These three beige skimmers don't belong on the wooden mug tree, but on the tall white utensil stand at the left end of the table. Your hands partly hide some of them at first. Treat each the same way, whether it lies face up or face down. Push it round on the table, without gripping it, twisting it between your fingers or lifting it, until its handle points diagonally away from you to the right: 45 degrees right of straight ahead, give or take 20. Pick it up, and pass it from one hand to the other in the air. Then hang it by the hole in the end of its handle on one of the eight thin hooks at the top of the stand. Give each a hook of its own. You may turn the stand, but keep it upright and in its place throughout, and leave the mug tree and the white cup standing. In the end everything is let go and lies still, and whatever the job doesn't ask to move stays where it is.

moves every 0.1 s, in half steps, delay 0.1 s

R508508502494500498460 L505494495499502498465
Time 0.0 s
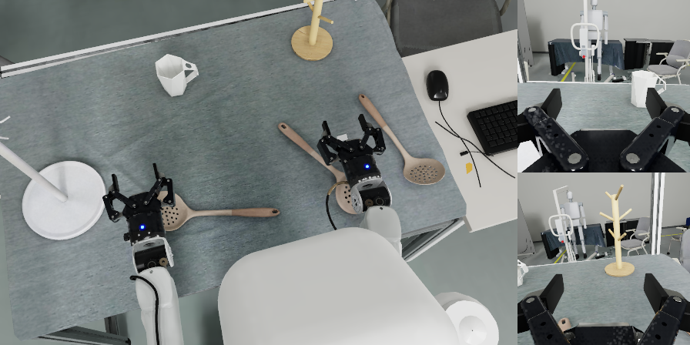C568 R546748386475500597596511525089e564739269 L428745353473496596404503473089e455744236

R515516506491498496460 L510488492495506495466
R532528511482496491460 L521474483490512491477e468504473
R543542516473496487460e552492522 L528464474487516488494e453504465
R551544518471496484460e556488529 L531456469486520490500
R549548517469494484468 L533454467485522488500
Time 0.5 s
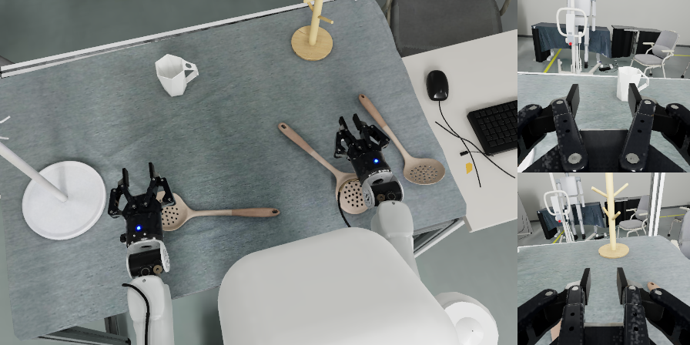C568 R553756388473518594596509526025e570738272 L432739349482506598402509482055e450745232

R532528513482496491485 L520468478492514492500
R533524515484498492500 L518468480492512492500e455496490
R542544515473496487500 L530462473485518486500e446494494
R535526516482498489500 L520464480491514494500
R533522515484498492500 L516468486493512494500
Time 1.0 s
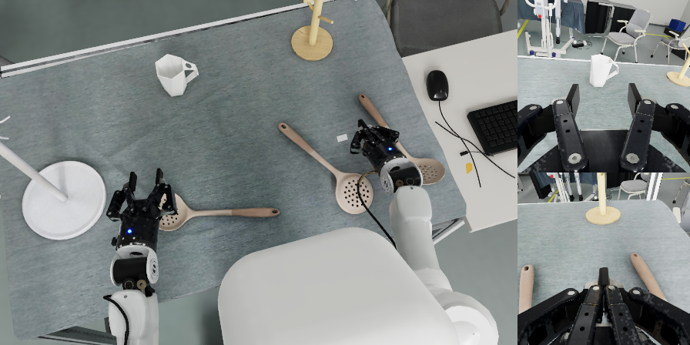C568 R562767391473542587596504528000e578735279 L440730343499519598402518495055e442744229

R536536514476496489500 L521470483490514491500
R533526515482496491500 L514468485493510494500
R526518513486496492500 L508480492497506495500e476494506
R522520510486498492500 L503486495e474494504
R520514510489498493500 L503490497498502499500
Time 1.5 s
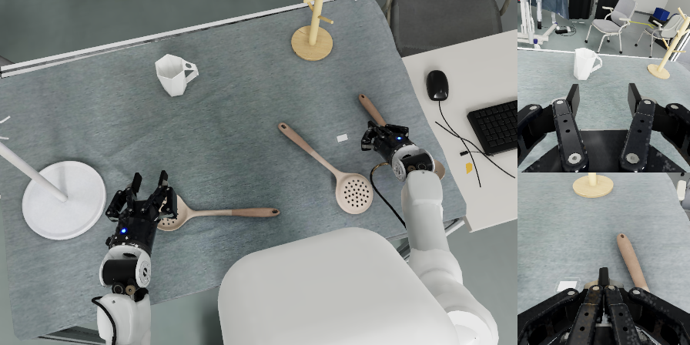C568 R570775393474558577595502530000e582731287 L443725339509525596403524502055e438744230

R514512508491498496500 L505494497
R513512506491498496500 L504494499498504499500
R509508506495498497500 L504496499
R509506504495498497500 L500494500
R509506504495498497500
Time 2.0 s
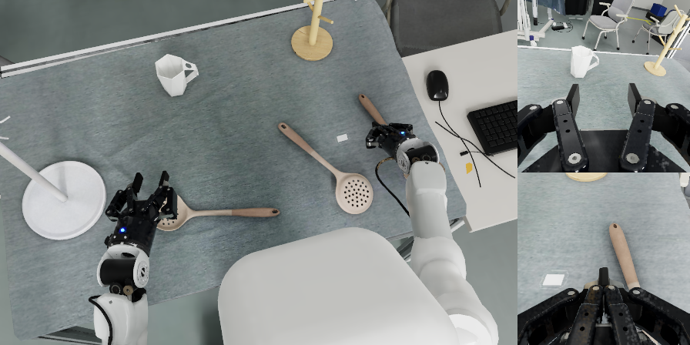C568 R573778395476565572595501532000e583728292 L444724339511527596403525504055e436743231

R509506504495500497500
R509508504495500497500
R505504503
hold
hold
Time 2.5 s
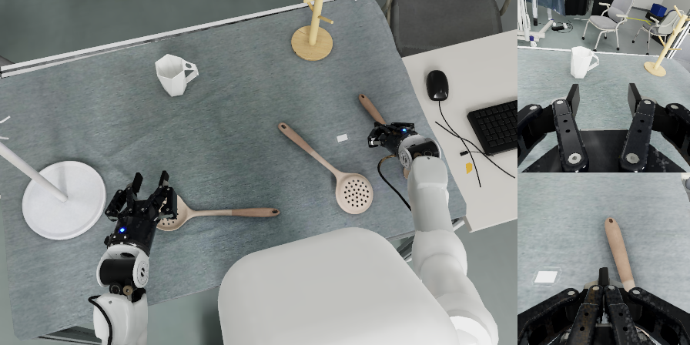C568 R575780395477568569595500532000e583726295 L444723339511527596403525504055e436743231

hold
R500502500
R500504500
R500508500
R499512502
R499510502
R499508502
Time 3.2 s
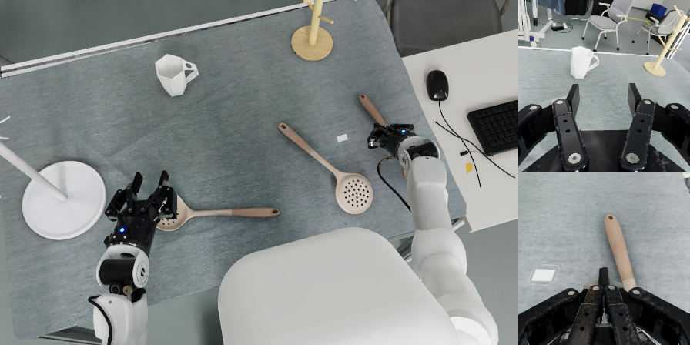C568 R575782395477568569595500532000e583726295 L444723339511527596403525504055e436743231

R500512500
R500512500
R500510500
R498512501
R498512499
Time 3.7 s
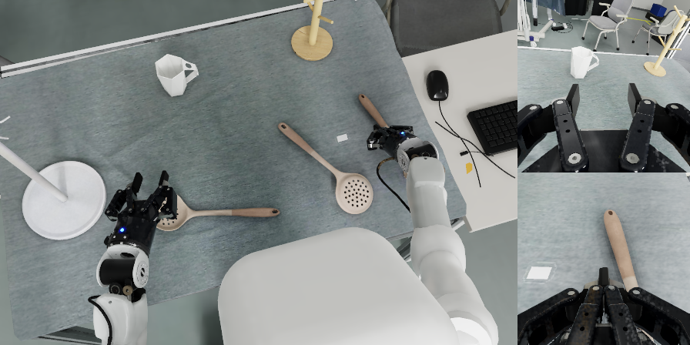C568 R575785395477568569595500532000e583725296 L444723339511527596403525504055e436743231

R498510499
R498512501
R498508501
R498508501
R498510499
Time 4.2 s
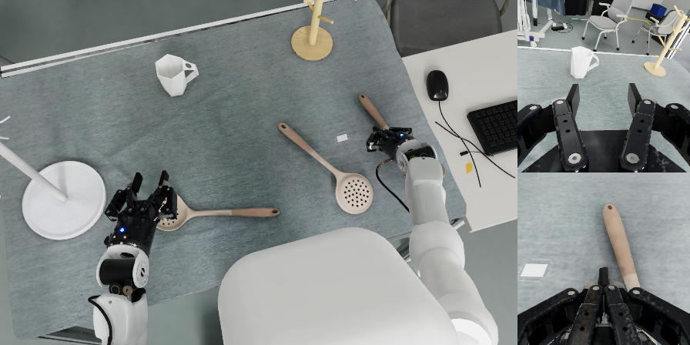C568 R576787396477568569595500532000e582725298 L444723339511527596403525504055e436743231

R496510499
R496510499
R500500500
R500500500500500500500
hold
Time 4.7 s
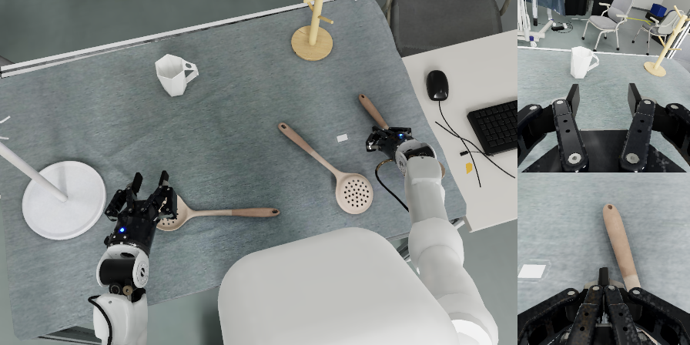C568 R575788396477568570595500532000e582724299 L444723339511527596403525504055e436743231

hold
hold
hold
R500496500
R500488500
R504492501
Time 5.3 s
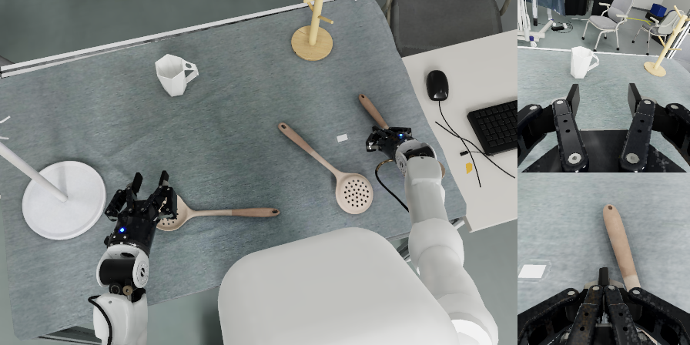C568 R575787396477568570595499532000e582724299 L444723339511527596403525504055e436743231

R508498500
R517502505500502500500
R525502509498504501500
R536498514498514501500
R547494519500522500500
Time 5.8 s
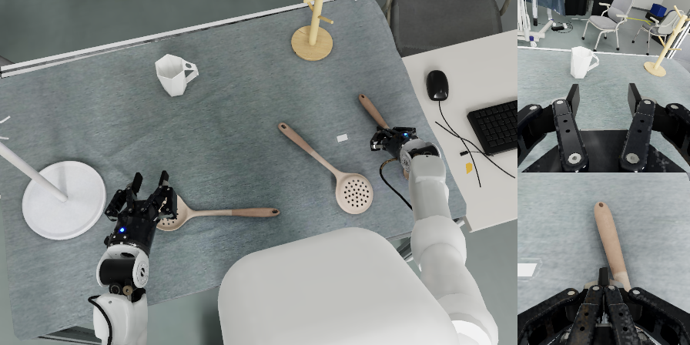C568 R580788397479569569596500529000e583723300 L444723339511527596403525504055e436743231

R556498517502528501500
R560496516502532501500
R561498512500534500500
R560498508500534500500
R560496501501534502500
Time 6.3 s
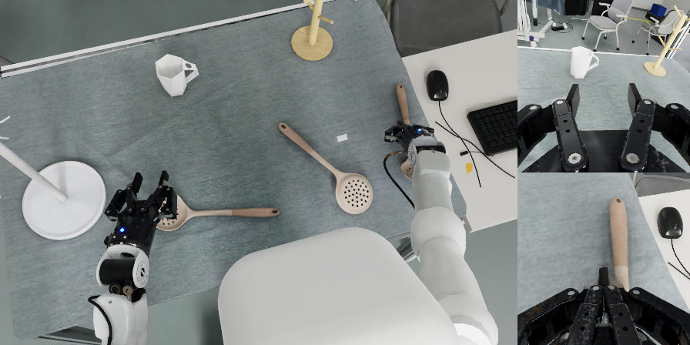C568 R595788400499569573600499502000e582721304 L444723339511527596403525504055e436743231

R559498495501536502500
R556500486500536500500
R548500482499536502500
R536502481499526502500
R525502484499518502500
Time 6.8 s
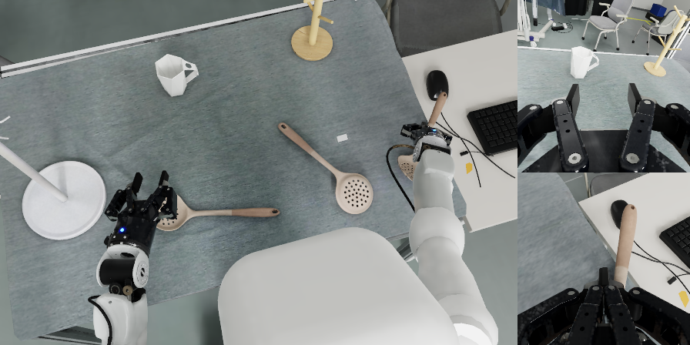C568 R609786398521568570596500471000e581721303 L444723339511527596403525504055e436743231

R510492486498510501500
R497480489493504502500
R496476476486502507500
R499476465479504509500
R503484464480504507538
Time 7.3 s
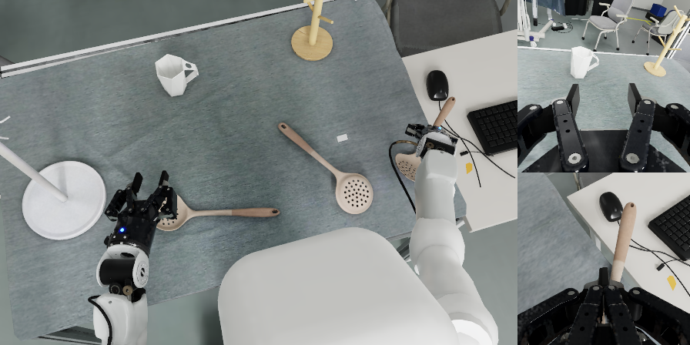C568 R610782393524575562593500464000e582724299 L444723339511527596403525504055e436743231

R503490474486502507538
R504496478488502505529
R503498482491502504510
R502496486493502504500
R503498490493502502500
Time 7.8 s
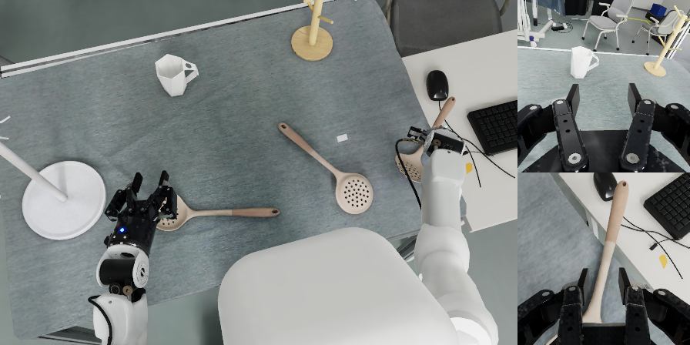C568 R611781387521583552593500462037e584725296 L444723339511527596403525504055e436743231

R504496491493502502500
R501496488493500504500
R501496490495500503500
R502498494
hold
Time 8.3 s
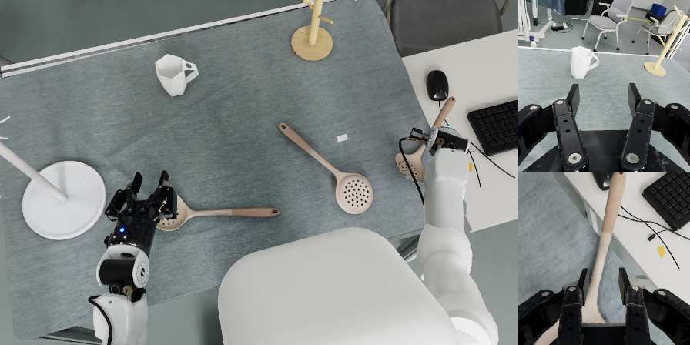C568 R611780384519587546592500462038e585725296 L444723339511527596403525504055e436743231

hold
hold
R499500498500506500500 L502494499
R495500497500510500500 L504490499
R483504495499516502500 L509478498499502498500
R477504494499524502500 L513468497
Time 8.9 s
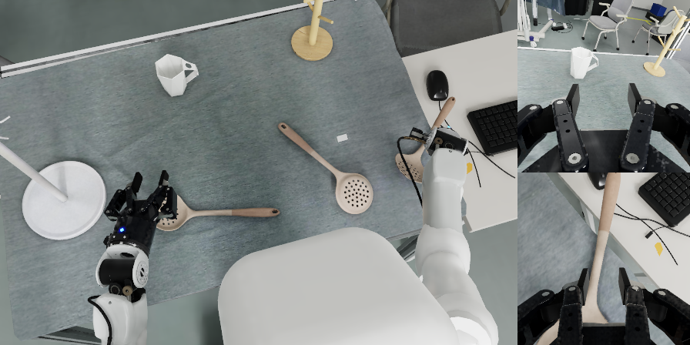C568 R611780383522587545590500456038e584726296 L445722338511527596403525504055e436743232

R474506497499522502500 L518452496497504497500
R479508501500518500500 L519446497494504498500
R489504501500510500500 L515460500
R494510507 L512466501502502499500e487492526
R502516509 L513468497499502498500e484488529
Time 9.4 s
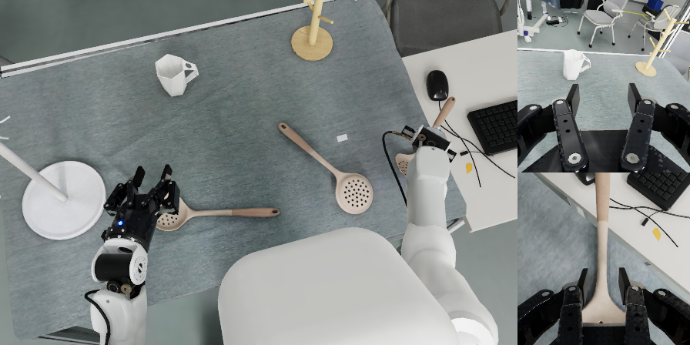C568 R607782382528587540582500443038e578726297 L448712337514530594404527506055e435741240

R500514508 L513466497498504501500
R500506506 L508476500
R502508507 L506480500
R504510507 L507482498498500499500
R502508507 L508482500
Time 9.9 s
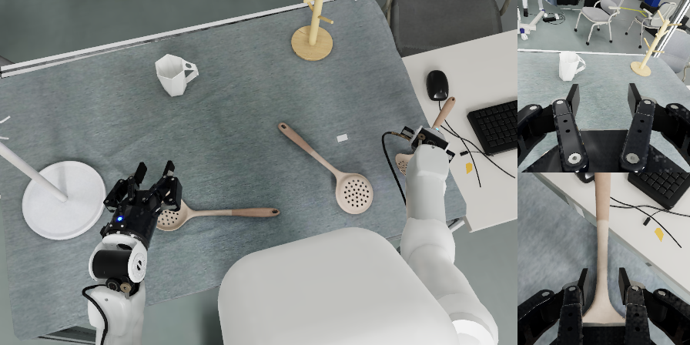C568 R608786383528587540582500443038e578725300 L450706337516532593404527507055e433739246

R502506509 L506484502501502498500
R502506507 L506488500
R502506507 L504488499e484490512
R500506506 L506486500498500499500e481488516
R498502506 L504490499
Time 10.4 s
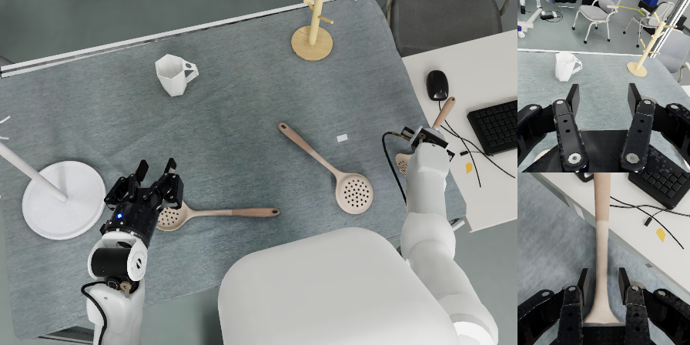C568 R609788385528587540582500443038e578723302 L452703336517533593404528507055e432738249

R499498504502502501462 L502494501
R499498502502502501462
R499500502500500500476
R498500501500500500487
R498500501500500500487
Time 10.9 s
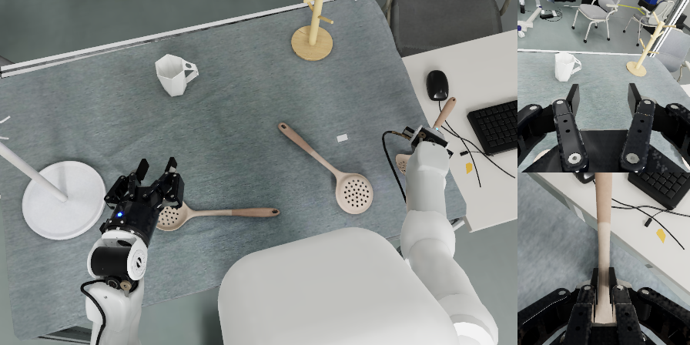C568 R609788385529587540582500442014e578723302 L452702336517533593404528507055e430737250

R498500499500500500487
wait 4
R500490500
R500478500
R488456497506494502490
R475438493509490504490
R453432481514484508490
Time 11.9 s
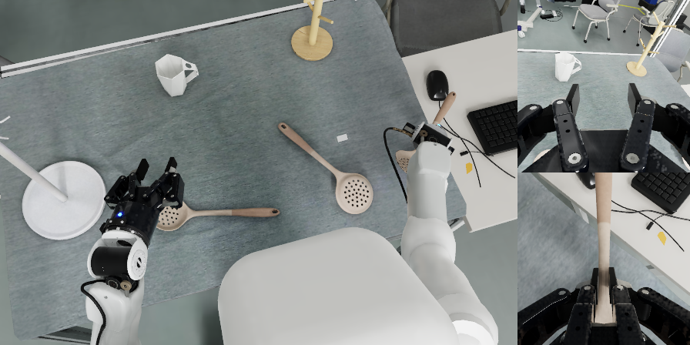C568 R606781385526586543583503444014e578725298 L452702336517533593404528507055e430737250

R438426477520478511490
R427430472522474512490
R425432472522474512490
R427456472518478511490
R436478475516482510490
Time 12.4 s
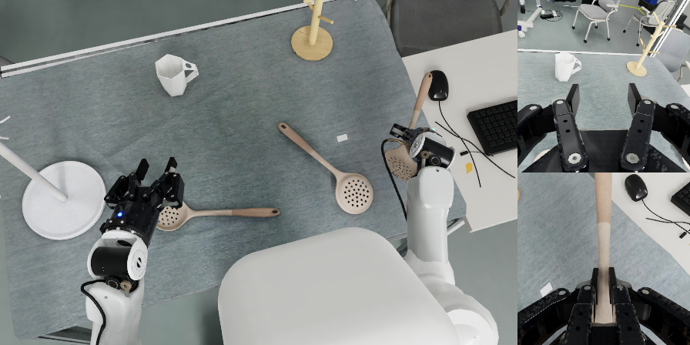C568 R588762380506578562591520465014e578733283 L452702336517533593404528507055e430737250

R436486477514482510490
R436492477514484508490
R431500478514484508490
R428504475512484509490
R455502482509490506490
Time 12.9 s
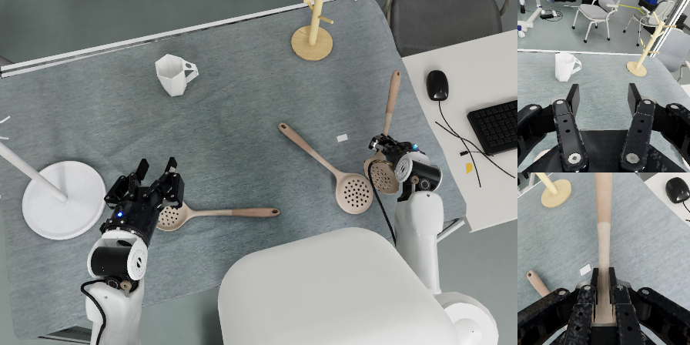C568 R571759375490569572593532483014e573737272 L452702336517533593404528507055e430737250

R455502484509488506490
R441500482513484507490e505504466
R428502475514484510490e508504463
R460504481507490504490
R457504482507488504490
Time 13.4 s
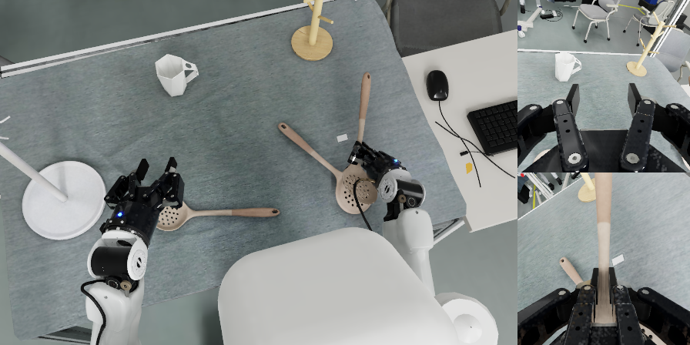C568 R557759370476560576592539498014e572739264 L452702336517534593404528507055e430737250

R439498482514484508490
R428502475514484510490
R455502482507490506490e517498484
R455500484509488506490e524496488
R445498481513484506490
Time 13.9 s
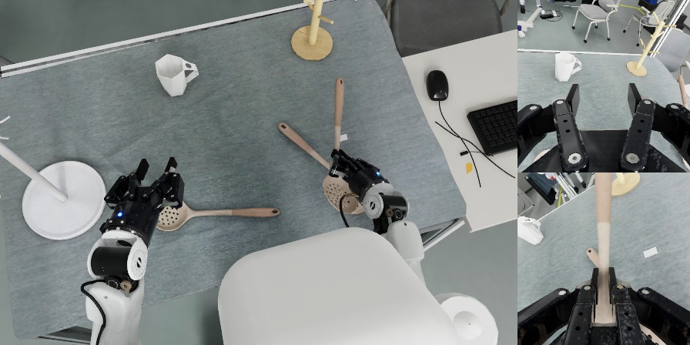C568 R543758366464550579589544512014e571739259 L452702336517534593404528507055e430737250

R430504475513482507490
R455502484509490506490
R455502484509490506490e514498495
R441500480513486507490e517498498
R434504476513482507490
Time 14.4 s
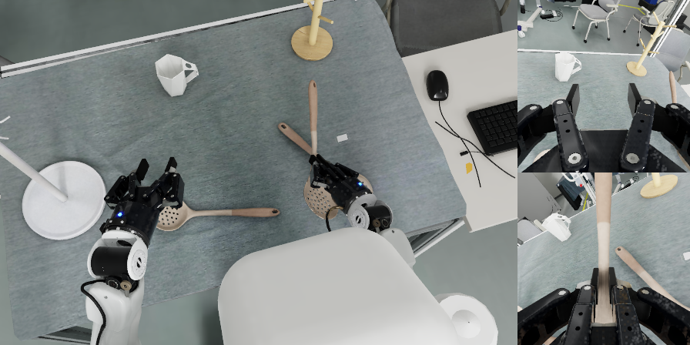C568 R528758361452539579583548528014e572739256 L452702336517534593404528507055e430737250

R457502484509488504490
R455500484509490506490
R439498480513486507490
R428502475513482507490e505500512
R454500486509488506490e515498514
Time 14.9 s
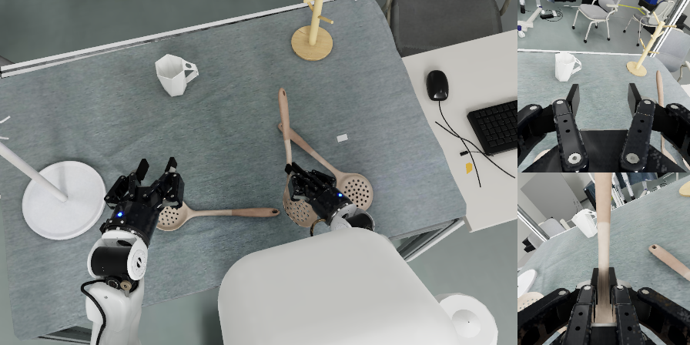C568 R513758356440527575576549543014e571739255 L452702336517534593404528507055e430737250

R458492487509488504490
R444484483514484508490
R431480480516482510490
R459488489509490504490
R446470484513486507490e502500523
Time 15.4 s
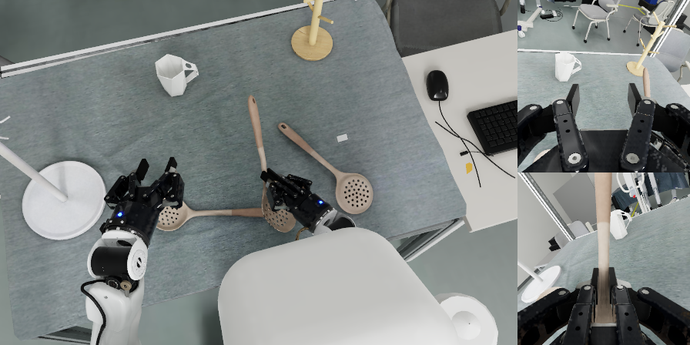C568 R500755351429515569566548557014e571739258 L452702336517534593404528507055e430737250

R422448475520478511490e500500533
R408438472524472512490
R408436473523474514490
R408434472523474514490
R406432471523474514490
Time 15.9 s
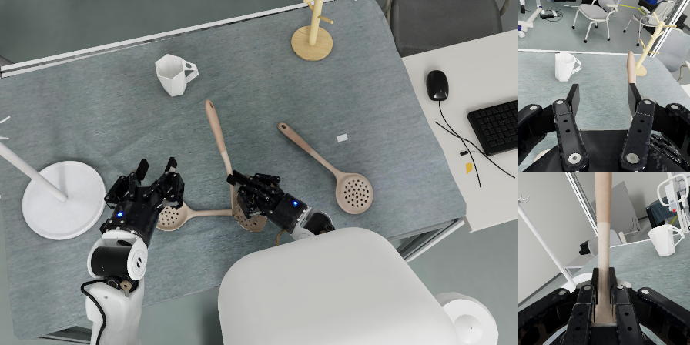C568 R479742344416496554547542577014e567739266 L452702336517534593404528507055e430737250

R412436474523476514490e472492559
R414436473523476514490e470488565
R441454482516482508490
R459468489511488505490
R481486495505494503490
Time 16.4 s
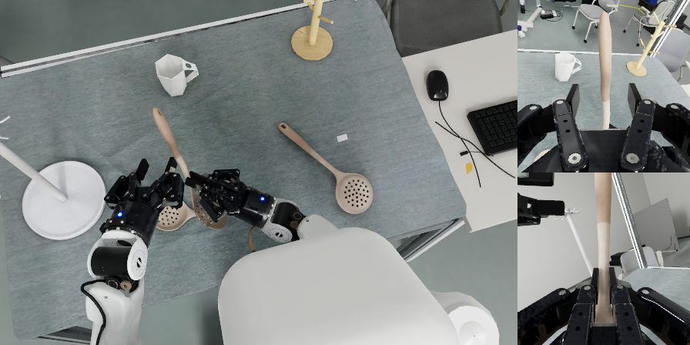C568 R460729338409479535527532591014e560737277 L452702336517534593404528507055e430737250

R492492498e501496513
Re506498510
hold
hold
hold
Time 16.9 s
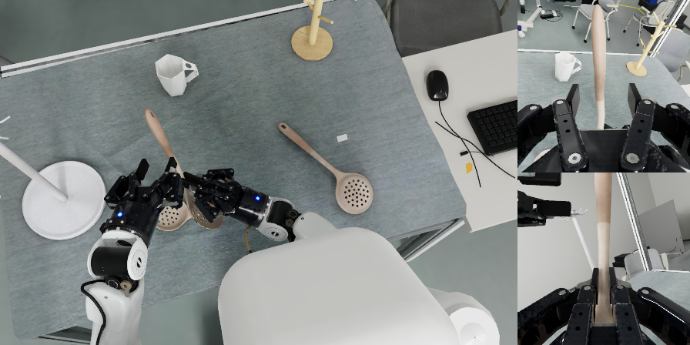C568 R458727337408478533525531592014e559736279 L452702336517534593404528507055e430737251

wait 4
L500502506
L503506513501502498500
L505510526
L505514535502504499500
L507510527
L505508520
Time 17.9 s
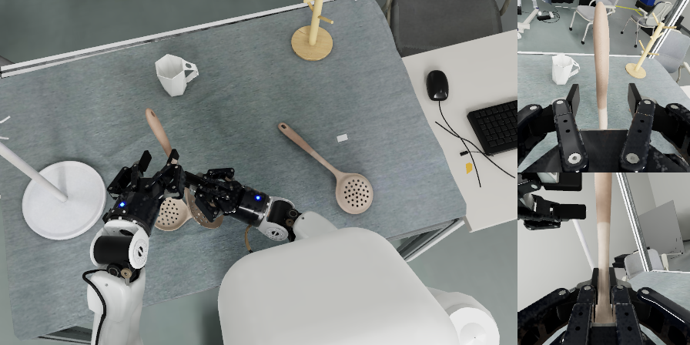C568 R458727338408477533525531592014e559736280 L452704342518532593405528509055e431737251

L505506520
L506506518
L507506514501504498500
L505504514e491496504
L502502509e489494503
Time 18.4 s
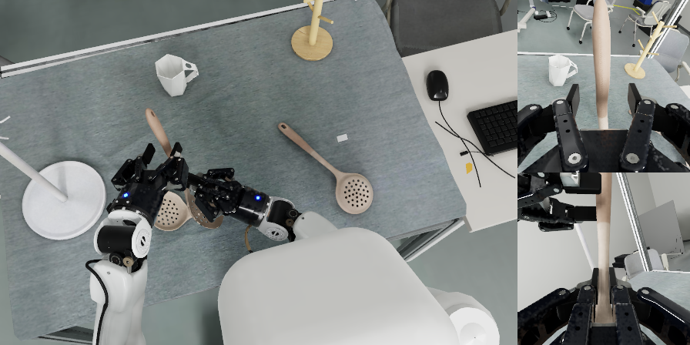C568 R458727337408477533525531592014e559736280 L453706346520532593405529510055e432736253

L502502509
L503504511
L503504511
L503500505501502498460
L504498501501502498460
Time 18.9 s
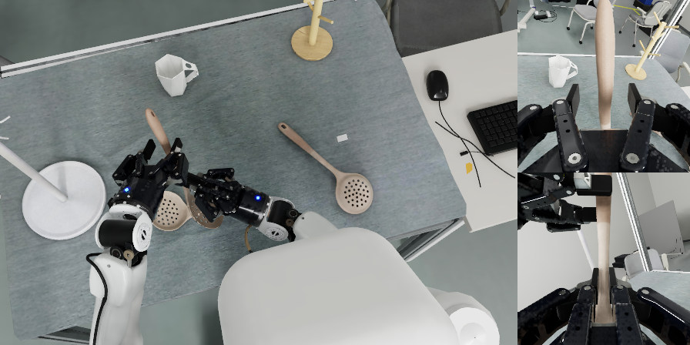C568 R458727337408477533525531592014e559736280 L453707349520532593405529510049e431736254

L502498501501500498460
L502498501500500500476
L502500501500500500484
L500500500502500501484
L500500500500500500484
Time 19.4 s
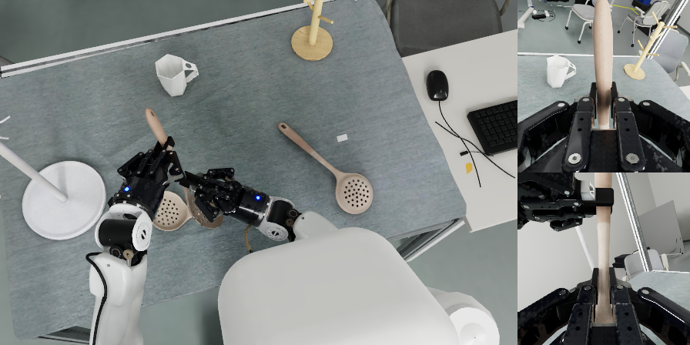C568 R458727338408477533525531592014e559736280 L454707349521532592405529511016e431736254

hold
hold
hold
hold
R500502500501500498529
R500500500500500500529
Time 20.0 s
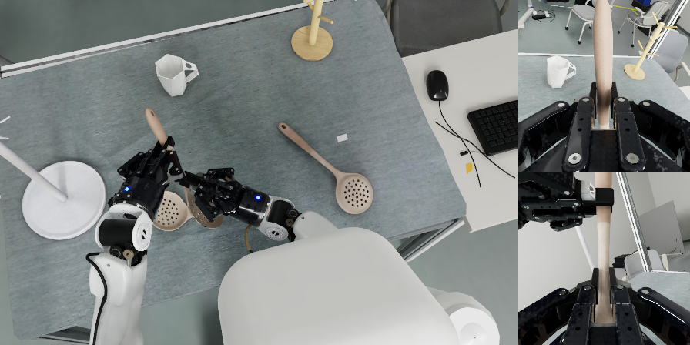C568 R458727338408477533525531592016e559736280 L454707349521532592405529511016e431736254

R502500501500500500523
R501502502500500500506
R499502502
hold
hold
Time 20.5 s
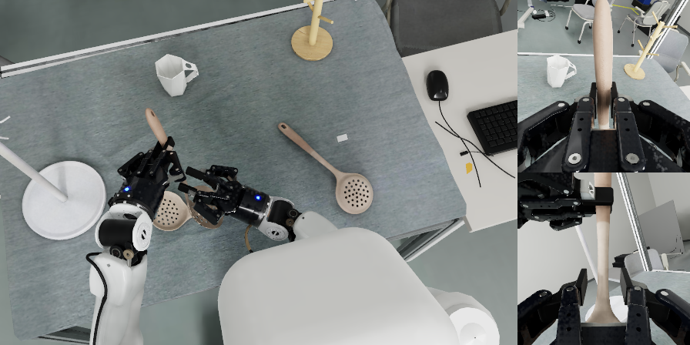C568 R458727338408478533525531592041e560736279 L454707349521532592405529511016e431736254

R514502495
R525504492
R547514488499500498500 L487498503504496501490
R564518484499502496500 L474498505506492502490
R548518490 L478502505503492503490
R541518501497502489500e544496497 L461500506505486505490
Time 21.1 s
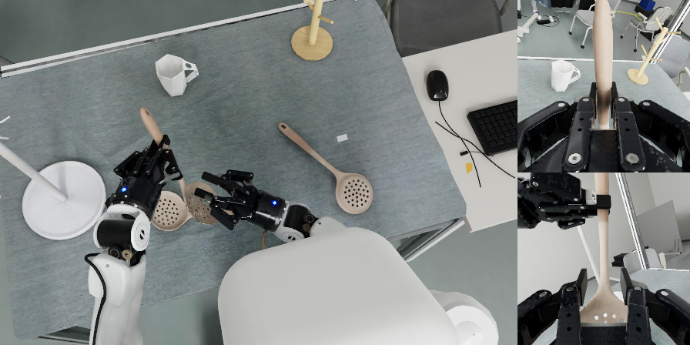C568 R468729335408479533526530592041e568737276 L451706350517530594405529509016e430736253

R547514510494504482500e551492501 L437498512509480506490
R543514509496504482500 L441502511507482506490
R537512516496506482500 L442502509507480506490
R539514525494506476500 L433498511511476507490
R539510525494506478500 L433500511509478506490
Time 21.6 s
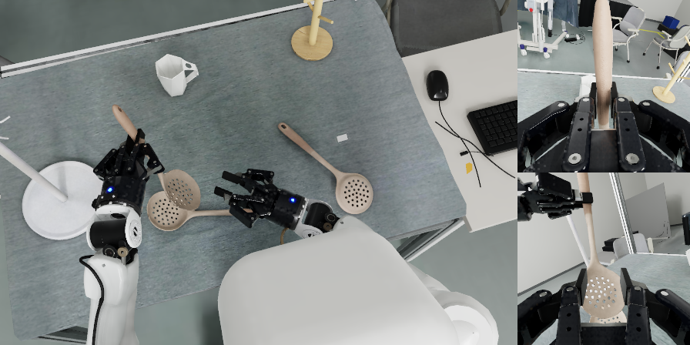C568 R477732338407495537534529589041e578736276 L437705353500523597403524494016e429736252

R537512524495506478500 L433502511509478506490
R536518526496506476500 L429498512510476509490
R535516526496506476500 L435500512509478506490
R533518523496508476460 L433498511509478506490
R532524521494508476460 L429496512511476507490
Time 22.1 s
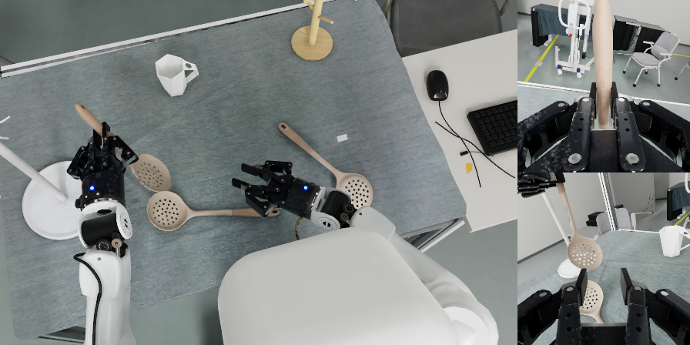C568 R487737344411517542545525586035e584733279 L420705356479514597405519476016e428736251

R528524520495506478472 L434496514511478507490
R529524522496506476492 L435496512509480506490
R535528524495508472500 L431494511511478507490
R528522520495506478500 L440494509509480506490
R531526523495506474500 L448496501505486503490
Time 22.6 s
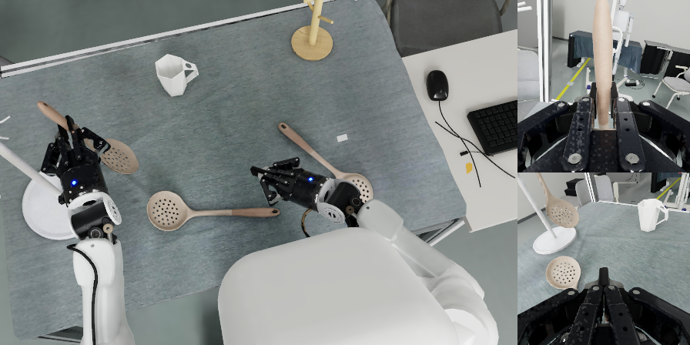C568 R494744349420539545555518582000e587731282 L402704359459503591410517459016e427735253

R540538527492508467500 L448494494505490503490
R542538530493508465500 L459496491503494503490
R542540530493508465500 L477498492
R541538532493510465500 L491498496
R544538530493510463500 L497500497
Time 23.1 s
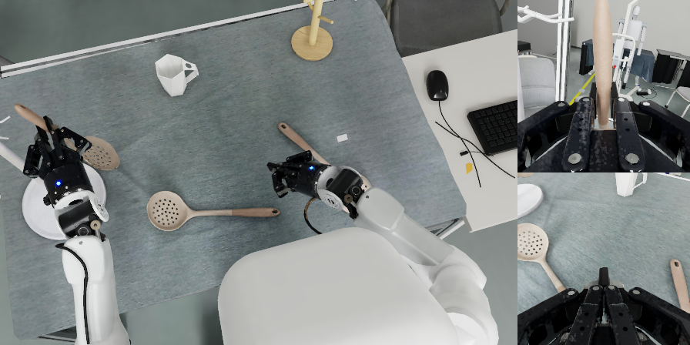C568 R505754355439564547565506576000e588728289 L393704358453500588413516454016e425734253

R542536530493508463500 L498500499
R542538530493508465500
R542538530493508465500e478492527
R540538529493508465500
R534534528492508467500
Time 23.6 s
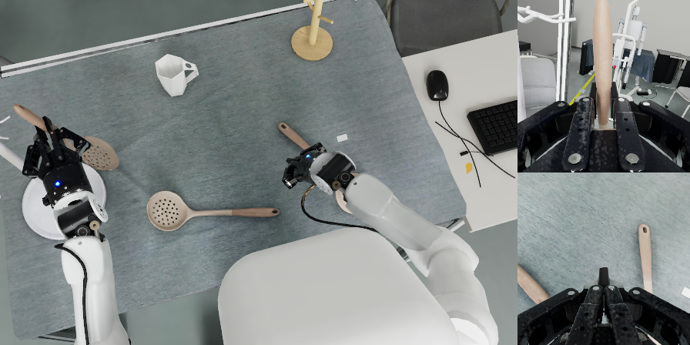C568 R517765363468584545570488571000e585725296 L393704358453499589413516454016e425734252

R533530525493508471500
R522520518497506481500
R517518513496504482500
R515518512496504484500
R513512512497504487500
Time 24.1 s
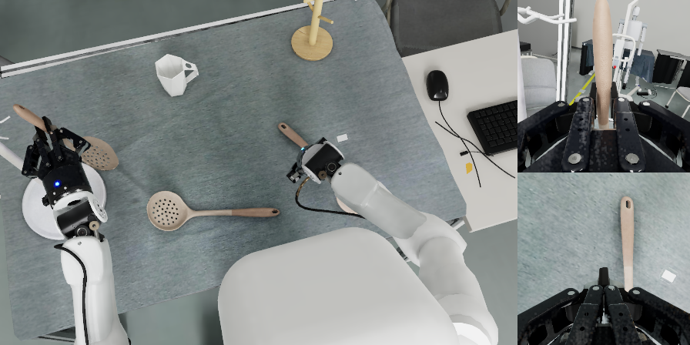C568 R524772368490590542570477567000e579723302 L393704358453499589413516454016e425734252

R513510507497502489500
R509510506498502491500
R505508505500500494500
R505508503498500493500
R507508506498502491500
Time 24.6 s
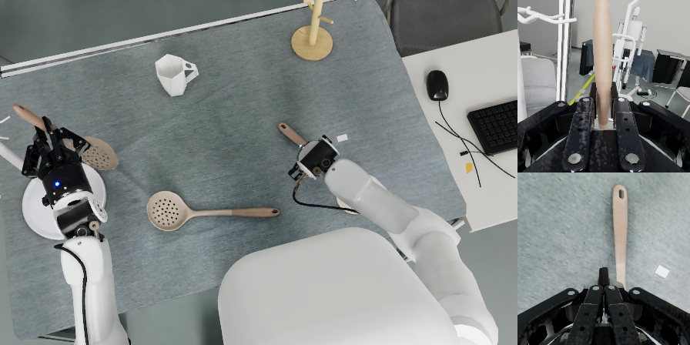C568 R527775370499592540569472567000e577722304 L393704358453499589413516454016e425734252

R507508506498502491500
R503504503
hold
hold
hold
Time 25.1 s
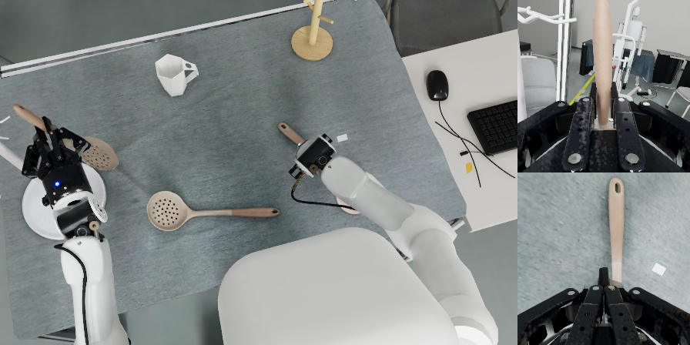C568 R528776371503592539569470566000e575721305 L393704358454499589413516454016e425734252

hold
L498500499
L497500497
L493502496
L491502496499502502490
L489502495
L486504492
L491504496
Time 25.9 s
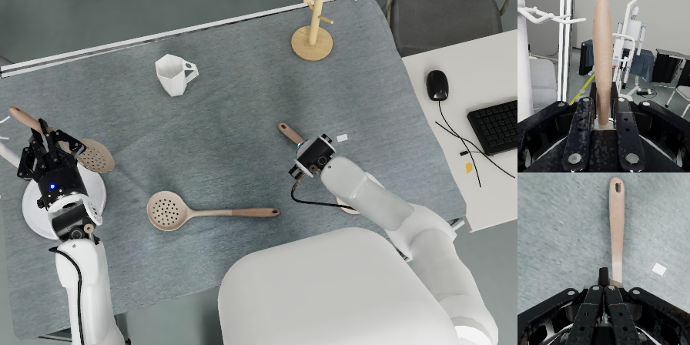C568 R528776371503592539568470566000e575721305 L391704357454499589412515455016e424734251

L493504496
L491504494
L489504493
L489502493
L493502496
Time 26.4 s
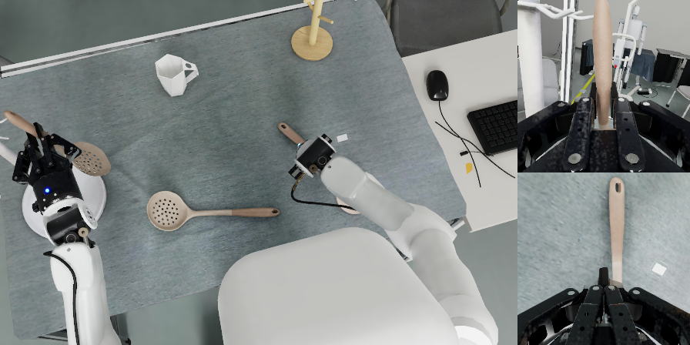C568 R528776371503592539568470566000e575721305 L388705355454499589412515455016e423734249

L495502497
hold
hold
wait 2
R500508500 L498500499
R500516500 L495502497
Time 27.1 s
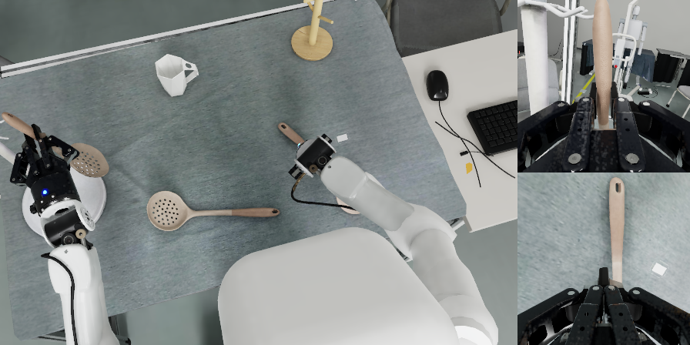C568 R528776371503592539568470566000e575722305 L388706355454499589412515455016e422734248

R501532498 L491506494
R501546498 L487508493
R503546497 L489508493
R504540499 L491506496
R507526504 L496504499500500500528
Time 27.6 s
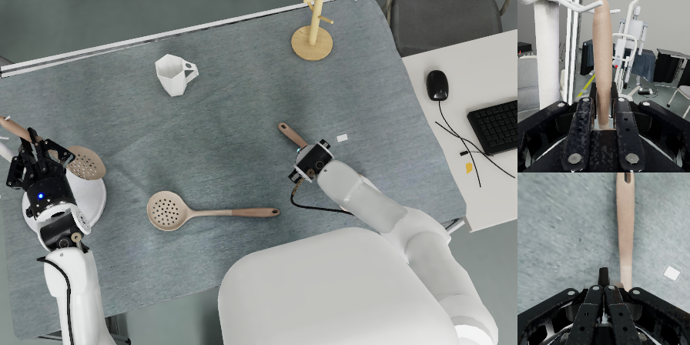C568 R529785371503592539568469566000e573723304 L385707353454499589412515455016e421734247

R511514507 L498502499500500500528
R515506512500504500500 L500502500500500500523
R520500518499510502500 L500502500500500500506
R530498529499520504500 L503504497
R540498536497528505500 L506504491
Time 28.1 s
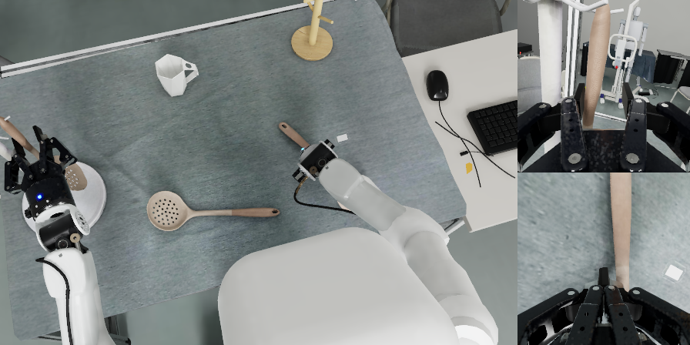C568 R533788374505592538571470563000e572722305 L385707353454499589412515455043e421735246

R544496537496532507500 L517502475
R546496537498536508500 L524504463
R547498533498538508500 L533506453
R548498529498538508500 L539506446
R552498524498536508500 L547506446497504497500
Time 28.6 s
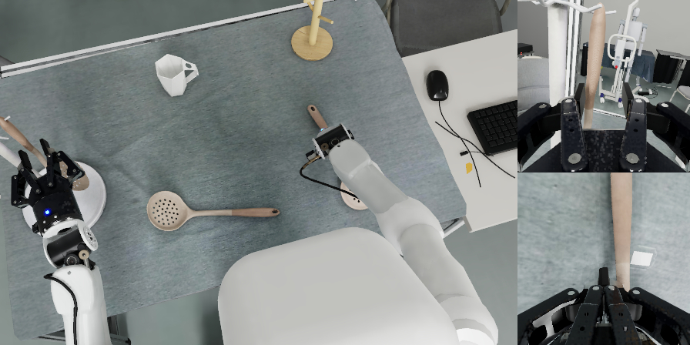C568 R545788382511594532589476539000e569719309 L390707345454498589412515455043e423737239

R553496520498536508500 L551508447497506497500
R532496513501522504500 L531504469
R532498511501522504500 L533508469497506497500
R547500510500530506500 L546502458495508497500
R535498507501522504500 L535504468496506499500
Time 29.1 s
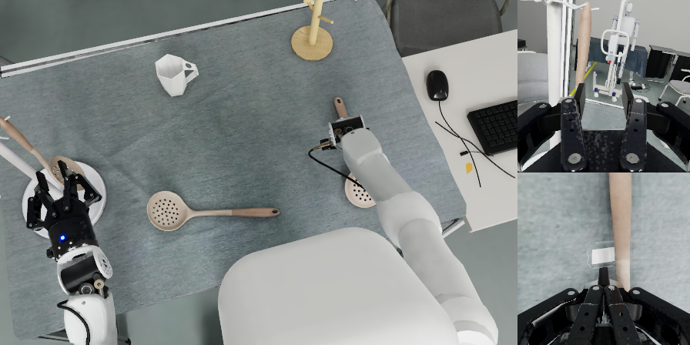C568 R556788386514595528597481515000e569717311 L401707334459501591410516459043e426740229

R540498506501524504500 L535504470496508499500
R553500504500534508500 L548504461495510497500
R562498502500538508500 L555510473493512496500
R563498498500538506500 L551516489493514496500
R560498493502538507500 L548518505493516496500
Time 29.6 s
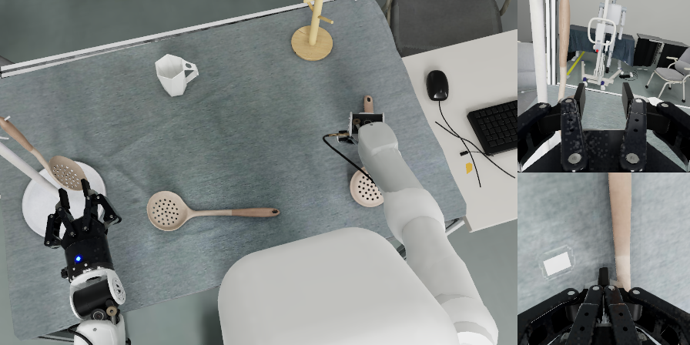C568 R568788386516596523598486488000e571716312 L412709327467506594407516466043e428741222

R561498489502538507500 L548522515493518494500
R558502484502534507500 L547522519493518494500
R552500485502532507500 L544520520493518496500
R534496488501522504500 L546518521491518496500
R518492494501512502500 L546518521491518496500e511504520
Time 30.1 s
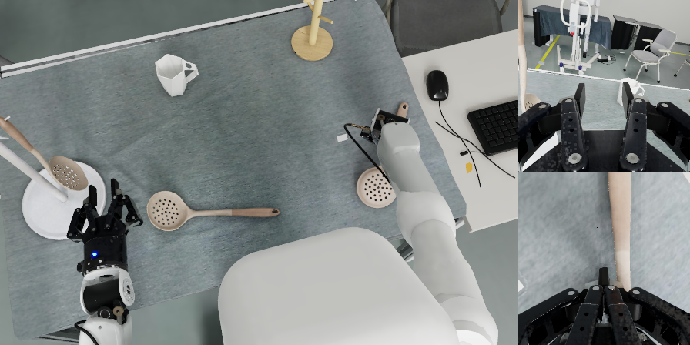C568 R581788383517596520591492459000e576716311 L424714330483514597404518480043e429741222

R505474495501506502500 L546518521493518494500e514504518
R502458494 L546518521494516492500
R503456482499502502500 L546518521493516494500
R502466469498502506500 L544516520493516496500
R507482475e517514475 L527510513497510497500
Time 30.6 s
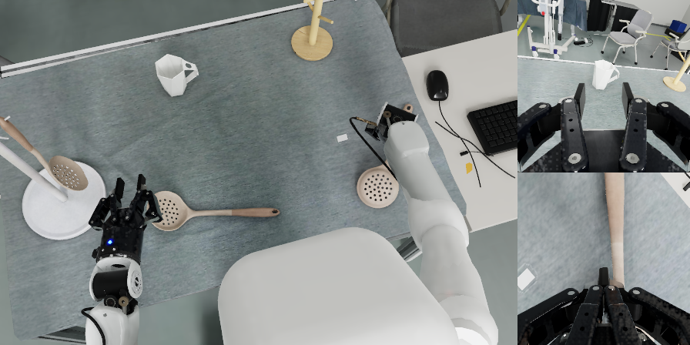C568 R581779381515597519589495455000e582717307 L436720335499522598403522494043e431742226

R505492474497504503538e508516477 L520506510499508498500
R493496471496504507538 L520508510497508497500
R499496473498502506529 L520506510496508499500
R506496479499502504510 L516504508498506499500
R505498483 L513502506499504498500
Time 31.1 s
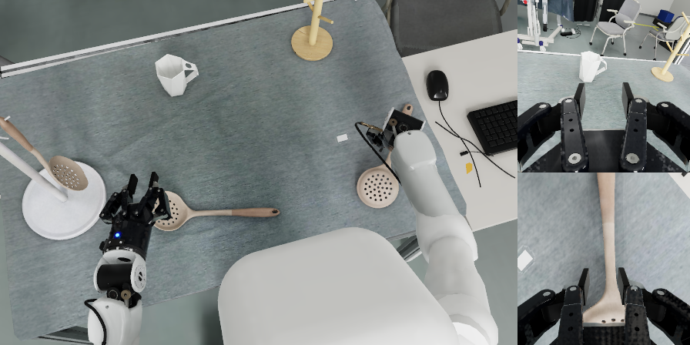C568 R581777374511598517589498454037e586720302 L441722337506525597403523500043e430742229

R502498486499502504500 L511502505
R502498486 L511502505498504499500
R504498486499504502500 L511502505
R504498486499504504500 L511502505500504500500
R503498488 L509502504501504498500
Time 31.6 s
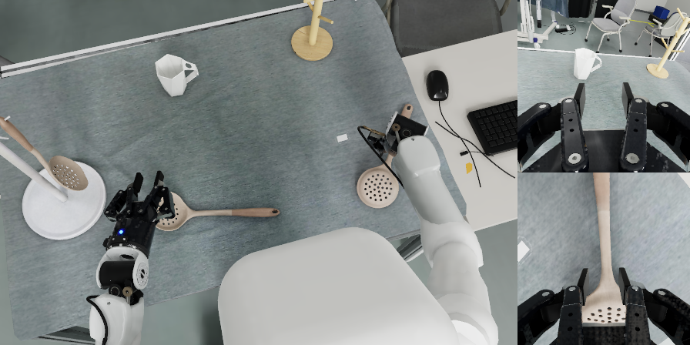C568 R580776371509598516588500453037e588721299 L443723338509526596403524503043e431742230

R503498495 L505500503
hold
hold
hold
hold
hold
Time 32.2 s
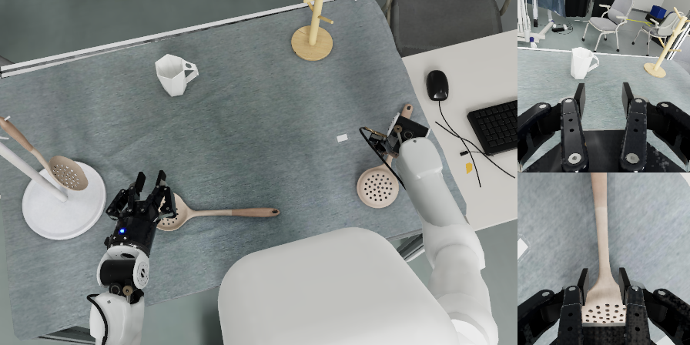C568 R581776370508598516588501452037e589722298 L444723338511526596403525504043e431742230

hold
hold
R503506505498498499500 L498496499499500496512
R505512512498494499500 L495490497499498489512
R508522523500490500500 L487478494497496479507
R509532527502490501500 L485470494498494470500
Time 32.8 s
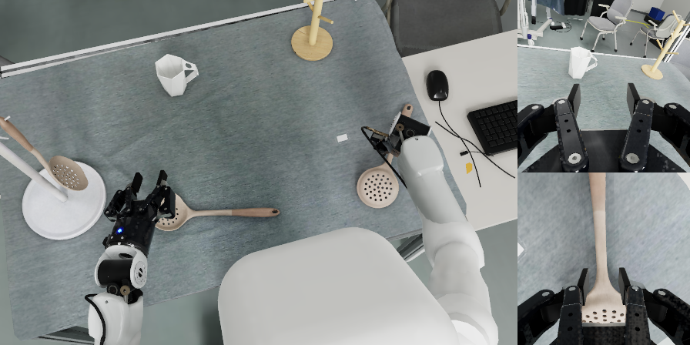C568 R582778371508599515589500455037e588721299 L444722338512526596405531503053e431742231

R506520518 L488478497501496482500
R499516510500498500500 L490478497501496480500
R501520511500496500500 L487474494499496473500
R497518510 L487476494499496479500
R498510506 L488480497498496483500
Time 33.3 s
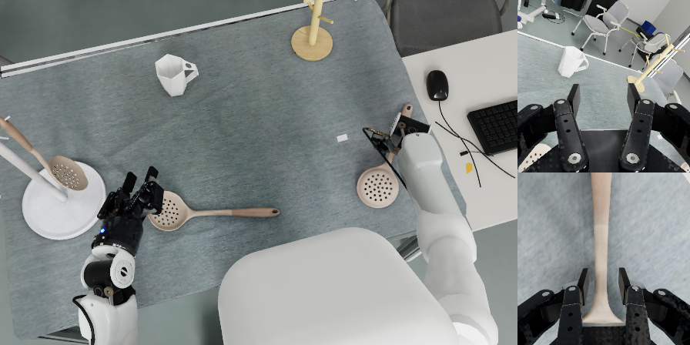C568 R584784375507599515591500458037e586720302 L441716337514524596414551500054e434742233

R497504503 L493484496498496483500
R497504503 L493482496500498485500
R495504503 L493486496499498487500
R495504503 L492488498501498490500
R498502501500500500463 L494488498501498488500
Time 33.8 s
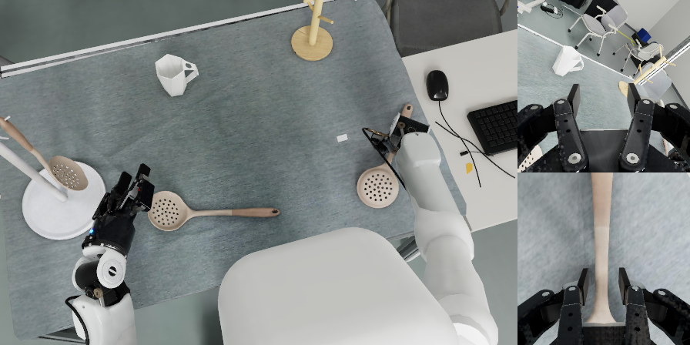C568 R584785375507599515591500458037e584720303 L439712336515523596422562497054e436742235

R498500501500500500463 L492488498499498487500
R498500501500500500476 L497492497500498494500e489496503
R498500501500500500485 L498496499e486496498
R498500501500498500485
R498500501500498500485
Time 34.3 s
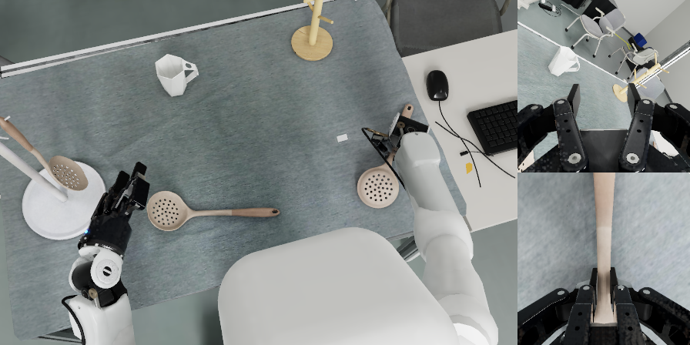C568 R584785375507599515591500458016e584720303 L438710336515522596426567496054e435742236

hold
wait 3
R500488500
R500478500
R490456497504496501490
R477438492508490500490
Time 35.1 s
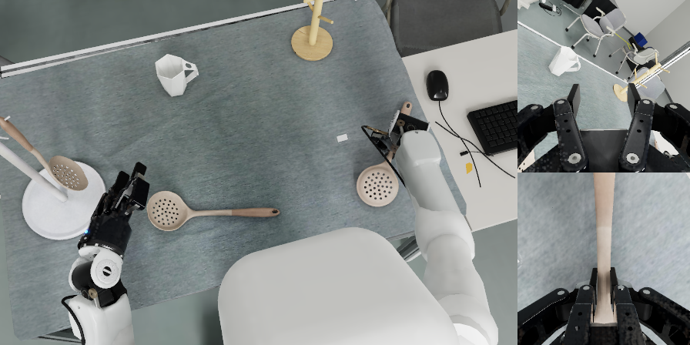C568 R582782376506599516592501460016e585720303 L437710336515522596426567496054e435742236

R458426487516480502490
R441424480518474503490
R432424476520472501490
R428424477522470504490
R433442478518474503490e522494489
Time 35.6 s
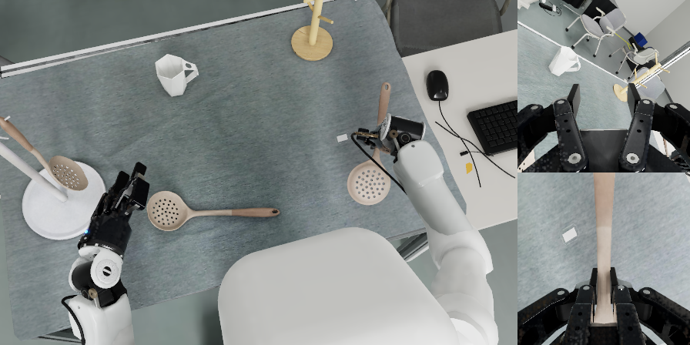C568 R567762372498595531598508480016e592722296 L437710336515522596426567496054e435742236

R443460483516478502490e516494496
R446466486514480502490
R441480482514480502490
R433492480514480502490
R429498477512480503490
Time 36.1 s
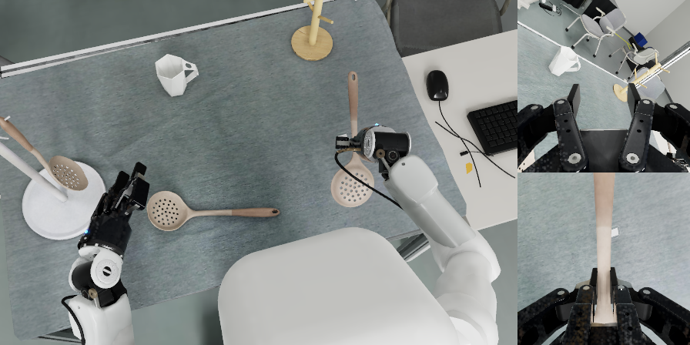C568 R551752368489589544599512502016e594722294 L437710336515522596426567496054e435742236

R456498486508488502490
R456500486508488502490
R440500484512484503490
R427502479514480504490
R452500485508486502490
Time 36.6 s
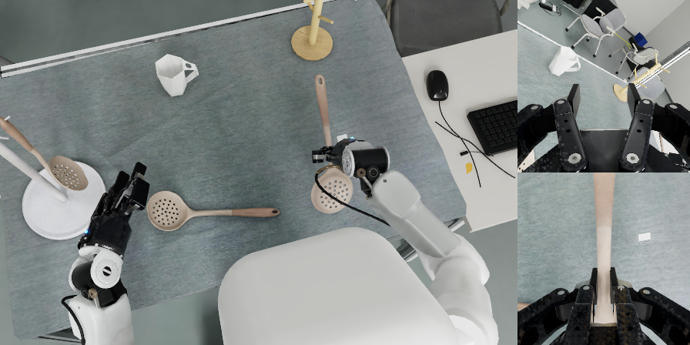C568 R536752364480584550598513517016e589726292 L437710336515522596426567496054e435742236

R455500484508488502490
R440498484512484503490
R427502479514480504490
R452502485510488503490
R453502483508486502490
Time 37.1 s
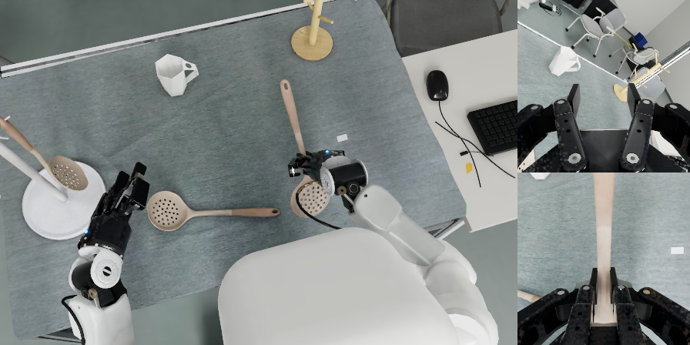C568 R521752360471578555594512532016e584729290 L437710336515522596426567496054e435742236

R440498484512482501490
R429500479512482503490
R452500487508488502490
R454500488510486503490
R440498486514484504490
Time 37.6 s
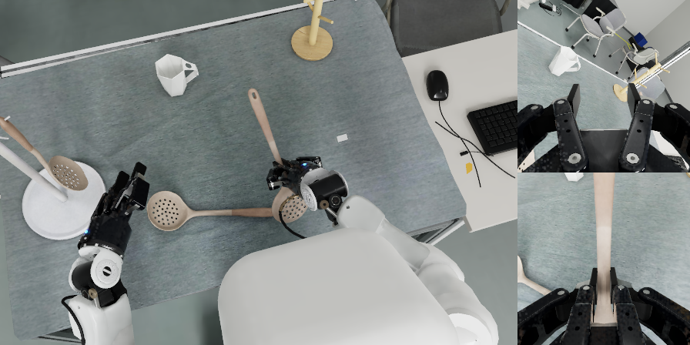C568 R507752356462573557588511545016e579731289 L437710336515522596426567496054e435742236

R429500477512482503490
R452498485508488502490
R454496488510486501490
R440494486514482502490
R428492481514480504490
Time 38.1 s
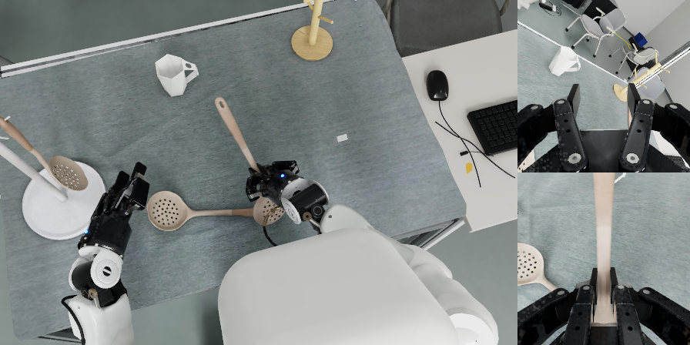C568 R493751352452566558581506559016e573732289 L437710336515522596426567496054e435742236

R456494488508488502490
R457484489508488502490
R446474486512484503490
R434468483515480504490
R459480491510488503490
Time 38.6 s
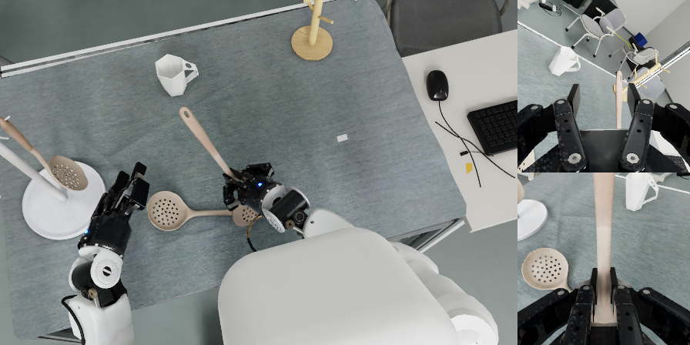C568 R478748348442559557571502570016e567732291 L437710336515522596426567496054e435742236

R447466488512484503490
R421446479520474503490
R407434475522470504490
R411436476519472505490
R436452485515480504490
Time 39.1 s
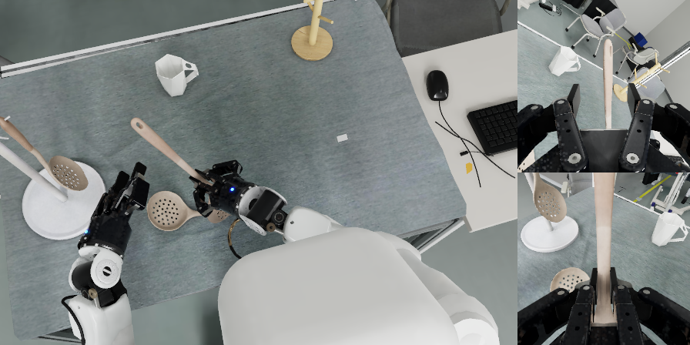C568 R461737342430550551555492583016e559729296 L437710336515522596426567496054e435742236

R457468491510488503490
R480484497506494502490
R494492498
hold
hold
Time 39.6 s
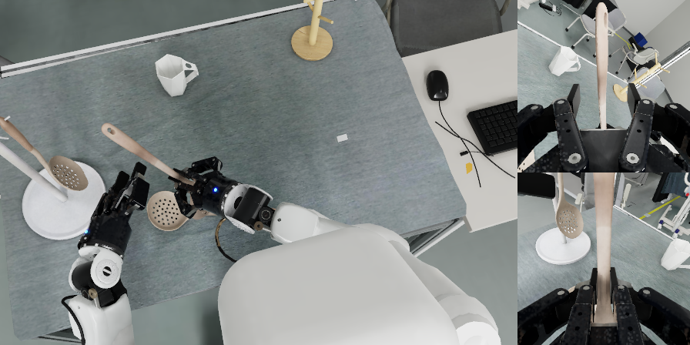C568 R453731341425545548548488587016e554727299 L437710336515522596426567496054e435742237

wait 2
L502502507498500499500
L503504513
L502508530496496499500
L504510538494496498500
L507506529496498499500
L502506523496498501500
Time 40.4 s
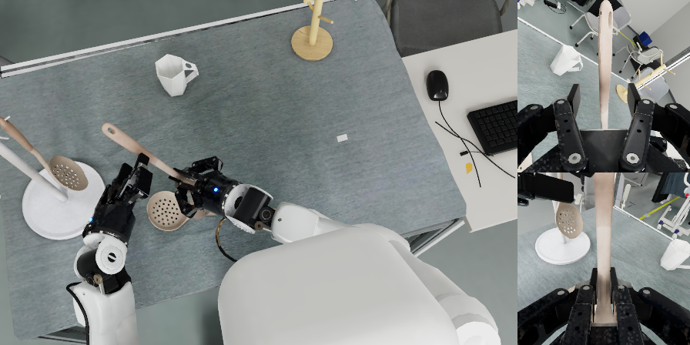C568 R453731341425545548548488587016e554727299 L438712342513525596427567493054e435741241

L503508521e487492517
L503504519498498499500e486492515
L502506517
L502504515498498499500
L501504511
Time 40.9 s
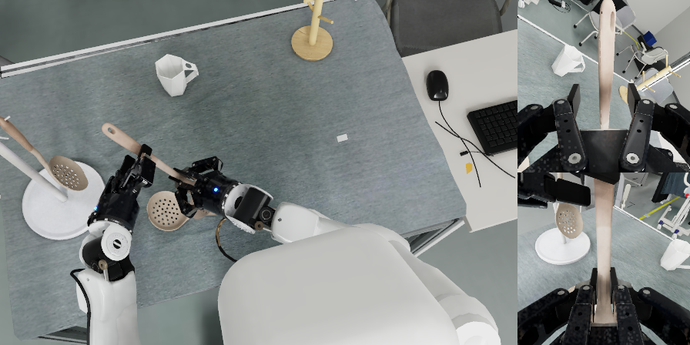C568 R453731341425545548548488587016e554727299 L439713346512527595427567490054e433740245

L501504511498498499500
L503504513
L503502511498500499500e489494510
L500502506498500499460e488494505
L498502501498500501460
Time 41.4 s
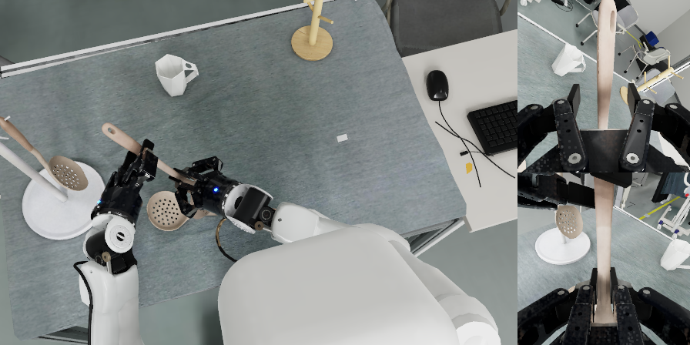C568 R453731341425545548548488587016e554727299 L439714349511529595427568488048e433739247

L500502500499500502460
L500502500500500500477
L500502500500500500485
L500502500500500500485
L500502500500498500485
hold
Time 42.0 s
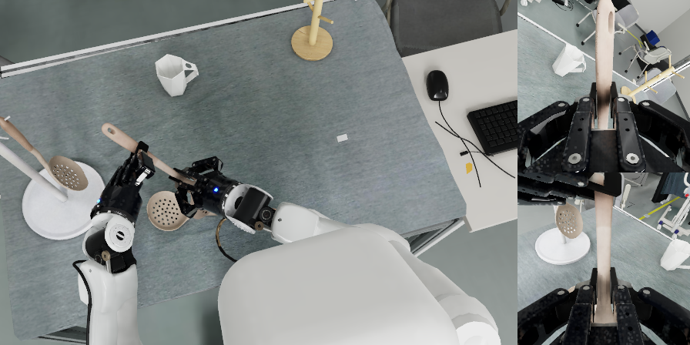C568 R453731341425545548548488587016e554727299 L439714349511529595427567488015e432739247

hold
hold
hold
R498500499500500500528
R500500500500500500528
R500500500500500500522
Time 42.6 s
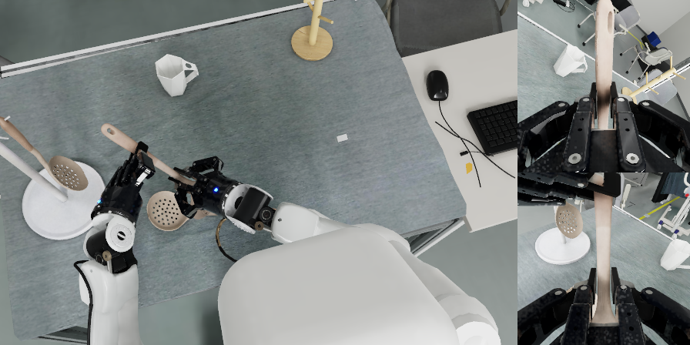C568 R453731341425545548548488587028e554727299 L439714349510529595427567487015e433739247

R500500500500500500506
hold
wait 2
R510494494
R520490489
R540484482 L486496496501500504490
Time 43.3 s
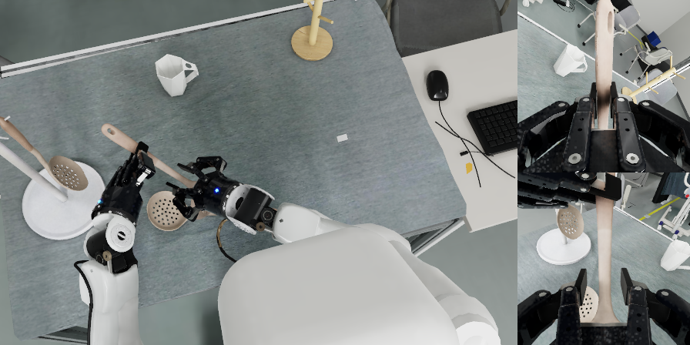C568 R454730340425545548548488587042e555727299 L439714349510529595427567487015e432739247

R556478476498504499500 L475492493502498509490
R543484485 L477494494502496509490
R548494498498506499500 L462490488503494513490
R564496507498510499500 L441484482505492520490
R564498509498510499500 L439484482505492520490
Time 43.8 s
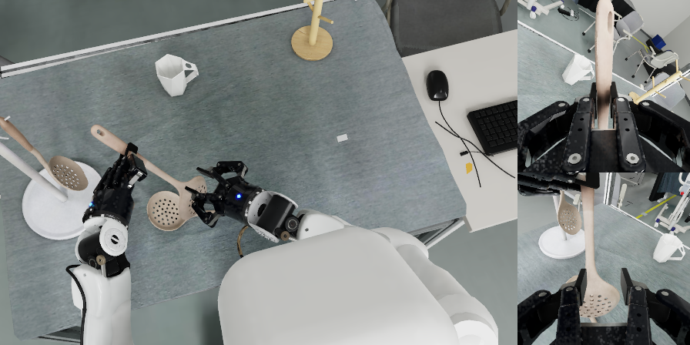C568 R466725336426545550551489585042e564728297 L432712347505528596422561486015e429738245

R563504513498512499500 L441484482505492520490
R569510520496514499500 L437482481506490522490
R572512523496516499500 L433482478506490524490
R546508514496510499500 L458490485502494515490
R546512514496510499460 L458490487503494513490
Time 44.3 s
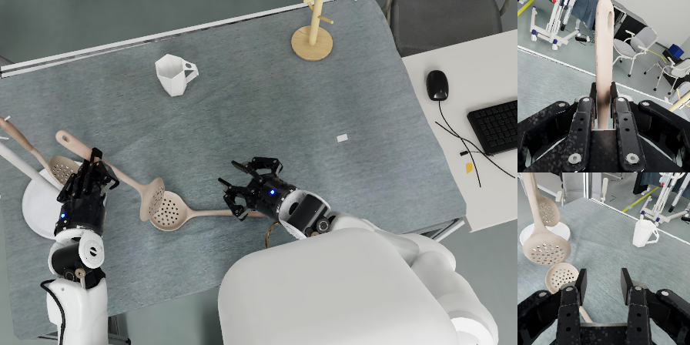C568 R482726340432546557560491579042e576729294 L418707343493522597413547483015e420736239

R561516520496516499460 L448484486506492518490
R571520521496518499471 L436484483505490520490
R544514512498512499491 L459492489503494513490
R544516514496512499500 L469496494502496509490
R557518519496516501500 L466496497500498506490
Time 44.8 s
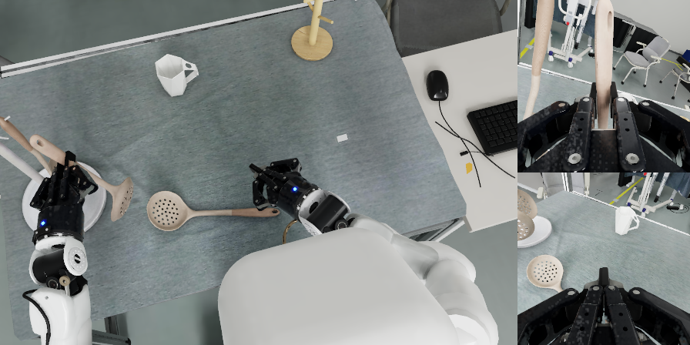C568 R495729344439548563569493572000e584729290 L407704340485517597409536480015e415734235

R571522521496518501500 L457494497500496506490
R544518512496512499500 L472496497501498504490
R544518512496512499500 L485498500
R559518518496516499500 L487500501
R571524521494518498500 L487498501
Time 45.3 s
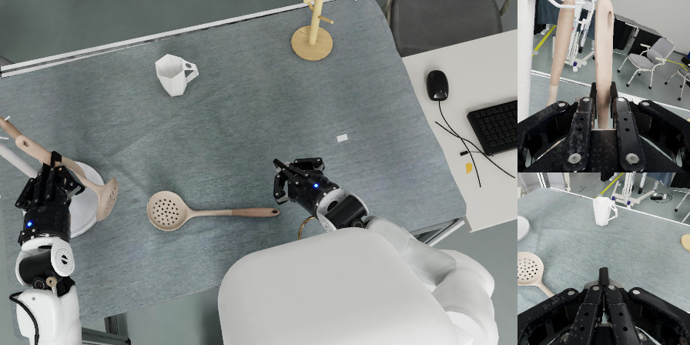C568 R508733349448550569578495562000e592728285 L401704340484516597408533479015e413733234

R544516512496512499500 L491496502
R544516512496512499500 L496496501
R559520518496516499500 L498496501
R571524523496520499500e523498469 L498496499
R544516512496512499500e510502478 L498496499
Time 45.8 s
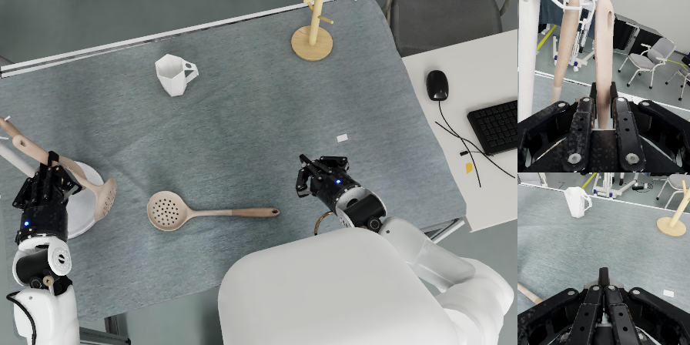C568 R523738353458552574586497551000e599726280 L400704340483516597408533479015e412732234

R543518509496512501500
R557520517496516501500
R571524521494518498500
R546516512496512499500
R539514510496510499500
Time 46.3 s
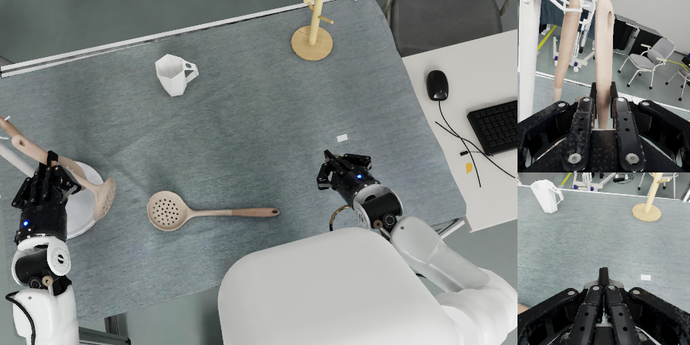C568 R536742357467555577592499540000e603725275 L400704340483516597408533479015e412732234

R540514513496512499500
R542514513498512499500
R533512509498508499500
R529510508498508499500
R521506506498506499500
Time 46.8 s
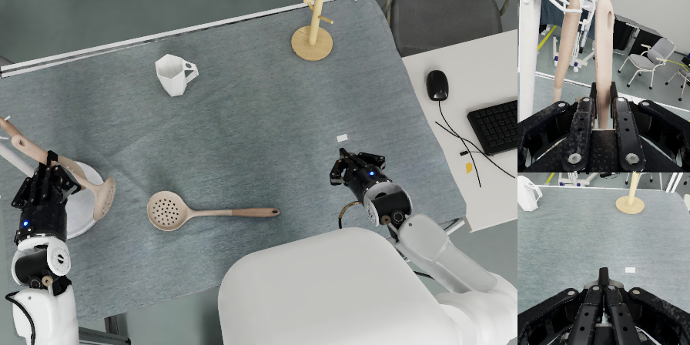C568 R545745360474556578595500532000e605724273 L400703340483516597408533479015e412732234

R517506505
R517506505498504499500
R515506504
R514506504500504500500
R515506504500504500500
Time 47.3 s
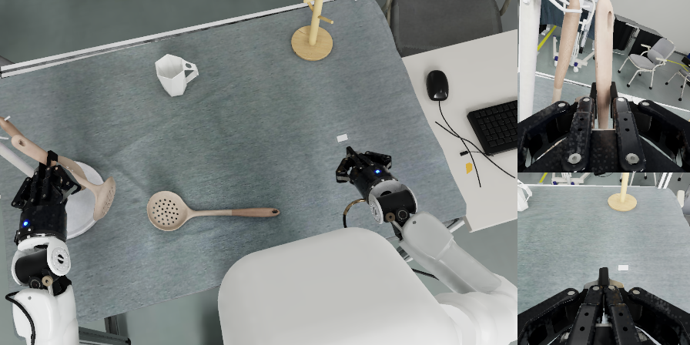C568 R549746361477557579596500528000e606724272 L400703340483516597408533479015e412732234

R512504503
R506502502
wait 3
L498500501
L495500503499498502490
L489502503498496501490
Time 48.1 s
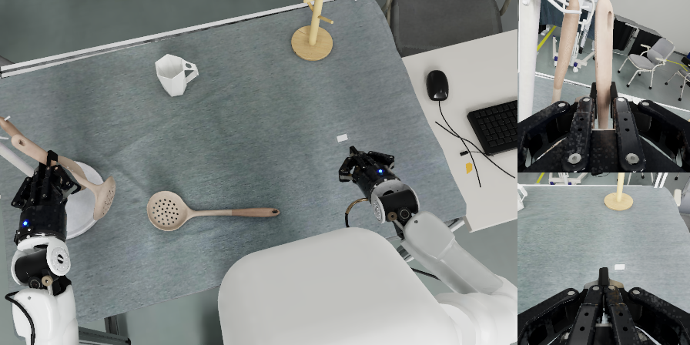C568 R550747362478557579596500527000e606723272 L399703340483516597408533479015e412732234

L486502505496494501490
L491502504
L493502504
L488504505498498499490
L489502503
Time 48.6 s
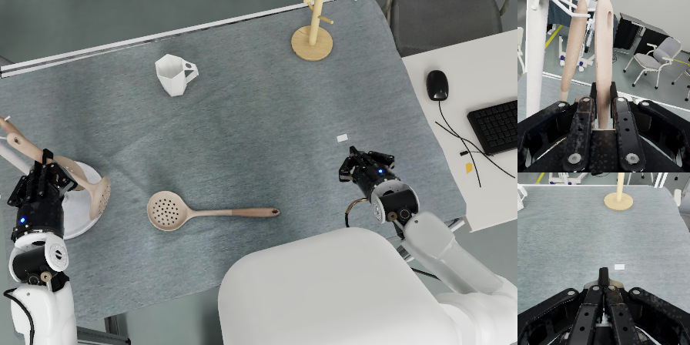C568 R550747362478557579596500527000e606723272 L397704341480518596408532476015e411731235

L489502503
L487504503
L489502503
L489504503
L489504503
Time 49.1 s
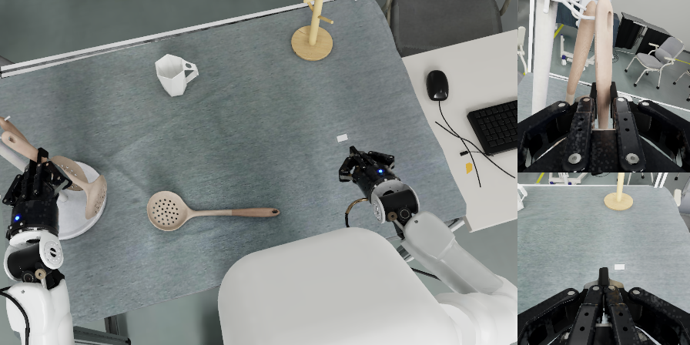C568 R550747362478557579596500527000e606723272 L394704342480518596408532475015e410731236

L489504501
L493502502
L496502501
hold
hold
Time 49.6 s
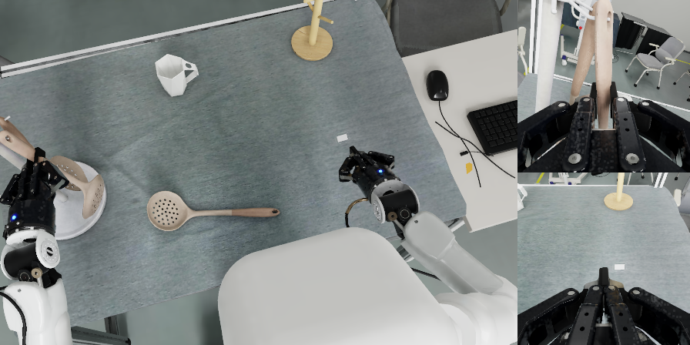C568 R550747362478557579596500527000e606723272 L393705342480518596408532475015e410731236

hold
L496502501
L493504502
L489506503
L486506505
L487506503
L491504502
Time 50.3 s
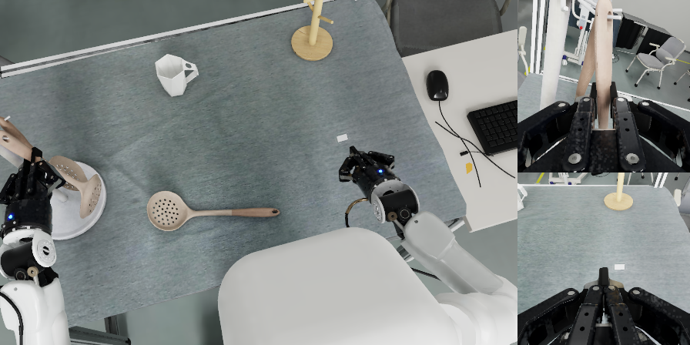C568 R550747362478557579596500527000e606723272 L390706343480518596409532475015e410730236

L496504501500498500529
L498504499500498500529
L500504500500500500523
L502504501500500500506
L503504497
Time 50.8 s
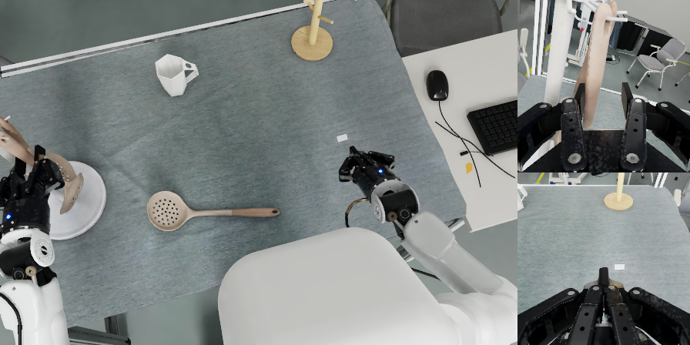C568 R550747362478557579596500527000e606723272 L389706343479517596409531475042e409730235

L504504491
L509500473
L514498456
L519496445
L522496440
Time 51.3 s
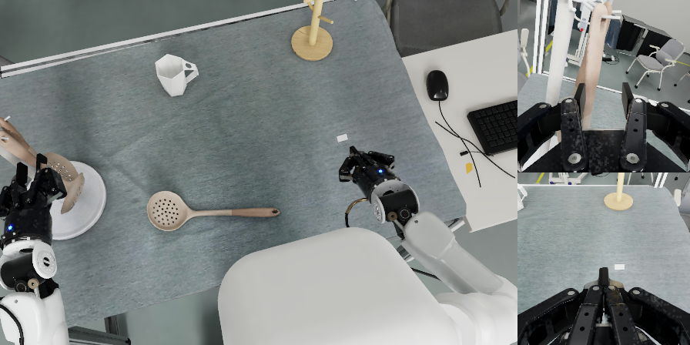C568 R550747362478557579596500527000e606723272 L392705337479517596409532475042e410731231

L535498447498504499500
L547502457496506501500
L559506472496508501500
L569508483496508501500
L548510492496506501500
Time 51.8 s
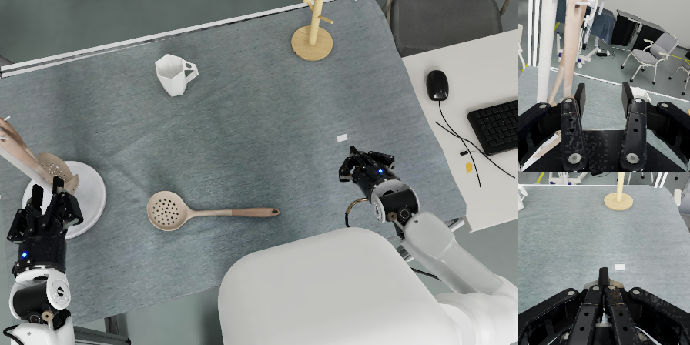C568 R550747362478557579596500527000e606723272 L403704326483519597407530478042e412733222

L547516504494508500460
L559526512488510499460
L562524514490512499470
L559522520490512499490
L560530524486510498500
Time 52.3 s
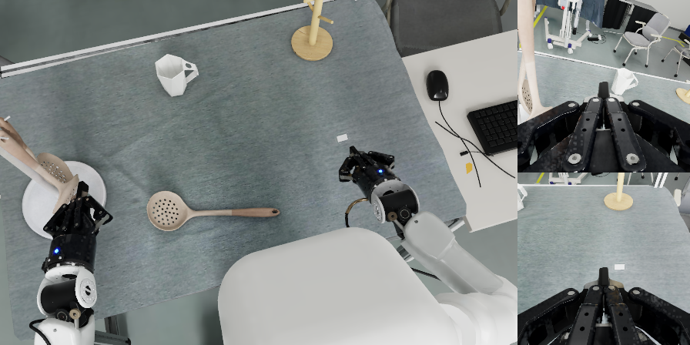C568 R550747362478557579596500527000e606723272 L417709328491527596406529483000e415734225

L561530527488510499500e522510541
L543520518492508500500e519510528
L543520518492508500500
L554528523488510499500
L563532527486512498500
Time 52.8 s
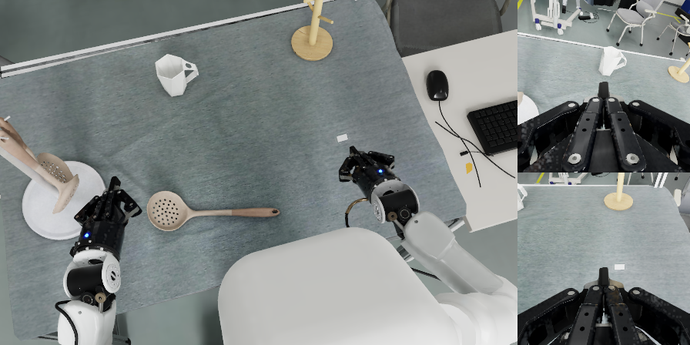C568 R550747362478557579596500527000e606723272 L430717333499537593405527488000e418736232

L540518519492508500500
L531530516490508499500
L532552519486510498500
L531546516488510499500
L506548510492508500500
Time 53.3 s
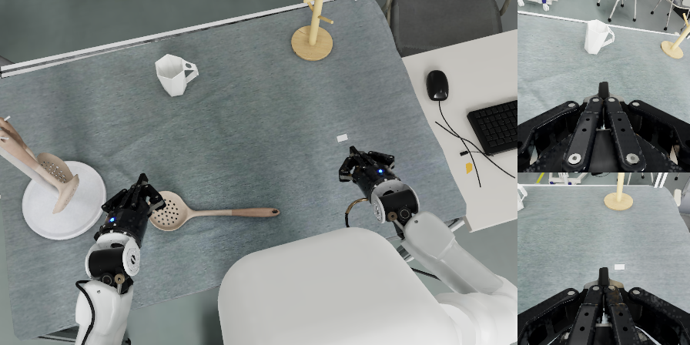C568 R550747362478557579596500527000e606723272 L440726338507547588404527493000e421737237

L486560505492508500500
L473572501490506499500
L471572501490504499500
L469572498491504502500
L469572498491504502500
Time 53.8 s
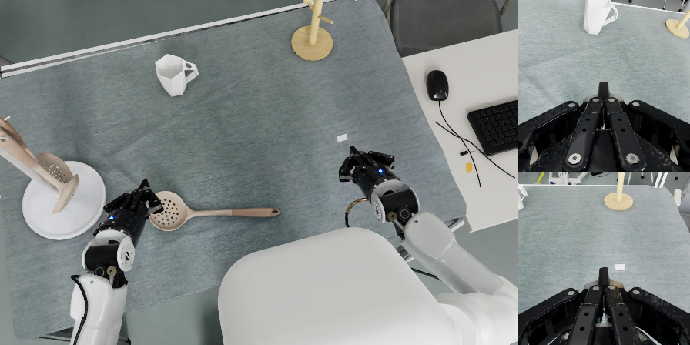C568 R550747362478557579596500527000e606723272 L437741339513553584404527498000e419737234

L478550496492502500500
L478548496494504498500
L473560499494506500500
L468572498489504501500
L480546499494502500500
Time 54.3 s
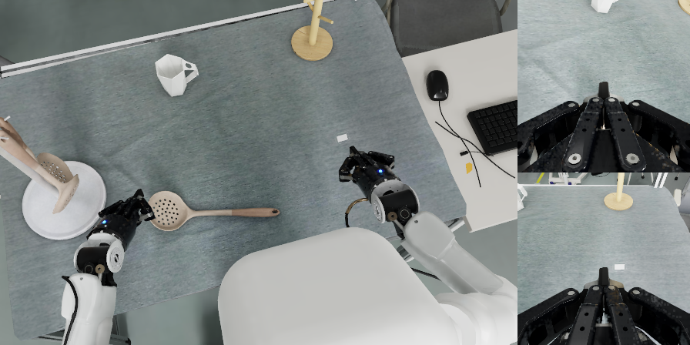C568 R550747362478557579596500527000e606723272 L430756339516558580404527500000e417736232

L484540500496502499500
L483542502496504499500
L481542501494504500500
L485532502
L487526501496502501500
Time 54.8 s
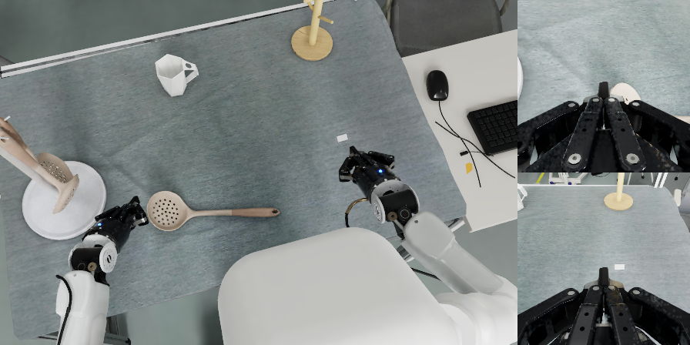C568 R550747362478557579596500527000e606723272 L426767339519561577404527502000e416735232

L492520500
L494514500
L496514501
L496514501498502499500
L496514501
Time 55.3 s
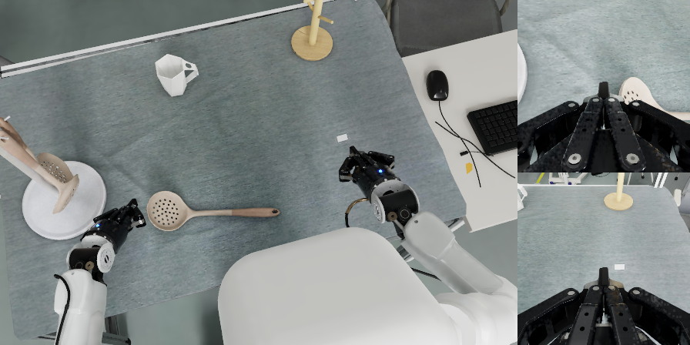C568 R550747362478557579596500527000e606723272 L424772339519563576404527502000e416735233

L494512500
L496510499498502499500
L498506499
hold
hold
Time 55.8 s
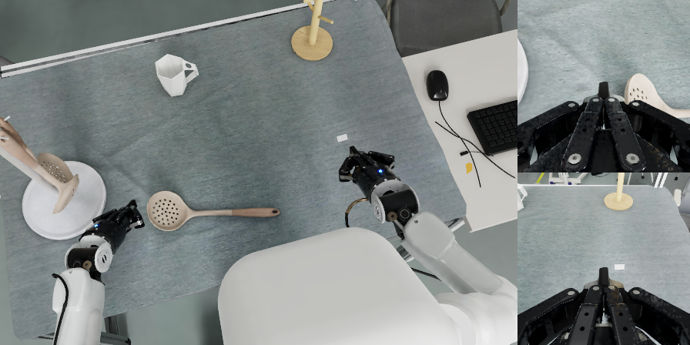C568 R550747362478557579596500527000e606723272 L423774339520563575404528503000e415734234

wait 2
L504506501
L506512500
L516516500
L523520500
L529516499
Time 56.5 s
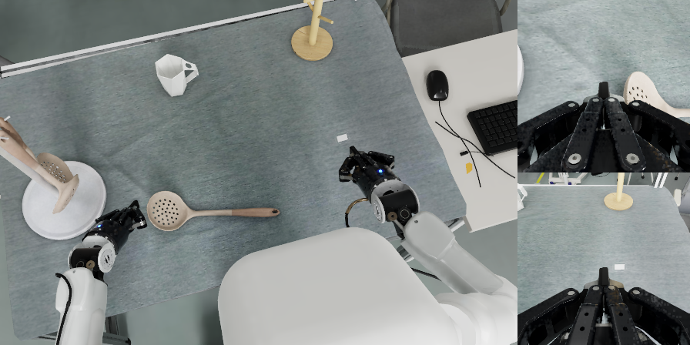C568 R550747362478557579596500527000e606723272 L424776340520563575404527503000e416735234

L532510498
L546504500
L556504498
L569504498
L575504497
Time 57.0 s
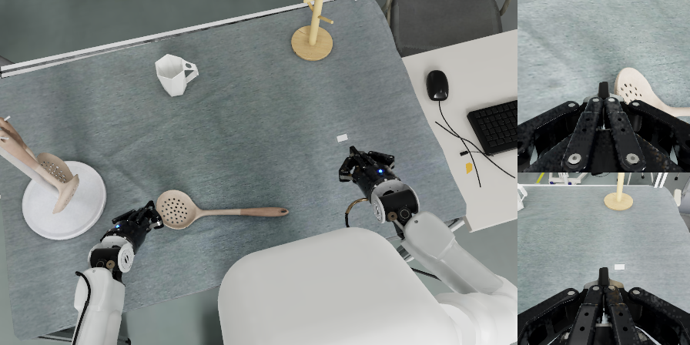C568 R550747362478557579596500527000e606723272 L434778340520563575404527503000e421737234

L579502498
L577502498
L577502500
L577502498
L577500498
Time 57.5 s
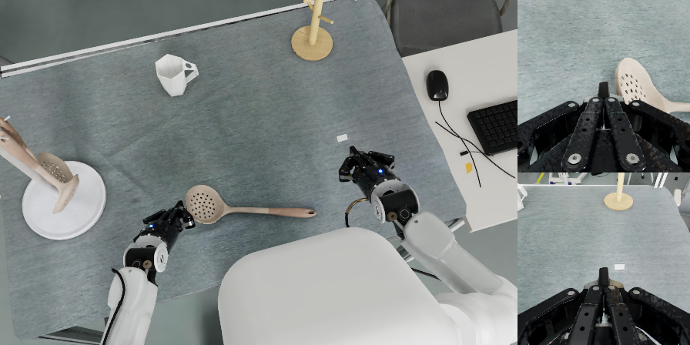C568 R550747362478557579596500527000e606723272 L452778340520563575404527503000e431741235

L577502498
L577500500
L577500500
L579502498
L577504498
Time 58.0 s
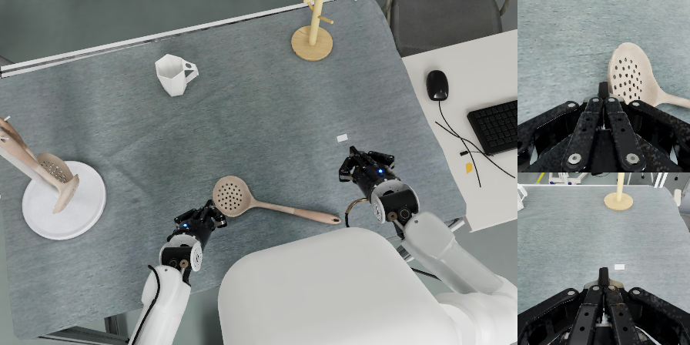C568 R550747362478557579596500527000e606723272 L470778341520563575404527503000e441743237

L571502498
L563500498
L544494499e505498514
L525488498e488496515
L491464502503500503500
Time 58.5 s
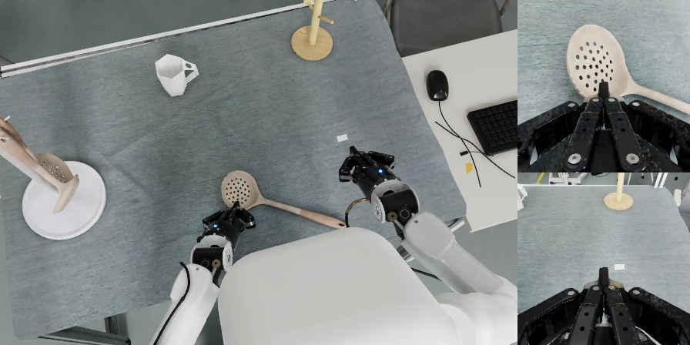C568 R550747362478557579596500527000e606723272 L485778340521564574404528503000e447744240

L475448502
L452432502512498501540
L438420500518496501540
L429418496518494501540
L427416495521492499526
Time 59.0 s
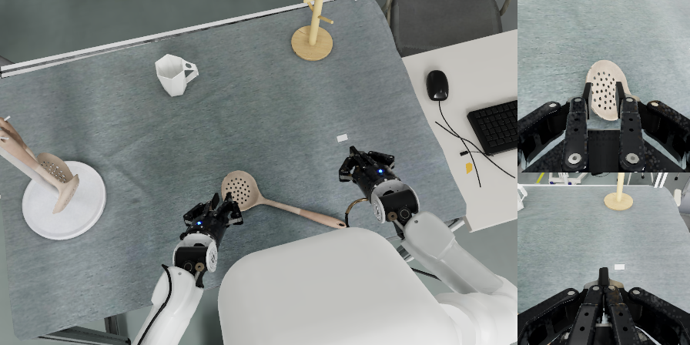C568 R550747362478557579596500527000e606723272 L476761340519556580404527504035e439742238

L425416495523492500513
L427418495522494502505e448488478
L427416495522494502500
L424414496522494502500
L429418496520494501500
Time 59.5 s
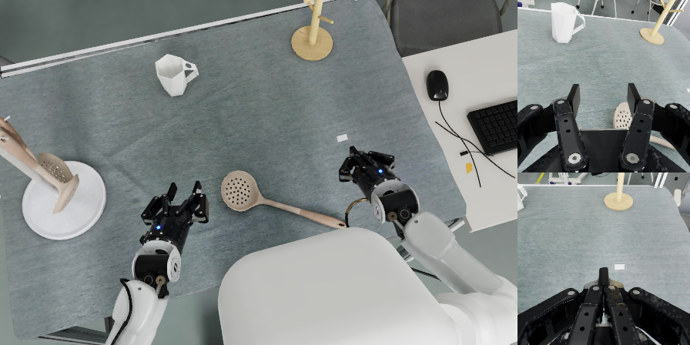C568 R550747362478557579596500527000e606723272 L457738339515539591404526504054e427740233

L431422496520494501500
L449444497516494500500
L466464497510496501500
L486484496
L494494498
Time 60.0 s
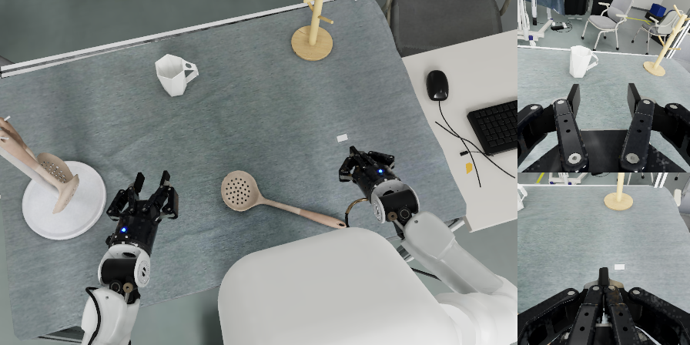C568 R550747362478557579596500527000e606723272 L445724339511526596403525504054e420737231

hold
hold
L505514503496502501460
L512526509494506500460
L524544519489512501460
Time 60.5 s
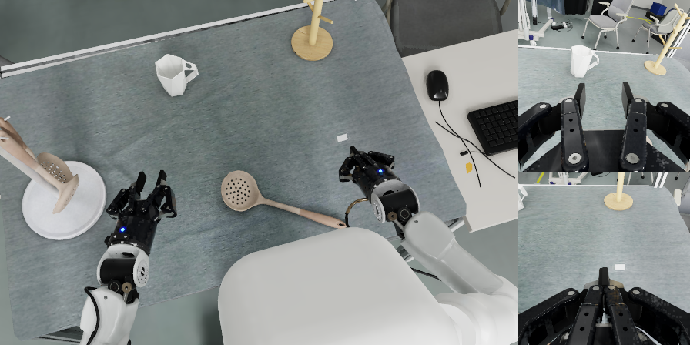C568 R550747362478557579596500527000e606723272 L445725339512528595403525505033e420737231

L531556525487514501476
L527552524487512501491
L527550524487512503500
L531556525487514503500
L533558525485514502500
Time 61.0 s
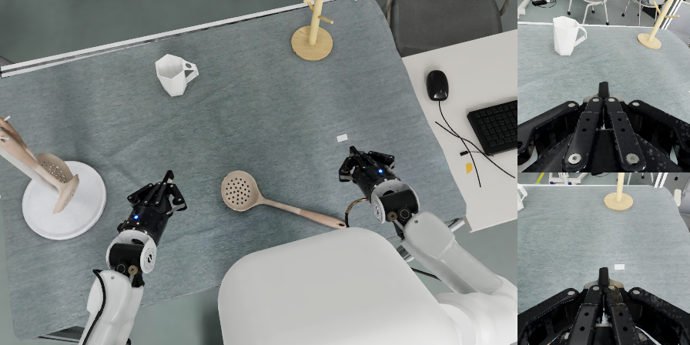C568 R550747362478557579596500527000e606723272 L451739345522539589404524513000e420737236

L521534516492508500500
L522532518492510500500
L529552522487514501500
L532558527487514503500
L520534518493508502500
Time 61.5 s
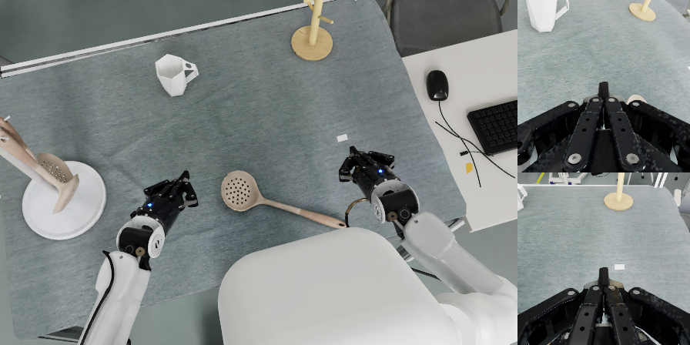C568 R550747362478557579596500527000e606723272 L458752350531549582405525521000e422736243

L520532518491508502500
L527550522487514501500
L535558526485516500500
L520532518491508502500
L522530518493508502500
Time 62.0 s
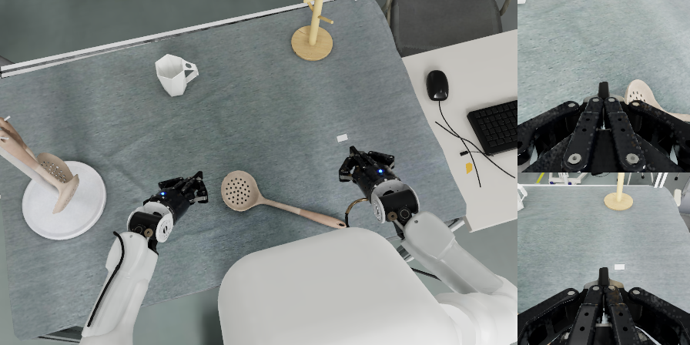C568 R550747362478557579596500527000e606723272 L464764354538557573408526528000e425734252

L530550520489512501500
L532548521489510501500
L529538514494508500500
L530536506496506501500
L530524498
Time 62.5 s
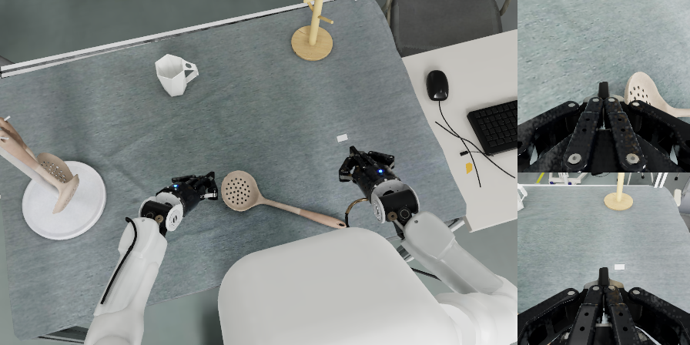C568 R550747362478557579596500527000e606723272 L470776358543563565410527533000e430733260

L533508494
L538504489
L548504484
L561502479
L568502477
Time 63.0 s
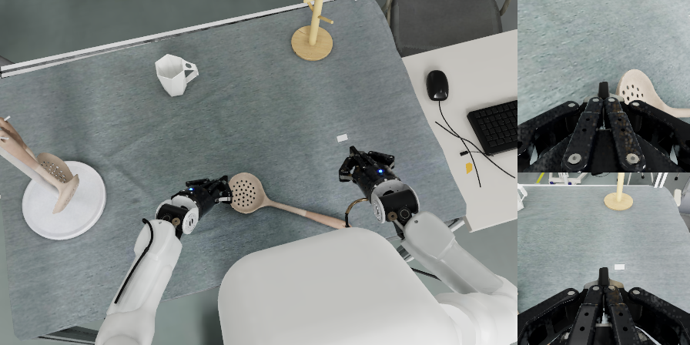C568 R550747362478557579596500527000e606723272 L479778356543563565410527533000e435734260

L568502477
L566502476
L553500481
L539496486
L510478494e487496503
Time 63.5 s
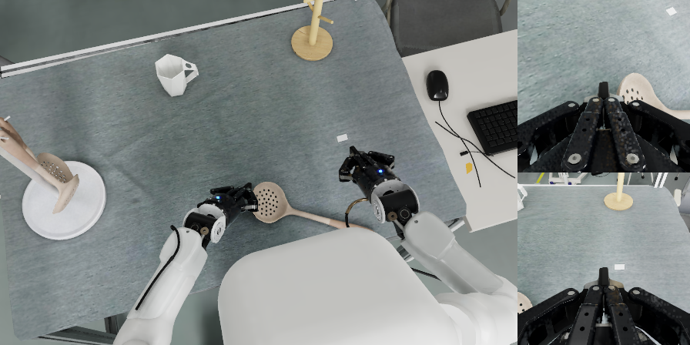C568 R550747362478557579596500527000e606723272 L493777351543563564410527534000e441737257

L492464498502500499500e472492505
L460444502508494500540
L445434496510490501540
L431430486515484500540
L423430479517480498526
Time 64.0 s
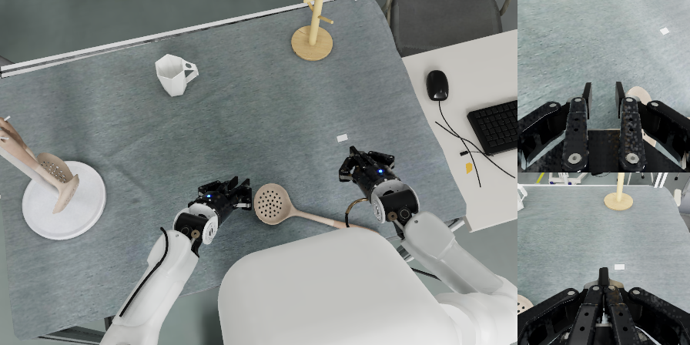C568 R550747362478557579596500527000e606723272 L486764350540559570408526531035e434736254

L420430475518480496513
L420430475519480497505
L419430477519480499500
L419430477519480499500
L419428477519480499500
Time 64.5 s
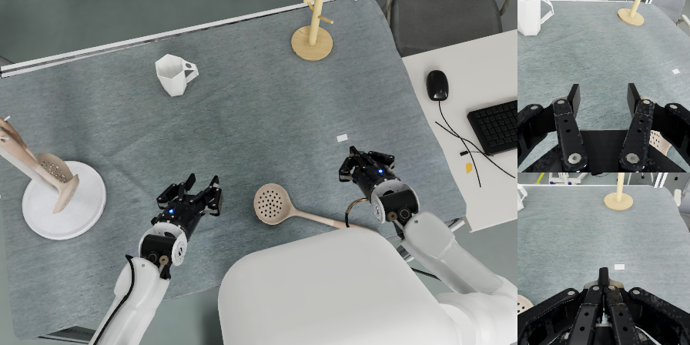C568 R550747362478557579596500527000e606723272 L466744345528544585405524518054e424737242

L420428475518480496500
L423430478518480496500
L427436479517480498500
L448456484513486499500
L466472489508492500500
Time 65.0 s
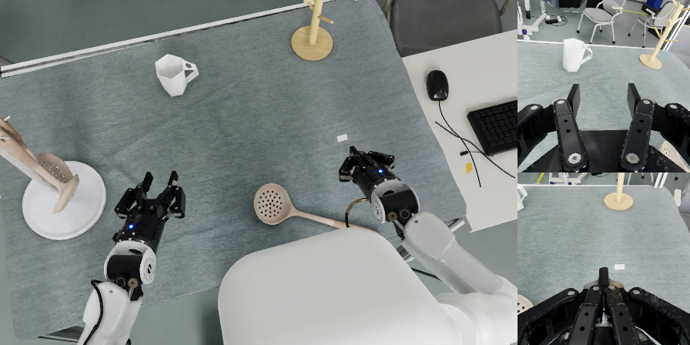C568 R550747362478557579596500527000e606723272 L447726340513529595403525506054e417736233

L483488493
L494498498e507504496
Le509506498
hold
hold
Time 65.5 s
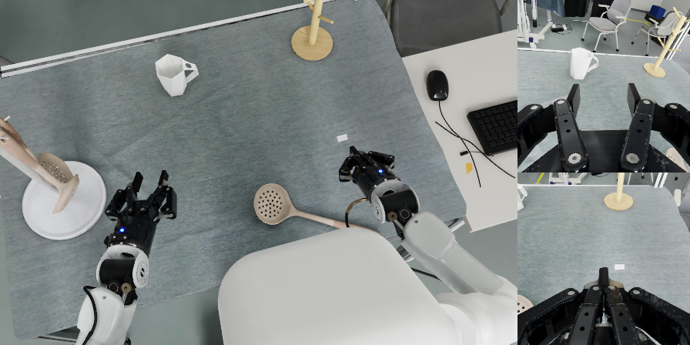C568 R550747362478557579596500527000e606723272 L444723339511526596403525504054e417736231

hold
R499510487494502498500
R496520474488502497500
R493534457483500495500
R492542444481500495500
R490542444481498495500
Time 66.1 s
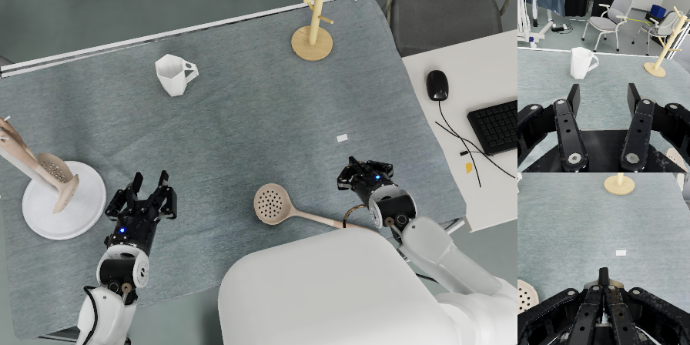C568 R550752356481565573597500526000e606724271 L444723339511526596403525504054e417736231

R490544444478498496500
R490544444478500496500
R491544442479500494500
R492530461485500496500
R492530461485500496500e486512482
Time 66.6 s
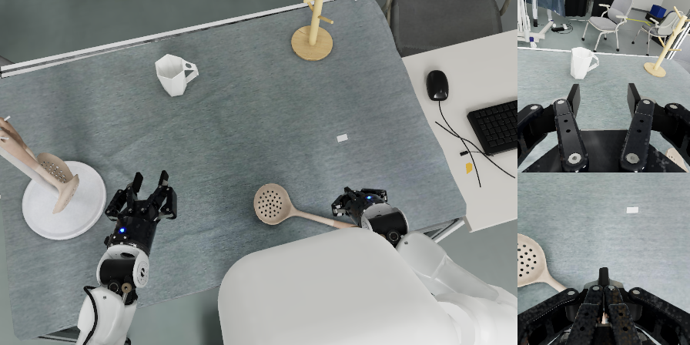C568 R548763342484578560596500526000e606725267 L444723339511526596403525504054e417736231

R491538450481500495500e483516477
R489546441478500496500
R494530461486500498500
R494530461485500496500
R492540450481500495500
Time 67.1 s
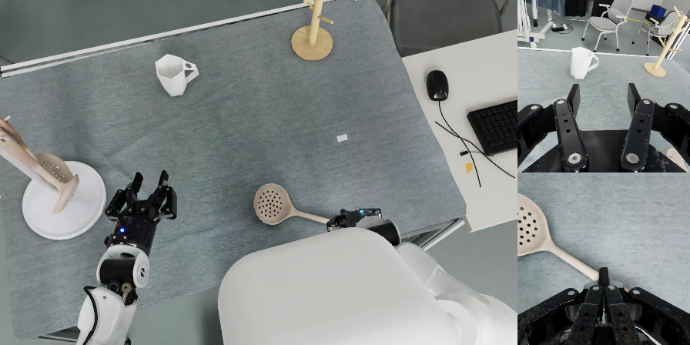C568 R547771331487587547596500526000e603727263 L444723339511526596403525504054e417736231

R488546443478500496500e478516473
R492554450481500495500e475518469
R492560459485500496500
R497550481492500498500
R499538498
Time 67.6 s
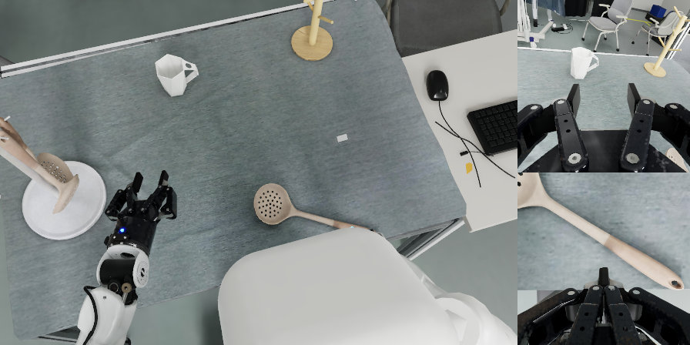C568 R546784320491594533596500527000e599730259 L444723339511526596403525504054e417736231

R501520511
R504508516
R505500528499502502500
R505500535499504502500
R506498549498508501500
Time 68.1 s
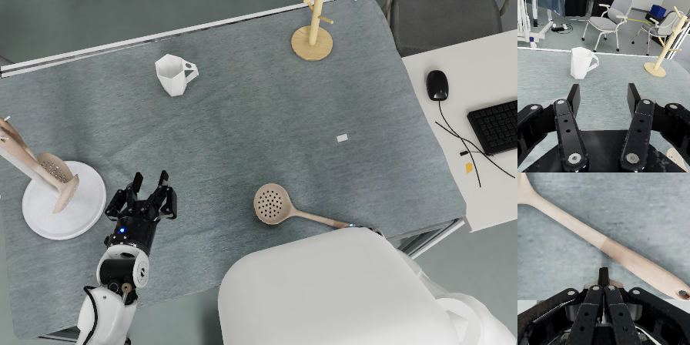C568 R547789323491594532597501526000e597731261 L444723339511526596403525504054e417736231

R503498559496512501500
R500494568498512501500
R499496568497512503500
R497496565497512503500
R497496565495514503500
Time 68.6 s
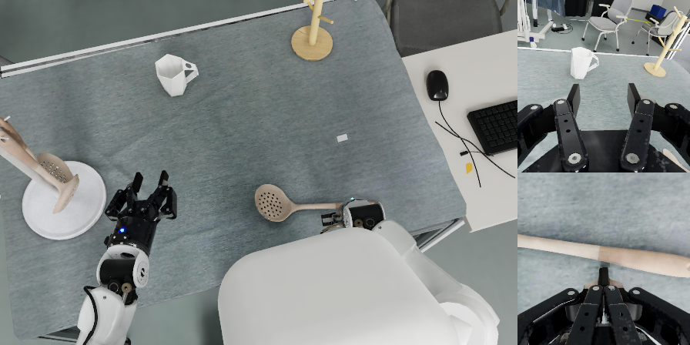C568 R548789337493596529599502516000e592732271 L444723339511526596403525504054e417736231

R489496565495514503500
R483494564495514503500
R472494559495514503500
R464496557497514503500
R455496552497512505500
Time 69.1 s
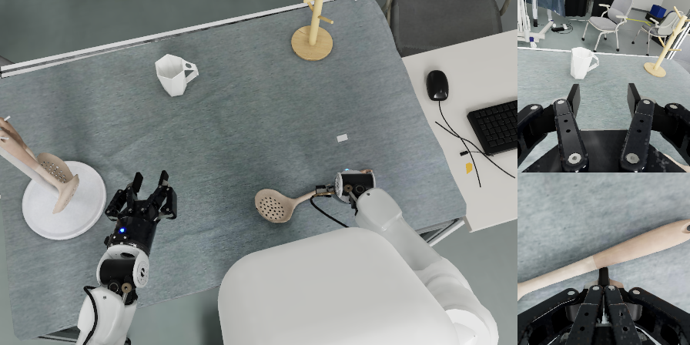C568 R545789352495597524600504503000e582732284 L444723339511526596403525504054e417736231

R452496549495514505500
R447496544495514505500
R444496541495514505500
R443496535497514505500
R440494530497512505500
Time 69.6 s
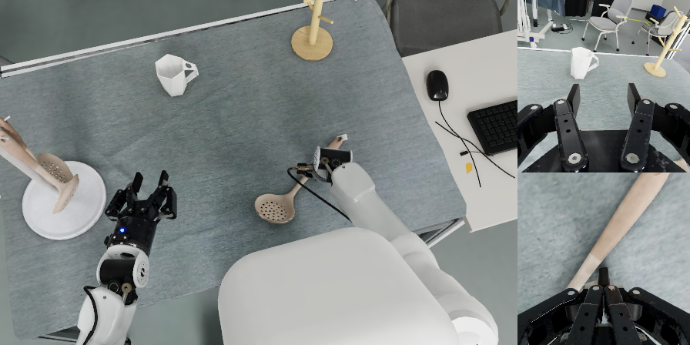C568 R534789363495598520599507490000e568729295 L444723339511526596403525504054e417736231

R454494517497510505500
R466490510497506503500
R484480504496506501500
R490468499496506501500
R486468496492512498500
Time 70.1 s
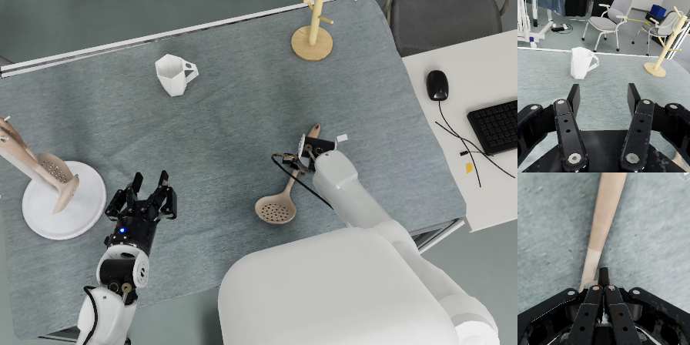C568 R526786366494598516598509481000e559726301 L444723339511526596403525504054e417736231

R481474493486520496500
R474480495486518498538
R478486498490514499538
R482490497492512498529e466488510
R482492497492510498510e467490508
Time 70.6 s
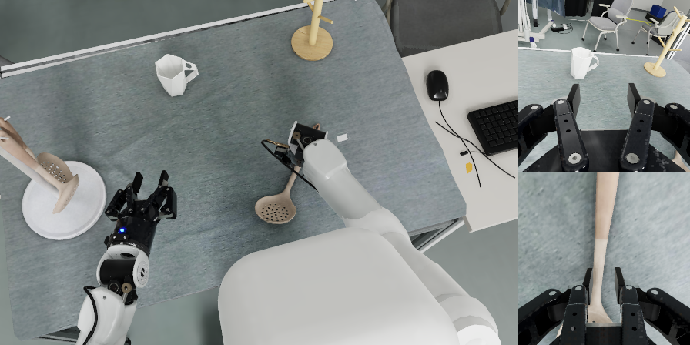C568 R523782364499600506594503466032e554723305 L444723339511526596403525504054e417736231

R482494497493508502500
R486494498494508500500
R486494496492510500500
R490494499496506501500
R495496503
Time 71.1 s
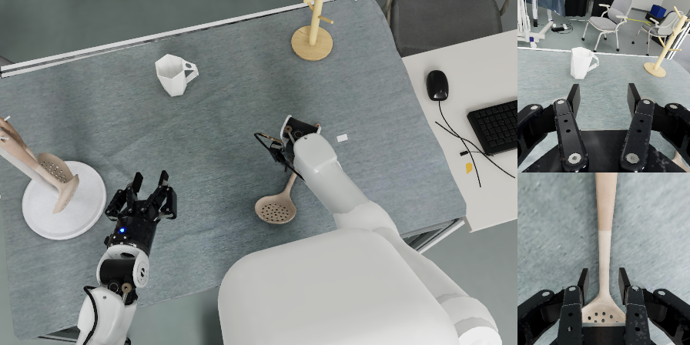C568 R520781363499600500591500459037e549720307 L444723339511526596403525504054e417736231

hold
hold
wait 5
R501506498
R503514497
R502522494
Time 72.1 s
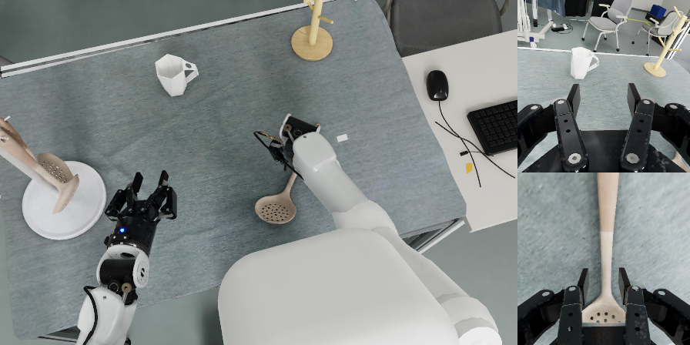C568 R520781363499600500591501458037e548720307 L444723339511526596403525504054e417736231

R502526492
R500524494500502500500
R500514494
R499510496
R501514498
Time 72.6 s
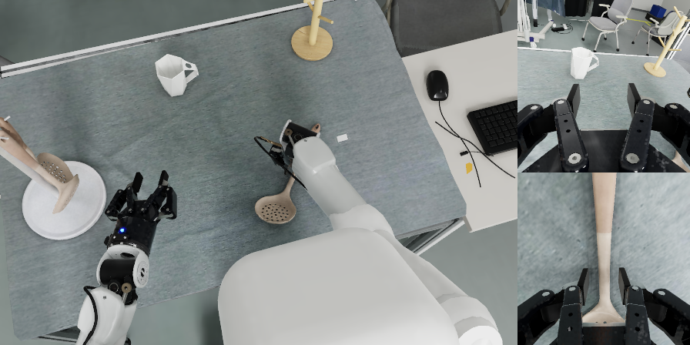C568 R520786363500600501590501457037e547721306 L444723339511526596403525504054e417736231

R499516496
R499512498
R499510498
R499510498
R498506499500500500463
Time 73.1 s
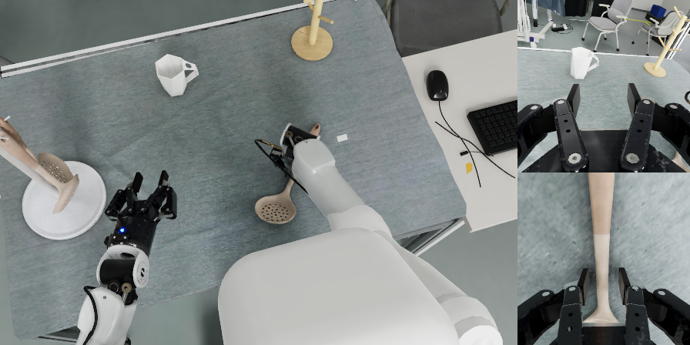C568 R521789362500600500590500457037e546721306 L444723339511526596403525504054e417736231

R498500499498500499463
R500500500498500501476
R500500500499500502487
R501500498500500500487
R502500499500500500487
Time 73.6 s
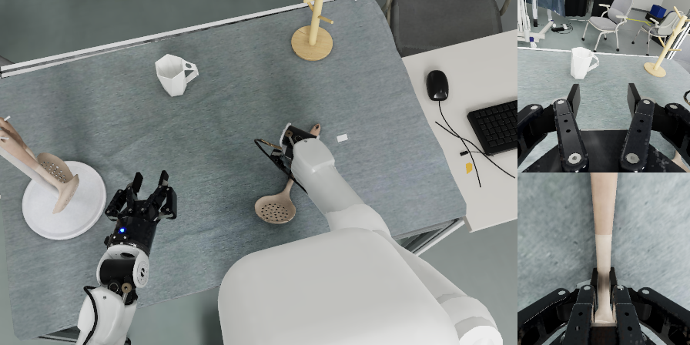C568 R520789362499600500590501457014e546720306 L444723339511526596403525504054e417736231

hold
hold
hold
hold
R500490500 L503498503496500501500
R498480499 L505498505494500500500
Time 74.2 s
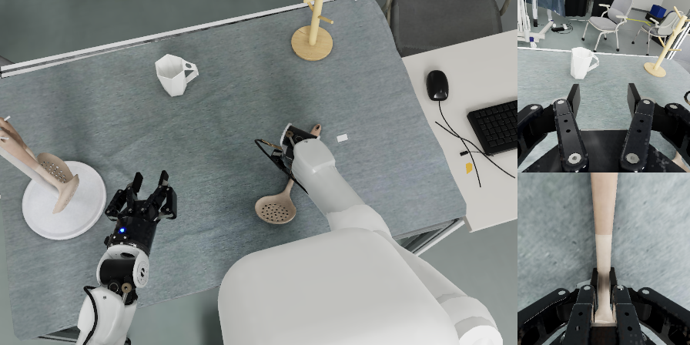C568 R520789362499600500590501457014e546721306 L444724339511527596403525504054e417735232

R491460502506496502490 L512490516491502502500
R484446500511492505490 L517490523486504505500
R469448498518486509490 L519482530483506508500
R458452495524482512490 L522482533480506507500
R471472492514490508490 L514482524489504503500
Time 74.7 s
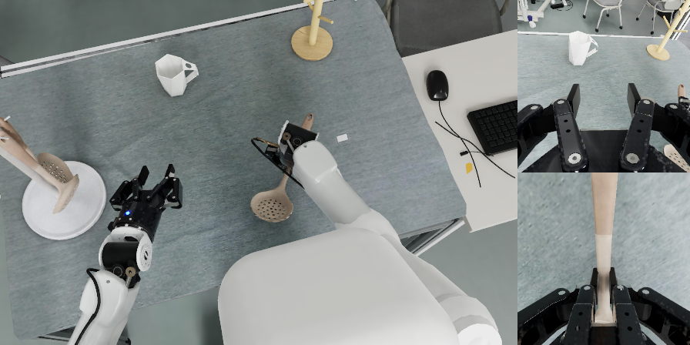C568 R515777362493599510593510464014e550724303 L448724343512542590402522503054e417733242

R469476492514488508490e491518471 L516482525488504505500
R452466493522484512490e485522463 L519490528480504507500
R456476488513488512490 L516480525491504504500
R459476491516488510490 L516482525488504505500
R446466494524484512490 L519490528480506507500
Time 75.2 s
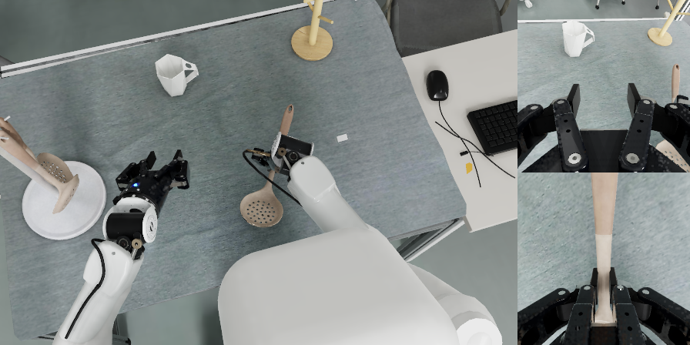C568 R505769361483596523595522478014e550728296 L452721349513554583402518504054e417727257

R457478491516486510490 L516482525489504503500
R457478489516486510490 L517484523489504503500
R446466492523484514490 L522490527480506507500
R457476491516488510490 L517484523486504505500
R459476489514488510490 L517482523488504505500
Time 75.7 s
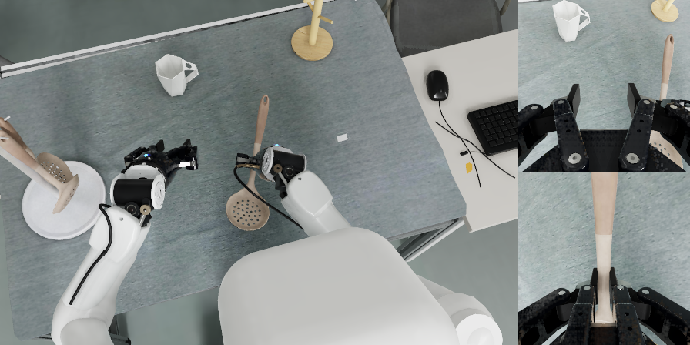C568 R493762360470588537594534496014e548731290 L456720354513568572401514505054e419719270

R444464491521482514490 L520488526480504505500e502442554
R457474491516486510490 L519484524486504505500e495446544
R459476491516488510490 L512482526488504507500
R444466491523484514490e507502498 L516488527480504507500
R457476489516488510490e513500507 L517486521488504505500
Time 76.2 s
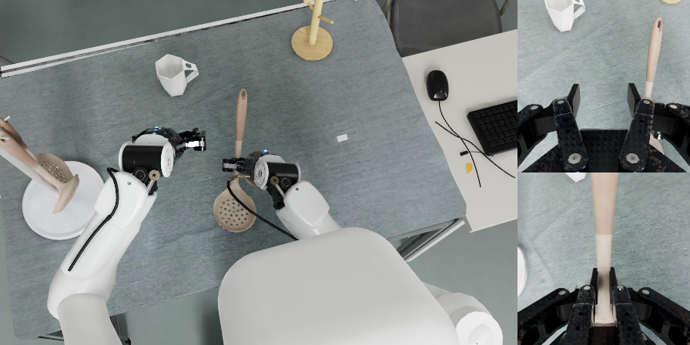C568 R482754358455577546589543515014e546732287 L460719360512579560401510506054e421708280

R466476495517488507490 L516486519491504504500e499450529
R455466496520484510490 L512492516487504503500e497444528
R458472493516486510490 L501484519492500506500
R467478493512490509490e510496515 L503490511
R470482494511492507490e515494521 L507494506498502501500
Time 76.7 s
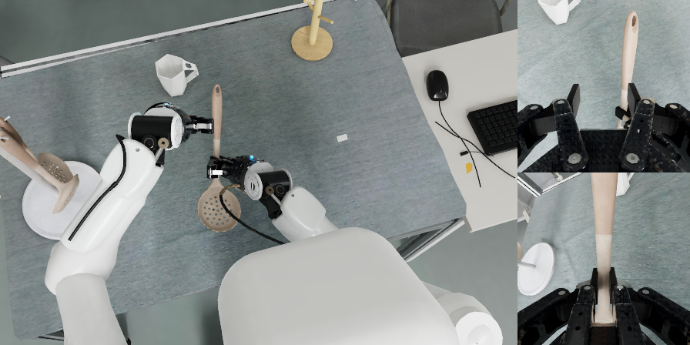C568 R471748356443565551582547532014e547732287 L463717364511585551401508508054e423698288

R479482501514492504490 L503496503e490470508
R480484499509494504490 L503496503e486468507
R484488498507496504490 L492492506499500504500
R486490498505496503490e513492520 L497496503
R486492496503496503490e516490525
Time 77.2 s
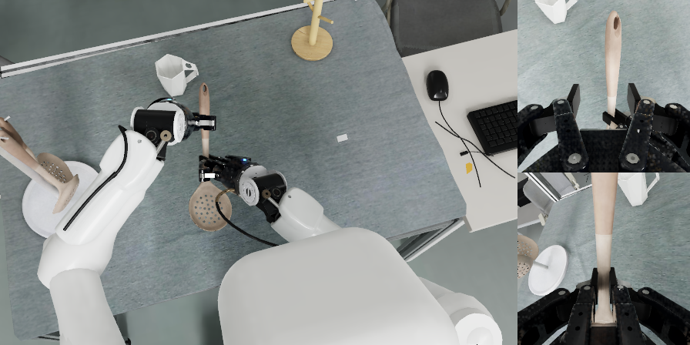C568 R466744355438558553578548540014e549732289 L464717365511586549401508509054e422693289

R491490504508496502490 Le489482501
R487490501505496503490 Le487478501
R490494499503496503490 L491494502
R494494500e507494514
R496496499e507494512
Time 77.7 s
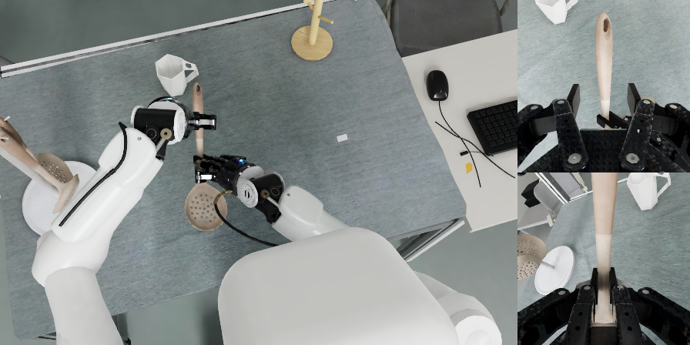C568 R463743355434554552575548545014e551731292 L464716365511586549401507509054e421691289

R501496502
hold
hold
hold
hold
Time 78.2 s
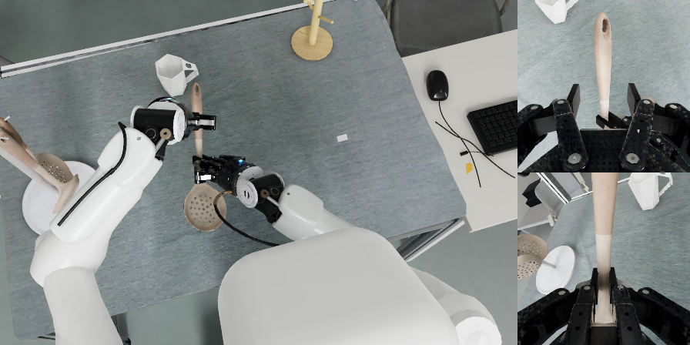C568 R463742355434554552575548545014e552730293 L464716365511586549401507509054e421691289

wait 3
L501506504
L502514507
L507528512
L508538517
L507532512
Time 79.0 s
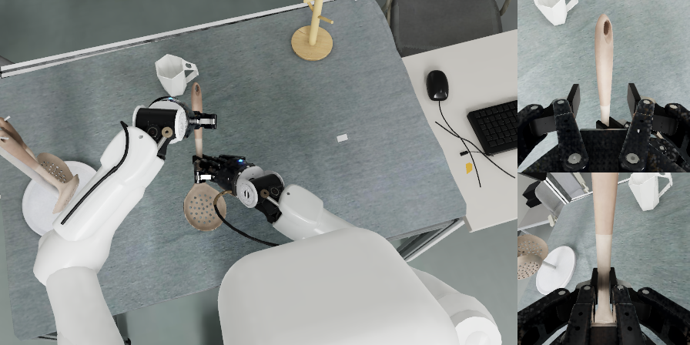C568 R463742355434554552575548545014e552730293 L464719367511586550401508509054e422691289

L506526508
L504524507
L504524507
L504520507
L505518505
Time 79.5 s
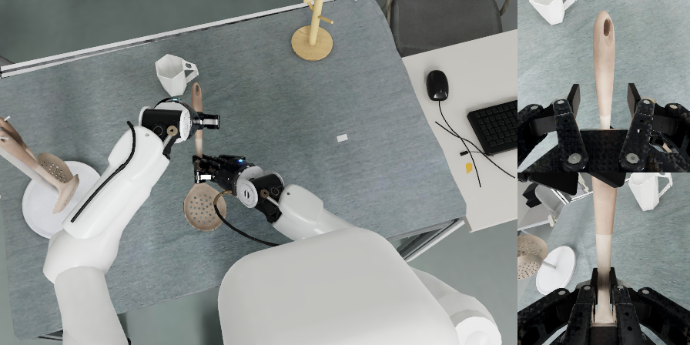C568 R463742355434554552575548545014e552730293 L465725370511586550401508509054e424694290

L503514503
L503514503
L503516505
L503516503
L504510501498500499460
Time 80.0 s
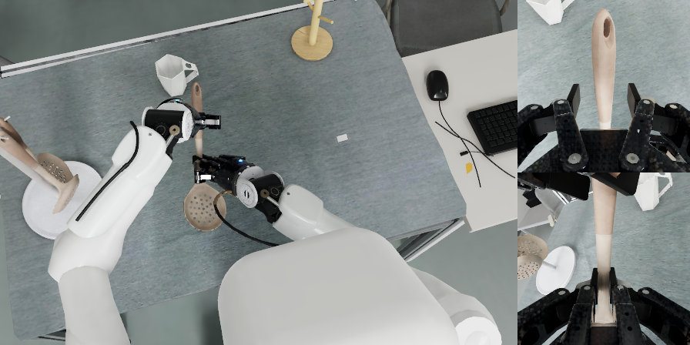C568 R463742355434554552575548545014e552730293 L465728371511586550401508509054e426695290

L504506501498500499460
L502502499500500500460
L502502499500500500476
L502502499500500500480
L502502499500500500480
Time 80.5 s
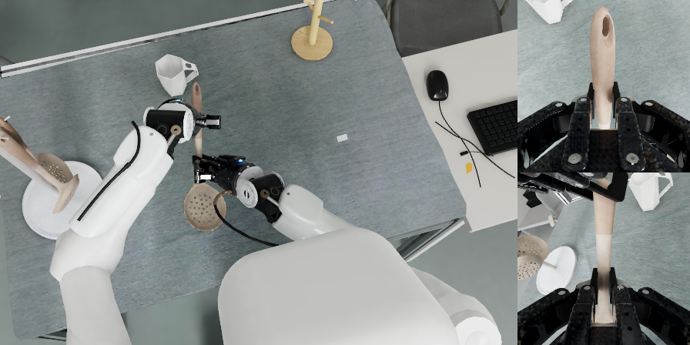C568 R463742355434554552575548545014e552730293 L465728371511586549401508508020e426695290

L502502501500500500480
L500502500
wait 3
R499500502500502500529
R499500502500502500529
R498500499500500500523
R500500500500500500506
hold
hold
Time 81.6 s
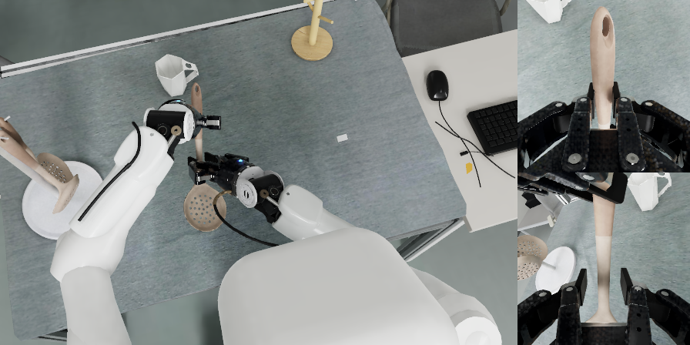C568 R463742355435554553576548545042e552730293 L465729371511586549401508508020e426695290

hold
R508492492
R516486486
R537480477502500499500 L489496493
R553472471 L479492486504500499490
R541482478 L478496488
R548492492507504496500 L464494480507498498490
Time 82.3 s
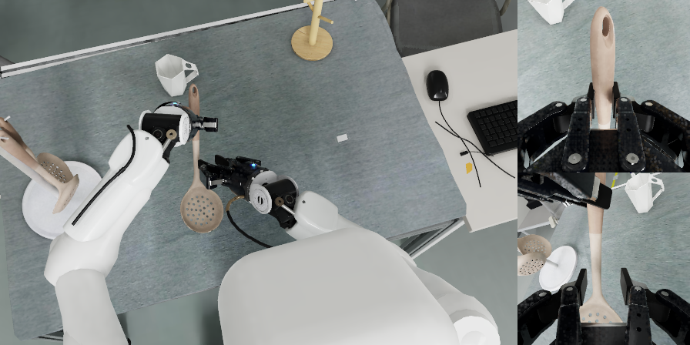C568 R471736350435553554576547545042e559731292 L464728370511585551401508509020e423696288

R565494498512506493500 L450486468511498497490
R566500501510506492500 L440488468511496497490
R566504507512506493500 L442488468509498498490
R571508513515508491500e544510466 L441486464511498497490
R576510518517510490500e542512459 L439486463511496497490
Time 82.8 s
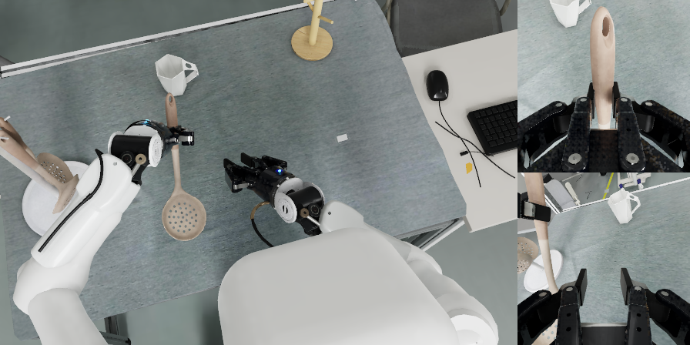C568 R486734351440550563580538546042e570732290 L452723362513580559401509510020e411699279

R548510507508506494500 L457494474507496498490
R549508509510506492500 L459492475507498498490
R564506515517508490500 L450488468509500496490
R576512516520510489500 L437486463511498499490
R549510509512506493500e530502471 L457492474506496500490
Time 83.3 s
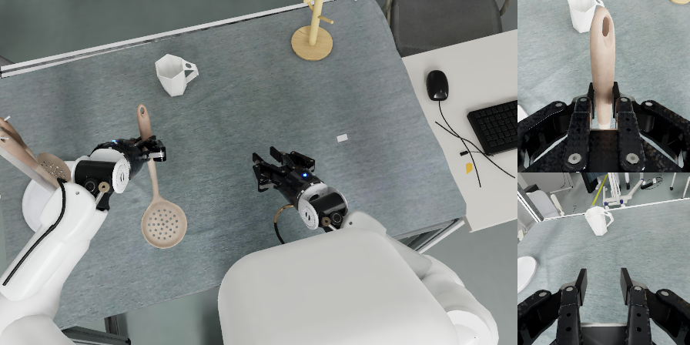C568 R501735355449544574586525544042e580733283 L440719354515574566401511510020e400701267

R550510507510506492500e527502470 L459492475507498498490e478512457
R563508513515510491500 L452486469511498497490e472512443
R574512516517510490500 L440488461511496497490
R549510509512506493500 L460494473507498498490
R549510509510506492500 L456492472507498498490
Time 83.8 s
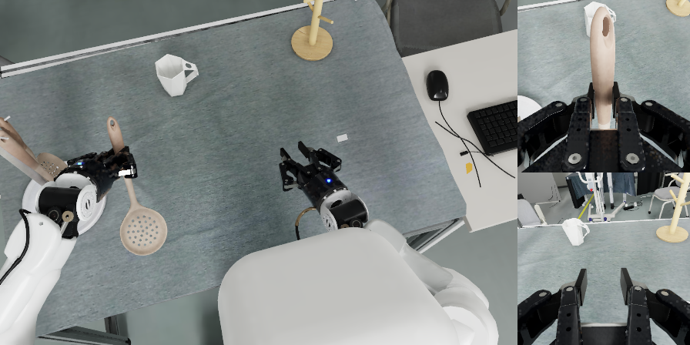C568 R516737359457536583590513541042e589732277 L429716347515568572401512510020e392702254

R559508512517508492500 L449486466511498499490
R571510515518510488500 L434484460511496499490
R544512505508506492500 L462494473
R526506503505504495500 L459494475506498500490
R524504504505502497500 L451486466511500497490
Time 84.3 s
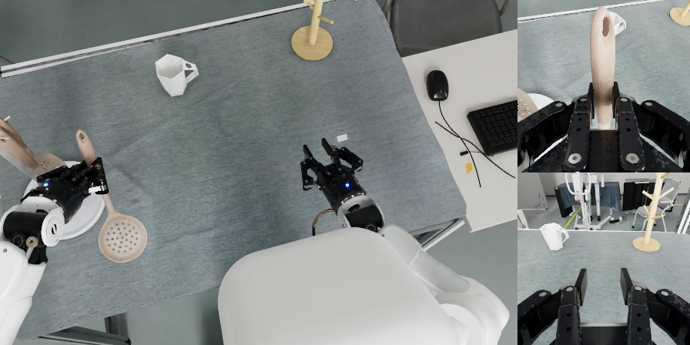C568 R528738362464528589593503536042e596730272 L418712340516561578401513510020e386700240

R528506505505504495500 L434486460511496499490
R518506503 L459496475504496499490
R506504500 L462496473504498499490
L451486466511500497490
L435486458511496499490e493470426
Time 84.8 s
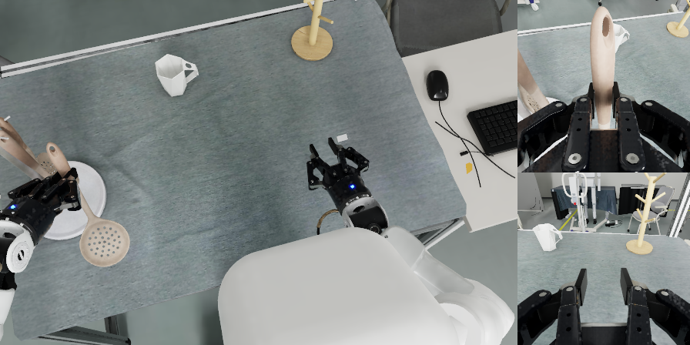C568 R531738362467526590594500535042e598729271 L407708332517553583402514512020e383695226

L458498472e497486456
L464500478502498499490
L461492477507500498490
L455492476506496500490
L464498480504496499490
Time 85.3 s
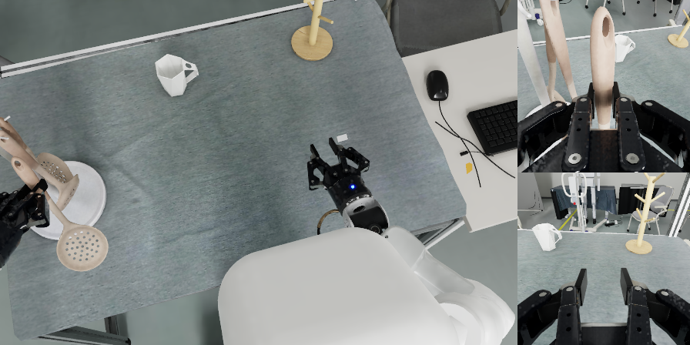C568 R532739362467526591594500534042e598729271 L396704326517546587402514512020e381689214

L477502486
L479502494501498498490
L479498501
L481496503502500499490
L485494502
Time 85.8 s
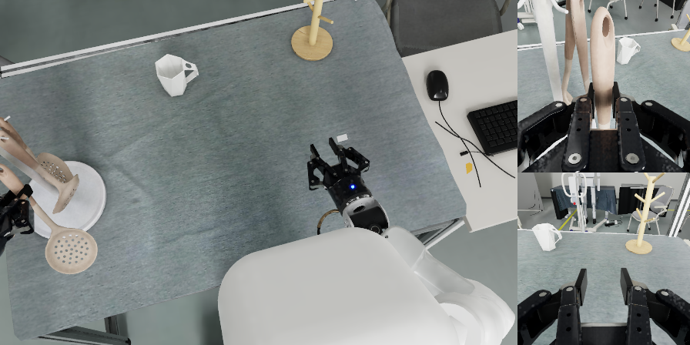C568 R532739362467526591594500534042e598729271 L390704324516544588402515511020e381686211

L485494502504498499490
L488494507
L489500511
L494498509
L497496505
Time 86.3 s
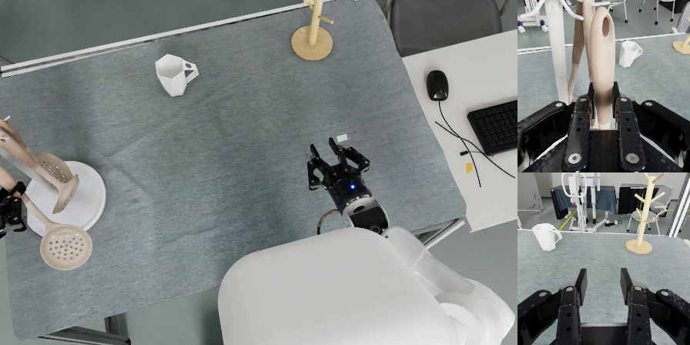C568 R532739362467526591594500534042e598729271 L388703325516543589402515511020e381687212

hold
hold
hold
hold
L498500501
L497502503
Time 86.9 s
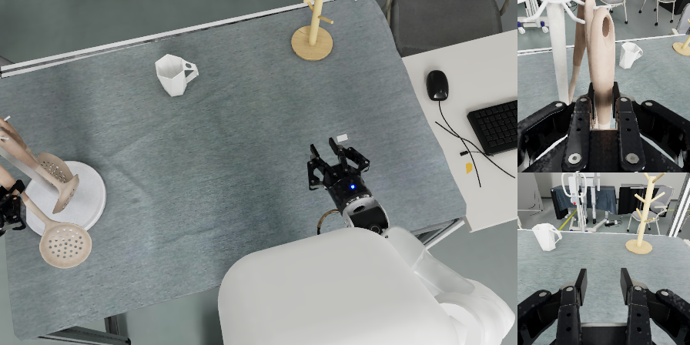C568 R532739362467526591594500534042e598729271 L387703325516542589402515511020e381687212

L494502507502500501490
L492502508
L491502510504500501490
L493504513
L496502509
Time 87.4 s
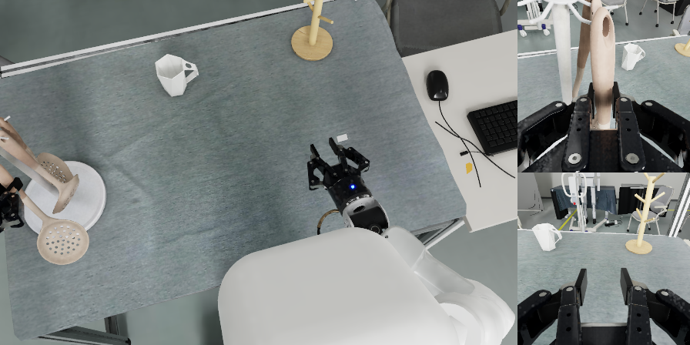C568 R532739362467526591594500534042e598729271 L386704327516541590402514511020e381689214

L496500509
L493502511
L496502507
L496500507
L496502509
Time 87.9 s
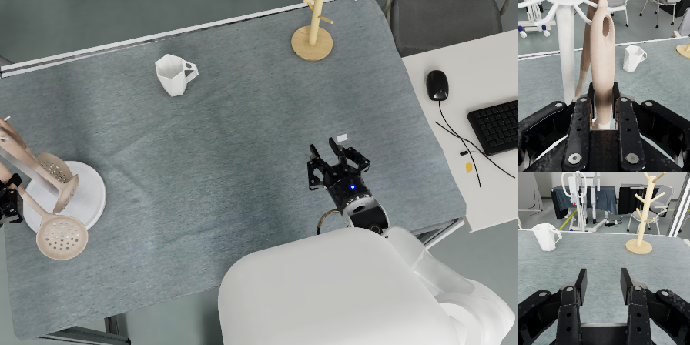C568 R532739362467526591594500534042e598729271 L384705329516541590402514511020e382691216

L496502509
L497500505
hold
hold
hold
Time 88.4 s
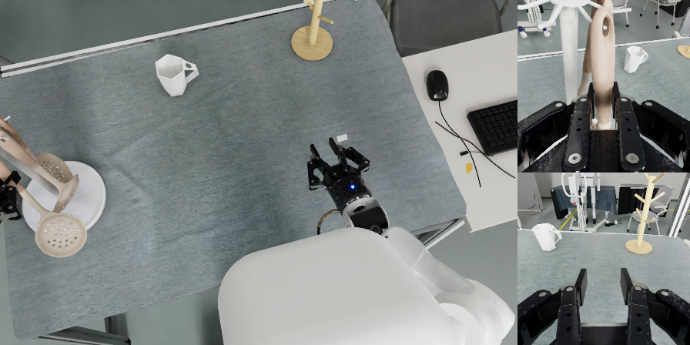C568 R532739362467526591594500534042e598729271 L384705331516541590402514511020e382692218

hold
L499502504
L497502505
L496504509
L493506513
L495506511
L496504509
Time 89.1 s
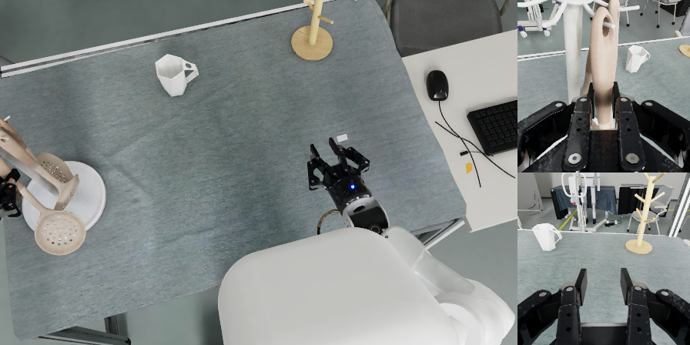C568 R532739362467526591594500534042e598729271 L382706333516541590402514511020e382694220

L499502504501500498524
L499500502501500498524
L500502500500500500520
L500502500500500500505
L501500496
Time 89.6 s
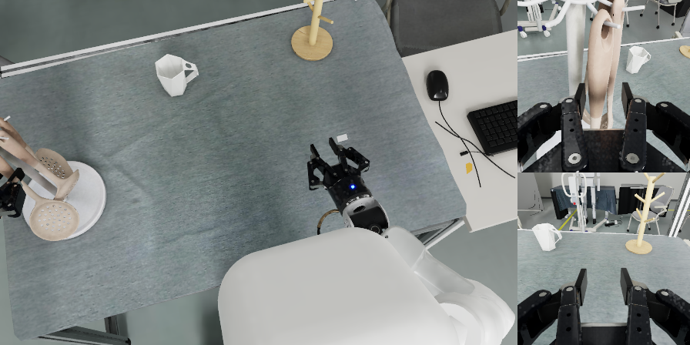C568 R532739362467526591594500534042e598729271 L382707333516541590402514511042e382694220

L500500494
L496492476
L496486462
L493484447
L493486442
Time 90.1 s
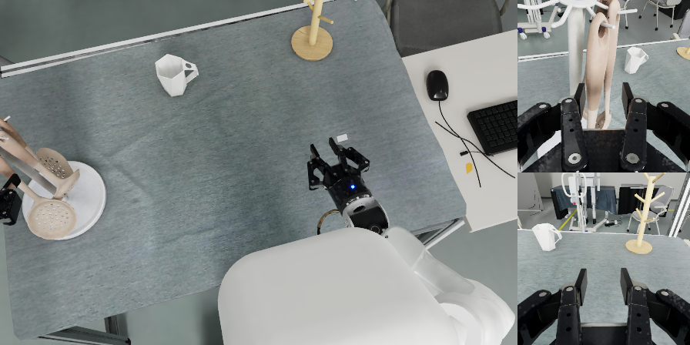C568 R532739362467526591594500534042e598729271 L382704328516539590402515511043e382690215

L494496459
L501504465
L503498464
L503500466
L503504472
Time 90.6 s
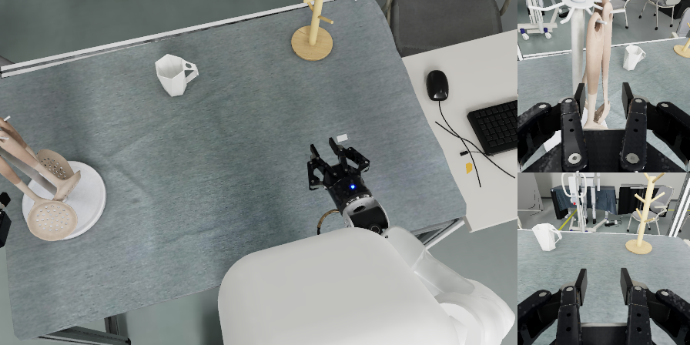C568 R532739362467526591594500534042e598729271 L381700318516540590402514511043e382682205

L504502478
L503502482
L502502484
L504500485
L504500485
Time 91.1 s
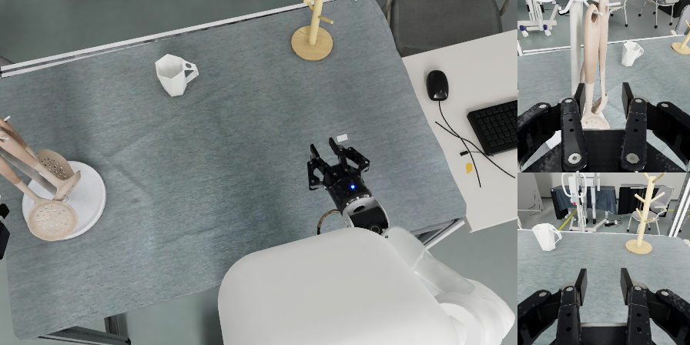C568 R532739362467526591594500534042e598729271 L382700313516540590402514511043e384686201

L504500485
L503502490
L501502496
hold
hold
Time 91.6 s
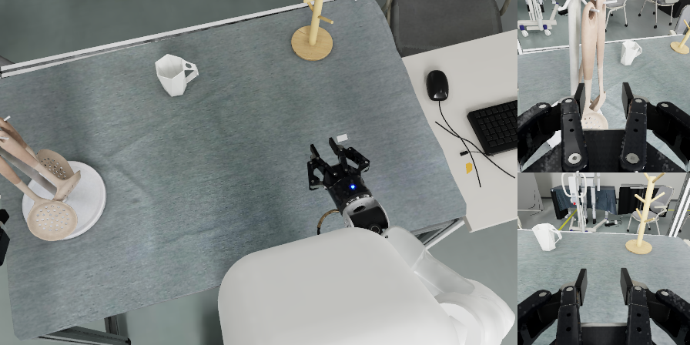C568 R532739362467526591594500534042e598729271 L382699311516540590402514511043e385688199

hold
hold
hold
hold
hold
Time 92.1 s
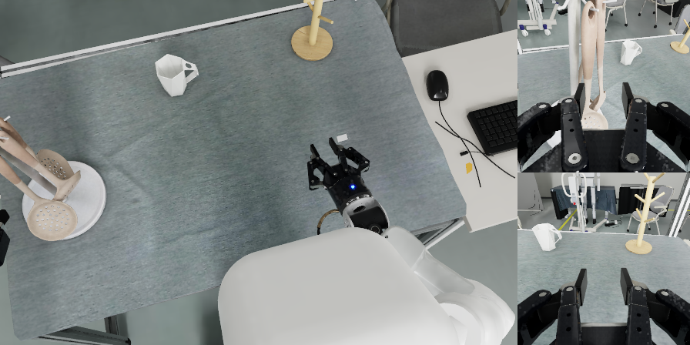C568 R532739362467526591594500534042e598729271 L382700311516541590402514511043e385688199

hold
hold
hold
hold
hold
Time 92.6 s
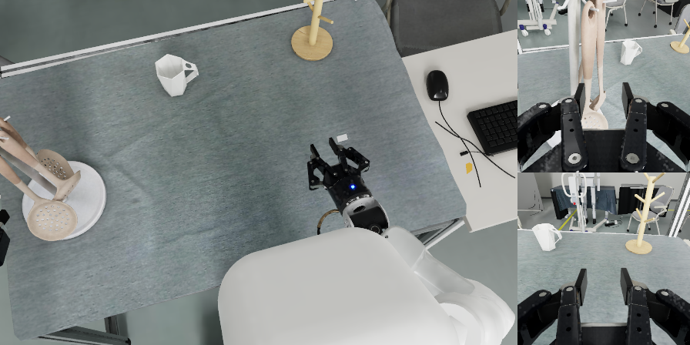C568 R532739362467526591594500534042e598729271 L382700311516541590402514511043e385688199

done
